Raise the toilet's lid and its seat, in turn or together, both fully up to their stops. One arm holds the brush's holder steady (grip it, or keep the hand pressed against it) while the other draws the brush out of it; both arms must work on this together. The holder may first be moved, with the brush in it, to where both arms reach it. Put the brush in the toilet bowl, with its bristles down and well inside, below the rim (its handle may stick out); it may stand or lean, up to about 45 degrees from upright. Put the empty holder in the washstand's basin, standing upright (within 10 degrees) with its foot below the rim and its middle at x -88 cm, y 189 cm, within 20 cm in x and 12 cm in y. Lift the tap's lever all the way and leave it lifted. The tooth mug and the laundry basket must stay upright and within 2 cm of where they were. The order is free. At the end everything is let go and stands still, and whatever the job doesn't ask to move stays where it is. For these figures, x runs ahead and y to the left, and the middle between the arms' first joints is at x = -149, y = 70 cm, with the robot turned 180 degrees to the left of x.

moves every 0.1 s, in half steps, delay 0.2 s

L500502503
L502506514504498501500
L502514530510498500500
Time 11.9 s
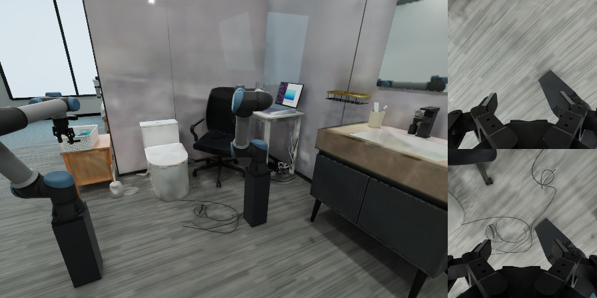C522 R528621687500600495595499468085 L254619562500600497595499470085

L503522548516496500500
L505532568523494500500
L507540585528492499500
L509546599534490499500
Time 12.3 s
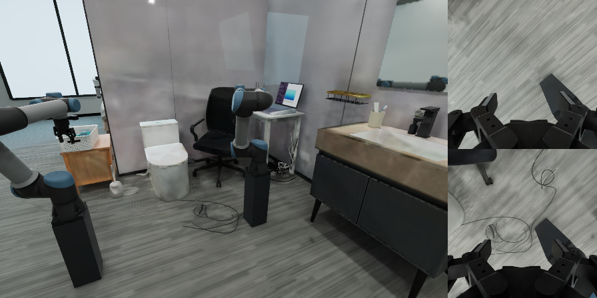C522 R528621687500600495595499468085 L254620565500600499596500471085

L512550608540488498500
L512550614544486496500
L515550614548486494500
L516546612549486493500
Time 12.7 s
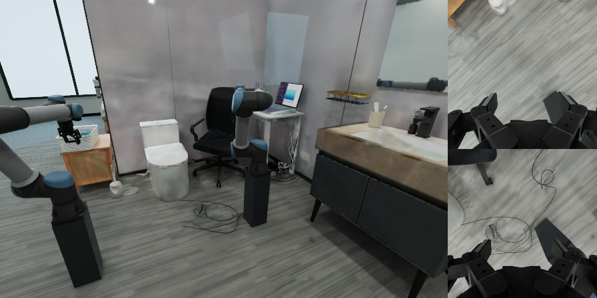C522 R528621687500600495595499468085 L255625577500599515597504475085

L519540606550486491500
L519534596550486491500
L519528586551486489500
L520522574550486488500
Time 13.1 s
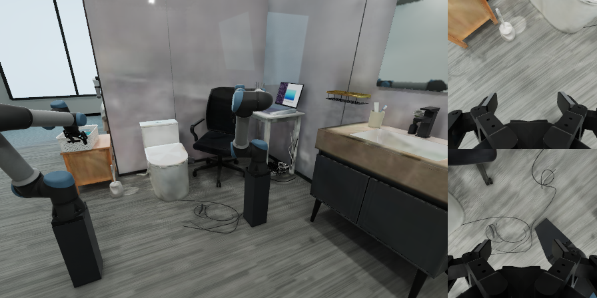C522 R528621687500600495595499468085 L257630591501594535598506482085

L520518562547488489500
L519512550545490487500
L518508539541490489500
L516504528537492488500
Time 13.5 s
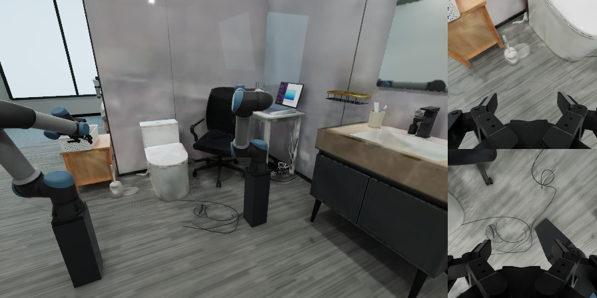C522 R528621687500600495595499468085 L259632601502584554599505489085

L514502518531494489500
L511502511525496491500
L508502506518496494500
L506504502511498496500
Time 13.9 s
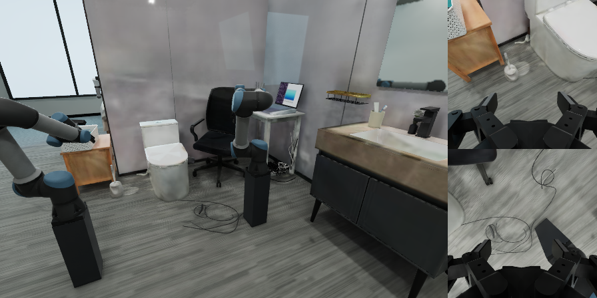C522 R528621687500600495595499468085 L261632605503574567600502493085

L504504501
L504506498
L502506497
L502506497
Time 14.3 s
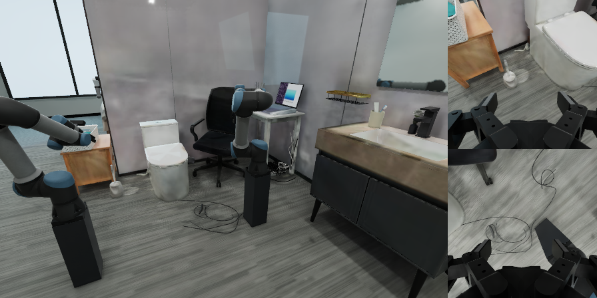C522 R528621687500600495595499468085 L261631606504569572600500494085

L501506498
hold
hold
hold
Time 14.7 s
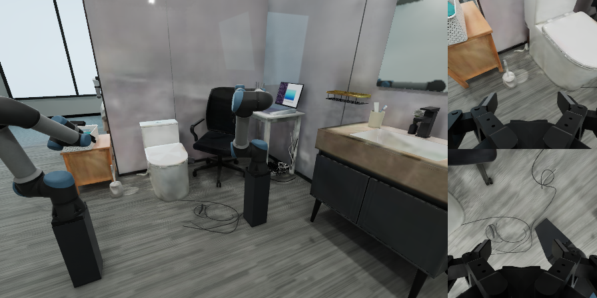C522 R528621687500600495595499468085 L262632606504569572600500494085

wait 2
R499502502
R495506509502498501500
R490514520503494502500
R483522532508492503500
R474532546509488505500
R464544558512484507500
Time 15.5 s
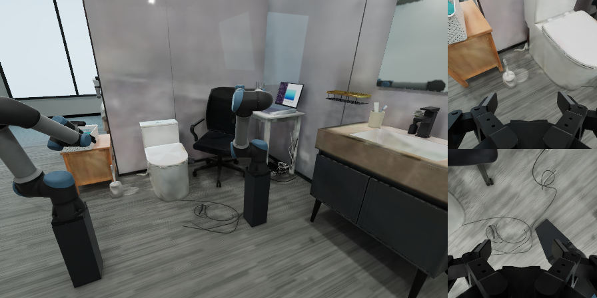C522 R528622688499600496595499468085 L262633606504570572600500494085

R454554571515480510500
R446562579518476509500
R436570585520472510500
R427578587523468513500
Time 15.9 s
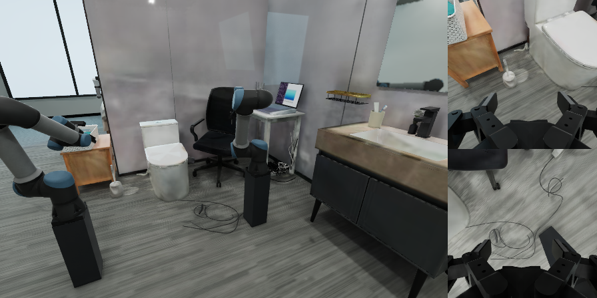C522 R524626695497600501597503474085 L262632606504569572600500494085

R417584587526464513500
R408590585527462514500
R400594579529460515500
R392598573532458515500
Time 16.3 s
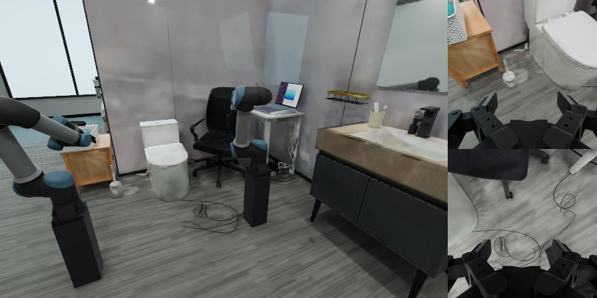C522 R516635705492599510599510487085 L262632606504569572600500494085

R387600564532454515500
R381600551533452516500
R378600536535452517500
R376596522536450516500
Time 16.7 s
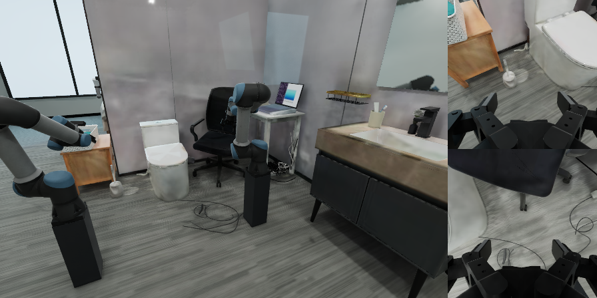C522 R506645714484597519599516503085 L262632606504569572600500494085

R375592507538450517500
R377588492538450517500
R379582476538450517500
R383576462539450515500
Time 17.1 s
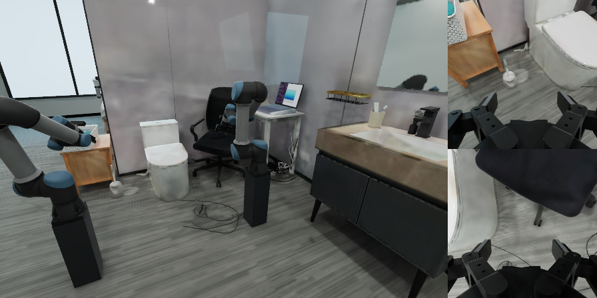C522 R489658719471591530594520528085 L262632606504569572600500494085

R387568447539450515500
R394560435539450515500
R401552425537450514500
R409544416537452514500
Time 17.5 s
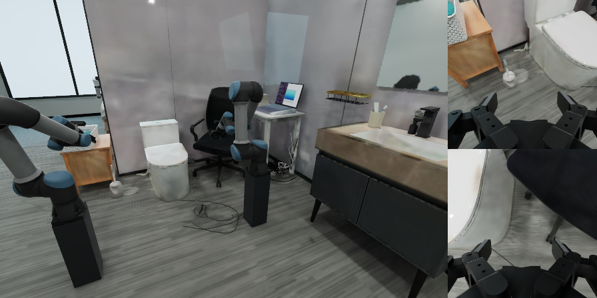C522 R475667716459583537584520550085 L262632606504569572600500494085

R418536407536454513500
R426528404535456514500
R435522401533460513500
R444516403531462512500
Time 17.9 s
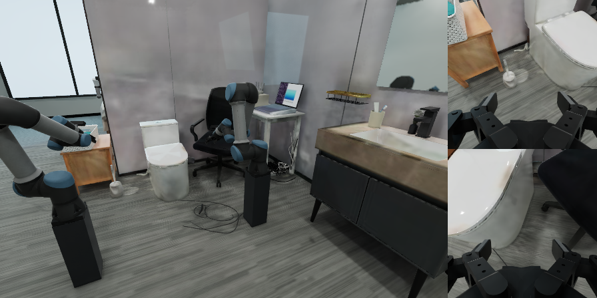C522 R465672708448575540573516567085 L262632606504569572600500494085

R453510405530466511500
R459506410527468511500
R467504416524472509500
R472502425521476509500
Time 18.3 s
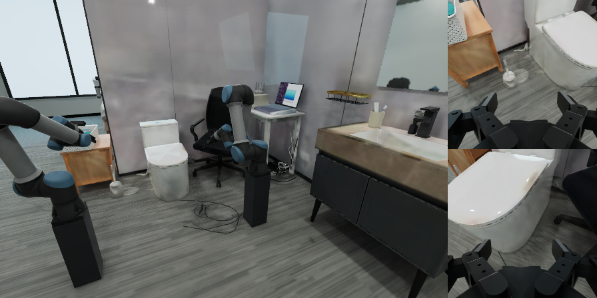C522 R456674696436566540559508581085 L262632606504569572600500494085

R478500434518480506500
R484500446513484505500
R490500461510488503500
R493500474506492502500
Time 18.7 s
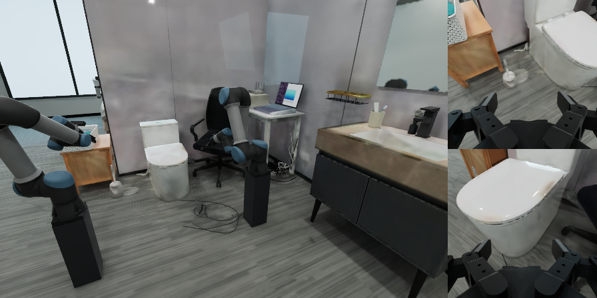C522 R453674687430560539550502587085 L262632606504569572600500494085

R497500485503494500500
R497500490
R499502494
R499500494
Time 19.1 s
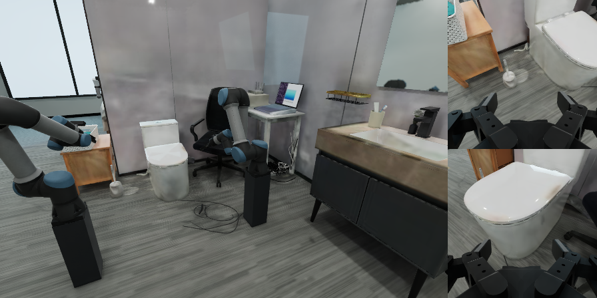C522 R452674683428558538546500589085 L262632606504569572600500494085

hold
hold
hold
hold
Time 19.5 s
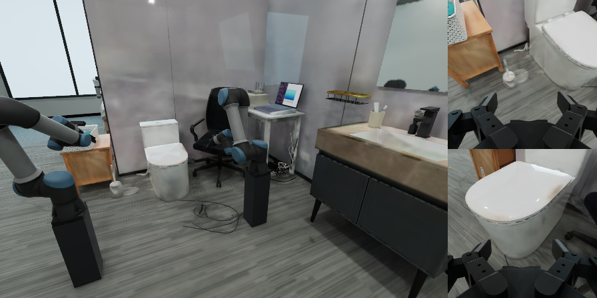C522 R452674683427558537546500589085 L262632606504569572600500494085

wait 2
R495504506502502501500
R481510518505502504500
R457522535508504506500
R429540551514506511500
R403560562519506515500
R381582561522508520500
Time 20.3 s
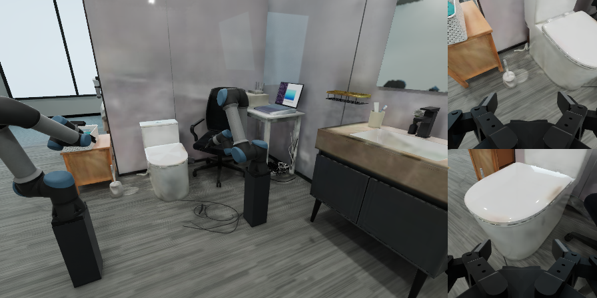C522 R450675684427556539546499589085 L262632606504569572600500494085

R364604551526510525500
R357624530527510531500
R361642503524510537500
R374654475524510541500
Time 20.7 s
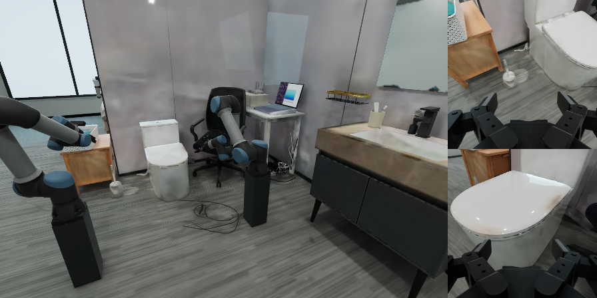C522 R436684692424547545549495587085 L262632606504569572600500494085

R395658449519508543500
R420656430517508544500
R446644420512506540500
R469622423508504535500
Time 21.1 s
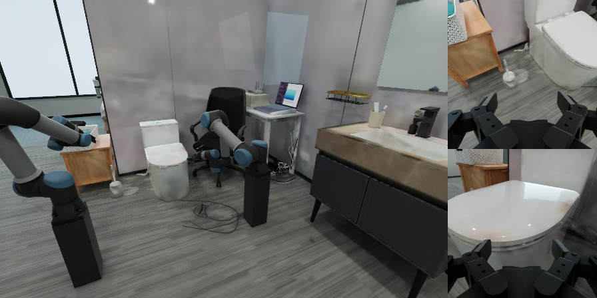C522 R420701691420530552553494584085 L262632606504569572600500494085

R484594436506502528500
R495562455504502518500
R500538474501502511500
R501522486
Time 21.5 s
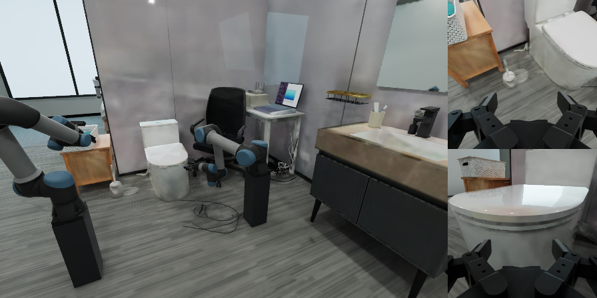C522 R415715682418516555555498583085 L262632606504569572600500494085

R502512494
R502508497
R503506500
R503504500
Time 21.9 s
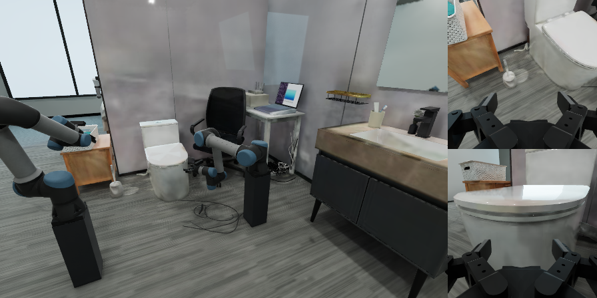C522 R415718679418513555556500583085 L262632606504569572600500494085

hold
hold
hold
hold
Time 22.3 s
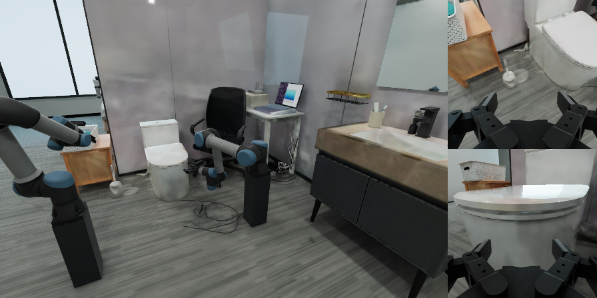C522 R415719679418512556556500583085 L262632606504569572600500494085

hold
L499500504
L497498520
L495500545500498500500
L492500578
L489506611502494501500
L486514644503492500500
L481528673503492500500
L477548698503490500500
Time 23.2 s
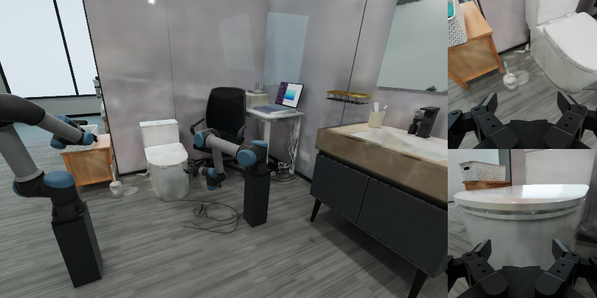C522 R415719679418512556556500583085 L261633614504569572600500495085

L471574719504490501500
L467602733504488501500
L472588681504490501500
L470612685503490500500
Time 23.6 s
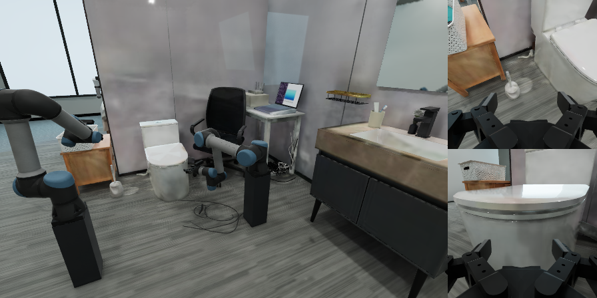C522 R415719679418512556556500583085 L259637636501569573600500499085

L465640684503490500500
L461676693503490500500
L467650652503492500500
L464676650504490501500
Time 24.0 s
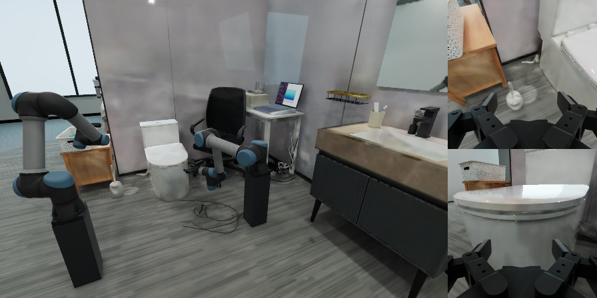C522 R415719679418512556556500583085 L255651659498568574600500503085

L461700640504490501500
L457732636504488501500
L464690604503490500500
L462706590503490500500
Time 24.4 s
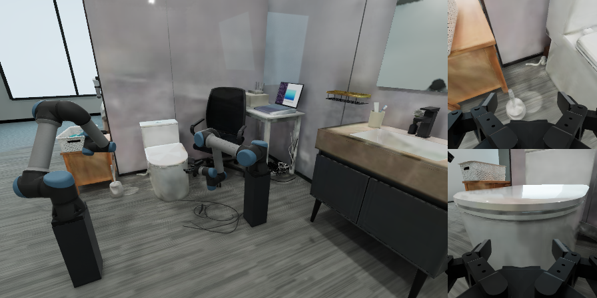C522 R415719679418512556556500583085 L251671678495567574600500507085

L462716574503492500500
L461732563503490500500
L461738550503492500500
L464728536503492500500
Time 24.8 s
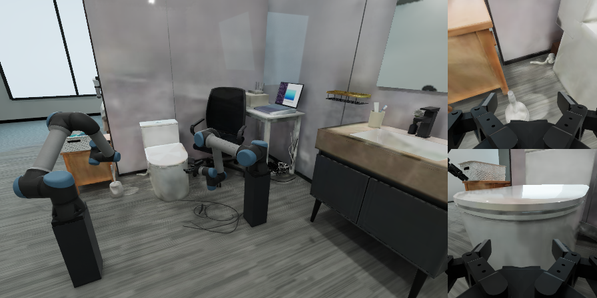C522 R415719679418512556556500583085 L247696690492566575599500511085

L468702521503492500500
L474668510503494500500
L480624502
L487580500
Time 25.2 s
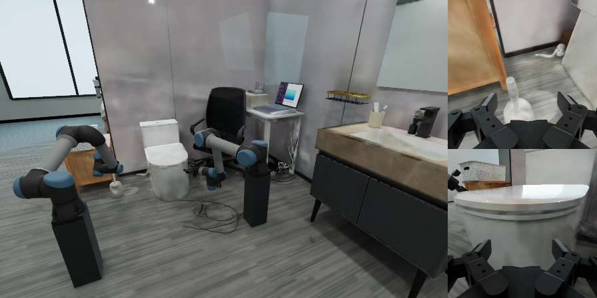C522 R415719679418512556556500583085 L242723695490565575599500514085

L491548498
L496526499
L497514500
L497508500
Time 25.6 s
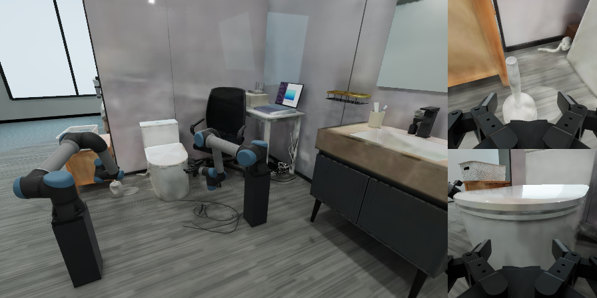C522 R415719679418512556556500583085 L241734696489565576599500515085

L497506500
L497504500
hold
hold
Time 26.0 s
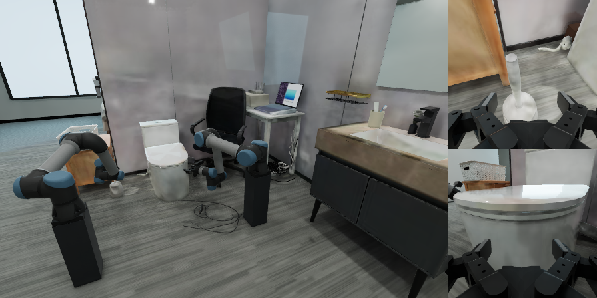C522 R415719679418512556556500583085 L241735696489564576599500515085

hold
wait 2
R496500502500500500472 L497506508500500500490
R493500505500500500472 L494514518500498500490
R492500507500498500472 L490520525500498500490
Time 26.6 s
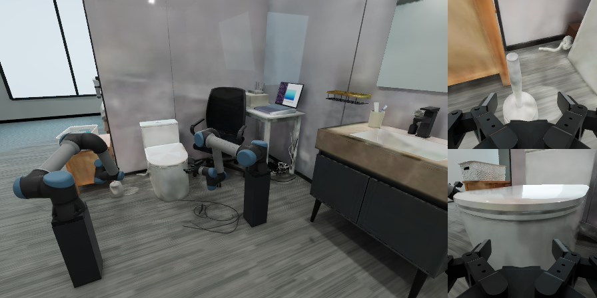C522 R415719679418512556556500583085 L240736696488564576599500515085

R492500507 L489522524
R491500508500498500460 L488524529500498500489
R490498510500500500465 L486524527500500500490
R490498510500500500471 L488526529500500500490
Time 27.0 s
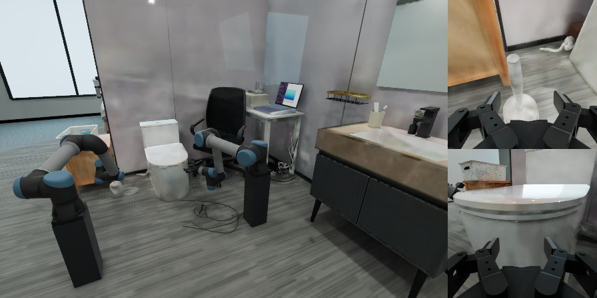C522 R414719680418513555556500583060 L239738698488564576599500516075

R490498510500500500471 L486524527
R491498508500500500478 L491520521
R491498508500500500464 L492518519499500502490
R492498507502500501472 L494518518499500502490
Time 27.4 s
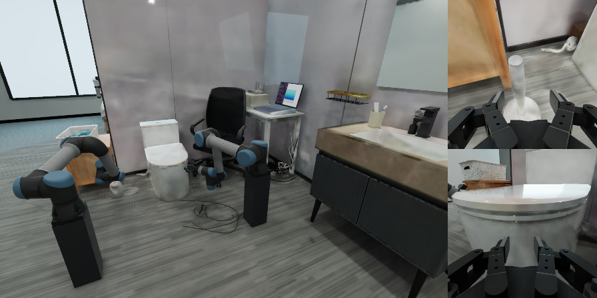C522 R413719681417513555555500583032 L238740701488564576599500516065

R492498507502500501472 L494518518499500502490
R492498507502500501472 L492518517
R492498507500500500478 L492516517
R493500505500500500493 L493516515
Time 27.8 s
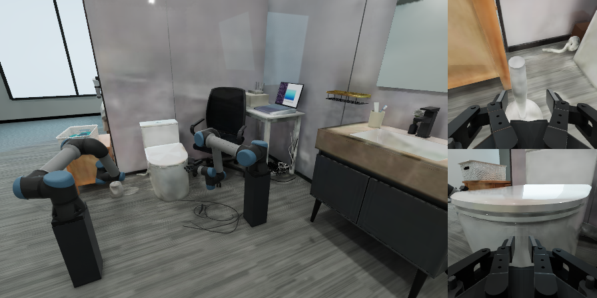C522 R412719681417512555555500583014 L237742704487564576599500517055

R495500506 L493514515
R496498505 L496512512
R496498505 L497508508498500499460
R498498503 L499506504498500499460
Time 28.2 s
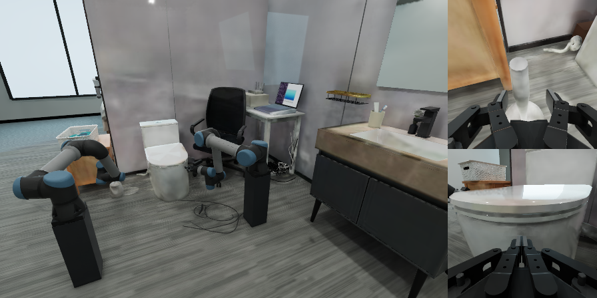C522 R412719682417512555555500583001 L236744706487564576599500517055

R498498503 L499504502498500499460
hold
L500502500500500500460
L500502500500500500474
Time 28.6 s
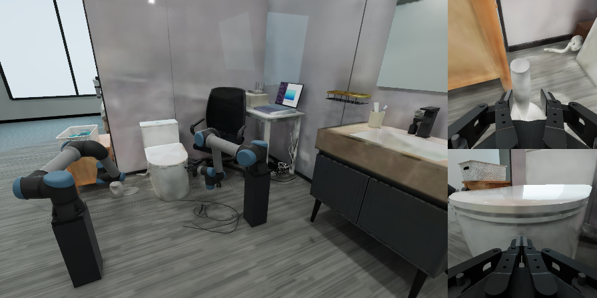C522 R412719682417512555555500583001 L235745707487564576599500517033

L501502498500500500481
L501502498500500500481
L501502498500500500481
hold
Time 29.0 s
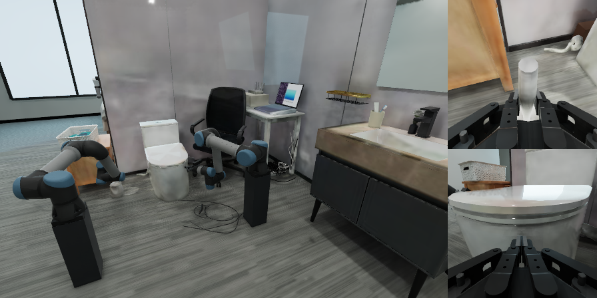C522 R411719682417512555555500583001 L235745707487564575599500517020

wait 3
L501498498
L500494500
L500492500
L502490501
L502488501
L502486501
L500484503
L502482504
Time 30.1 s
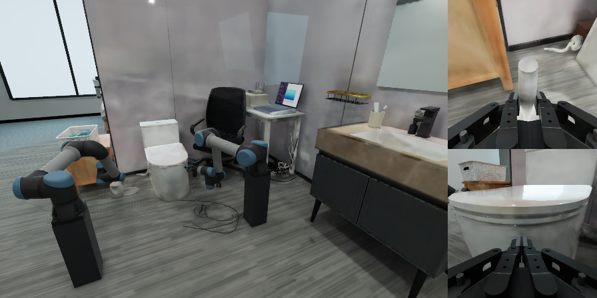C522 R411719682417512555555500583001 L235745706487564575599500517020

L501480506
L501480506
L499478507
L499476507
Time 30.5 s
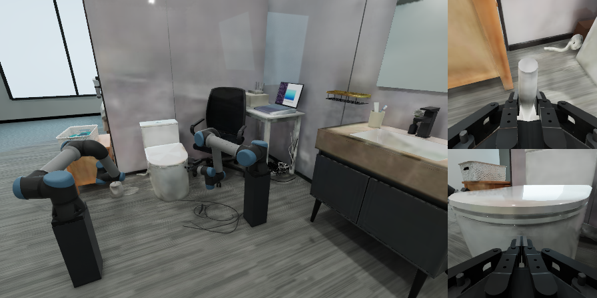C522 R411719682417512555555500583001 L235744706487565575599500517020

L499476507
L499476507
L499476507
L499476507
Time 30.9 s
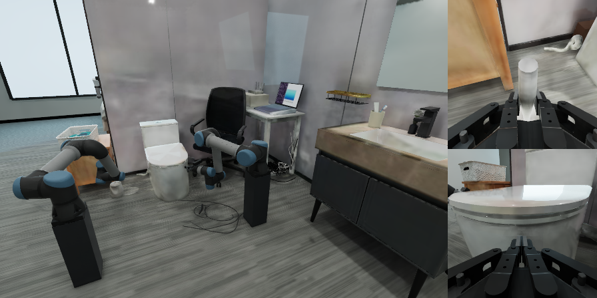C522 R411719682417512555555500583001 L235744706487565575599500517020

L499478507
L499480507
L499482507
L499482507
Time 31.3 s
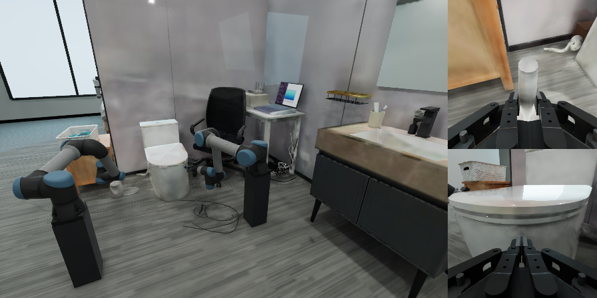C522 R411719682417512555555500583001 L235743706487565575599500517020

L501484506
L501488506
L500492503
hold
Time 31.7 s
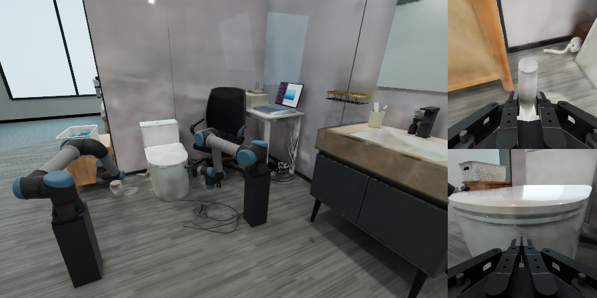C522 R411719682417512555555500583001 L235741706487565575599500517020

hold
hold
L501504498
L501504498
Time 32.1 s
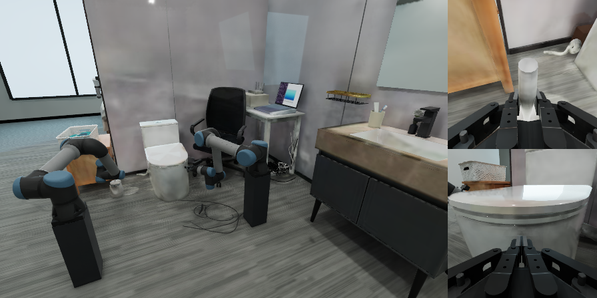C522 R411719682417512555555500583001 L235740707487564576599500517020

L501504498
L501504498
L500504500
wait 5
L519502489
L564504464500506500490
L620504429500512500490
L665496396500518500490
L681488375500522500490
L658482385500520500490
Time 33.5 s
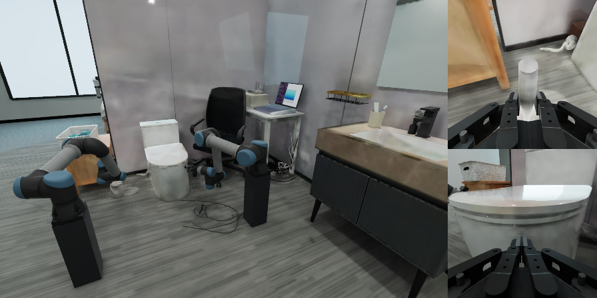C522 R411719682417512555555500583001 L242742703489565575599500515020

L612482415501514498490
L568482446503508500490
L537486473
L517488488
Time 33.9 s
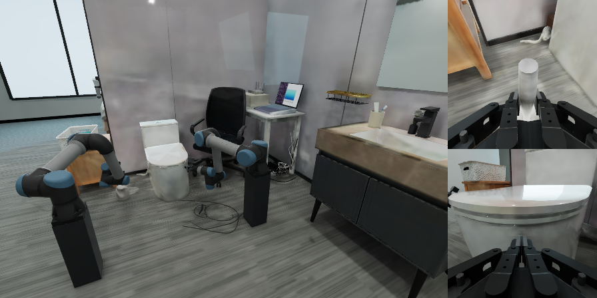C522 R411719682417512555555500583001 L261742689495565576600500507020

L508488496
L503488500
L502490501
L500492503
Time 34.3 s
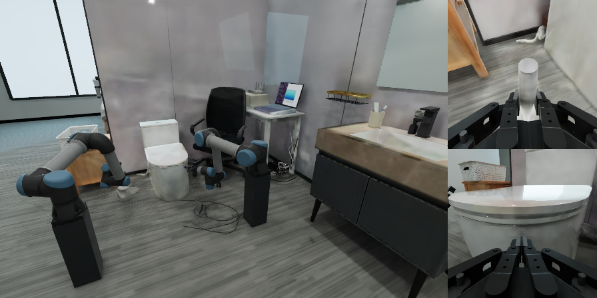C522 R411719682417512555555500583001 L264741687496565576600500506020

L500494503
hold
hold
hold
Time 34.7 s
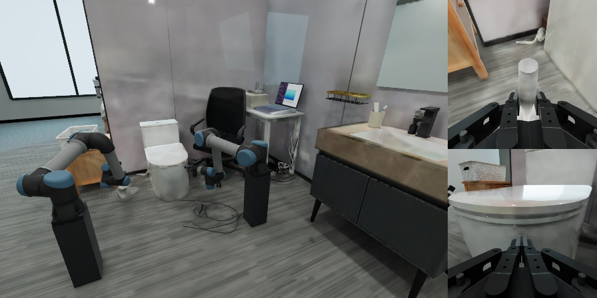C522 R411719682417512555555500583001 L264740687496564577600500506020

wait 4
L531506486500504500490
L607510444500514500490
L697512388500528500490
L685510393500526500490
L727502350500534500490
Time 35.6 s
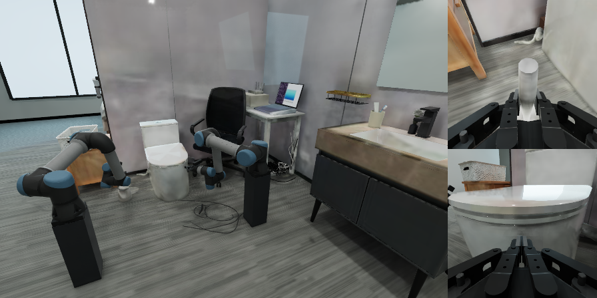C522 R411719682417512555555500583001 L269740685497564577600500504020

L669498381500526500490
L678492360500530500490
L651488372500526500490
L611488401500520500490
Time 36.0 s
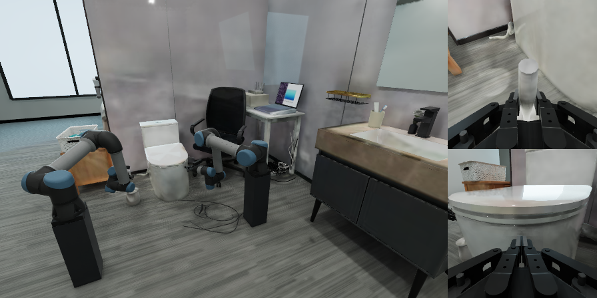C522 R411719682417512555555500583001 L293741670507564576600500491020

L572490434500514500490
L540492462500508500490
L519494482
L509496492
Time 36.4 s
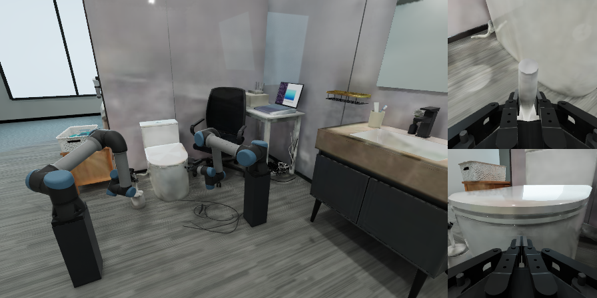C522 R411719682417512555555500583001 L308741658513564575598500482020

L504498495
hold
hold
hold
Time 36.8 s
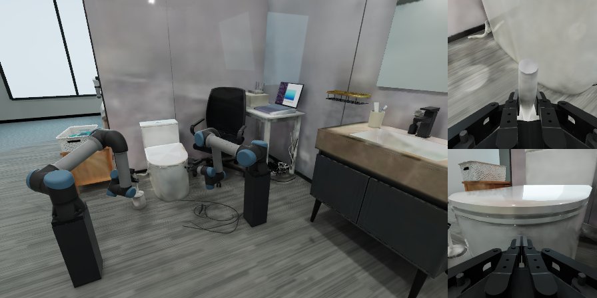C522 R411719682417512555555500583001 L309740656514565575598500481020

L531500486500506500490
L606504446500520500490
L696508389500536500490
L681508395500534500490
L726510352500544500490
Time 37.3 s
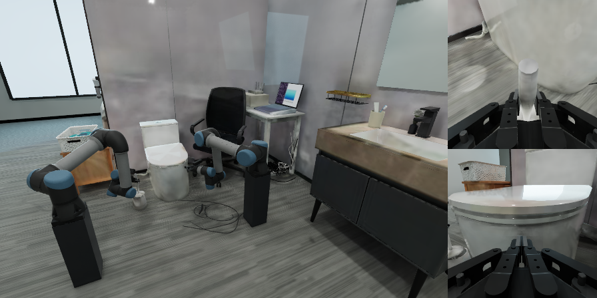C522 R411719682417512555555500583001 L314740654517564575598500478020

L667510381500534500490
L678508357499540502490
L648508369499534502490
L609508400497526500490
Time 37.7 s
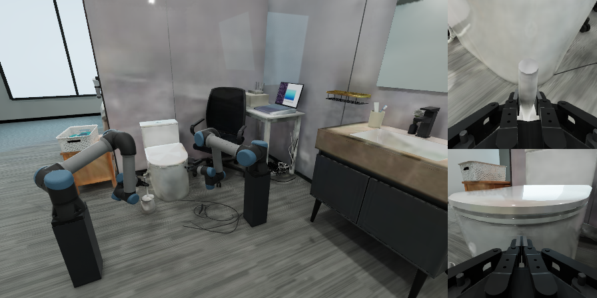C522 R411719682417512555555500583001 L339740639529564571593500462020

L569508432497518500490
L536508460497510500490
L514508478
L504508488
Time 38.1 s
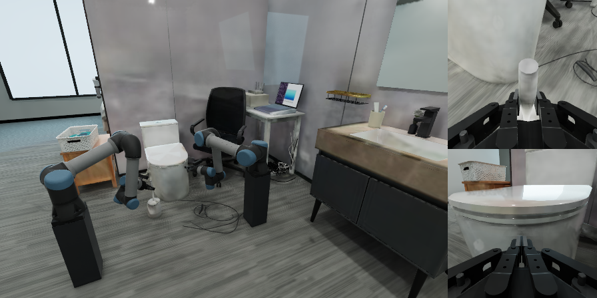C522 R411719682417512555555500583001 L354740627537564567588500452020

L501508493
L498508496
L497506498
L497504500
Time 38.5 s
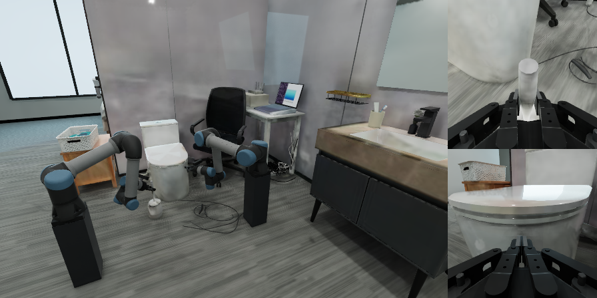C522 R411719682417512555555500583001 L355740625538564566587500450020

hold
hold
hold
R497500500
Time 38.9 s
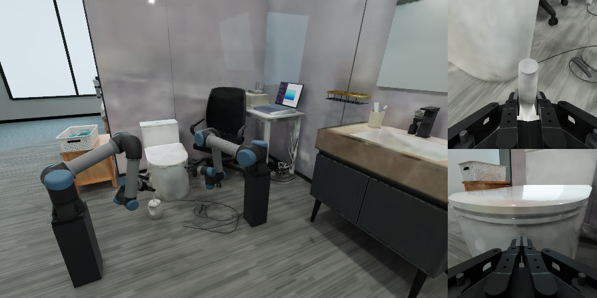C522 R411719682417512555555500583001 L355741624538565566587500450020

R496500502
R496500502
R495500503
R495500503
R492500504
R492498504
R492498504
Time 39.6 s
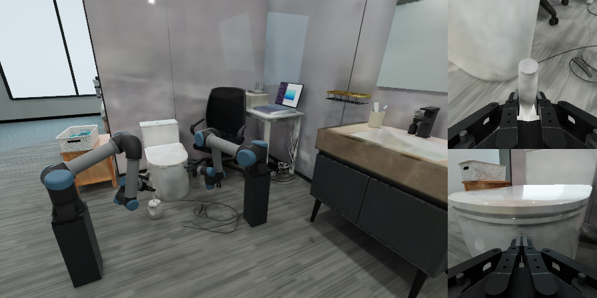C522 R411719683417512555556500583001 L355741625538565566587500450020

R492498504
R493498505
R493498505
R493498505
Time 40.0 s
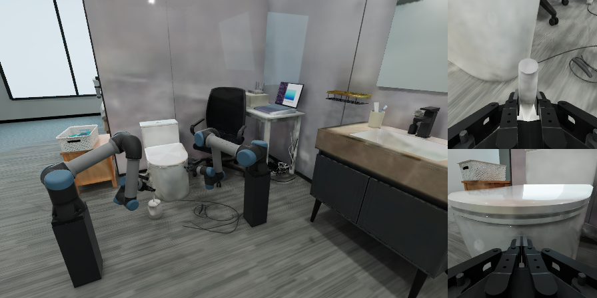C522 R410719683417512555556500583001 L355741625538565566587500450020

R492498504
R491498505
R492496504
R492496504
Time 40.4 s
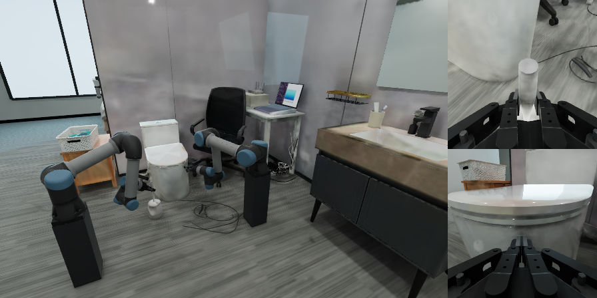C522 R410719684417512555556500583001 L355741625538565566587500450020

R493496505
R493496505
R492496507
R491496505
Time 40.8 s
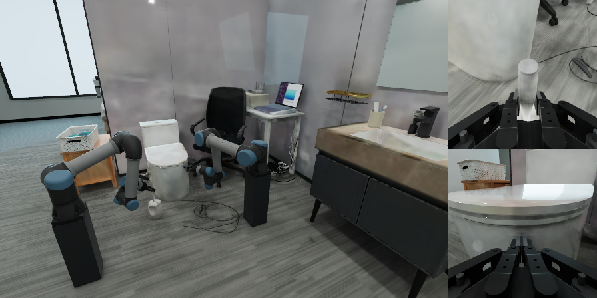C522 R409720684417513555556500583001 L355741625538565566587500450020

R491496505
R491496505
R491496505
R491496505
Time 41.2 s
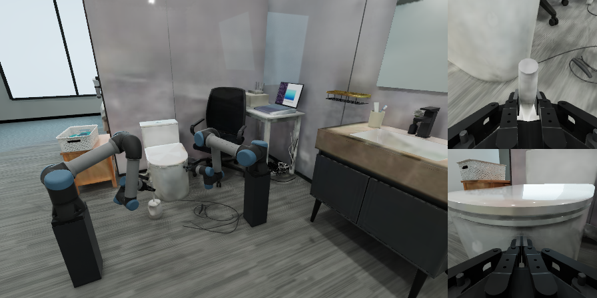C522 R408720684417513555556500583001 L355741625538565566587500450020

R500500500
hold
R501500498
R504498498
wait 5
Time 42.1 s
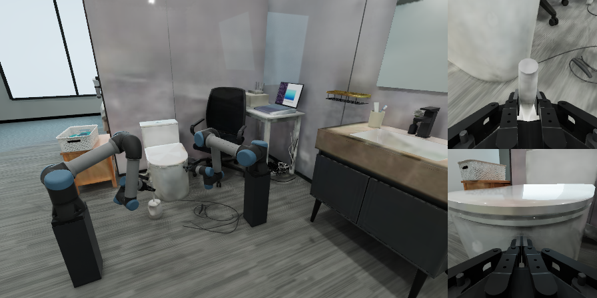C522 R408720684417512555555500583001 L355741625538565566587500450020

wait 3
R496494502
R495488503
R495482503
R495478503
R496474502
R496472502
R497468500
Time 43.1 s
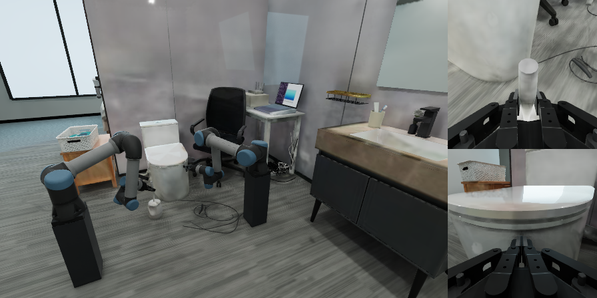C522 R408718685417512555555500583001 L355741625538565566587500450020

R497466500
R497458500
R497448500
R496440502
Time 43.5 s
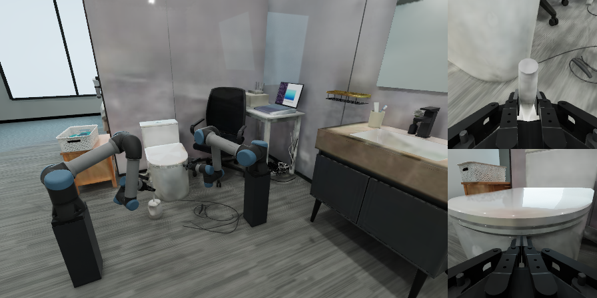C522 R408715685417513555555500583001 L355741625538565566587500450020

R496434502
R495430503
R495428503
R495440503
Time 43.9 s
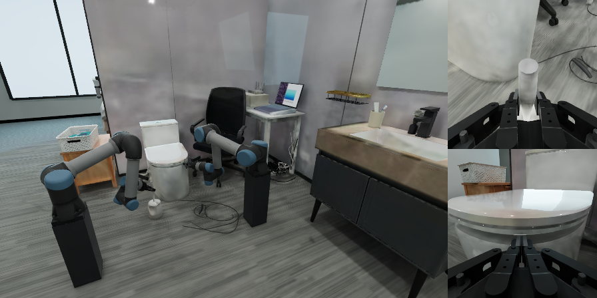C522 R408711684418514555555500583001 L355741625538565566587500450020

R493452505
R493464505
R493472505
R493476505
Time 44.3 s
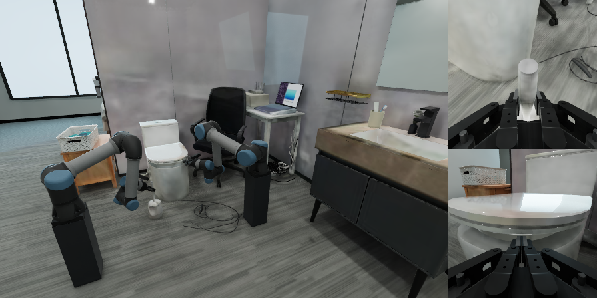C522 R408706684418514555555500583001 L355741625538565566587500450020

R493478505
R493478505
R493480505
R495492503
R495504503
R495516503
R496524505
R493528505
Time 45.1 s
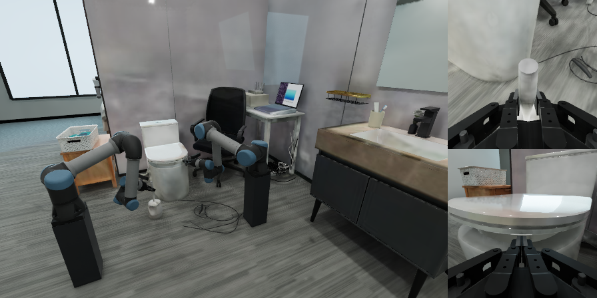C522 R408705684417514555555500583001 L355741625538565566587500450020

R489528507
R480520512
R472514519
R466508521
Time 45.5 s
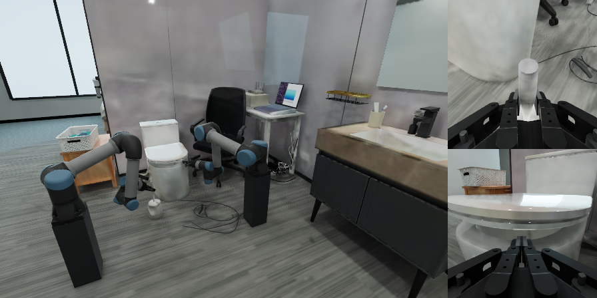C522 R408708685417512555555500583001 L355741625538565566587500450020

R468506521
R479496514
R491488508500500497499
R499480504
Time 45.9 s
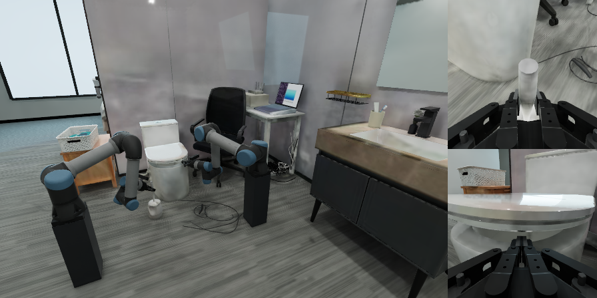C522 R404709687417512555556500583001 L355741625538565566587500450020

R506472502498502496499
R506466502
R506460502
R504466501
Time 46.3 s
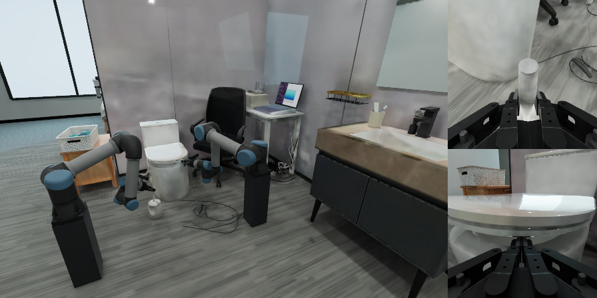C522 R404707688418513555556500583001 L355741625538565566587500450020

R502458504
R499452504
R499446504502502501499
R498448506
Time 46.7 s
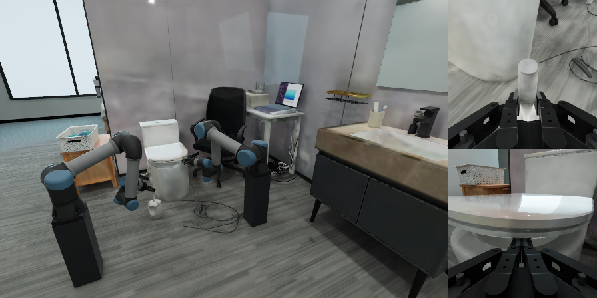C522 R405705688418515555556500583001 L355741625538565566587500450020

R498446506
R497442508502504501499
R497440508
R495436509
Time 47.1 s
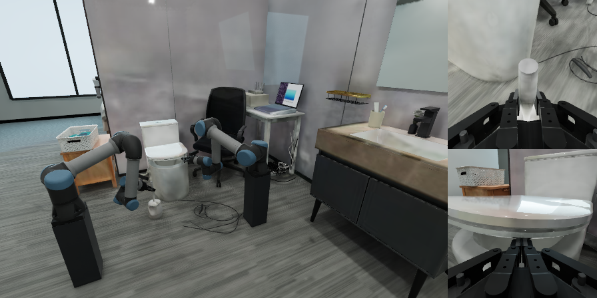C522 R405700688418516555556500583001 L355741625538565566587500450020

R495438509
R496436512
R495434513502502501499
R495434513
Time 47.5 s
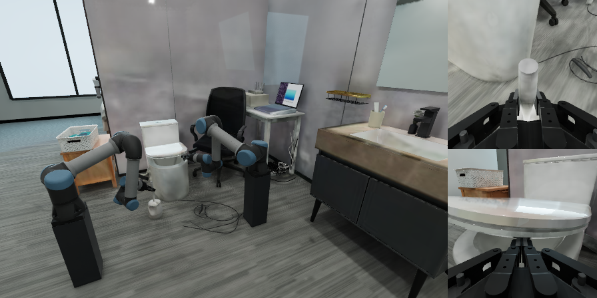C522 R405695688419517556557500582001 L355741625538565566587500450020

R493432515
R493432515
R493436515
R493436515502502501499
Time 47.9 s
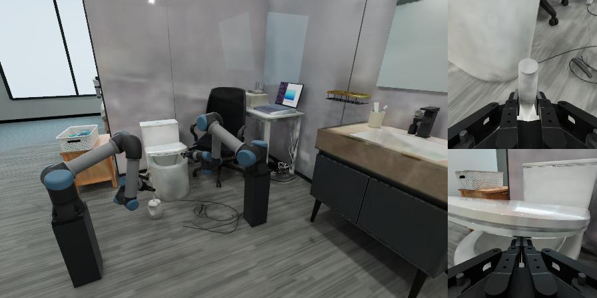C522 R404689689419518556557500582001 L355741625538565566587500450020

R494436518
R492434519
R492434519
R492432519502504501499
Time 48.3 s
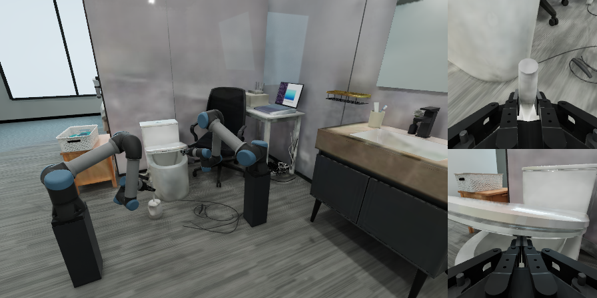C522 R404684690419518556557500582001 L355741625538565566587500450020

R492434519
R492440519
R494440521
R493440522
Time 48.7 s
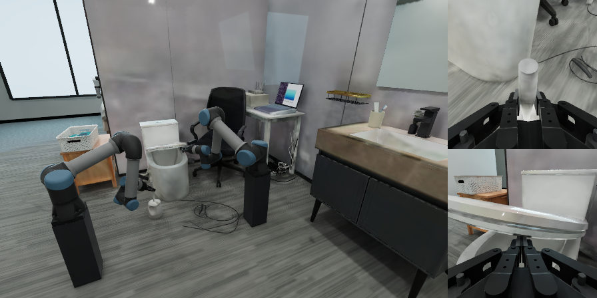C522 R403678691420519557558500582001 L355741625538565566587500450020

R493440522
R491438524
R491438524502502501499
R493436525
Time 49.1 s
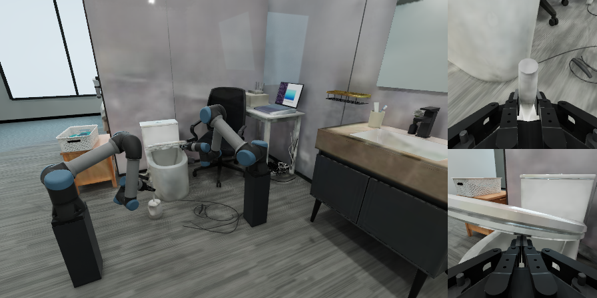C522 R402673692420519557558500581001 L355741625538565566587500450020

R493438525
R493438525500504500499
R492440527
R492440527
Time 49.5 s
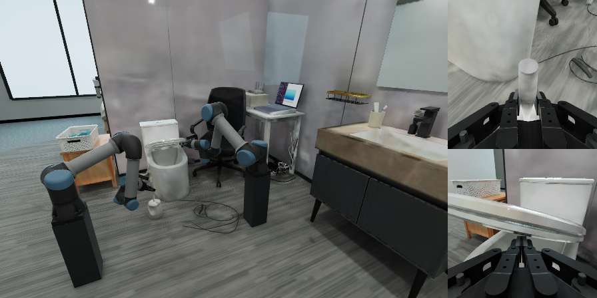C522 R401667695420519557558500581001 L355741625538565566587500450020

R491440528
R491438531
R491438531
R491438531
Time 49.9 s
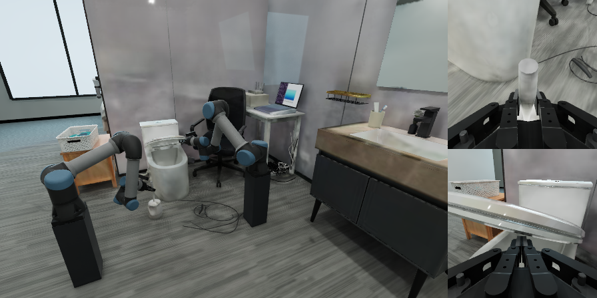C522 R400662696421521558559500581001 L355741625538565566587500450020

R492448527
R492448529502504501499
R492448529
R490446533
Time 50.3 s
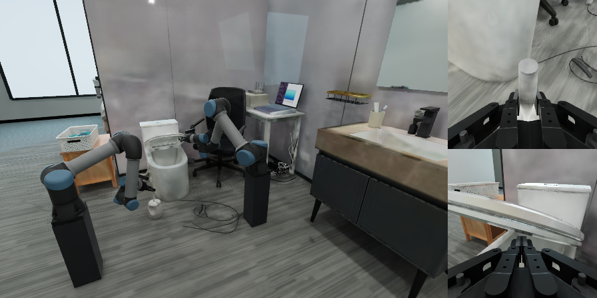C522 R399657699421521558559500581001 L355741625538565566587500450020

R491444534
R490442535
R490442535
R489442537502504501499
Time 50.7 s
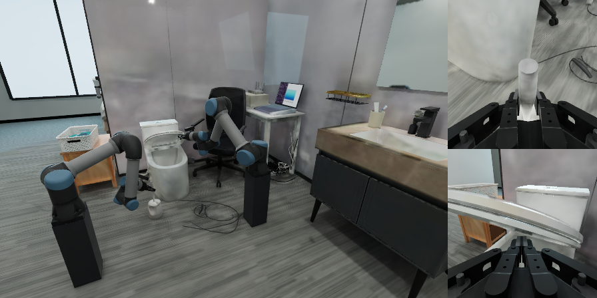C522 R398653701421521558559500580001 L355741625538565566587500450020

R493452532
R493452532
R491452534
R490450535500504500499
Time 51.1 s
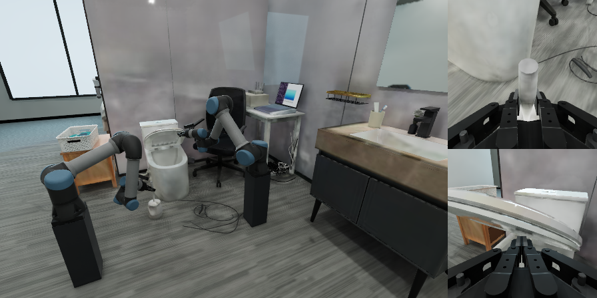C522 R397648704422521558560500580001 L355741625538565566587500450020

R490448538
R489448540
R489448540
R489448540
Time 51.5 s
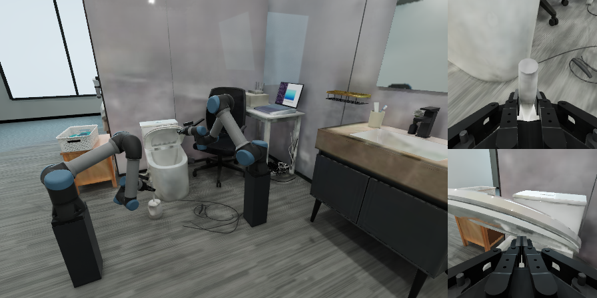C522 R396644706422522559560500580001 L355741625538565566587500450020

R493458535
R493458535
R492458537501504498499
R490456538
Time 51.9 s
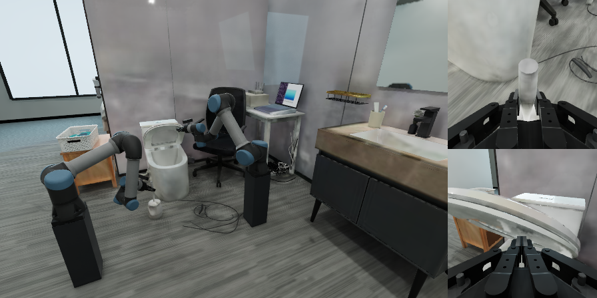C522 R394639709422522559560501580001 L355741625538565566587500450020

R491454541
R489454543
R489454543
R488454544
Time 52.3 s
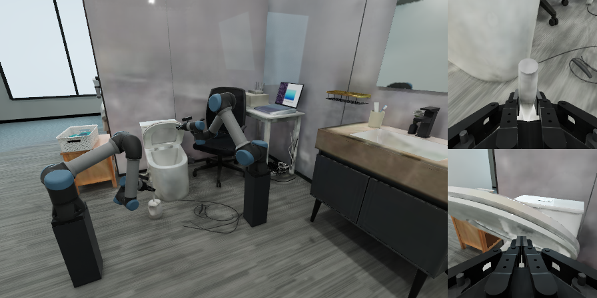C522 R393635712423523559561500579001 L355741625538565566587500450020

R490454545500504500499
R490456545
R489456547
R489458547
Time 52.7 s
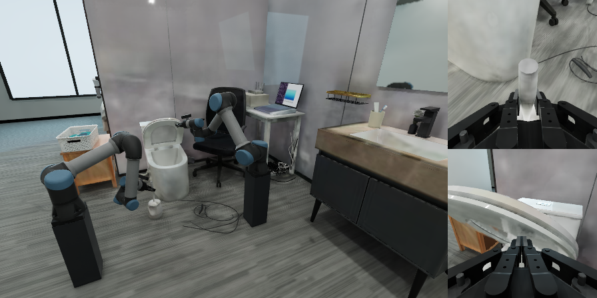C522 R391631716423523559561500579001 L355741625538565566587500450020

R489458547500504500499
R489458547
R491462544
R490464545498504499499
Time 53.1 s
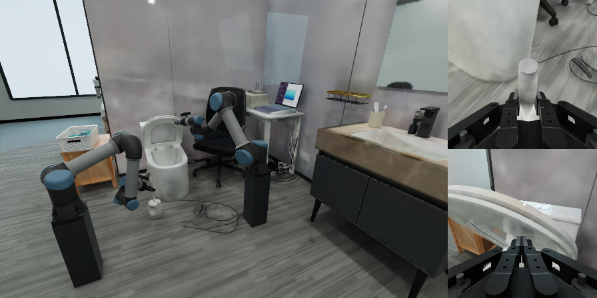C522 R389627720423523560561500579001 L355741625538565566587500450020

R491464547
R490464548
R490464548
R489464550500504497499
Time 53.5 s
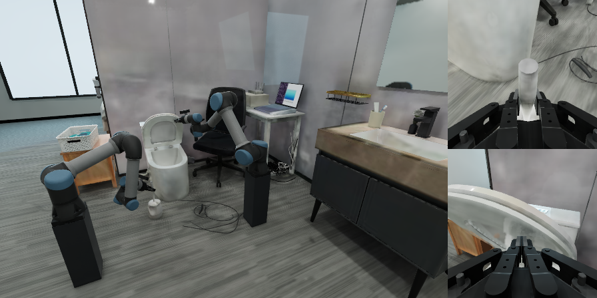C522 R387623724423524560562500579001 L355741625538565566587500450020

R489464550
R493468545
R493470545 L497500500
R491470547 L496500502
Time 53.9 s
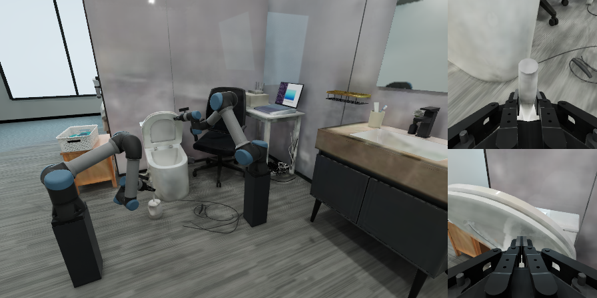C522 R386619728424525560562500579001 L355741625538565566587500450020

R492470549 L493500502
R491468551500506500499 L492500501
R489468553 L490502503
R491470551 L490502503
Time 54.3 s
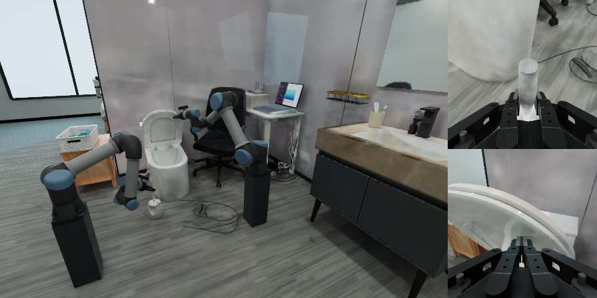C522 R384617732424526560562500578001 L355741625538565566587500450020

R491472551 L489502504
R491472554 L489500504
R491472554 L489500504
R490472555501504498499 L489500504
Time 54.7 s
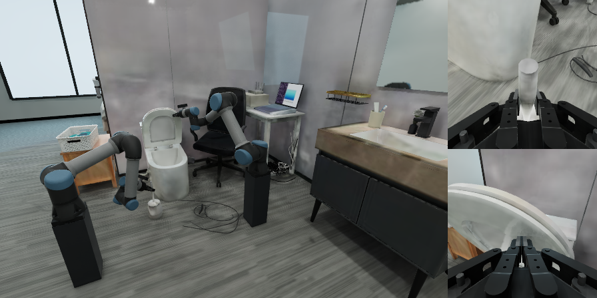C522 R382614736425526560563500578001 L354741625538565566587500450020

R490472555 L489500504
R493476551 L489500504
R492476552 L489500504
R492478552500504500499 L489500504
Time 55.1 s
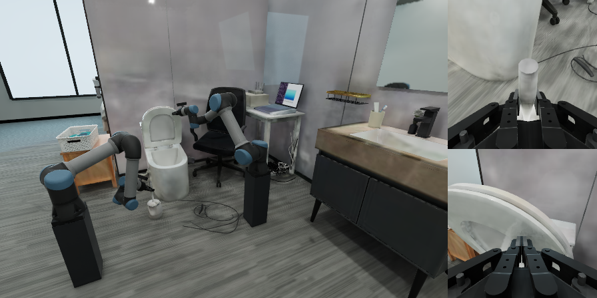C522 R380611741425526561563500578001 L353741625538565566587500450020

R491476554 L489500504
R491476557498506499499 L488500506
R490476558 L488500506
R495480549 L491500505
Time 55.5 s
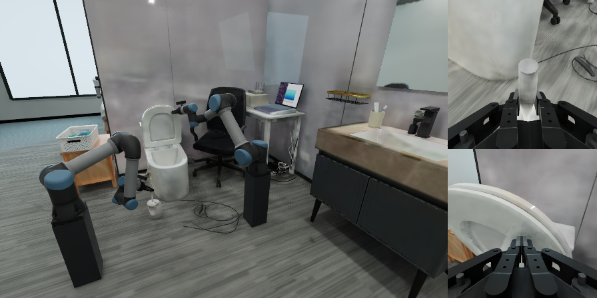C522 R378609745425527561563500578001 L352742625538565566587500450020

R495482549 L491500505
R495482549 L491498505
R494482553 L489498504
R491482557 L488500506
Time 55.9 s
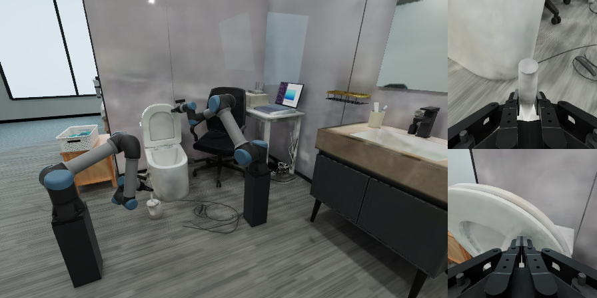C522 R376607750426528561564500577001 L350742626538565566587500450020

R492482555 L488500506
R492484555501504498499 L488500506
R494484553 L489500504
R495486552500506497499 L489500504
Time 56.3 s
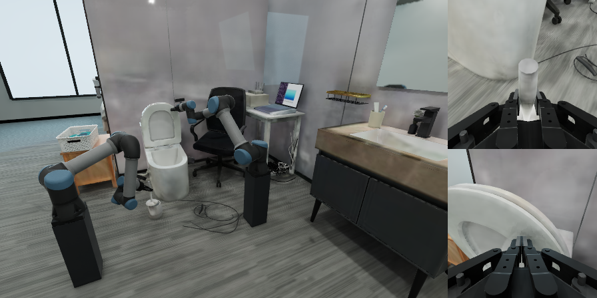C522 R374605754426528561564500577001 L349742626538565566587500450020

R495488549 L489500504
R497488546 L491500505
R497490543 L491500505
R499492540 L492498504
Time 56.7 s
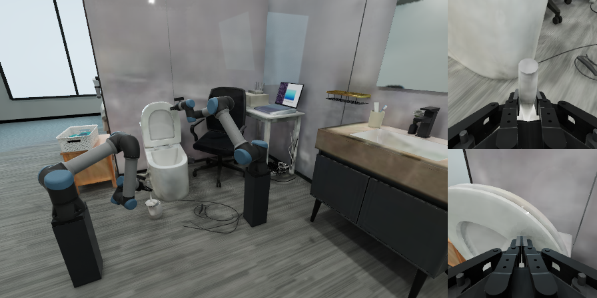C522 R372604759427528562564500576001 L348742627538565566587500450020

R502492537 L492498504
R503494535 L495498503
R503494532 L495498503
R503494532 L495500503
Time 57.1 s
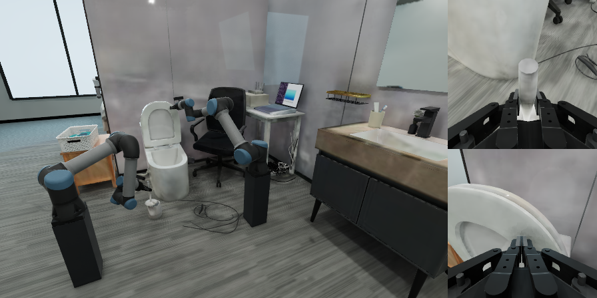C522 R370603762427529562565500576001 L347742627538565566587500450020

R502494530 L495500503
R503496528 L495500503
R503496528 L495500503
R505496527 L495500503
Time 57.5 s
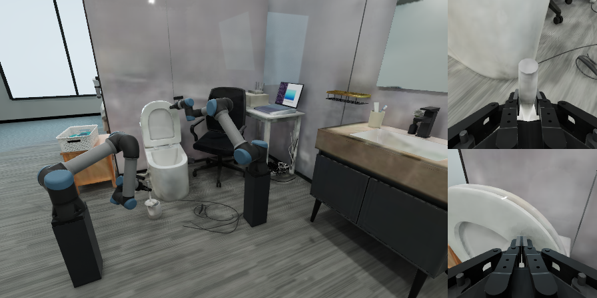C522 R370602764427529562565500576001 L347742627538565566587500450020

R506496525 L496498502
R506496525 L496498502
R506496522
R506498522
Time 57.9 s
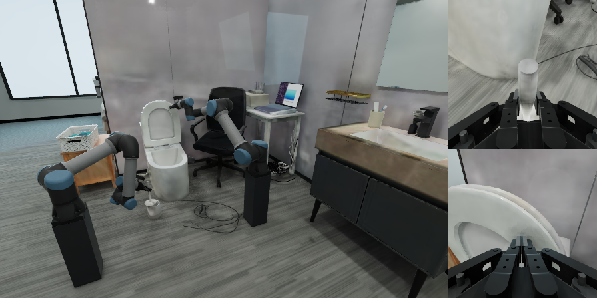C522 R369602765427529562565500576001 L346742627538565566587500450020

R506498522 L496500502
R506498522
R506498522
R506498522
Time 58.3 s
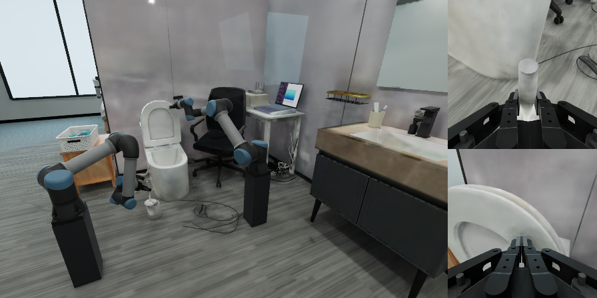C522 R369602766427529562565500576001 L346742627538565566587500450020

R506498522
R506498522 L499500502
R506498522
R507498521
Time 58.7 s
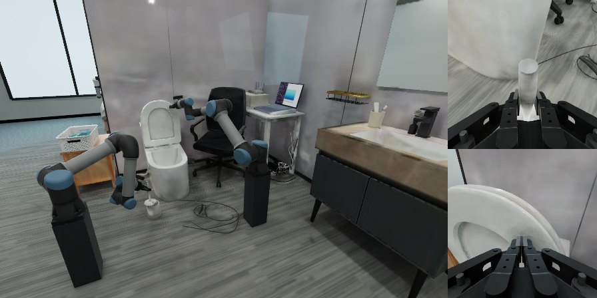C522 R368602767427529562565500576001 L345742627538565566587500450020

R506498518
R508498516
R509498515
R509498515
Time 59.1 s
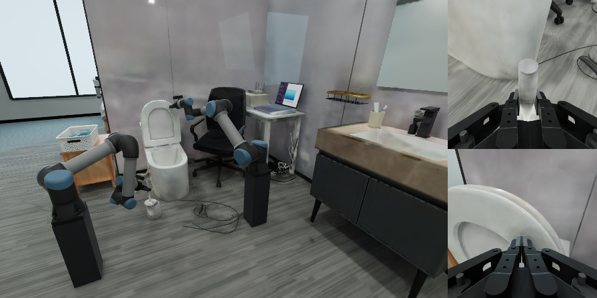C522 R368601768427529562565500576001 L345742628538565566587500450020

R509498515
R509498515
R509498515
R508498516498504499499
R506498518
R508498519
R507498521
R507498521
R507498521
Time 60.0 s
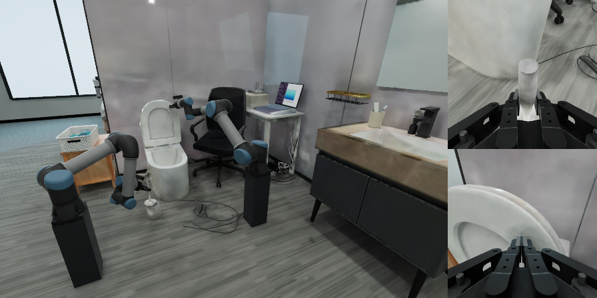C522 R368601768427529562565500576001 L345742628538565566587500450020

R507498521
R507498521
R507498521
R506498522
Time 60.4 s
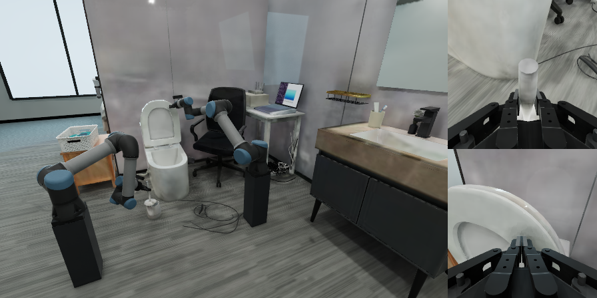C522 R367601769428530562565500576001 L345742628538565566587500450020

R506498522
R507498521
R507498521
R508498519
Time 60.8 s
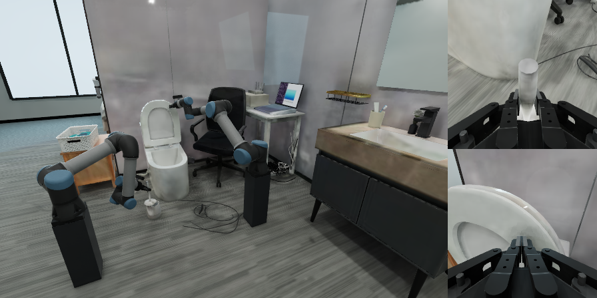C522 R367601770428530562565500576001 L345742628538565566587500450020

R508500519
R508500519
R506500518
R506500518
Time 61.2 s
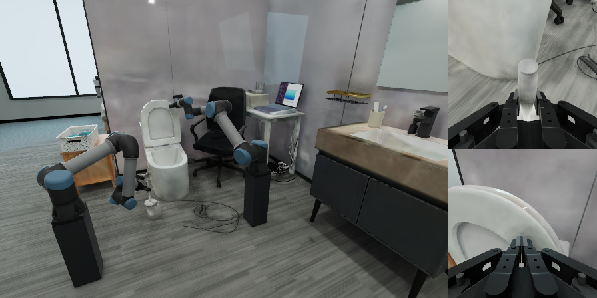C522 R367601770428530562565500576001 L345742628538565566587500450020

R506500518
R506500518
R506500518
R506500518
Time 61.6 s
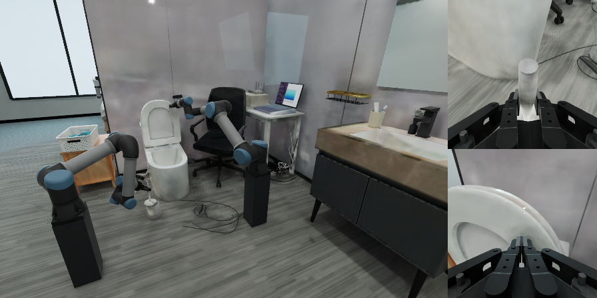C522 R367601771428529562565500576001 L345742628538565566587500450020

R506500518
R506500518
R506500518
R506500518
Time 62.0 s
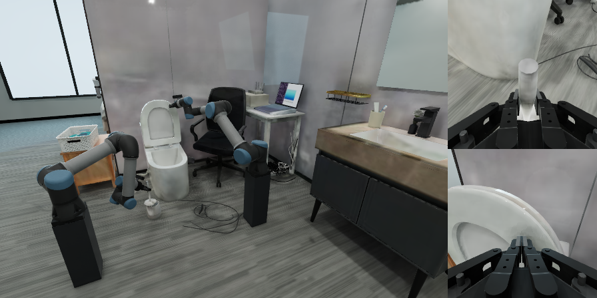C522 R367601771428529562565500576001 L345742628538565566587500450020

R505500519
R507500521
R507500521
R506500518
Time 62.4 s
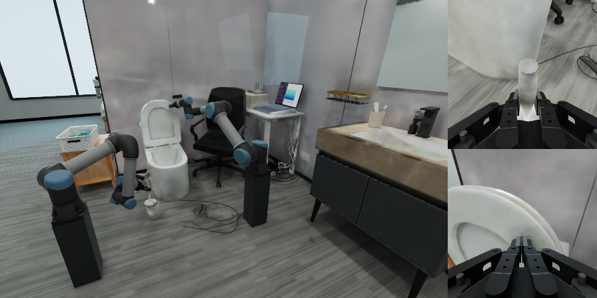C522 R366601772428529562565500576001 L345742628538565566587500450020

R506500518
R506500518
R500500500500500500499
hold
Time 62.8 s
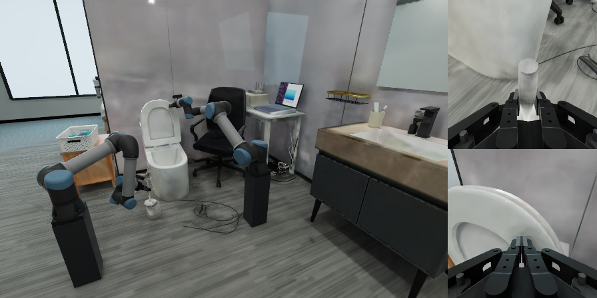C522 R366601773428529562565500576001 L345742628538565566587500450020

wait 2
R495506493
R487532472498496496499
R473572438496492492499
R456622394493484487499
R447668344489478481499
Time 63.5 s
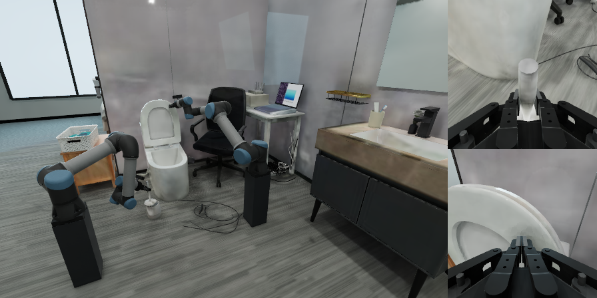C522 R366602772428530562565500576001 L345742628538565566587500450020

R442710295487472477499
R456672326489478481499
R464696289489474479499
R479642339492480484499
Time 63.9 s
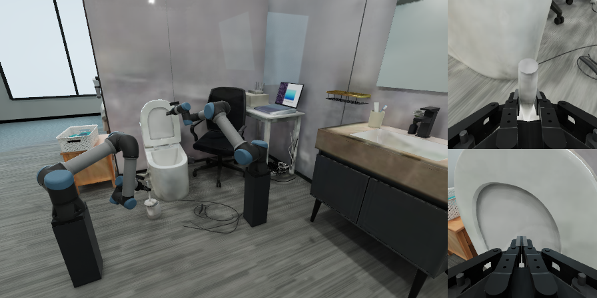C522 R361617760426536557560499580001 L345742628538565566587500450020

R489674293490474480499
R496630339492480484499
R510668287490474480499
R511628331492480484499
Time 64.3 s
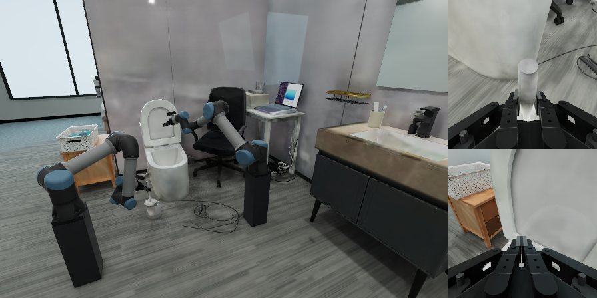C522 R357641735424546546551498586001 L345742628538565566587500450020

R530662277490474480499
R527624326492480484499
R552654274492474478499
R544616324494478482499
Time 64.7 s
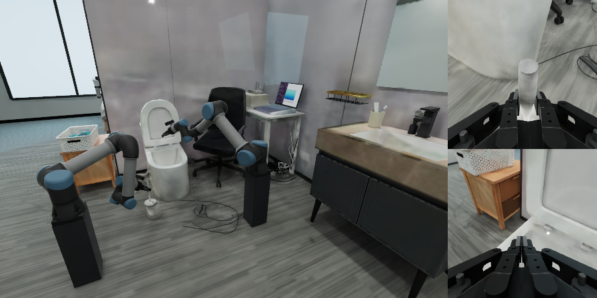C522 R358659713424553537543498590001 L345742628538565566587500450020

R573640277492472478499
R559604328495478483499
R588624287493474479499
R613632261493470477499
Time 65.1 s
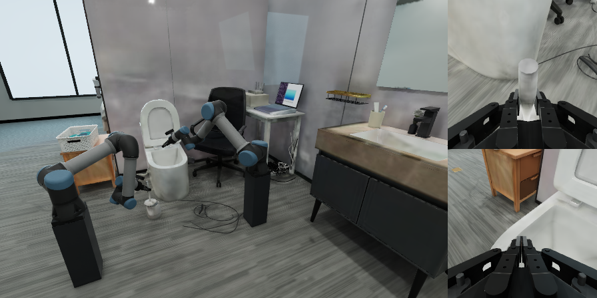C522 R363674692425559529535498594001 L345742628538565566587500450020

R599606303495476481499
R617606289493474479499
R628596295493474479499
R602572341495480483499
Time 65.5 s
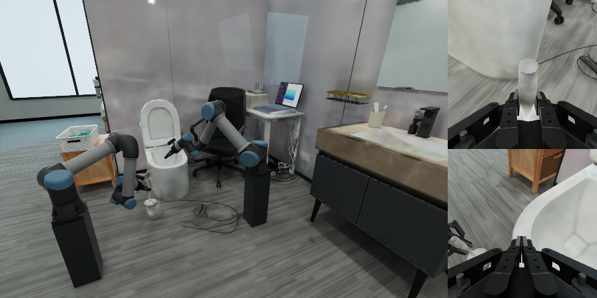C522 R375691664428567519524498597001 L345742628538565566587500450020

R606564349495480483499
R597552370495482486499
R580540395497486490499
R558526426498490493499
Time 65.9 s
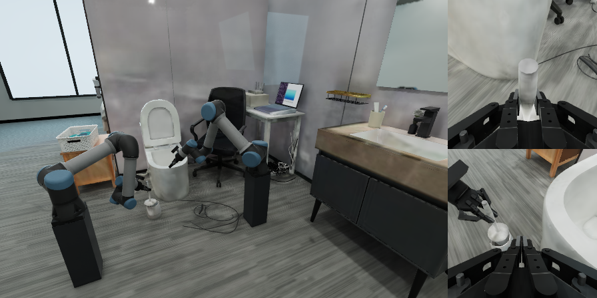C522 R388701644433573511515499599001 L345742628538565566587500450020

R534514453498492496499
R518506474
R510502485
R505500491
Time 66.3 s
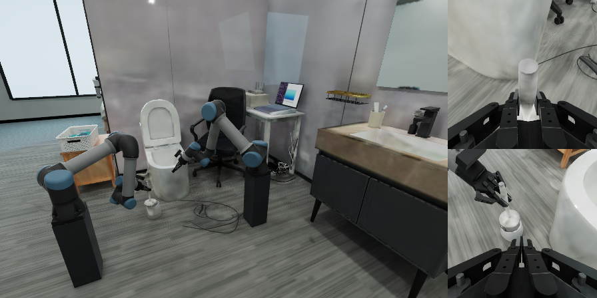C522 R396705634435575507510500599001 L345742628538565566587500450020

R503498492
R502498494
R501498496
hold
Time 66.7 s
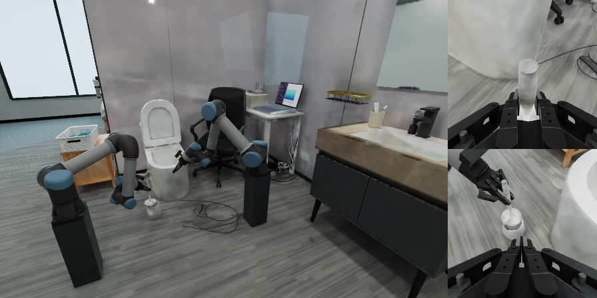C522 R397705633435576506509500600001 L345742628538565566587500450020

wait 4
R492506504502502501499
R471520508501502506499
R442542513503502512499
R409572515502500520499
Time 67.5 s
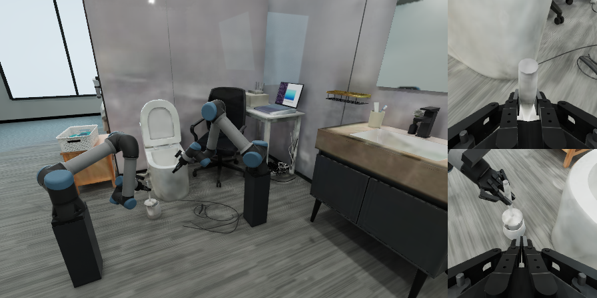C522 R397705633435576506509500600001 L345742628538565566587500450020

R384604516505500527499
R372636511504498534499
R371666503503498538499
R382692492502498542499
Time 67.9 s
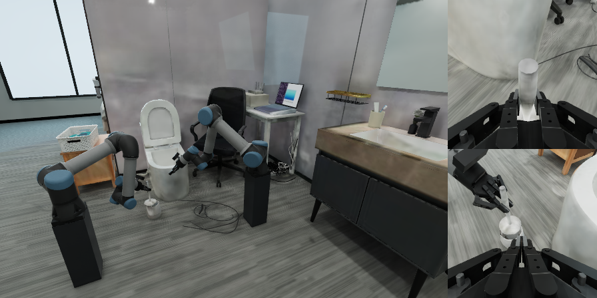C522 R387712634429570507509499600001 L345742628538565566587500450020

R405710479503498545499
R435720467503496545499
R466718456503496545499
R498708448502496542499
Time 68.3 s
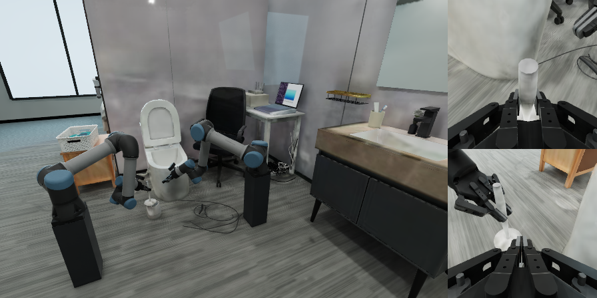C522 R372732634418557507509499600001 L345742628538565566587500450020

R520686445502496537499
R532656449501496531499
R535616459501498521499
R527578473500498513499
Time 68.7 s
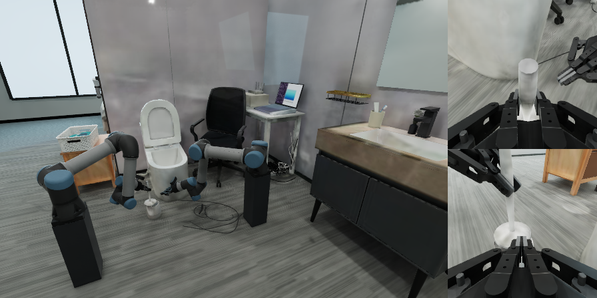C522 R369756629409541507507499600001 L345742628538565566587500450020

R519548482499498507499
R510528490
R507516495
R505510497
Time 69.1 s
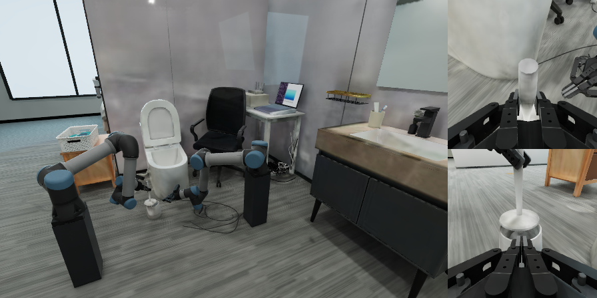C522 R372767625406535506506500600001 L345742628538565566587500450020

R504508498
R504508498
R503506500
hold
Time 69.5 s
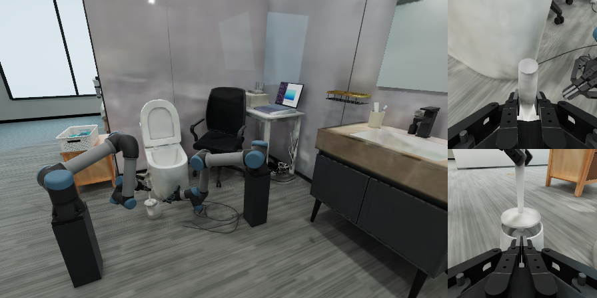C522 R372768625406534505506500600001 L345742628538565566587500450020

hold
hold
hold
hold
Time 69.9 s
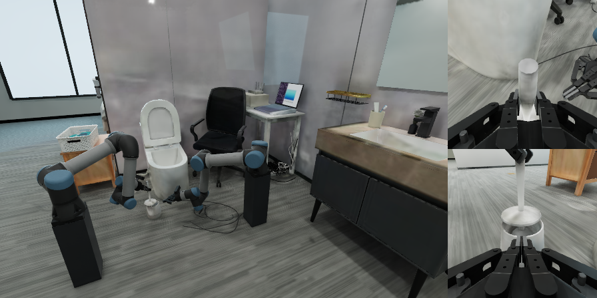C522 R373769625406534505505500600001 L345742628538565566587500450020

R488500503500500500514
R475500503500500500512 L500500500501500498490
R473502502500500500512
R468504503500500500525 L499500502
R466504501500500500521
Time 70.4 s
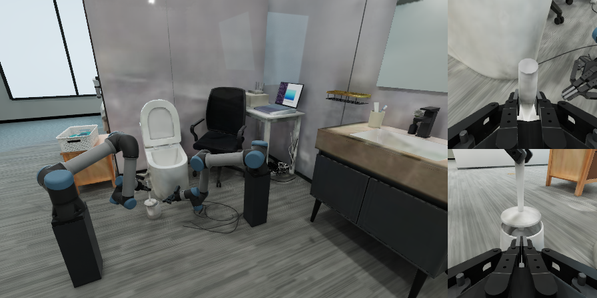C522 R372769625406534505505500600003 L345742628538565566587500450020

R466506501500500500512 L499502502501500498490
R467506500500500500527
R467506500500500500521 L497502500501500496490
R470506499500500500514
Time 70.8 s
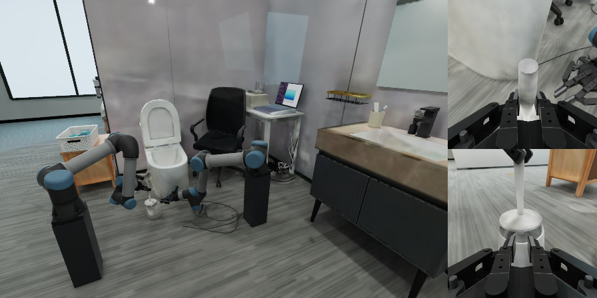C522 R368769625406534505506500600022 L345742628539564566587499450020

R473506499500500500513
R476506499500500497513
R477506500500500497505
R478506498500500497505
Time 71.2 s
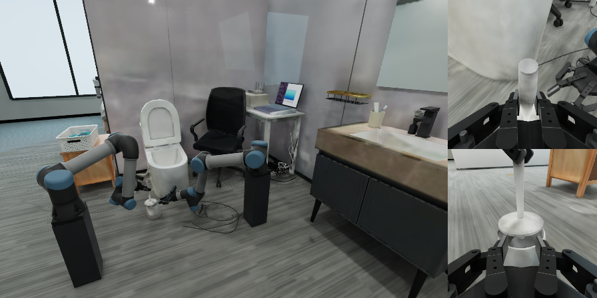C522 R364769626406534505506500600040 L345742628540563567587498450020

R480506500500500500505
R481506498 L502500501
R487506497 L500498503
R490508497 L502500501
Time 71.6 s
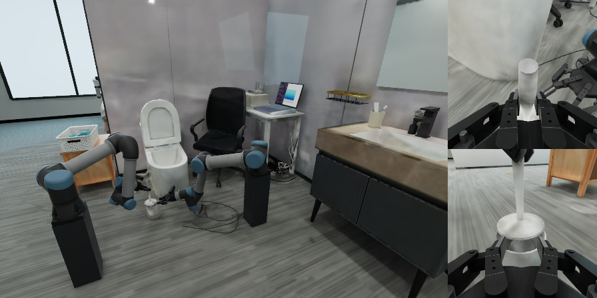C522 R362770626406534505506500600045 L345742628540563567587498450020

R491510498 L500498500
R492510497 L500498500
R494512498
R494510498
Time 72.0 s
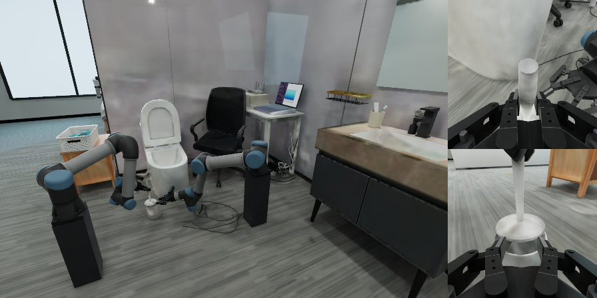C522 R360771626406534505506500600045 L345742628540563567587498450020

R494510498
R494510498
R495510496
R497510498
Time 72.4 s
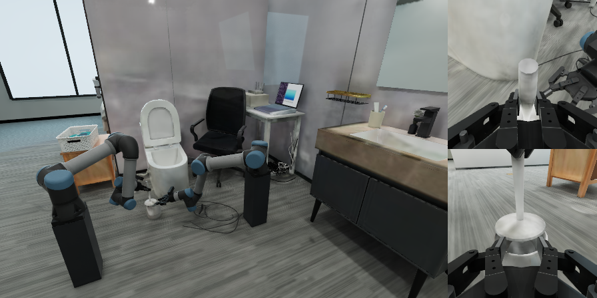C522 R359771626406534505506500600045 L345742628540563567587498450020

R497510498
R497510498
R497510498
R497510498
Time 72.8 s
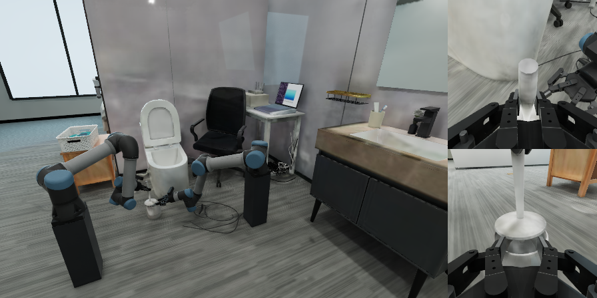C522 R359772626406534505506500600045 L345742628540563567587498450020

R497510498
R497510498
R500510497
R500510497
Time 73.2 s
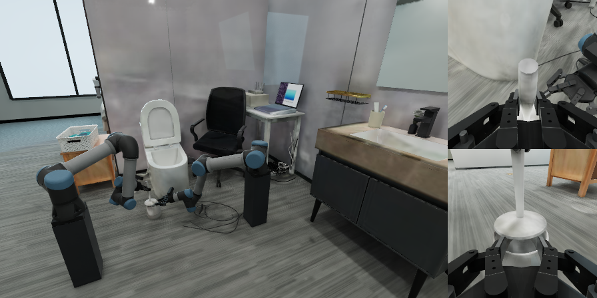C522 R358773626406533505506500600045 L345742628540563567587498450020

R502510497
R502510497
R502510497
R502510497
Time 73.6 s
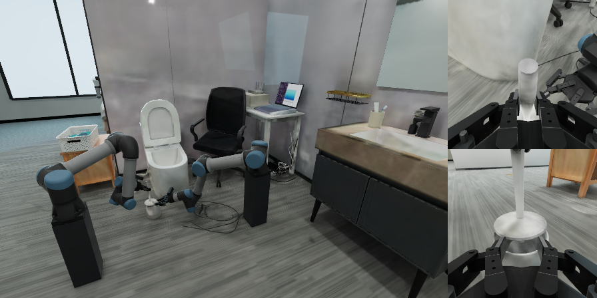C522 R358773626406533505506500600045 L345742628540563567587498450020

R502510497
R504510495
R504510495
R505510497 L502480501
R505510497 L502458501
R505510497 L509428502
R505510497 L516404500
R505510497 L518376499
R505510497 L518356499
R505510497 L511338499
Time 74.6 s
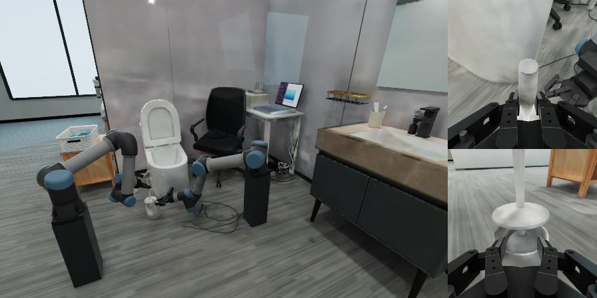C522 R358773626406533505506500600045 L345737628540563567587498450020

R504510498 L507326498
R505510497 L503320500
R505510497 L499316502
R505510497 L499360502
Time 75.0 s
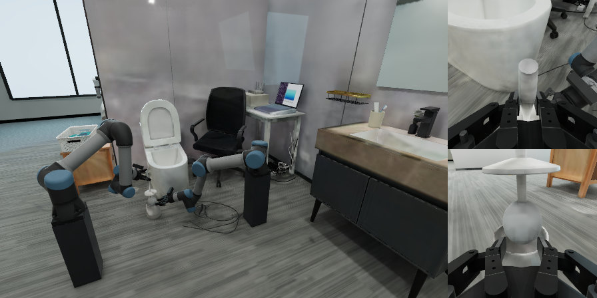C522 R358773626406533505506500600045 L348716628540563567587498450020

R505510497 L496358505
R504510498 L494356508
R504510498 L493342512
R505510497 L492328517
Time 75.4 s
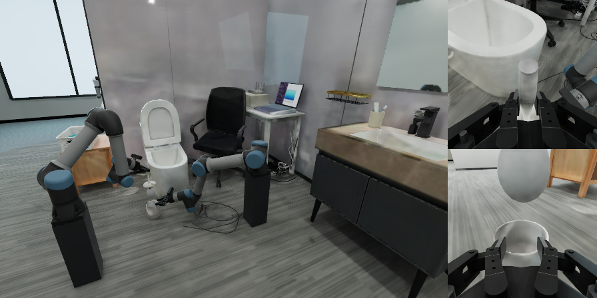C522 R358773626406533505506500600045 L348699628540563567587498450020

R505510497 L490322520
R505510497 L488318521
R505510497 L489360517
R504510498 L491358518
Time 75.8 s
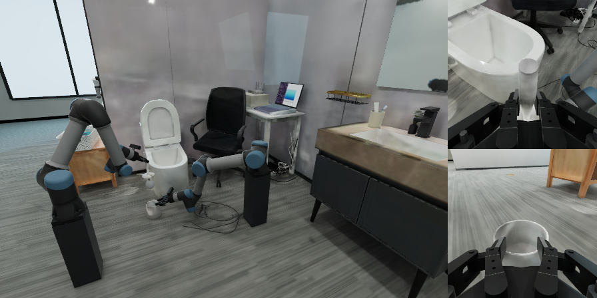C522 R358773626406533505506500600045 L348678630540563567587498450020

R504510498 L491354518
R505510497 L491340521
R505510497 L491328524
R505510497 L492364519
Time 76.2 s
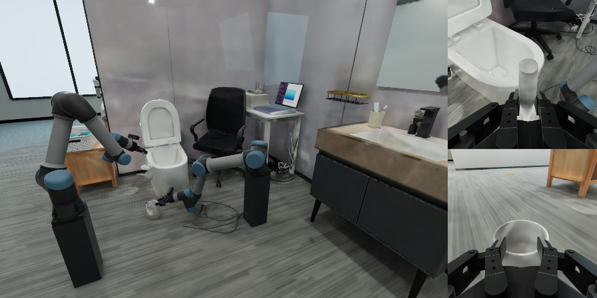C522 R358773626406533505506500600045 L347660633540563566587498450020

R505510497 L493404515
R504510498 L494442508
R504510498 L496470505
R505510497 L498484503
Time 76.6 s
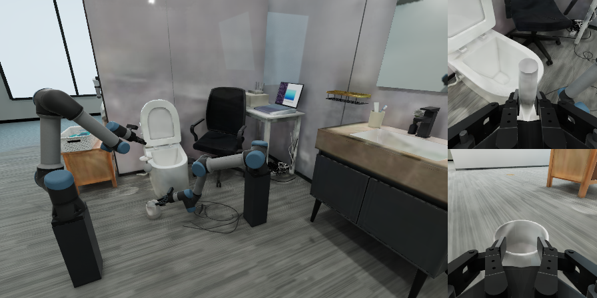C522 R358773626406533505506500600045 L346644635540563566587498450020

R505510497 L498490503
R505510497 L498494503
R504510498
R504510498
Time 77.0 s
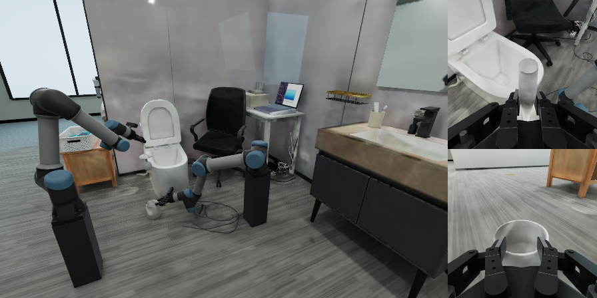C522 R358773626406533505506500600045 L346641635540563566587498450020

R505510497
R505510497 L503502505501500498490
R505510497 L508500522500498497490
R504510498 L517498549498496496490
R504510498 L525496581497494495490
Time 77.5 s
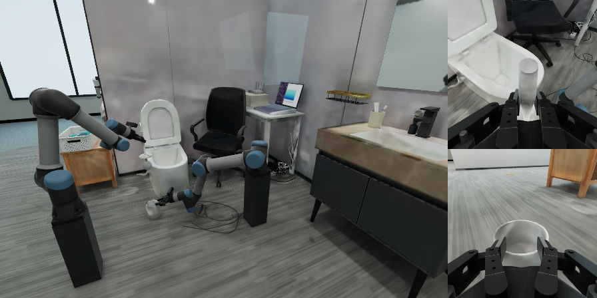C522 R358773626406533505506500600045 L346640636540563567587498450020

R505510497 L534494616495492493490
R505510497 L541496646495488493490
R504510498 L543498676493486492490
R504510498 L543502701492484491490
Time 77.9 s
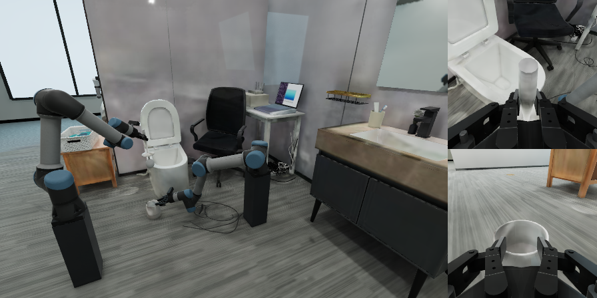C522 R358773626406533505506500600045 L348639642540562567587496452020

R505510497 L539506719490484490490
R505510497 L531512733490482490490
R505510497 L521520740489482489490
R504510498 L509528741489480489490
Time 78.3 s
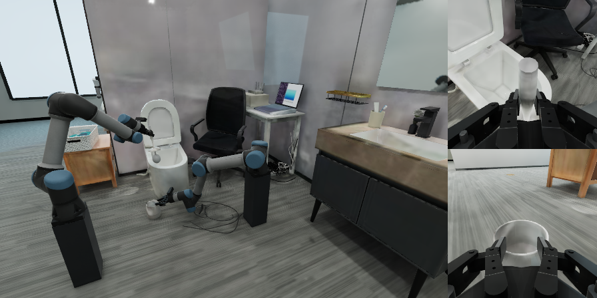C522 R358773626406533505506500600045 L353638664538563568590492457020

R504510498 L496536738490480487490
R504510498 L484544729490480487490
R505510497 L472550714491480488490
R504510495 L463554697491480488490
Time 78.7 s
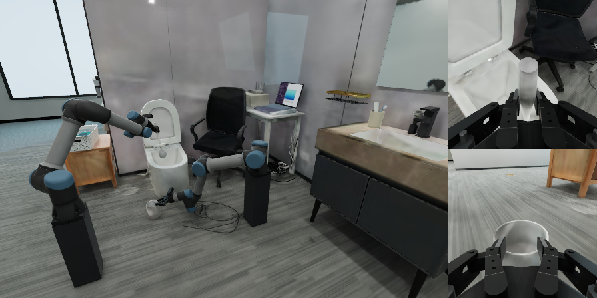C522 R358773626406533505506500600045 L355640696536564568593485465020

R504510495 L453556677491482488490
R504510498 L450558654493484489490
R504510498 L450556631492486491490
R504510498 L453552605493488492490
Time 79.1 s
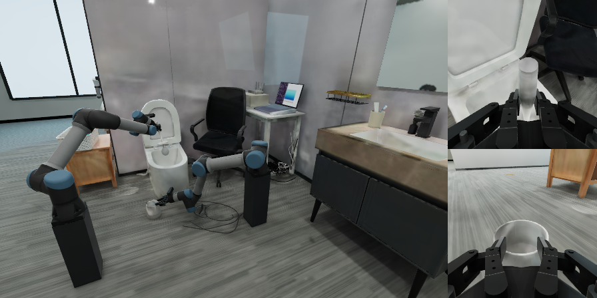C522 R358773626406533505506500600045 L351644721533564569594480473020

R505510497 L460546583495490493490
R504510495 L470536558495492496490
R505510497 L480528535497494498490
R504510498 L490522520
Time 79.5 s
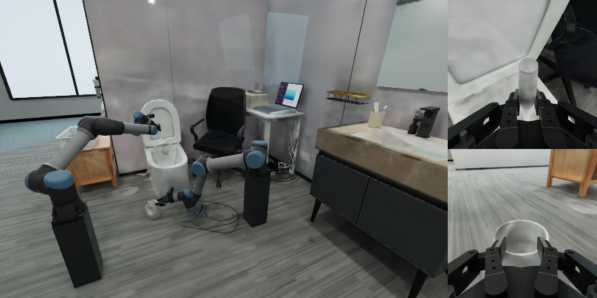C522 R358773626406533505506500600045 L346649735532564570595476479020

R504510498 L495518509
R505510497 L499516504
R505510497 L499514502
R505510497 L500514500
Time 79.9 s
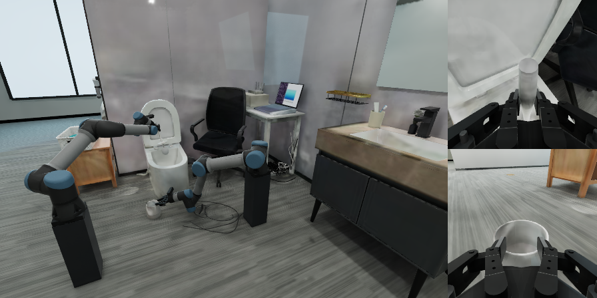C522 R358773626406533505506500600045 L344651738531564570595475481020

R504510498 L500512500
R504510498 L500508500
R504510498 L500506500
R505510497
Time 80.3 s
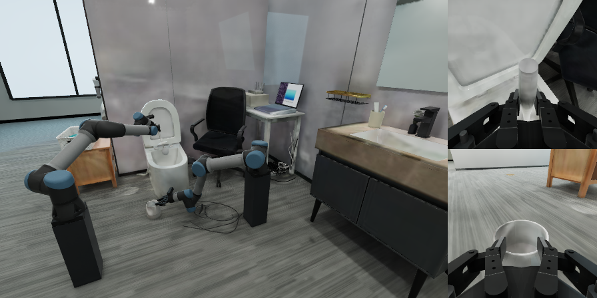C522 R358773626406533505506500600045 L344652738531565570595475481020

R504510495
R504510495
R504510498
R504510498
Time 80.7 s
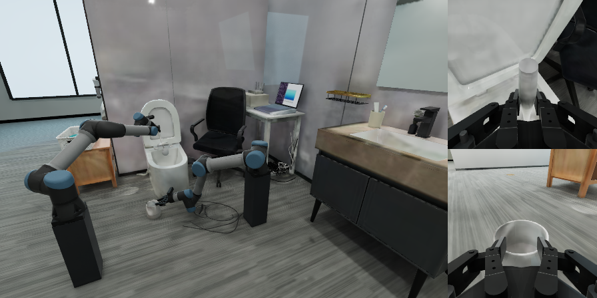C522 R358773626406533505506500600045 L344653738531565569595475481020

R504510498
R504510498
R504510495
R504510495
R505510497
R504510498
R504510498
R504510498
R505510497
R504510495
R504510495
R504510498 L501520506
R504510498 L500582523
R504510498 L498668539
R504510498 L491756547
R504510495 L490728538
R504510495 L484764530
R505510497 L479762517
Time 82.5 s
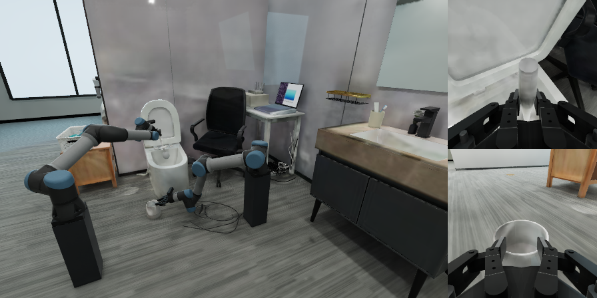C522 R358773626406533505506500600045 L344664741531565570595475481020

R504510498 L483708509
R504510498 L483676502
R504510498 L486616499
R505510497 L490574497
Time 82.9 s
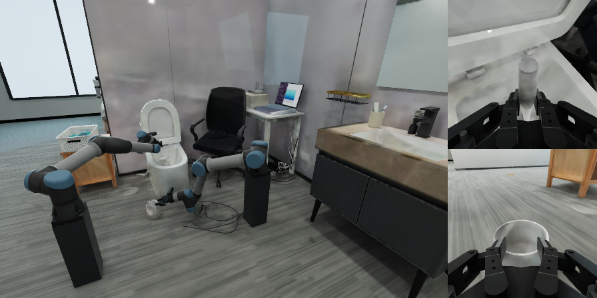C522 R358773626406533505506500600045 L342696745531565570595475481020

R504510495 L492544497
R504510495 L494526498
R504510498 L496518499
R504510498 L497514500
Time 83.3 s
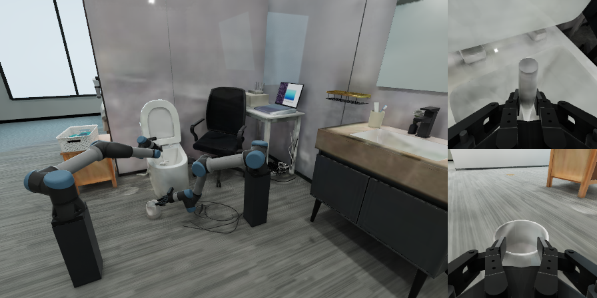C522 R358773626406533506506500600045 L341706745531565570595475481020

R504510498 L498512499
R505510497 L498508499
R504510495 L498506499
R504510495
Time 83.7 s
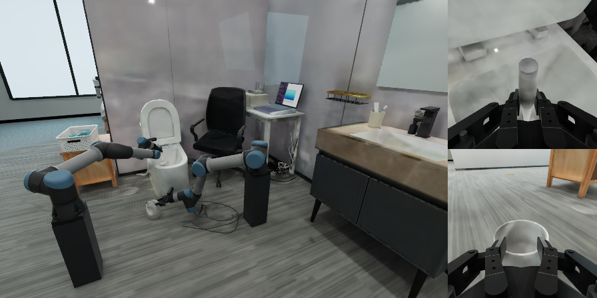C522 R358773626406533506506500600045 L341707745531565570595475481020

R504510498
R504510498
R504510498
R505510497
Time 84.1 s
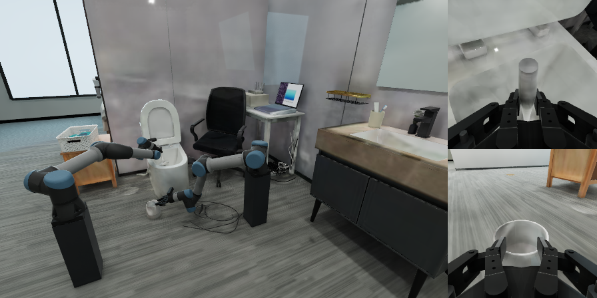C522 R358773626406533506506500600045 L341708745531565569595475481020

R505510497 L500502500
R504510495 L500504500
R504510498 L500506500
R504510498 L500506500
R504510498 L502506501
R504510498 L502506501
R504510495 L502506501
R504510495 L502506501
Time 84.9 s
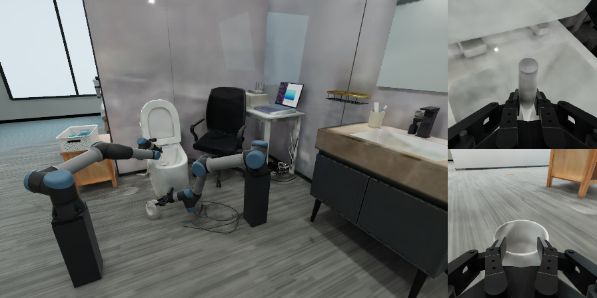C522 R358773626406533506506500600045 L341709745531565569595475481020

R505510497 L500508500
R504510498 L500508500
R504510498 L501508498
R504510498 L500506500
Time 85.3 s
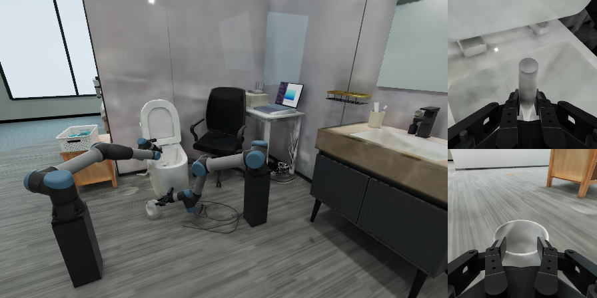C522 R358773626406533506506500600045 L341710745531565569595475481020

R505510497 L502506501
R505510497 L502508501
R505510497 L502508501
R504510498 L502508501
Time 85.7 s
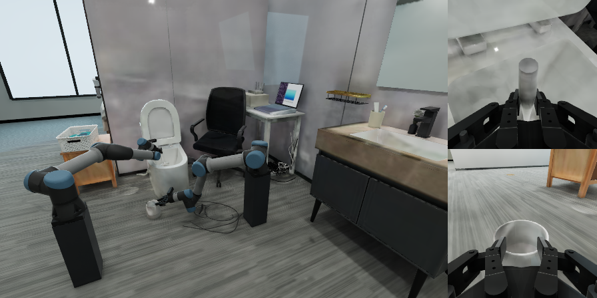C522 R358773626406533506506500600045 L341711745531565569595475481020

R504510498 L500508500
R504510498 L501508498
R505510497 L501508498
R505510497 L501508498
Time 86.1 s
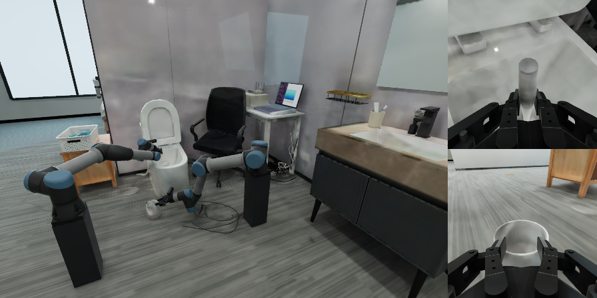C522 R358773626406533506506500600045 L341711745531565569595475481020

R504510495 L500508500
R504510498 L502510501
R504510498 L502508501
R504510498 L500500500
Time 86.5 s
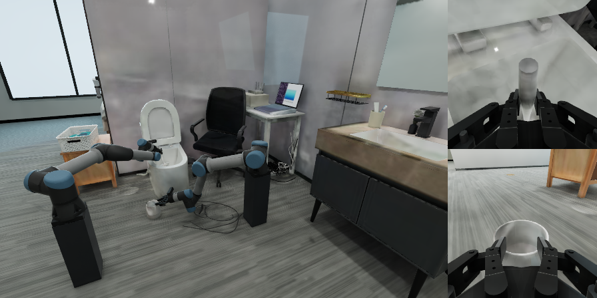C522 R358773626406533506506500600045 L341712745531565569595475481020

R504510498
R504510495
R505510497 L500498500
R505510497 L500496500
R504510498
R504510498 L500496500500500500519
R504510498 L500496503500500500519
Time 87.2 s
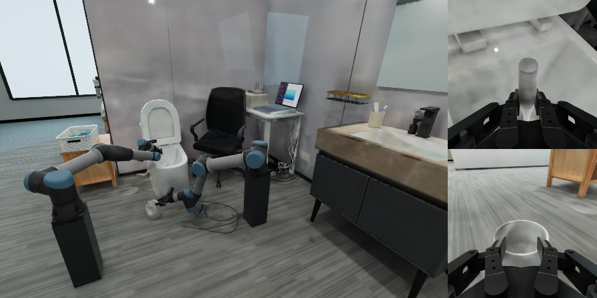C522 R358773626406533506506500600045 L341712745531565570595475481020

R505510497 L500496503500500500519
R505510497 L500496503500500500519
R504510495 L502498501500500500511
R504510498 L500500500
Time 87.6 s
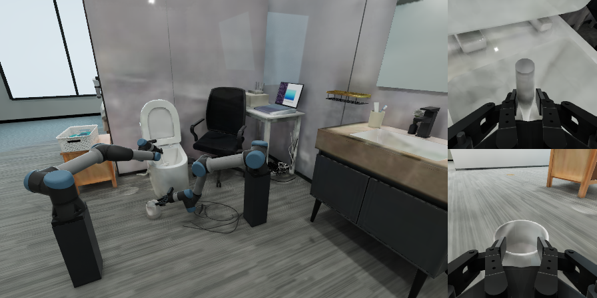C522 R358773626406533506506500600045 L341712745531565569595475481027

R504510498
R504510498
R504510498
R504510495
R505510497
R505510497
R504500498 L500492500
R504490498 L500484500
R503486492497500488500 L496476502500500500517
R501484488496498479500 L492466504500500500517
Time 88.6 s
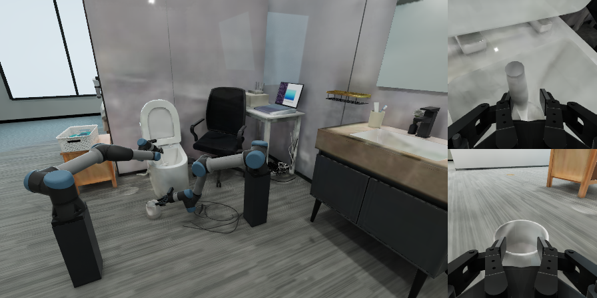C522 R358773626406533505506500600045 L341712745531565569595475481038

R500482487494496472500 L484466508500500500532
R497482485493496467500 L479466511500500500532
R498480483492494465500 L470470515500500500533
R496480482493494464500 L466470517500500500530
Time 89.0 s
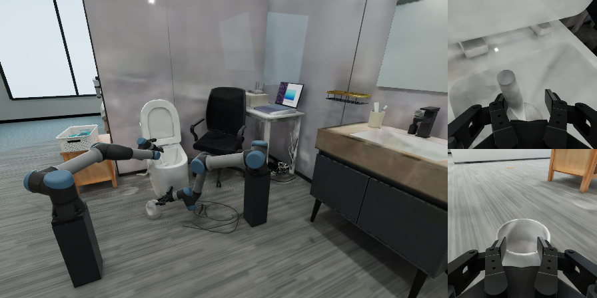C522 R358772625408540504505501600045 L340709745531565569595475481054

R498480480493494464500 L464472520501500498516
R498480480493494464500 L462474519501500498515
R498482483493494469500 L467476507
R498484486494496472500 L472476493
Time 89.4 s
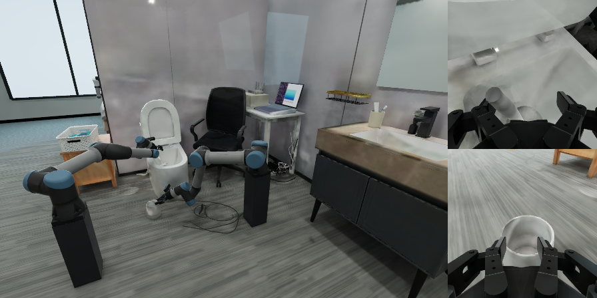C522 R358770624415553501504504600045 L336706747531565569595475481084

R497484488494496478500 L478474480
R497486488495496481500 L481466472
R497488490497498485500 L486468476
R497488490498498486495 L488464473502500501500
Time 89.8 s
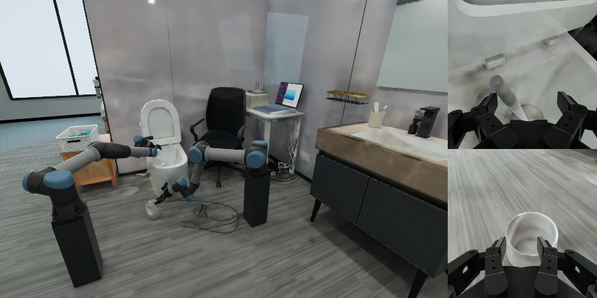C522 R358769622422562498503506600045 L333704747531565569595474481085

R497488490497498488495 L489464471
R497488490497498488495 L489462469502500504500
R499488492497496488490 L490460467
R499488492498496486500 L490458467
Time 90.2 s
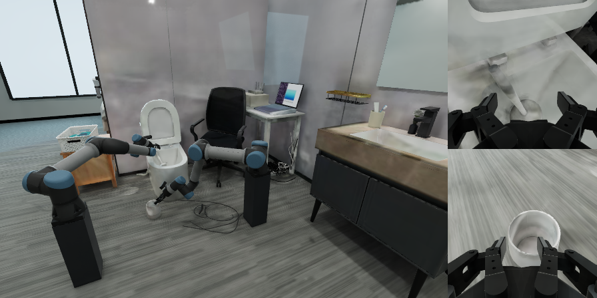C522 R358768621426568497502508600044 L331701743531565569595474481085

R498488493499496489500 L494464472
R498490493499498489500 L497464472502500504500
R498490493497498490504 L501464470502500507500
R498490493497498490505 L503462467501500508500
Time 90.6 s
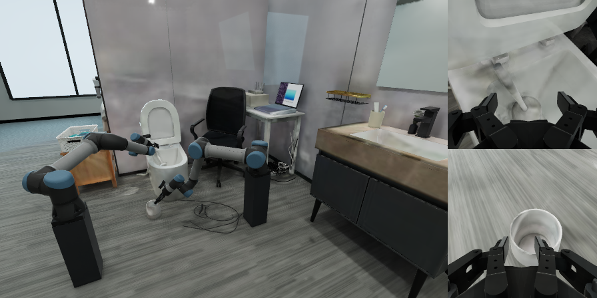C522 R358768621430571495502509600036 L329697740530565570595476481085

R498490493497498490505 L504460465503498510500
R498490493499498489505 L506458464503498510500
R496488492499498489500 L506458464503498510500
R496488492499498489500 L507458465503500510500
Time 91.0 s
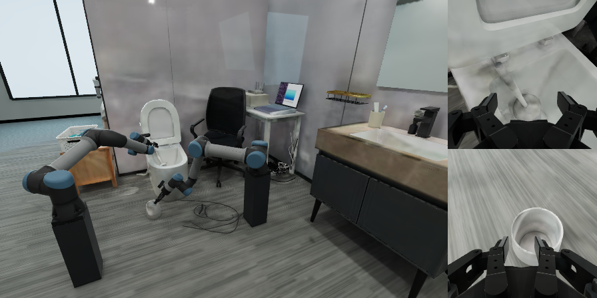C522 R358767620433574494502510600039 L329694736528566570596479482085

R498488493497498490500 L507458465501500511500
R498490493497498490500 L507458465501500511500
R498490493497498490500 L507458465503500512500
R499490492497498490500 L506458464504500511500
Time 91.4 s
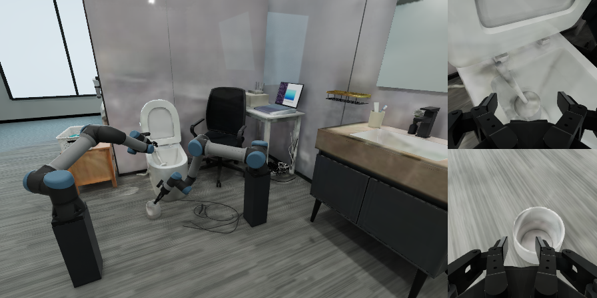C522 R358767619437577493502511599040 L329690732525566571597483482085

R499490492499498489500 L506460464504498511500
R499490492499498489500 L506460464503498510500
R498490493497498490500 L507462465503498510500
R498490493499498492500 L507466472501500508500
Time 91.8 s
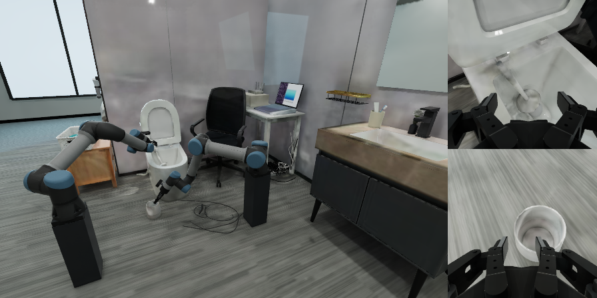C522 R358766619440580492502512599040 L329686727521567571598488482085

R498490493498498493500 L507468475502500507500
R497490495499498494500 L506470477502500507500
R497490495499498494500 L506472477502500507500
R497490495 L506474479502500507500
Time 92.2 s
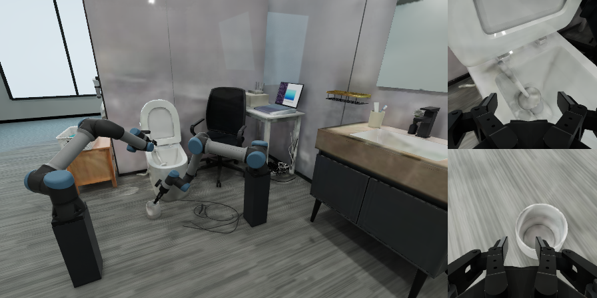C522 R358766618443582491502512599040 L330682724519567572598491483085

R497488495499498494500 L506474479502500507500
R495490496 L506476482
R497490498 L505478484
R497494498500498497500 L505478484502500504500
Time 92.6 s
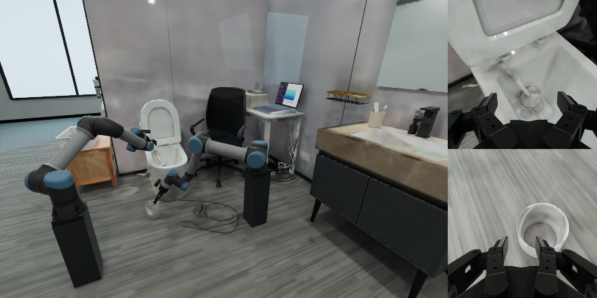C522 R358765618445583490501513599040 L330680721517567572598494483085

R498494499 L505480487
R498496499500498497500 L505480487
R498496499 L506482489502500504500
R498496499 L505484491
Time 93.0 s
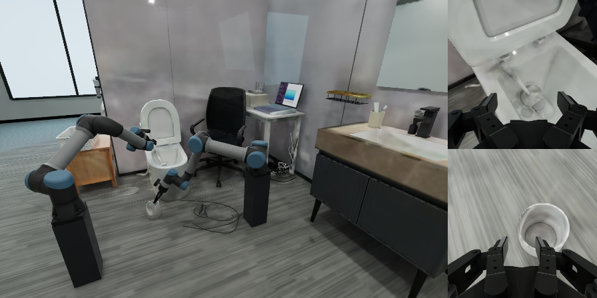C522 R358765618447584489501513599040 L330678719515567573598496483085

R498496499500500497500 L505484491
R498496499 L505486491
L503486492500500503500
L505486494
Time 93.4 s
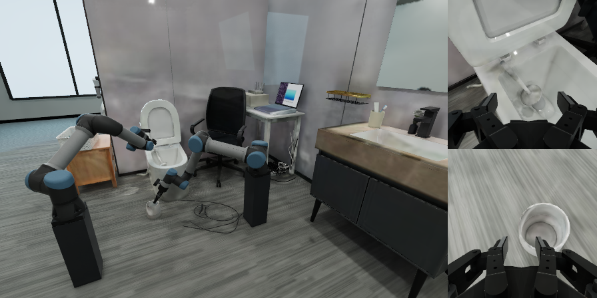C522 R358764617448585489500513599040 L330677718514567573599497483085

L505486494
R500500500498500499500 L505488494
L505488494
L505488494500500503500
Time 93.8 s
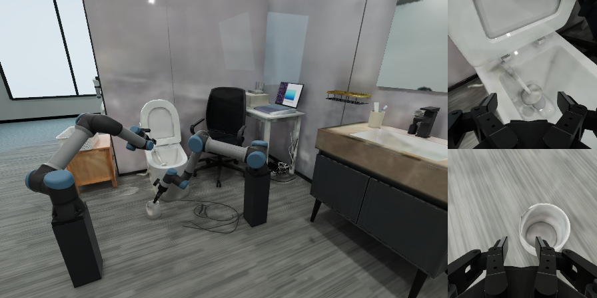C522 R358764617449585489501513599040 L330676717514567573599498483085

L505488494
R500500500500500497500 L503488492
L503488492
L503488492
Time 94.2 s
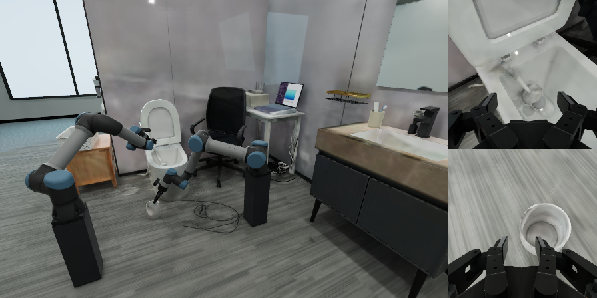C522 R358764617449585488500514599040 L330676716513567573599499483085

L504490495
L505492497
L504492498
L504492498
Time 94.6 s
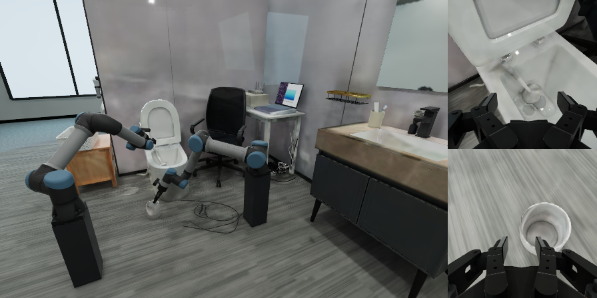C522 R358764617450586488501514599040 L330675716513567573599499483085

L504494498
L503496500
hold
hold
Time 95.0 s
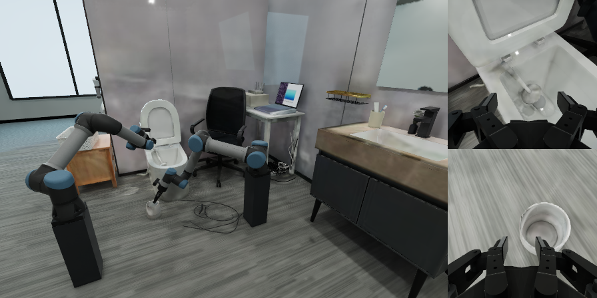C522 R358764617450586488501514599040 L330674715513567573599499483085

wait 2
R491510498
R472538496
R451574492
R439608488
R437622483
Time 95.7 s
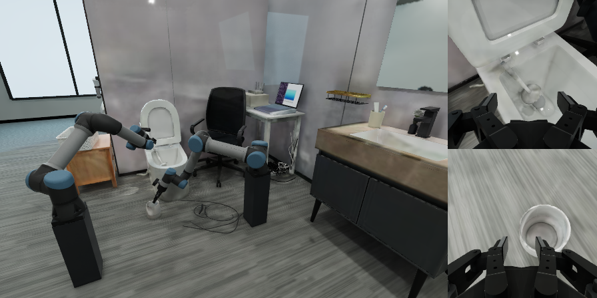C522 R356765617450586489501514599040 L331674715513567573599499483085

R450612483
R467584487
R485556490
R495536493
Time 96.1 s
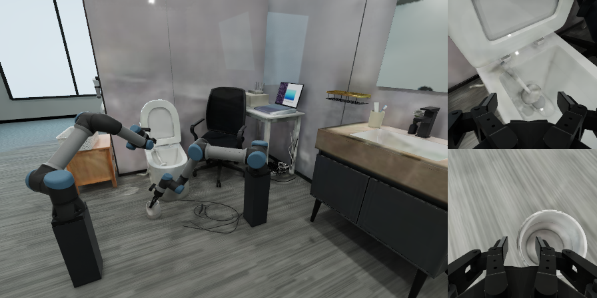C522 R348776616449585489500514599040 L331674715513567573599499483085

R501524496
R505518497
R507514498
R507512498
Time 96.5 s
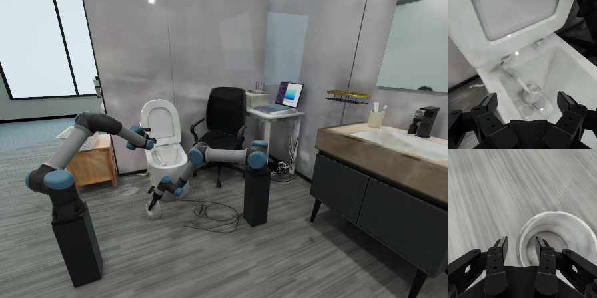C522 R346780615449585489500514599040 L331674716513567573599499483085

R505508497
R504504498
hold
hold
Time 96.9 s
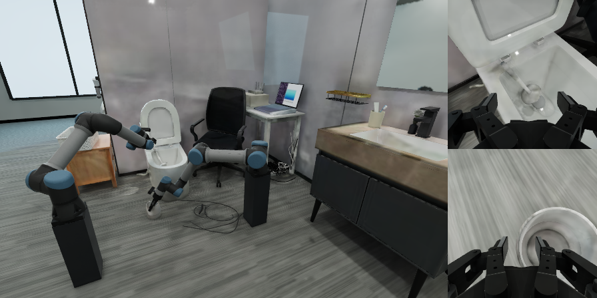C522 R347782615450586488501514599040 L331674715513567573599499483085

R500498500500500500477
R500498500500500500477
R499498502500500500477
hold
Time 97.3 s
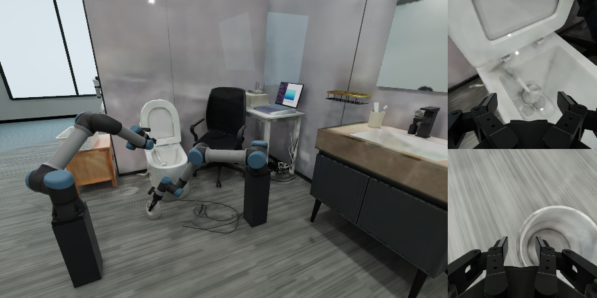C522 R347782615450586488501514599040 L331674715513567573599499483085

R499498502500500500484
hold
hold
hold
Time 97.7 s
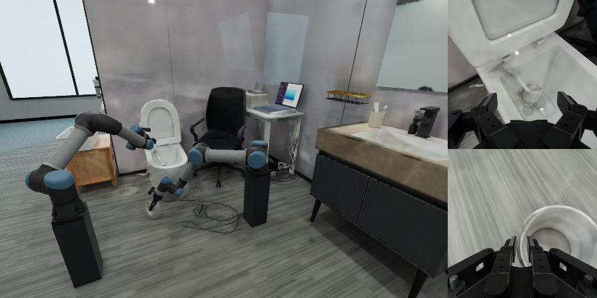C522 R347782615450586488501514599017 L331674715513567573599499483085

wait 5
R499498502500500500493
R499498502500500500493
R500500500500500500493
hold
hold
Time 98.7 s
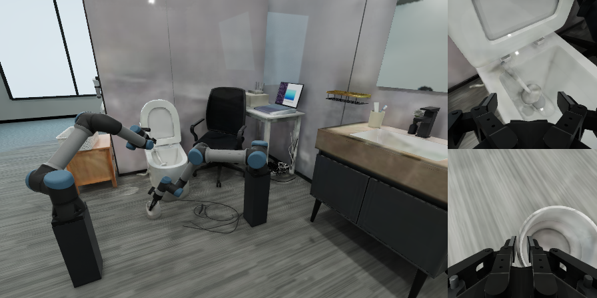C522 R347782615450586488501514599015 L331674715513567573599499483085

hold
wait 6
R500500500500500500490
R500500500500500500490
R500500500500500500490
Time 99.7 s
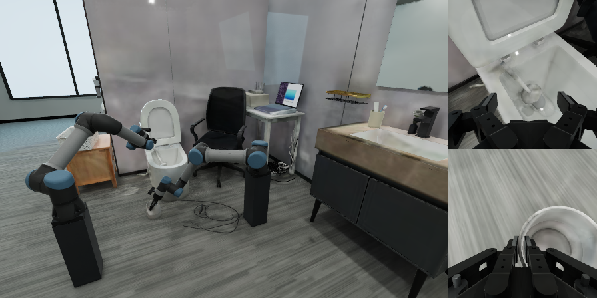C522 R347782615450586488501514599010 L331674715513567573599499483085

hold
hold
hold
hold
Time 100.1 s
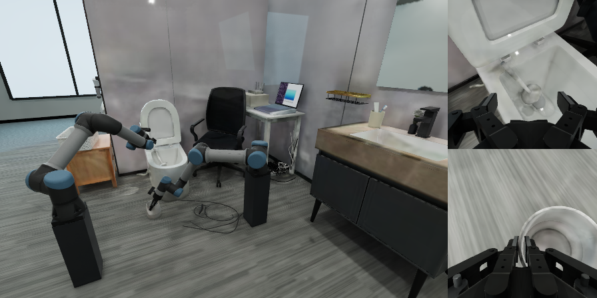C522 R347782615450586488501514599009 L331674715513567573599499483085

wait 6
R500488500
R500478500
R500446500
R498418499
R497392500
R497376500
R500400500
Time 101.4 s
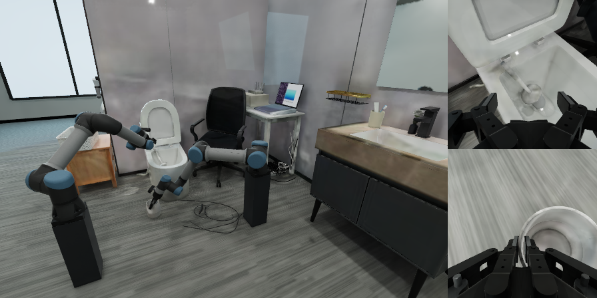C522 R347777615450586488501514599009 L331674715513567573599499483085

R500430500
R500458500
R500478500
R500488500
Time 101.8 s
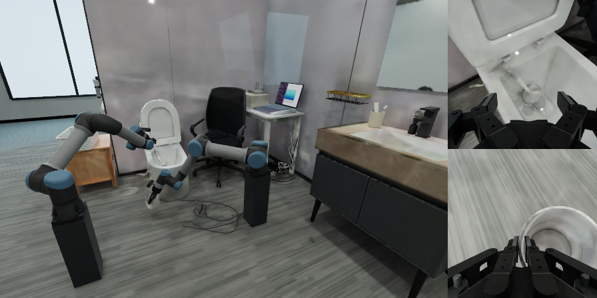C522 R347765615450586488501514599009 L331674715513567573599499483085

R500494500
hold
hold
hold
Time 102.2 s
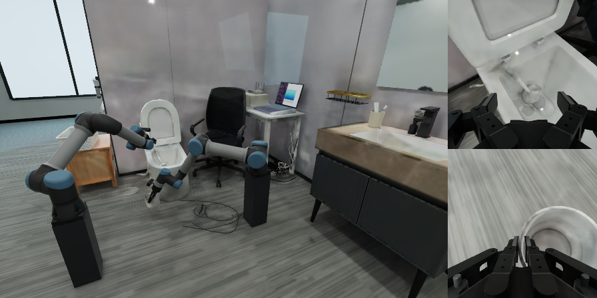C522 R347763615450586488501514599009 L331674715513567573599499483085

hold
R534474476500492500491
R570448453500484500491
R603422431500476500491
R624404417500470500491
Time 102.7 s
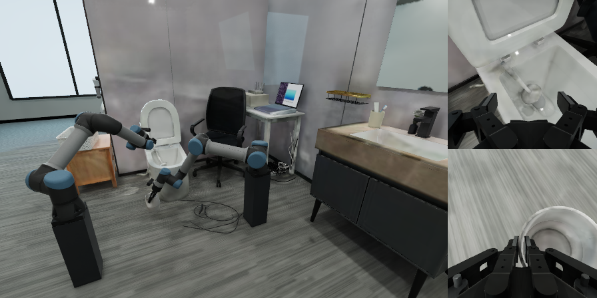C522 R348762614451586488500514599009 L331674715513567573599499483085

R601422432499476502491
R608416427499474502491
R613414424500472503491
R624404417502468501491
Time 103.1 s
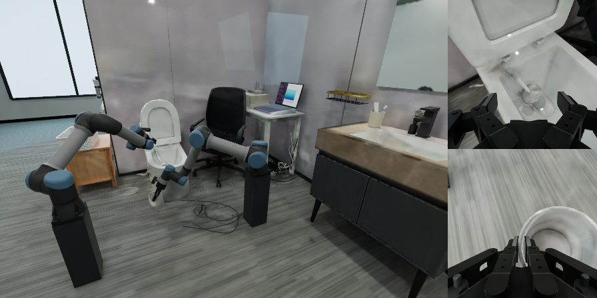C522 R360753606452586483490514598009 L331674715513567573599499483085

R599422432502474501491
R605418427500474500491
R610414424500472500491
R624406417500468500491
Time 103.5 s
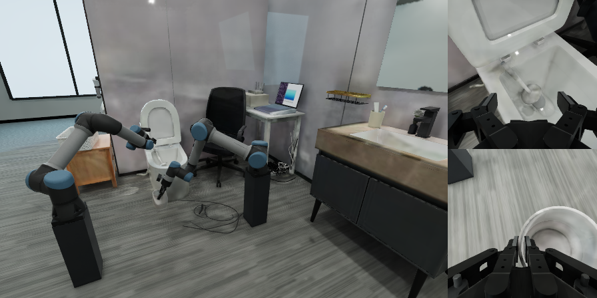C522 R374743597454586478479514597009 L331674715513567573599499483085

R599424432499474502491
R607420429499472502491
R612416425499472502491
R624406417500468500491
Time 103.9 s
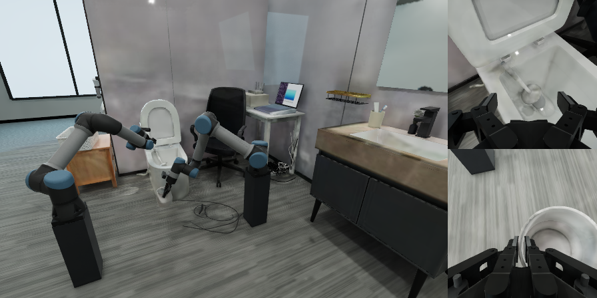C522 R387732589457586472468514594009 L331674715513567573599499483085

R599424432502474501491
R607420429502472501491
R612416425500470500491
R625406418500466500491
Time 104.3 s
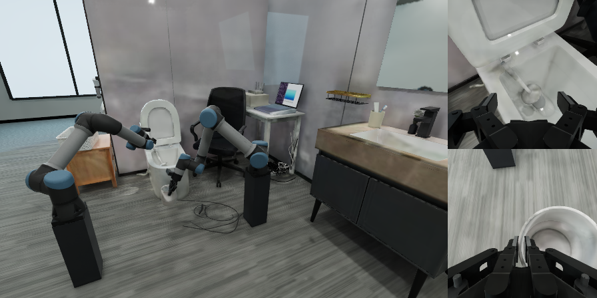C522 R400722580461586467457514589009 L331674715513567573599499483085

R601426432500472500491
R608420427500470500491
R613418424500470500491
R625408418500466500491
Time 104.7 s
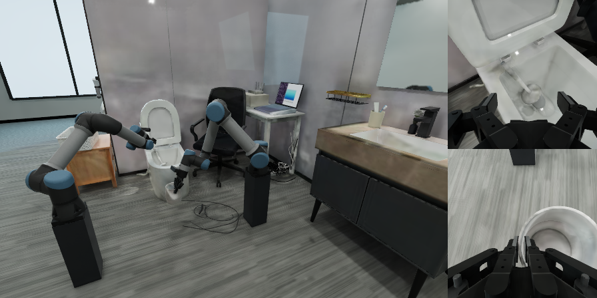C522 R413712571465586463447514583009 L331674715513567573599499483085

R600426434500472500491
R608422430500470500491
R614418426500468500491
R627408416500464500491
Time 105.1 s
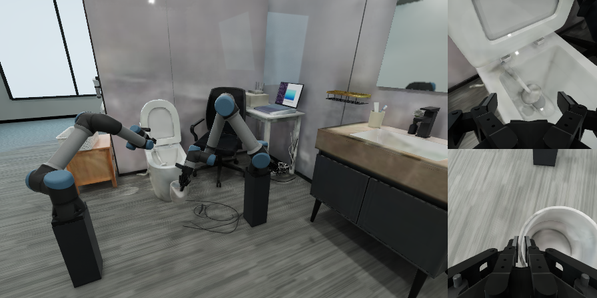C522 R425703564469586459438514577009 L331674715513567573599499483085

R601426432500472500491
R608422430500470500491
R614418426500468500491
R627408419500464500491
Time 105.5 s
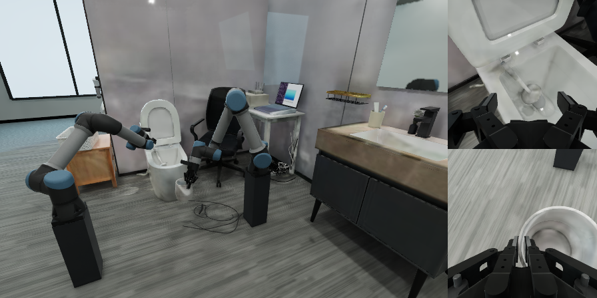C522 R439692554475586455427514567009 L331674715513567573599499483085

R602426435500470500491
R608422430500468500491
R614418426500466500491
R625408418498462499491
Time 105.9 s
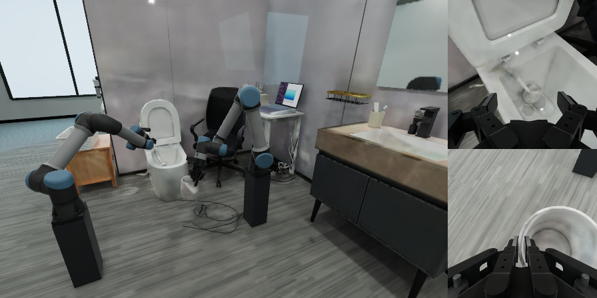C522 R453682545481586453419514557009 L331674715513567573599499483085

R603426433498470499491
R610422431498468499491
R615418428500466500491
R627408419496462502491
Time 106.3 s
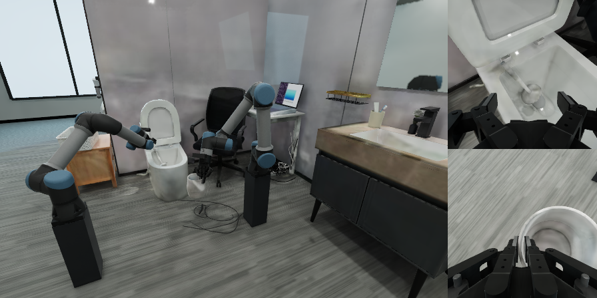C522 R466672537488586450412514545009 L331674715513567573599499483085

R602426435496470502491
R608420430492468501491
R611414427490466500491
R623404418487460500491
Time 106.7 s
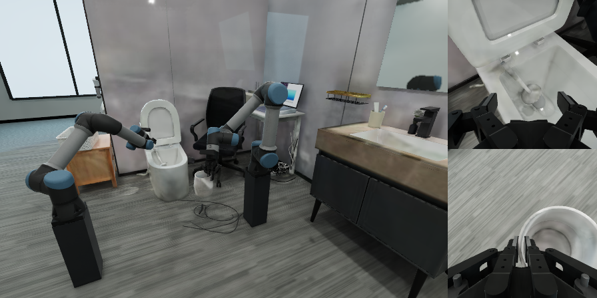C522 R478663529494586449407514534009 L331674715513567573599499483085

R597422434490468500491
R605418430489466501491
R612412428487464500491
R626404423486460499491
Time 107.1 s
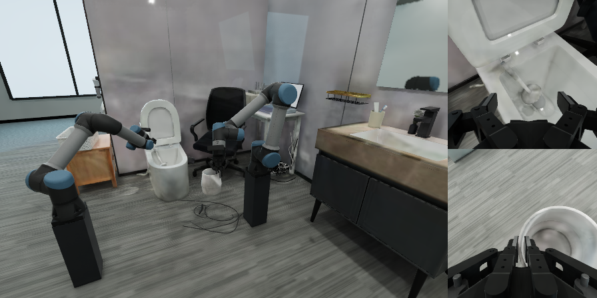C522 R493652520503583444403516519009 L331674715513567573599499483085

R602422438488468499491
R611416437488466499491
R620412441490464497491
R635402438487458497491
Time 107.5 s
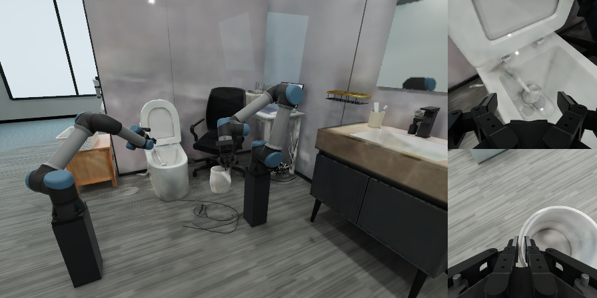C522 R506642511511580441401516503009 L331674715513567573599499483085

R609420451490466497491
R617416454490464497491
R626412456488462496491
R642402459487458495491
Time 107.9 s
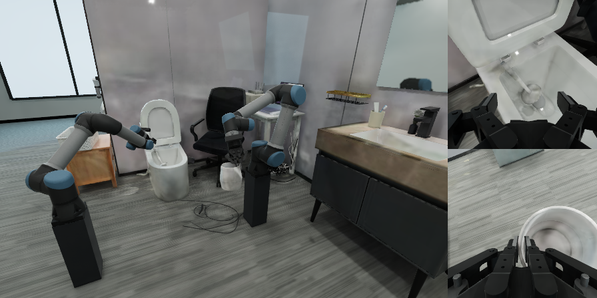C522 R521632505521577440402518488009 L331674715513567573599499483085

R614420468491466495491
R623414469489464494491
R631410476489462494491
R647402478488458493491
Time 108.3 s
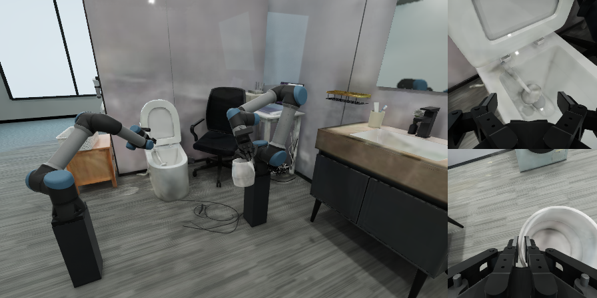C522 R536622500532574441406519472009 L331674715513567573599499483085

R618420483491466495491
R625416489491464493491
R633412492491460493491
R648402499489456491491
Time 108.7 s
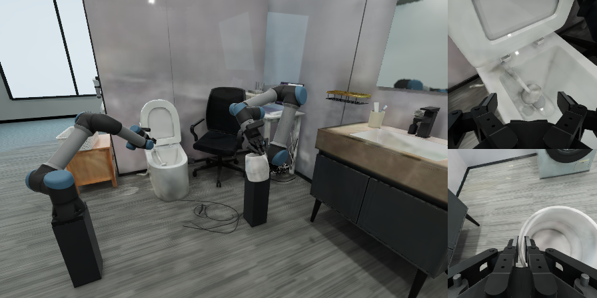C522 R552612498543571444412520457009 L331674715513567573599499483085

R620420500492464494491
R626414505491462493491
R634410511492460491491
R647402516490456490491
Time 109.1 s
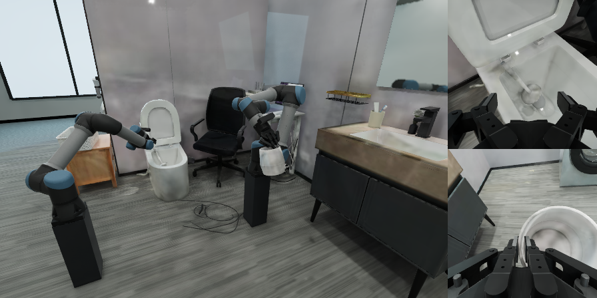C522 R567601497554567449420520443009 L331674715513567573599499483085

R617420516493464492491
R624416523493462489491
R630412528493460489491
R643402538494454488491
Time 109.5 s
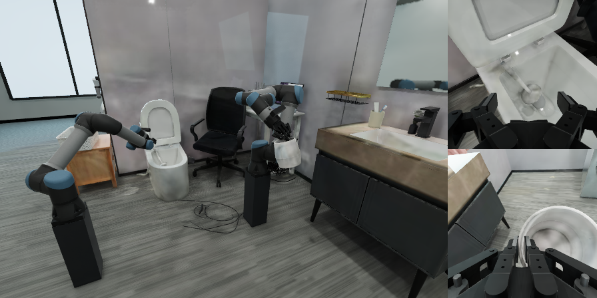C522 R583591499564563457432521430009 L331674715513567573599499483085

R654394547493450487491
R620416538496460489491
R622414545496460489491
R623412551496458489491
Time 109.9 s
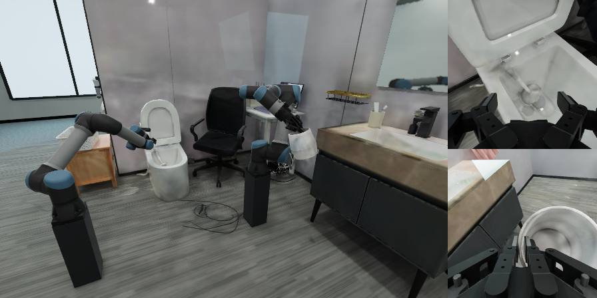C522 R600580504574559467446522419009 L331674715513567573599499483085

R633404564497454488491
R643394574497448485491
R611418559499460489491
R576442542499472492491
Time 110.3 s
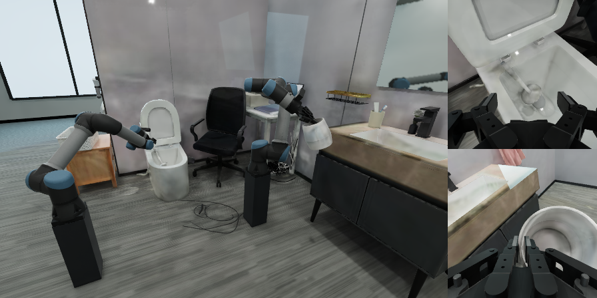C522 R615570510581555480462523410009 L331674715513567573599499483085

R543466523499484494491
R521482509500492497491
R509492502
R504496498
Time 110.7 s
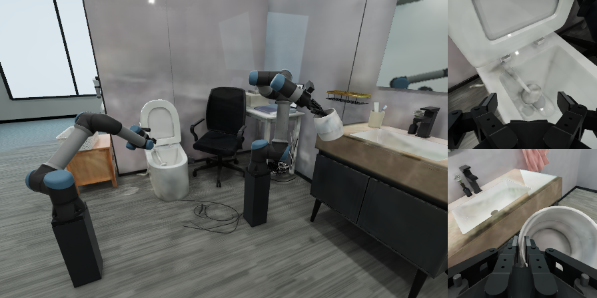C522 R625562516585552491476524406009 L331674715513567573599499483085

R502498497
hold
hold
hold
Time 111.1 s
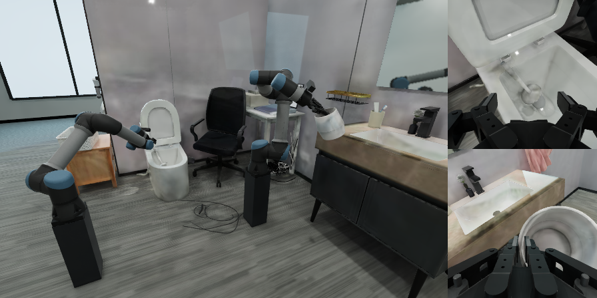C522 R626561517585551492477524406009 L331674715513567573599499483085

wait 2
R500500500
R507502498502498504491
R518502496507494508491
R532504495510492513491
R549506493515488520491
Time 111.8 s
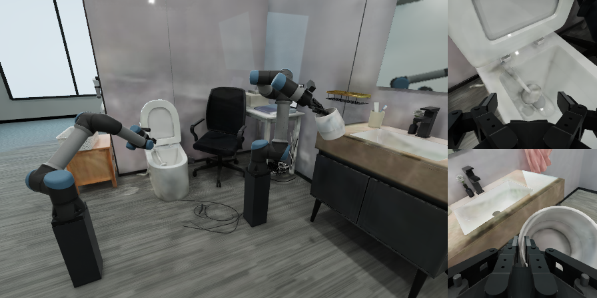C522 R627561516585552492477524406009 L331674715513567573599499483085

R565508488519486525491
R584510484521486529491
R602512481521486534491
R620516477520488539491
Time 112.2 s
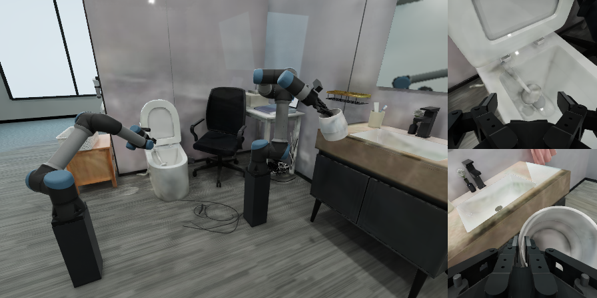C522 R631561515582557498479527406009 L331674715513567573599499483085

R641518476518490542491
R662522475513492545491
R685524478510496546491
R707526482504500546491
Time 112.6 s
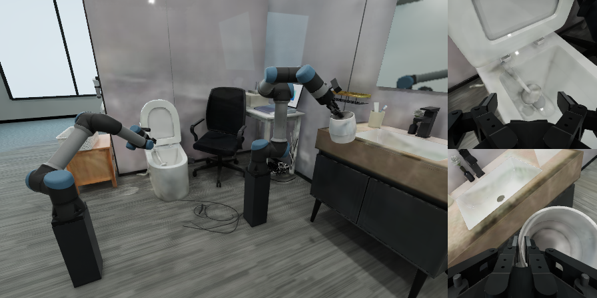C522 R645563512572569509480533408009 L331674715513567573599499483085

R730526492499506543491
R749528507495510539491
R765528522490514533491
R708522523490512523491
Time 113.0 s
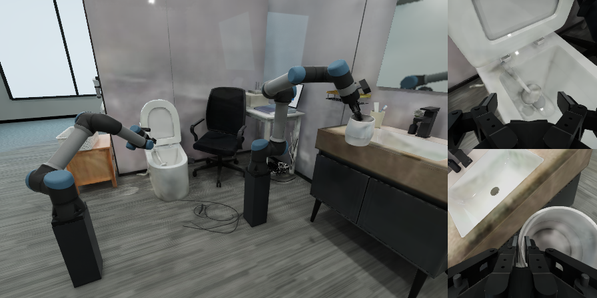C522 R669566510557581512475531409009 L331674715513567573599499483085

R716520539488514519491
R722520557486516515491
R742520578484518510491
R693516568488514506491
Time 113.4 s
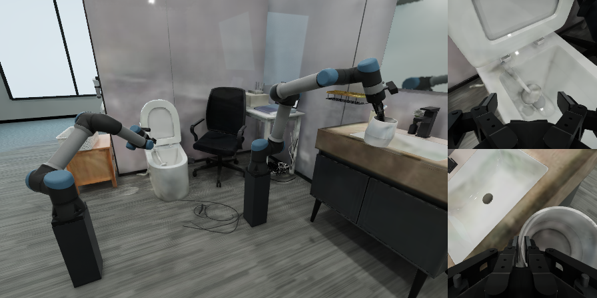C522 R694569512548587507467525409009 L331674715513567573599499483085

R698516581486516502491
R697514596487516497491
R702514612487518495491
R700514624488518493491
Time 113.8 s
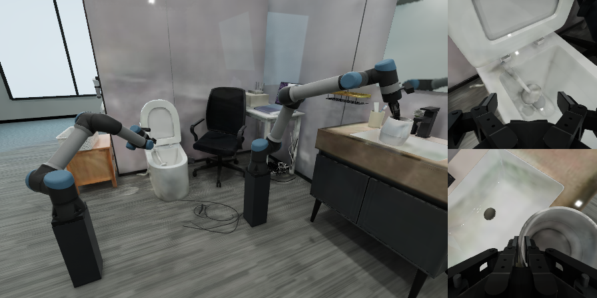C522 R722571521545589498460518410009 L331674715513567573599499483085

R683512626489518491491
R658512619492516491491
R626510601493514492491
R592508577495510493491
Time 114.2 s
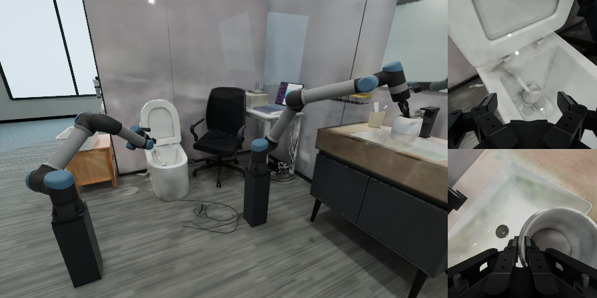C522 R743572533546588491454515412009 L331674715513567573599499483085

R559504551497506495491
R533504529
R517502514
R508502506
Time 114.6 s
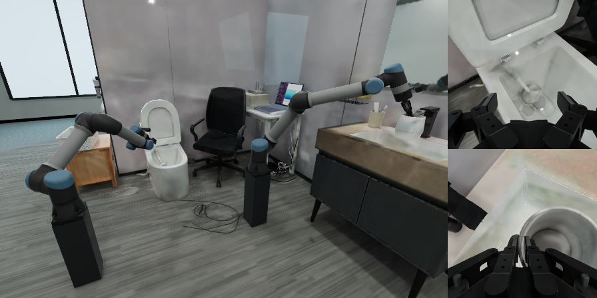C522 R758573545549586486450514415009 L331674715513567573599499483085

R503502502
hold
hold
hold
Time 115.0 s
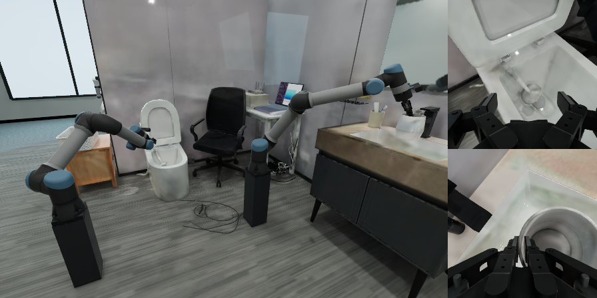C522 R759573546549586485450514415009 L331674715513567573599499483085

hold
R504520498
R512564497
R521624496
R521684499
R513722505
R502726514
R491690518
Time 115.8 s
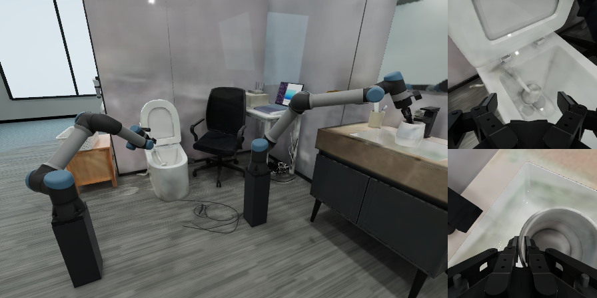C522 R762587545549586485450514415009 L331674715513567573599499483085

R488630516
R489576511
R492536507
R495514503
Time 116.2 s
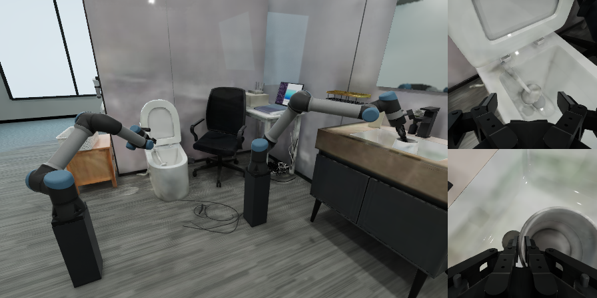C522 R762611547549586485450514415009 L331674715513567573599499483085

R496502502
R496496502
R499494502
R499494502
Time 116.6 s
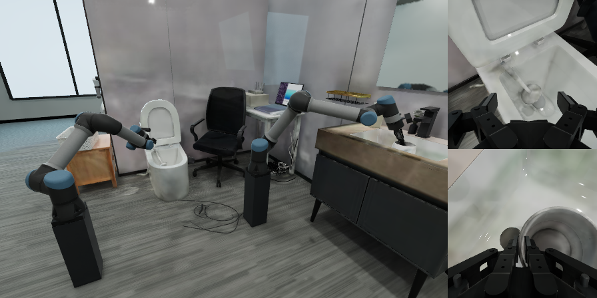C522 R762615547549586485450514415009 L331674715513567573599499483085

R500494500
hold
hold
hold
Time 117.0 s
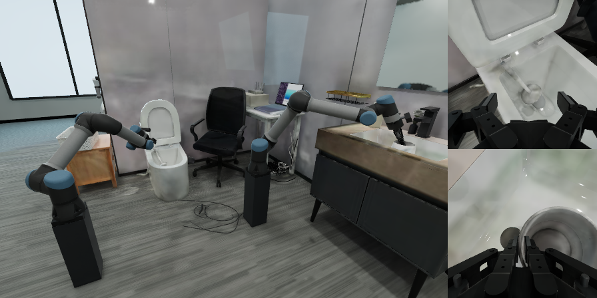C522 R761614548549586485450514415009 L331674715513567573599499483085

R501500498
R501504498
R501506498
R500508500
R501510498
R500512500
R500514500
R500516500
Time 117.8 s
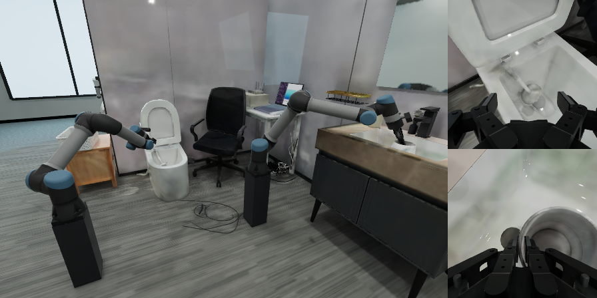C522 R761614548549586485450514415009 L331674715513567573599499483085

R500516500
R500518500
R500518500
R500518500
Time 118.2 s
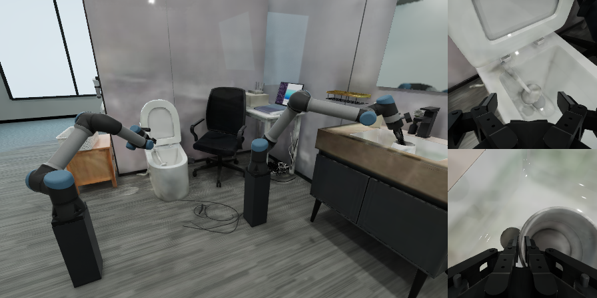C522 R761614548550586485450514415009 L331674715513567573599499483085

R500518500
R500520500
R500520500
R500522500
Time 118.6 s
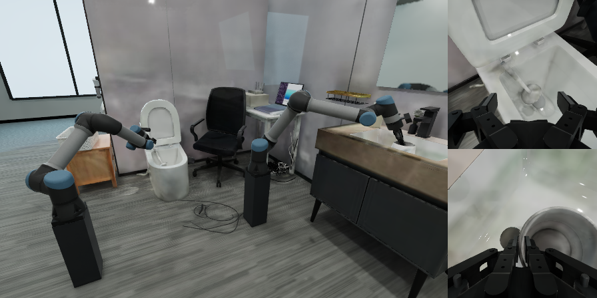C522 R761615548550585485450514415009 L331674715513567573599499483085

R500522500
R500520500
R500520500
R501520498
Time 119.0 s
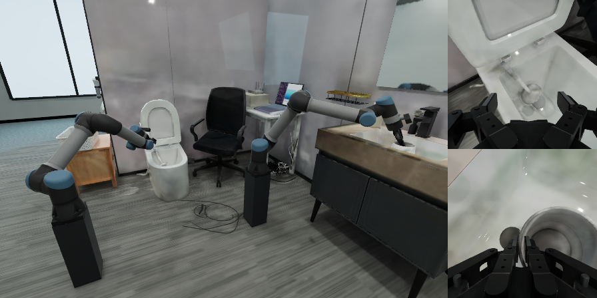C522 R761616548550585485450514415009 L331674715513567573599499483085

R501522498
R501522498
R500520500
R500516500
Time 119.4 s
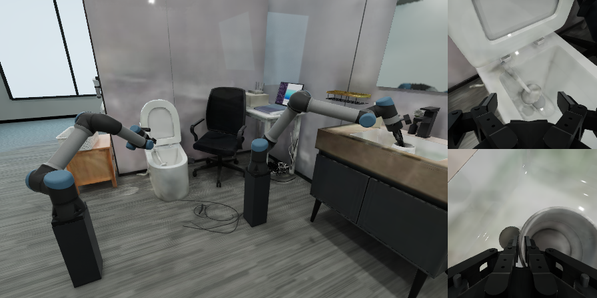C522 R761617548550586485450514415009 L331674715513567573599499483085

R500516500
R500500500
hold
hold
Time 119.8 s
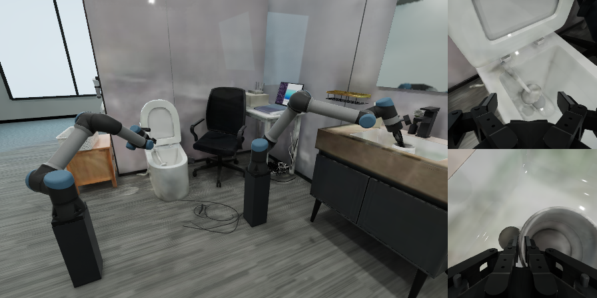C522 R761617548550585485450514415009 L331674715513567573599499483085

hold
hold
hold
hold
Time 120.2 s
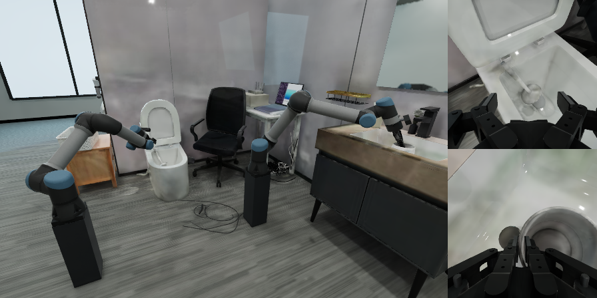C522 R761617548549586485450514415009 L331674715513567573599499483085

hold
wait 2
R500502500498500499525
R500502500498500499525
R500502500498500499525
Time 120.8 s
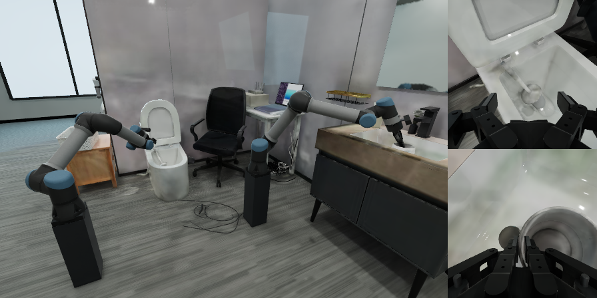C522 R761617548549586485450514415009 L331674715513567573599499483085

R500502500498500499525
R499500502500500500523
R499500502500500500507
hold
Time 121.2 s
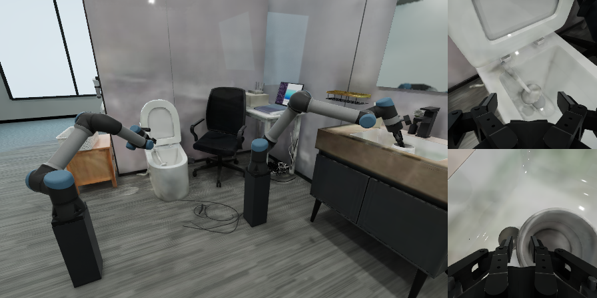C522 R762618547550585484450514415030 L331674715513567573599499483085

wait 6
R490480503
R479460507
R472436513497498495500
R467418520495494491500
R478412528486488479492
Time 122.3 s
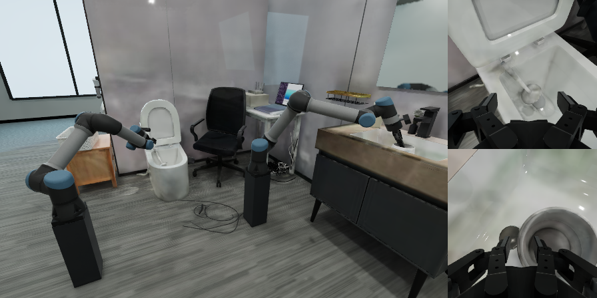C522 R761616548550585484450514415034 L331674715513567573599499483085

R491410534481482470492
R502412540475478460484
R509412543473476456484
R514414547470474454480
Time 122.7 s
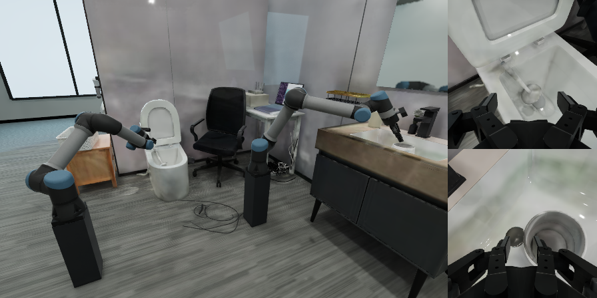C522 R758606551556581483454513412032 L331674715513567573599499483085

R515414550469474453484
R515414550469474453480
R515412550469474453485
R520412549470474451485
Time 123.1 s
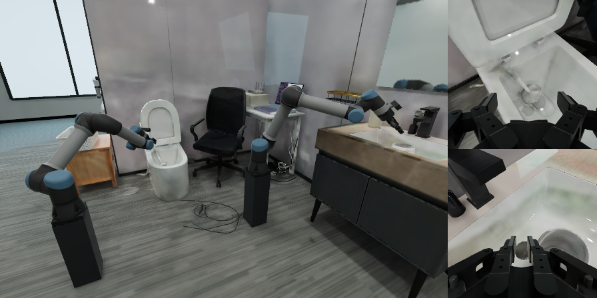C522 R759596556570569481464511407018 L331674715513567573599499483085

R524412547471474449490
R546410536475478447493
R564410525479480446500
R584414513484484446500
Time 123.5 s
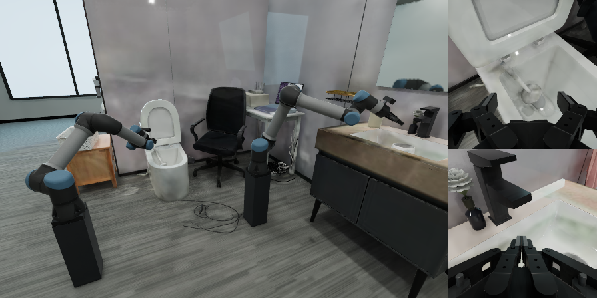C522 R761586562584551482476505403003 L331674715513567573599499483085

R598416505486484446500
R578438500491490460499
R557460499494492472499
R534480499497496485499
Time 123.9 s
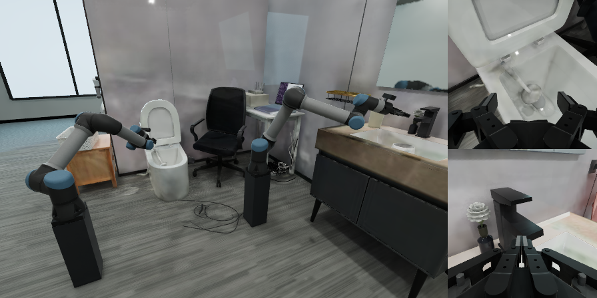C522 R771573564595526486485500401001 L331674715513567573599499483085

R518492499499498492499
R510498500
R506502499
R506504499
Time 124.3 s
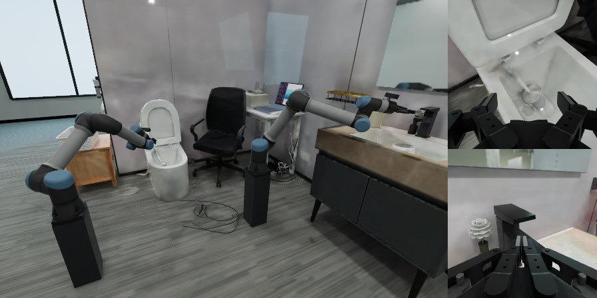C522 R775569564598518488487500401001 L331674715513567573599499483085

R503504500
hold
hold
hold
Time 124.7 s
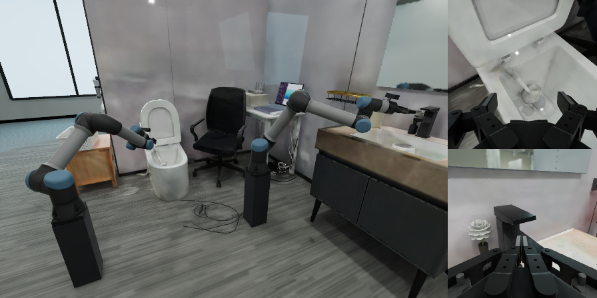C522 R776569564598517488488500401001 L331674715513567573599499483085

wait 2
R500500500
R503500500
R504500498
R506500499
R507500498
R508502499
R510502497
R510502497
R510502497
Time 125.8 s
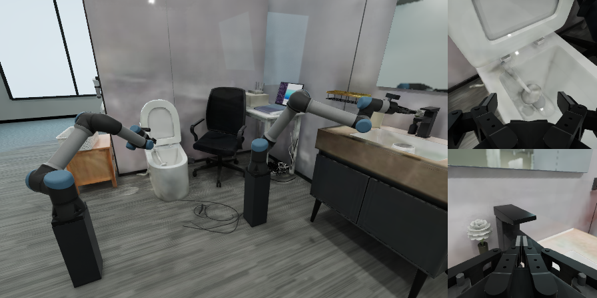C522 R777570564598517488488500401001 L331674715513567573599499483085

R510502497
R510502497
R510502497
R510502497
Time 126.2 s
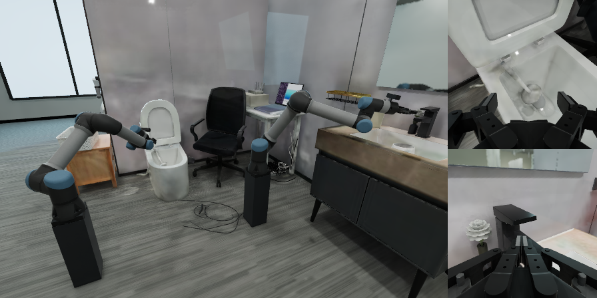C522 R778570564598517488488500401001 L331674715513567573599499483085

R510502497
R510502497
R510502497
R510502497
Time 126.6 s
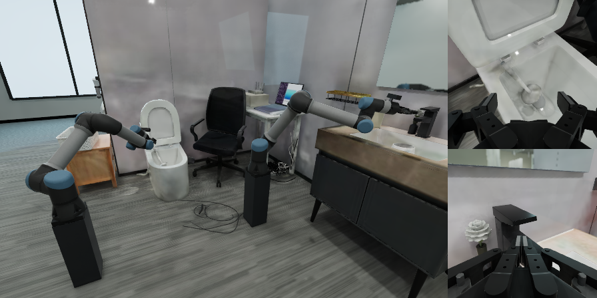C522 R779570564598517488488500401001 L331674715513567573599499483085

R510502497
R510502497
R510502497
R510502497
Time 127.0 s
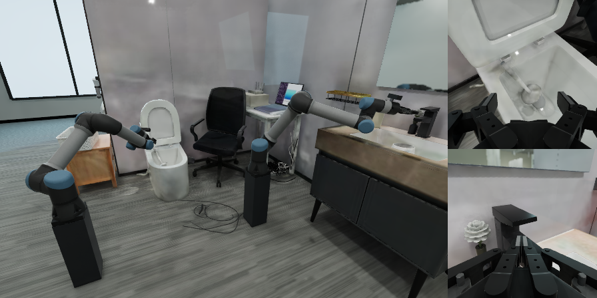C522 R780570564598517488488500401001 L331674715513567573599499483085

R511502499
R511502499
R508502499
R508502499
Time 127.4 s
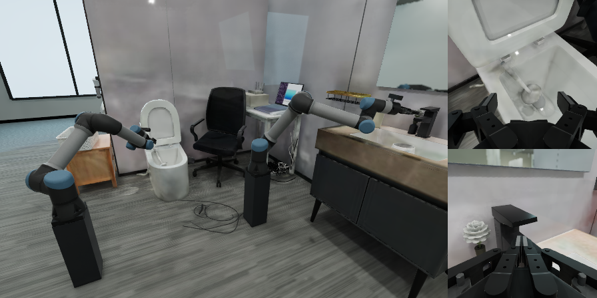C522 R781570564598517488488500401001 L331674715513567573599499483085

R508502499
R508502499
R510502497
R510502497
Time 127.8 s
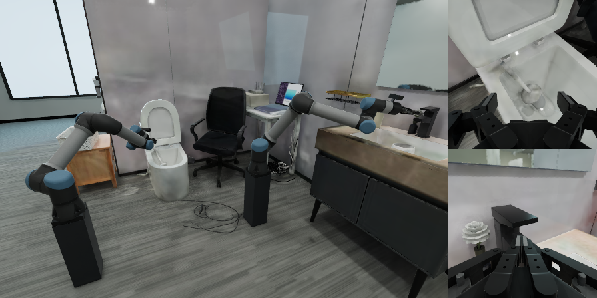C522 R782570564598517488488500401001 L331674715513567573599499483085

R510502497
R510502497
R510502497
R510502497
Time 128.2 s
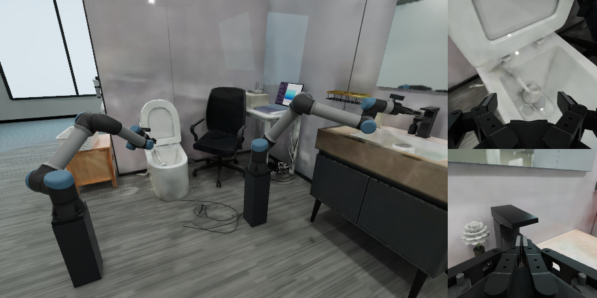C522 R783571564598517488488500401001 L331674715513567573599499483085

R510502497
R510502497
R510502497
R510502497
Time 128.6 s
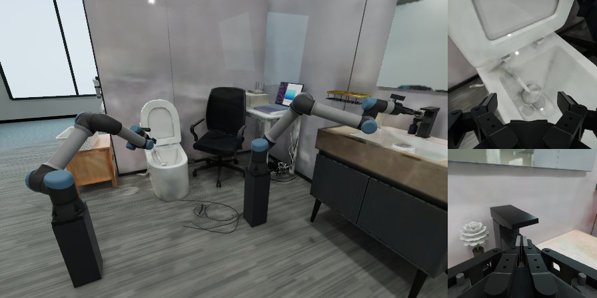C522 R784571563598517488488500401001 L331674715513567573599499483085

R510502497
R510502497
R510502497
R510502497
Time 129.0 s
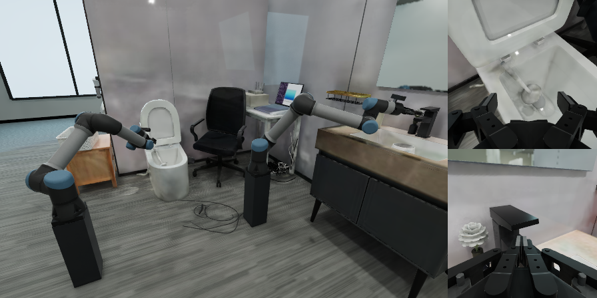C522 R785571563598517488488500401001 L331674715513567573599499483085

R510502497
R510502497
R510502497
R508502499
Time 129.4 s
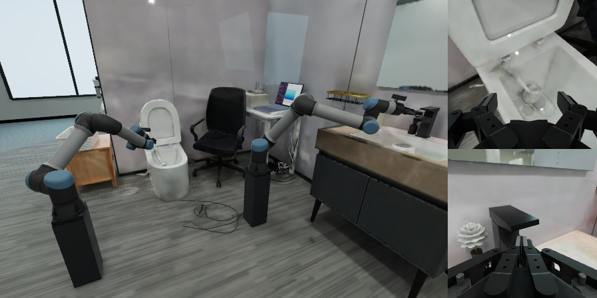C522 R786571563598517488488500401001 L331674715513567573599499483085

R508502499
R508502499
R510502497
R510502497
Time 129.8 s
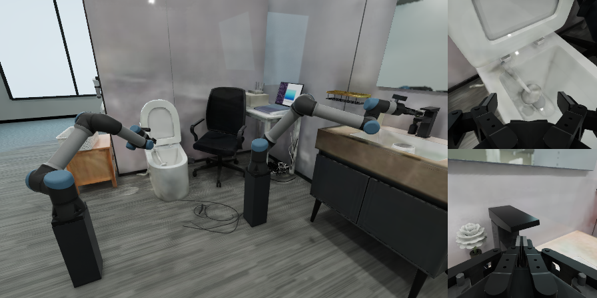C522 R786571563598517488488500401001 L331674715513567573599499483085

R511502499
R511502499
R510502497
R510502497
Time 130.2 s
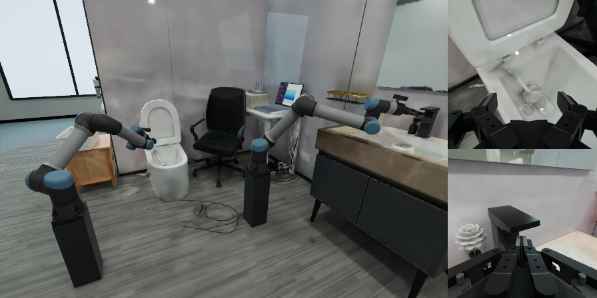C522 R787571563598517488488500401001 L331674715513567573599499483085

R510502497
R510502497
R510502497
R510500497
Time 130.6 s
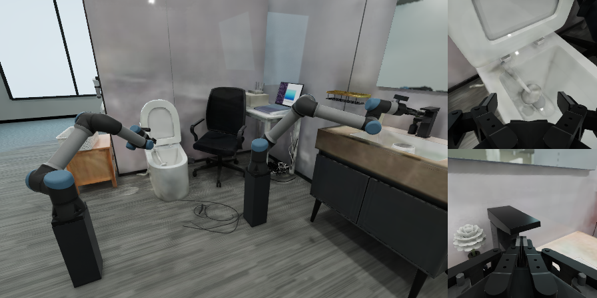C522 R788571563598517488488500401001 L331674715513567573599499483085

R510500497
R510500497
R508500499
R507498498
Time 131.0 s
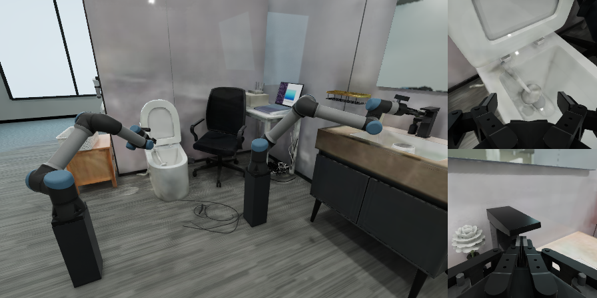C522 R789571563598517488488500401001 L331674715513567573599499483085

R506498499
R504496498
R504494498
R504494498
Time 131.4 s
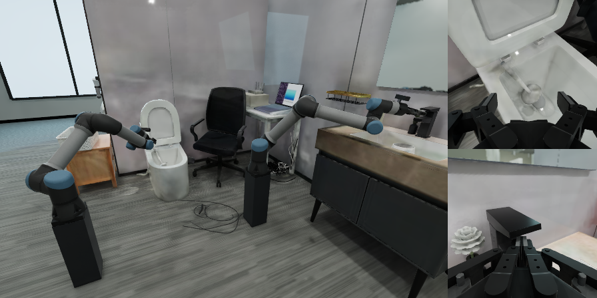C522 R790571563598517488488500401001 L331674715513567573599499483085

R504494498
R503494500
R503494500
R503494500
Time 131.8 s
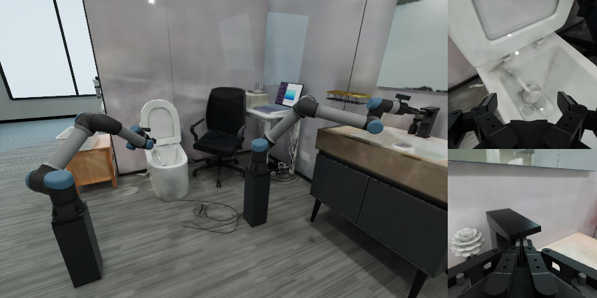C522 R790570563598517488488500401001 L331674715513567573599499483085

R503492500
R503492500
R501492498
R501492498
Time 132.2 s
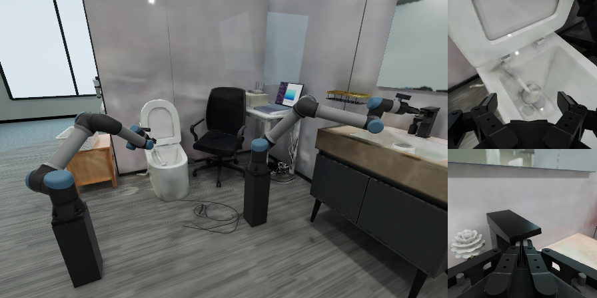C522 R791570563598517488488500401001 L331674715513567573599499483085

R501492498
R501490498
R501490498
R501488498
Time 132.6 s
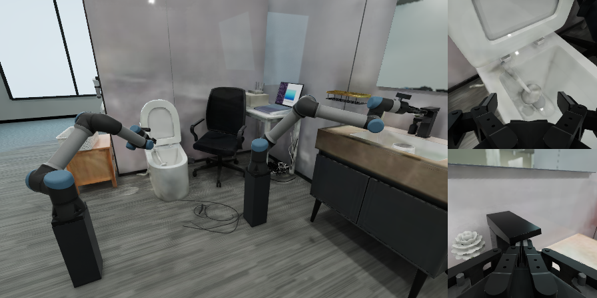C522 R791569563598517488488500401001 L331674715513567573599499483085

R500488500
R500488500
R500488500
R500486500
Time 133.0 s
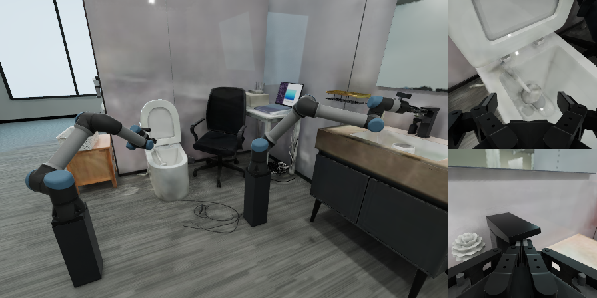C522 R791568563598517488488500401001 L331674715513567573599499483085

R500486500
R500484500
R500484500
R500484500
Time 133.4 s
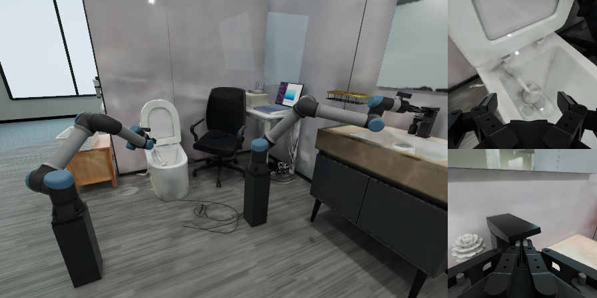C522 R791568563598517488488500401001 L331674715513567573599499483085

R500484500
R500484500
R500484500
R500484500
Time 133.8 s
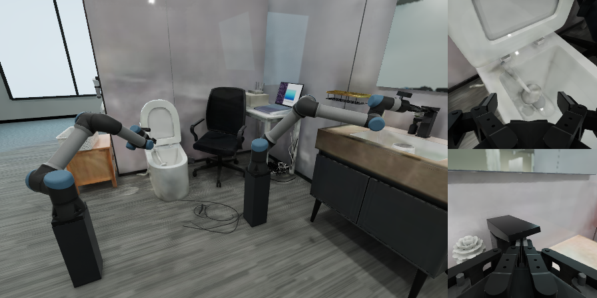C522 R791567563598517488488500401001 L331674715513567573599499483085

R500484500
R500484500
R500484500
R500484500
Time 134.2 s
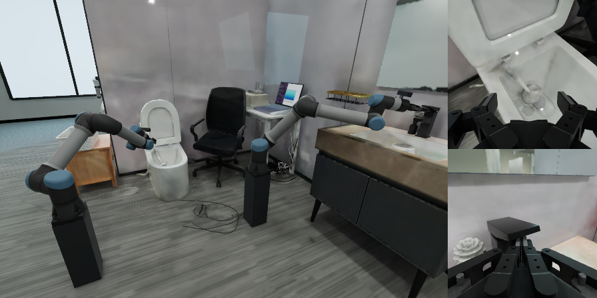C522 R791566563598517488488500401001 L331674715513567573599499483085

R500484500
R502484501
R502486501
R502486501
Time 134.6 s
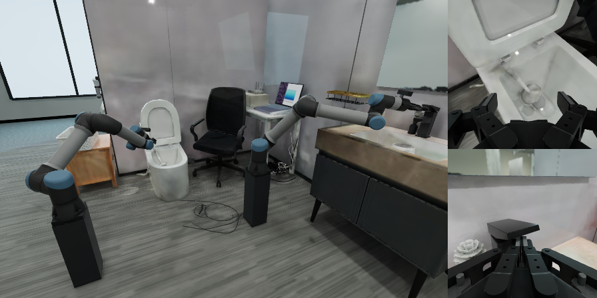C522 R791565563598517488488500401001 L331674715513567573599499483085

R502488501
R502488501
R502488501
R503488500
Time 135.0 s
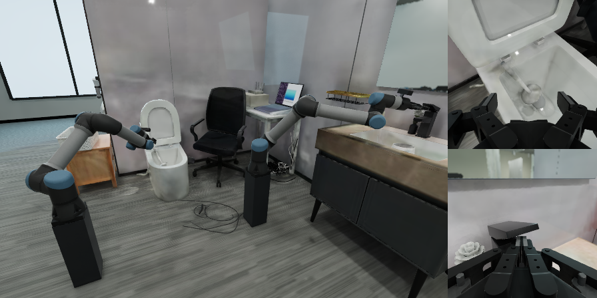C522 R792563563598517488488500401001 L331674715513567573599499483085

R503488500
R503488500
R503490500
R503490500
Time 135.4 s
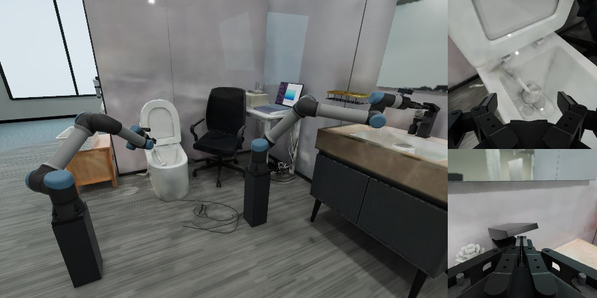C522 R792562563598517488488500401001 L331674715513567573599499483085

R503490500
R504490501
R504492501
R504492501
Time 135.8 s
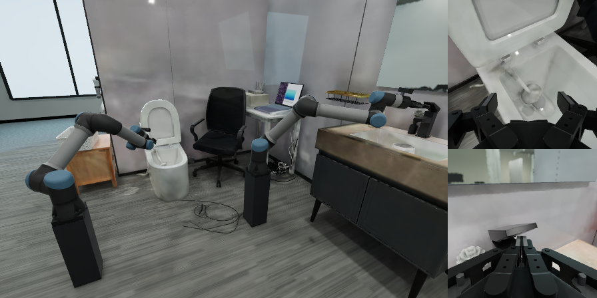C522 R792561563598517488488500401001 L331674715513567573599499483085

R500500500
R500500500
hold
hold
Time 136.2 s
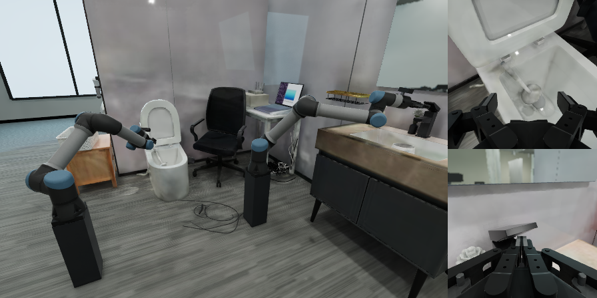C522 R792561563598517488488500401001 L331674715513567573599499483085

hold
hold
hold
R489502501
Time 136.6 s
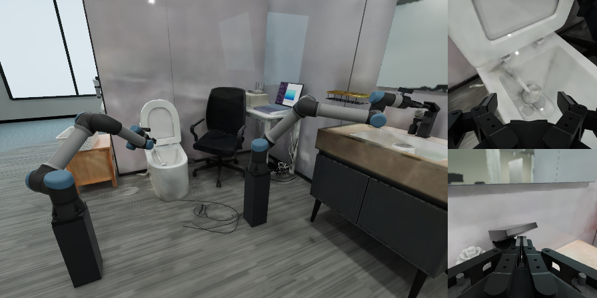C522 R792561563598517488488500401001 L331674715513567573599499483085

R478502503
R466498504
R456492504
R451488505
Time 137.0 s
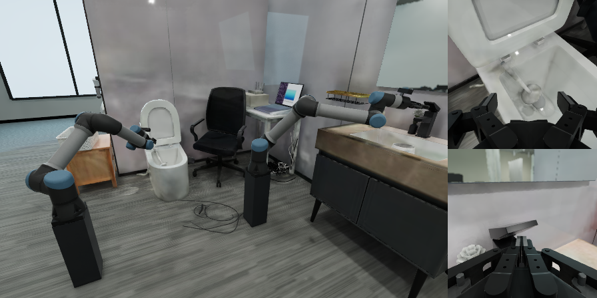C522 R791562564598517488488500401001 L331674715513567573599499483085

R449486503
R448484505
R435466505502500514499
R422450505503502528499
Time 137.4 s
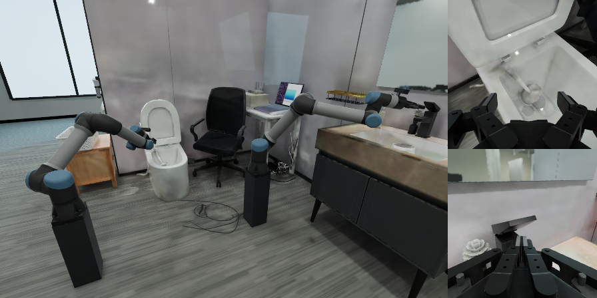C522 R786562564598517488488500401001 L331674715513567573599499483085

R411436507505502542499
R403426508506504551499
R397422508508504555499
R394418509508504557499
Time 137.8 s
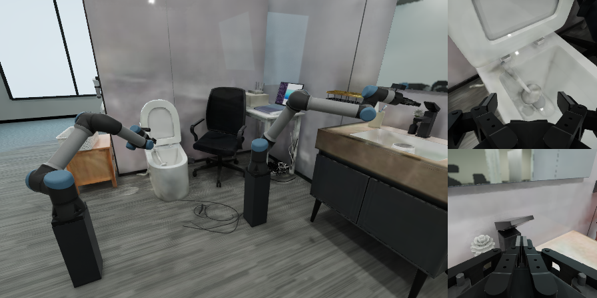C522 R778558565596527488487500401001 L331674715513567573599499483085

R391414509508504557499
R390414510508504557499
R389412509508504557499
R387412511507504556499
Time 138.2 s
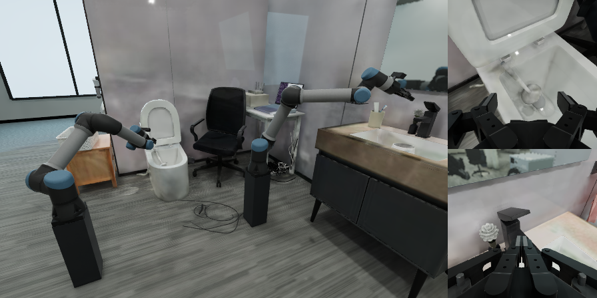C522 R767550566586549488485501401001 L331674715513567573599499483085

R387412511507504556499
R387412511507504556499
R413434508507502543499
R438454505505502529499
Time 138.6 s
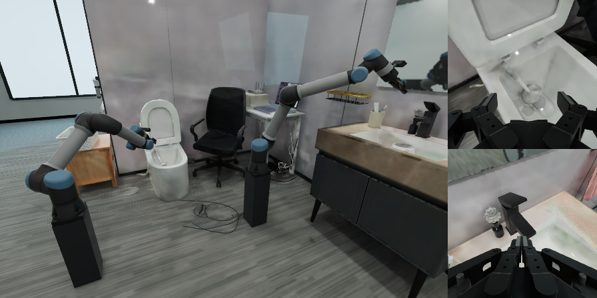C522 R755540567572568488484501401001 L331674715513567573599499483085

R462474503502502517499
R479486501501500508499
R488492499
R494496498
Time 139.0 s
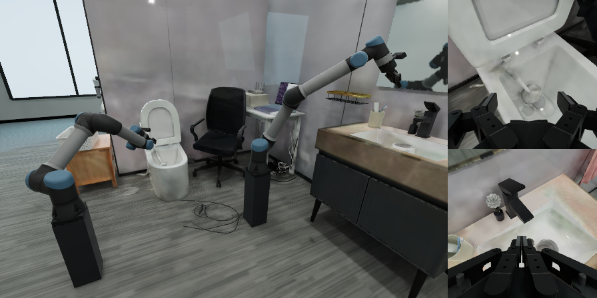C522 R747533568561578489483500402001 L331674715513567573599499483085

R497496498
hold
hold
hold
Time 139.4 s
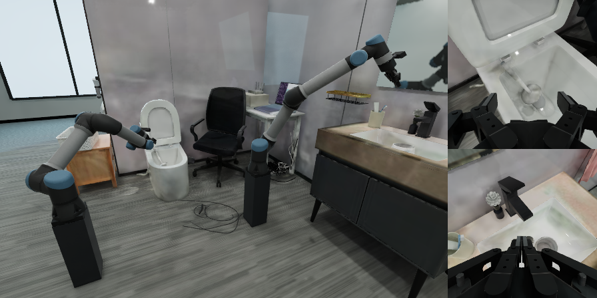C522 R745533568560579490483500402001 L331674715513567573599499483085

hold
hold
R502502501500500500540
R502502501500500500540
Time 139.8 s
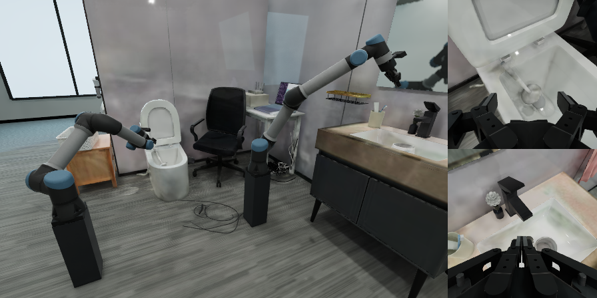C522 R745532568560579490483500401001 L331674715513567573599499483085

R502502501500500500540
R502502501500500500540
R499502502500500500540
R499500502500500500540
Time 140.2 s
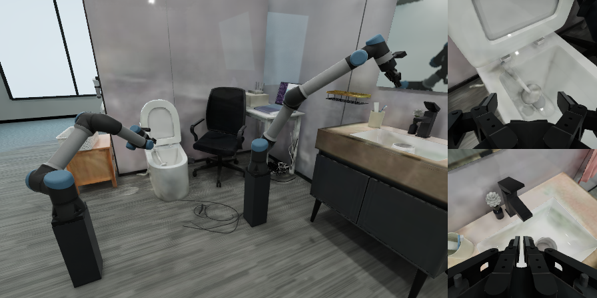C522 R746533568560579490483500401015 L331674715513567573599499483085

R499500502500500500540
R498496503500500500540
R498496503500500500540
R499496502500500500532
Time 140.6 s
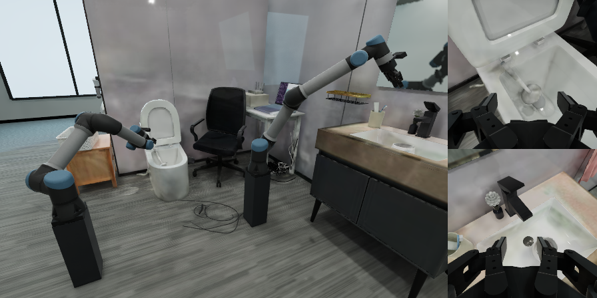C522 R746533568560579490483500401044 L331674715513567573599499483085

R499496502500500500517
R499496502500500500506
hold
hold
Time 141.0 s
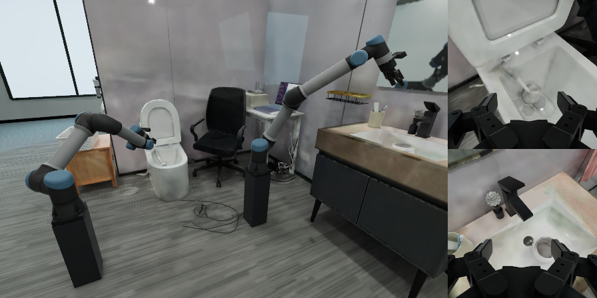C522 R746533568560579490483500401083 L331674715513567573599499483085

hold
hold
R501504498
R501504498
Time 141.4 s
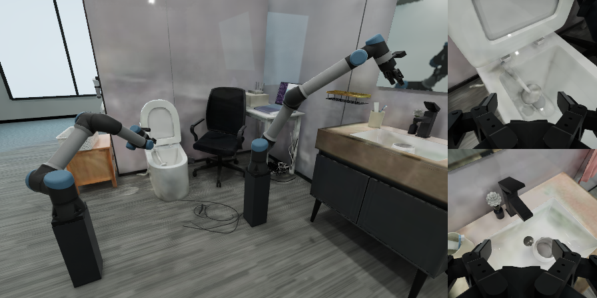C522 R745532568560579490483500401085 L331674715513567573599499483085

R501504498
R501504498
hold
hold
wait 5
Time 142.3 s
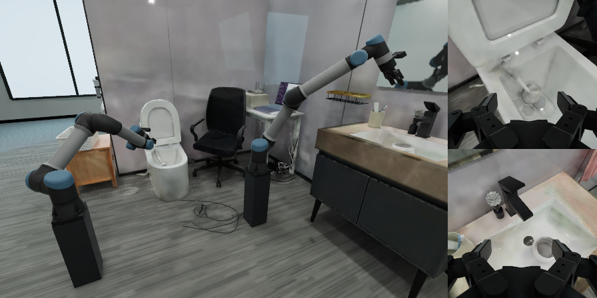C522 R745533568560579490483500401085 L331674715513567573599499483085

hold
hold
hold
hold
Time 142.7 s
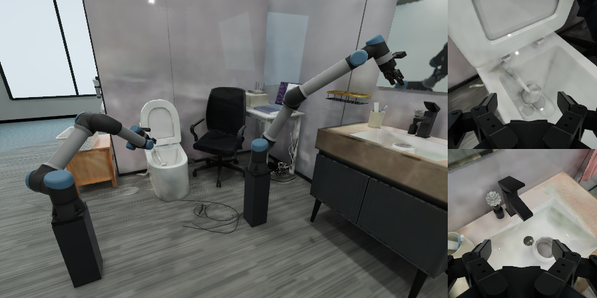C522 R745533568560579490483500401085 L331674715513567573599499483085

hold
hold
hold
hold
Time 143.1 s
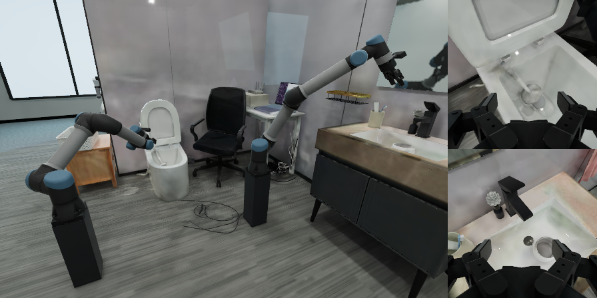C522 R745533568560579490483500401085 L331674715513567573599499483085

done
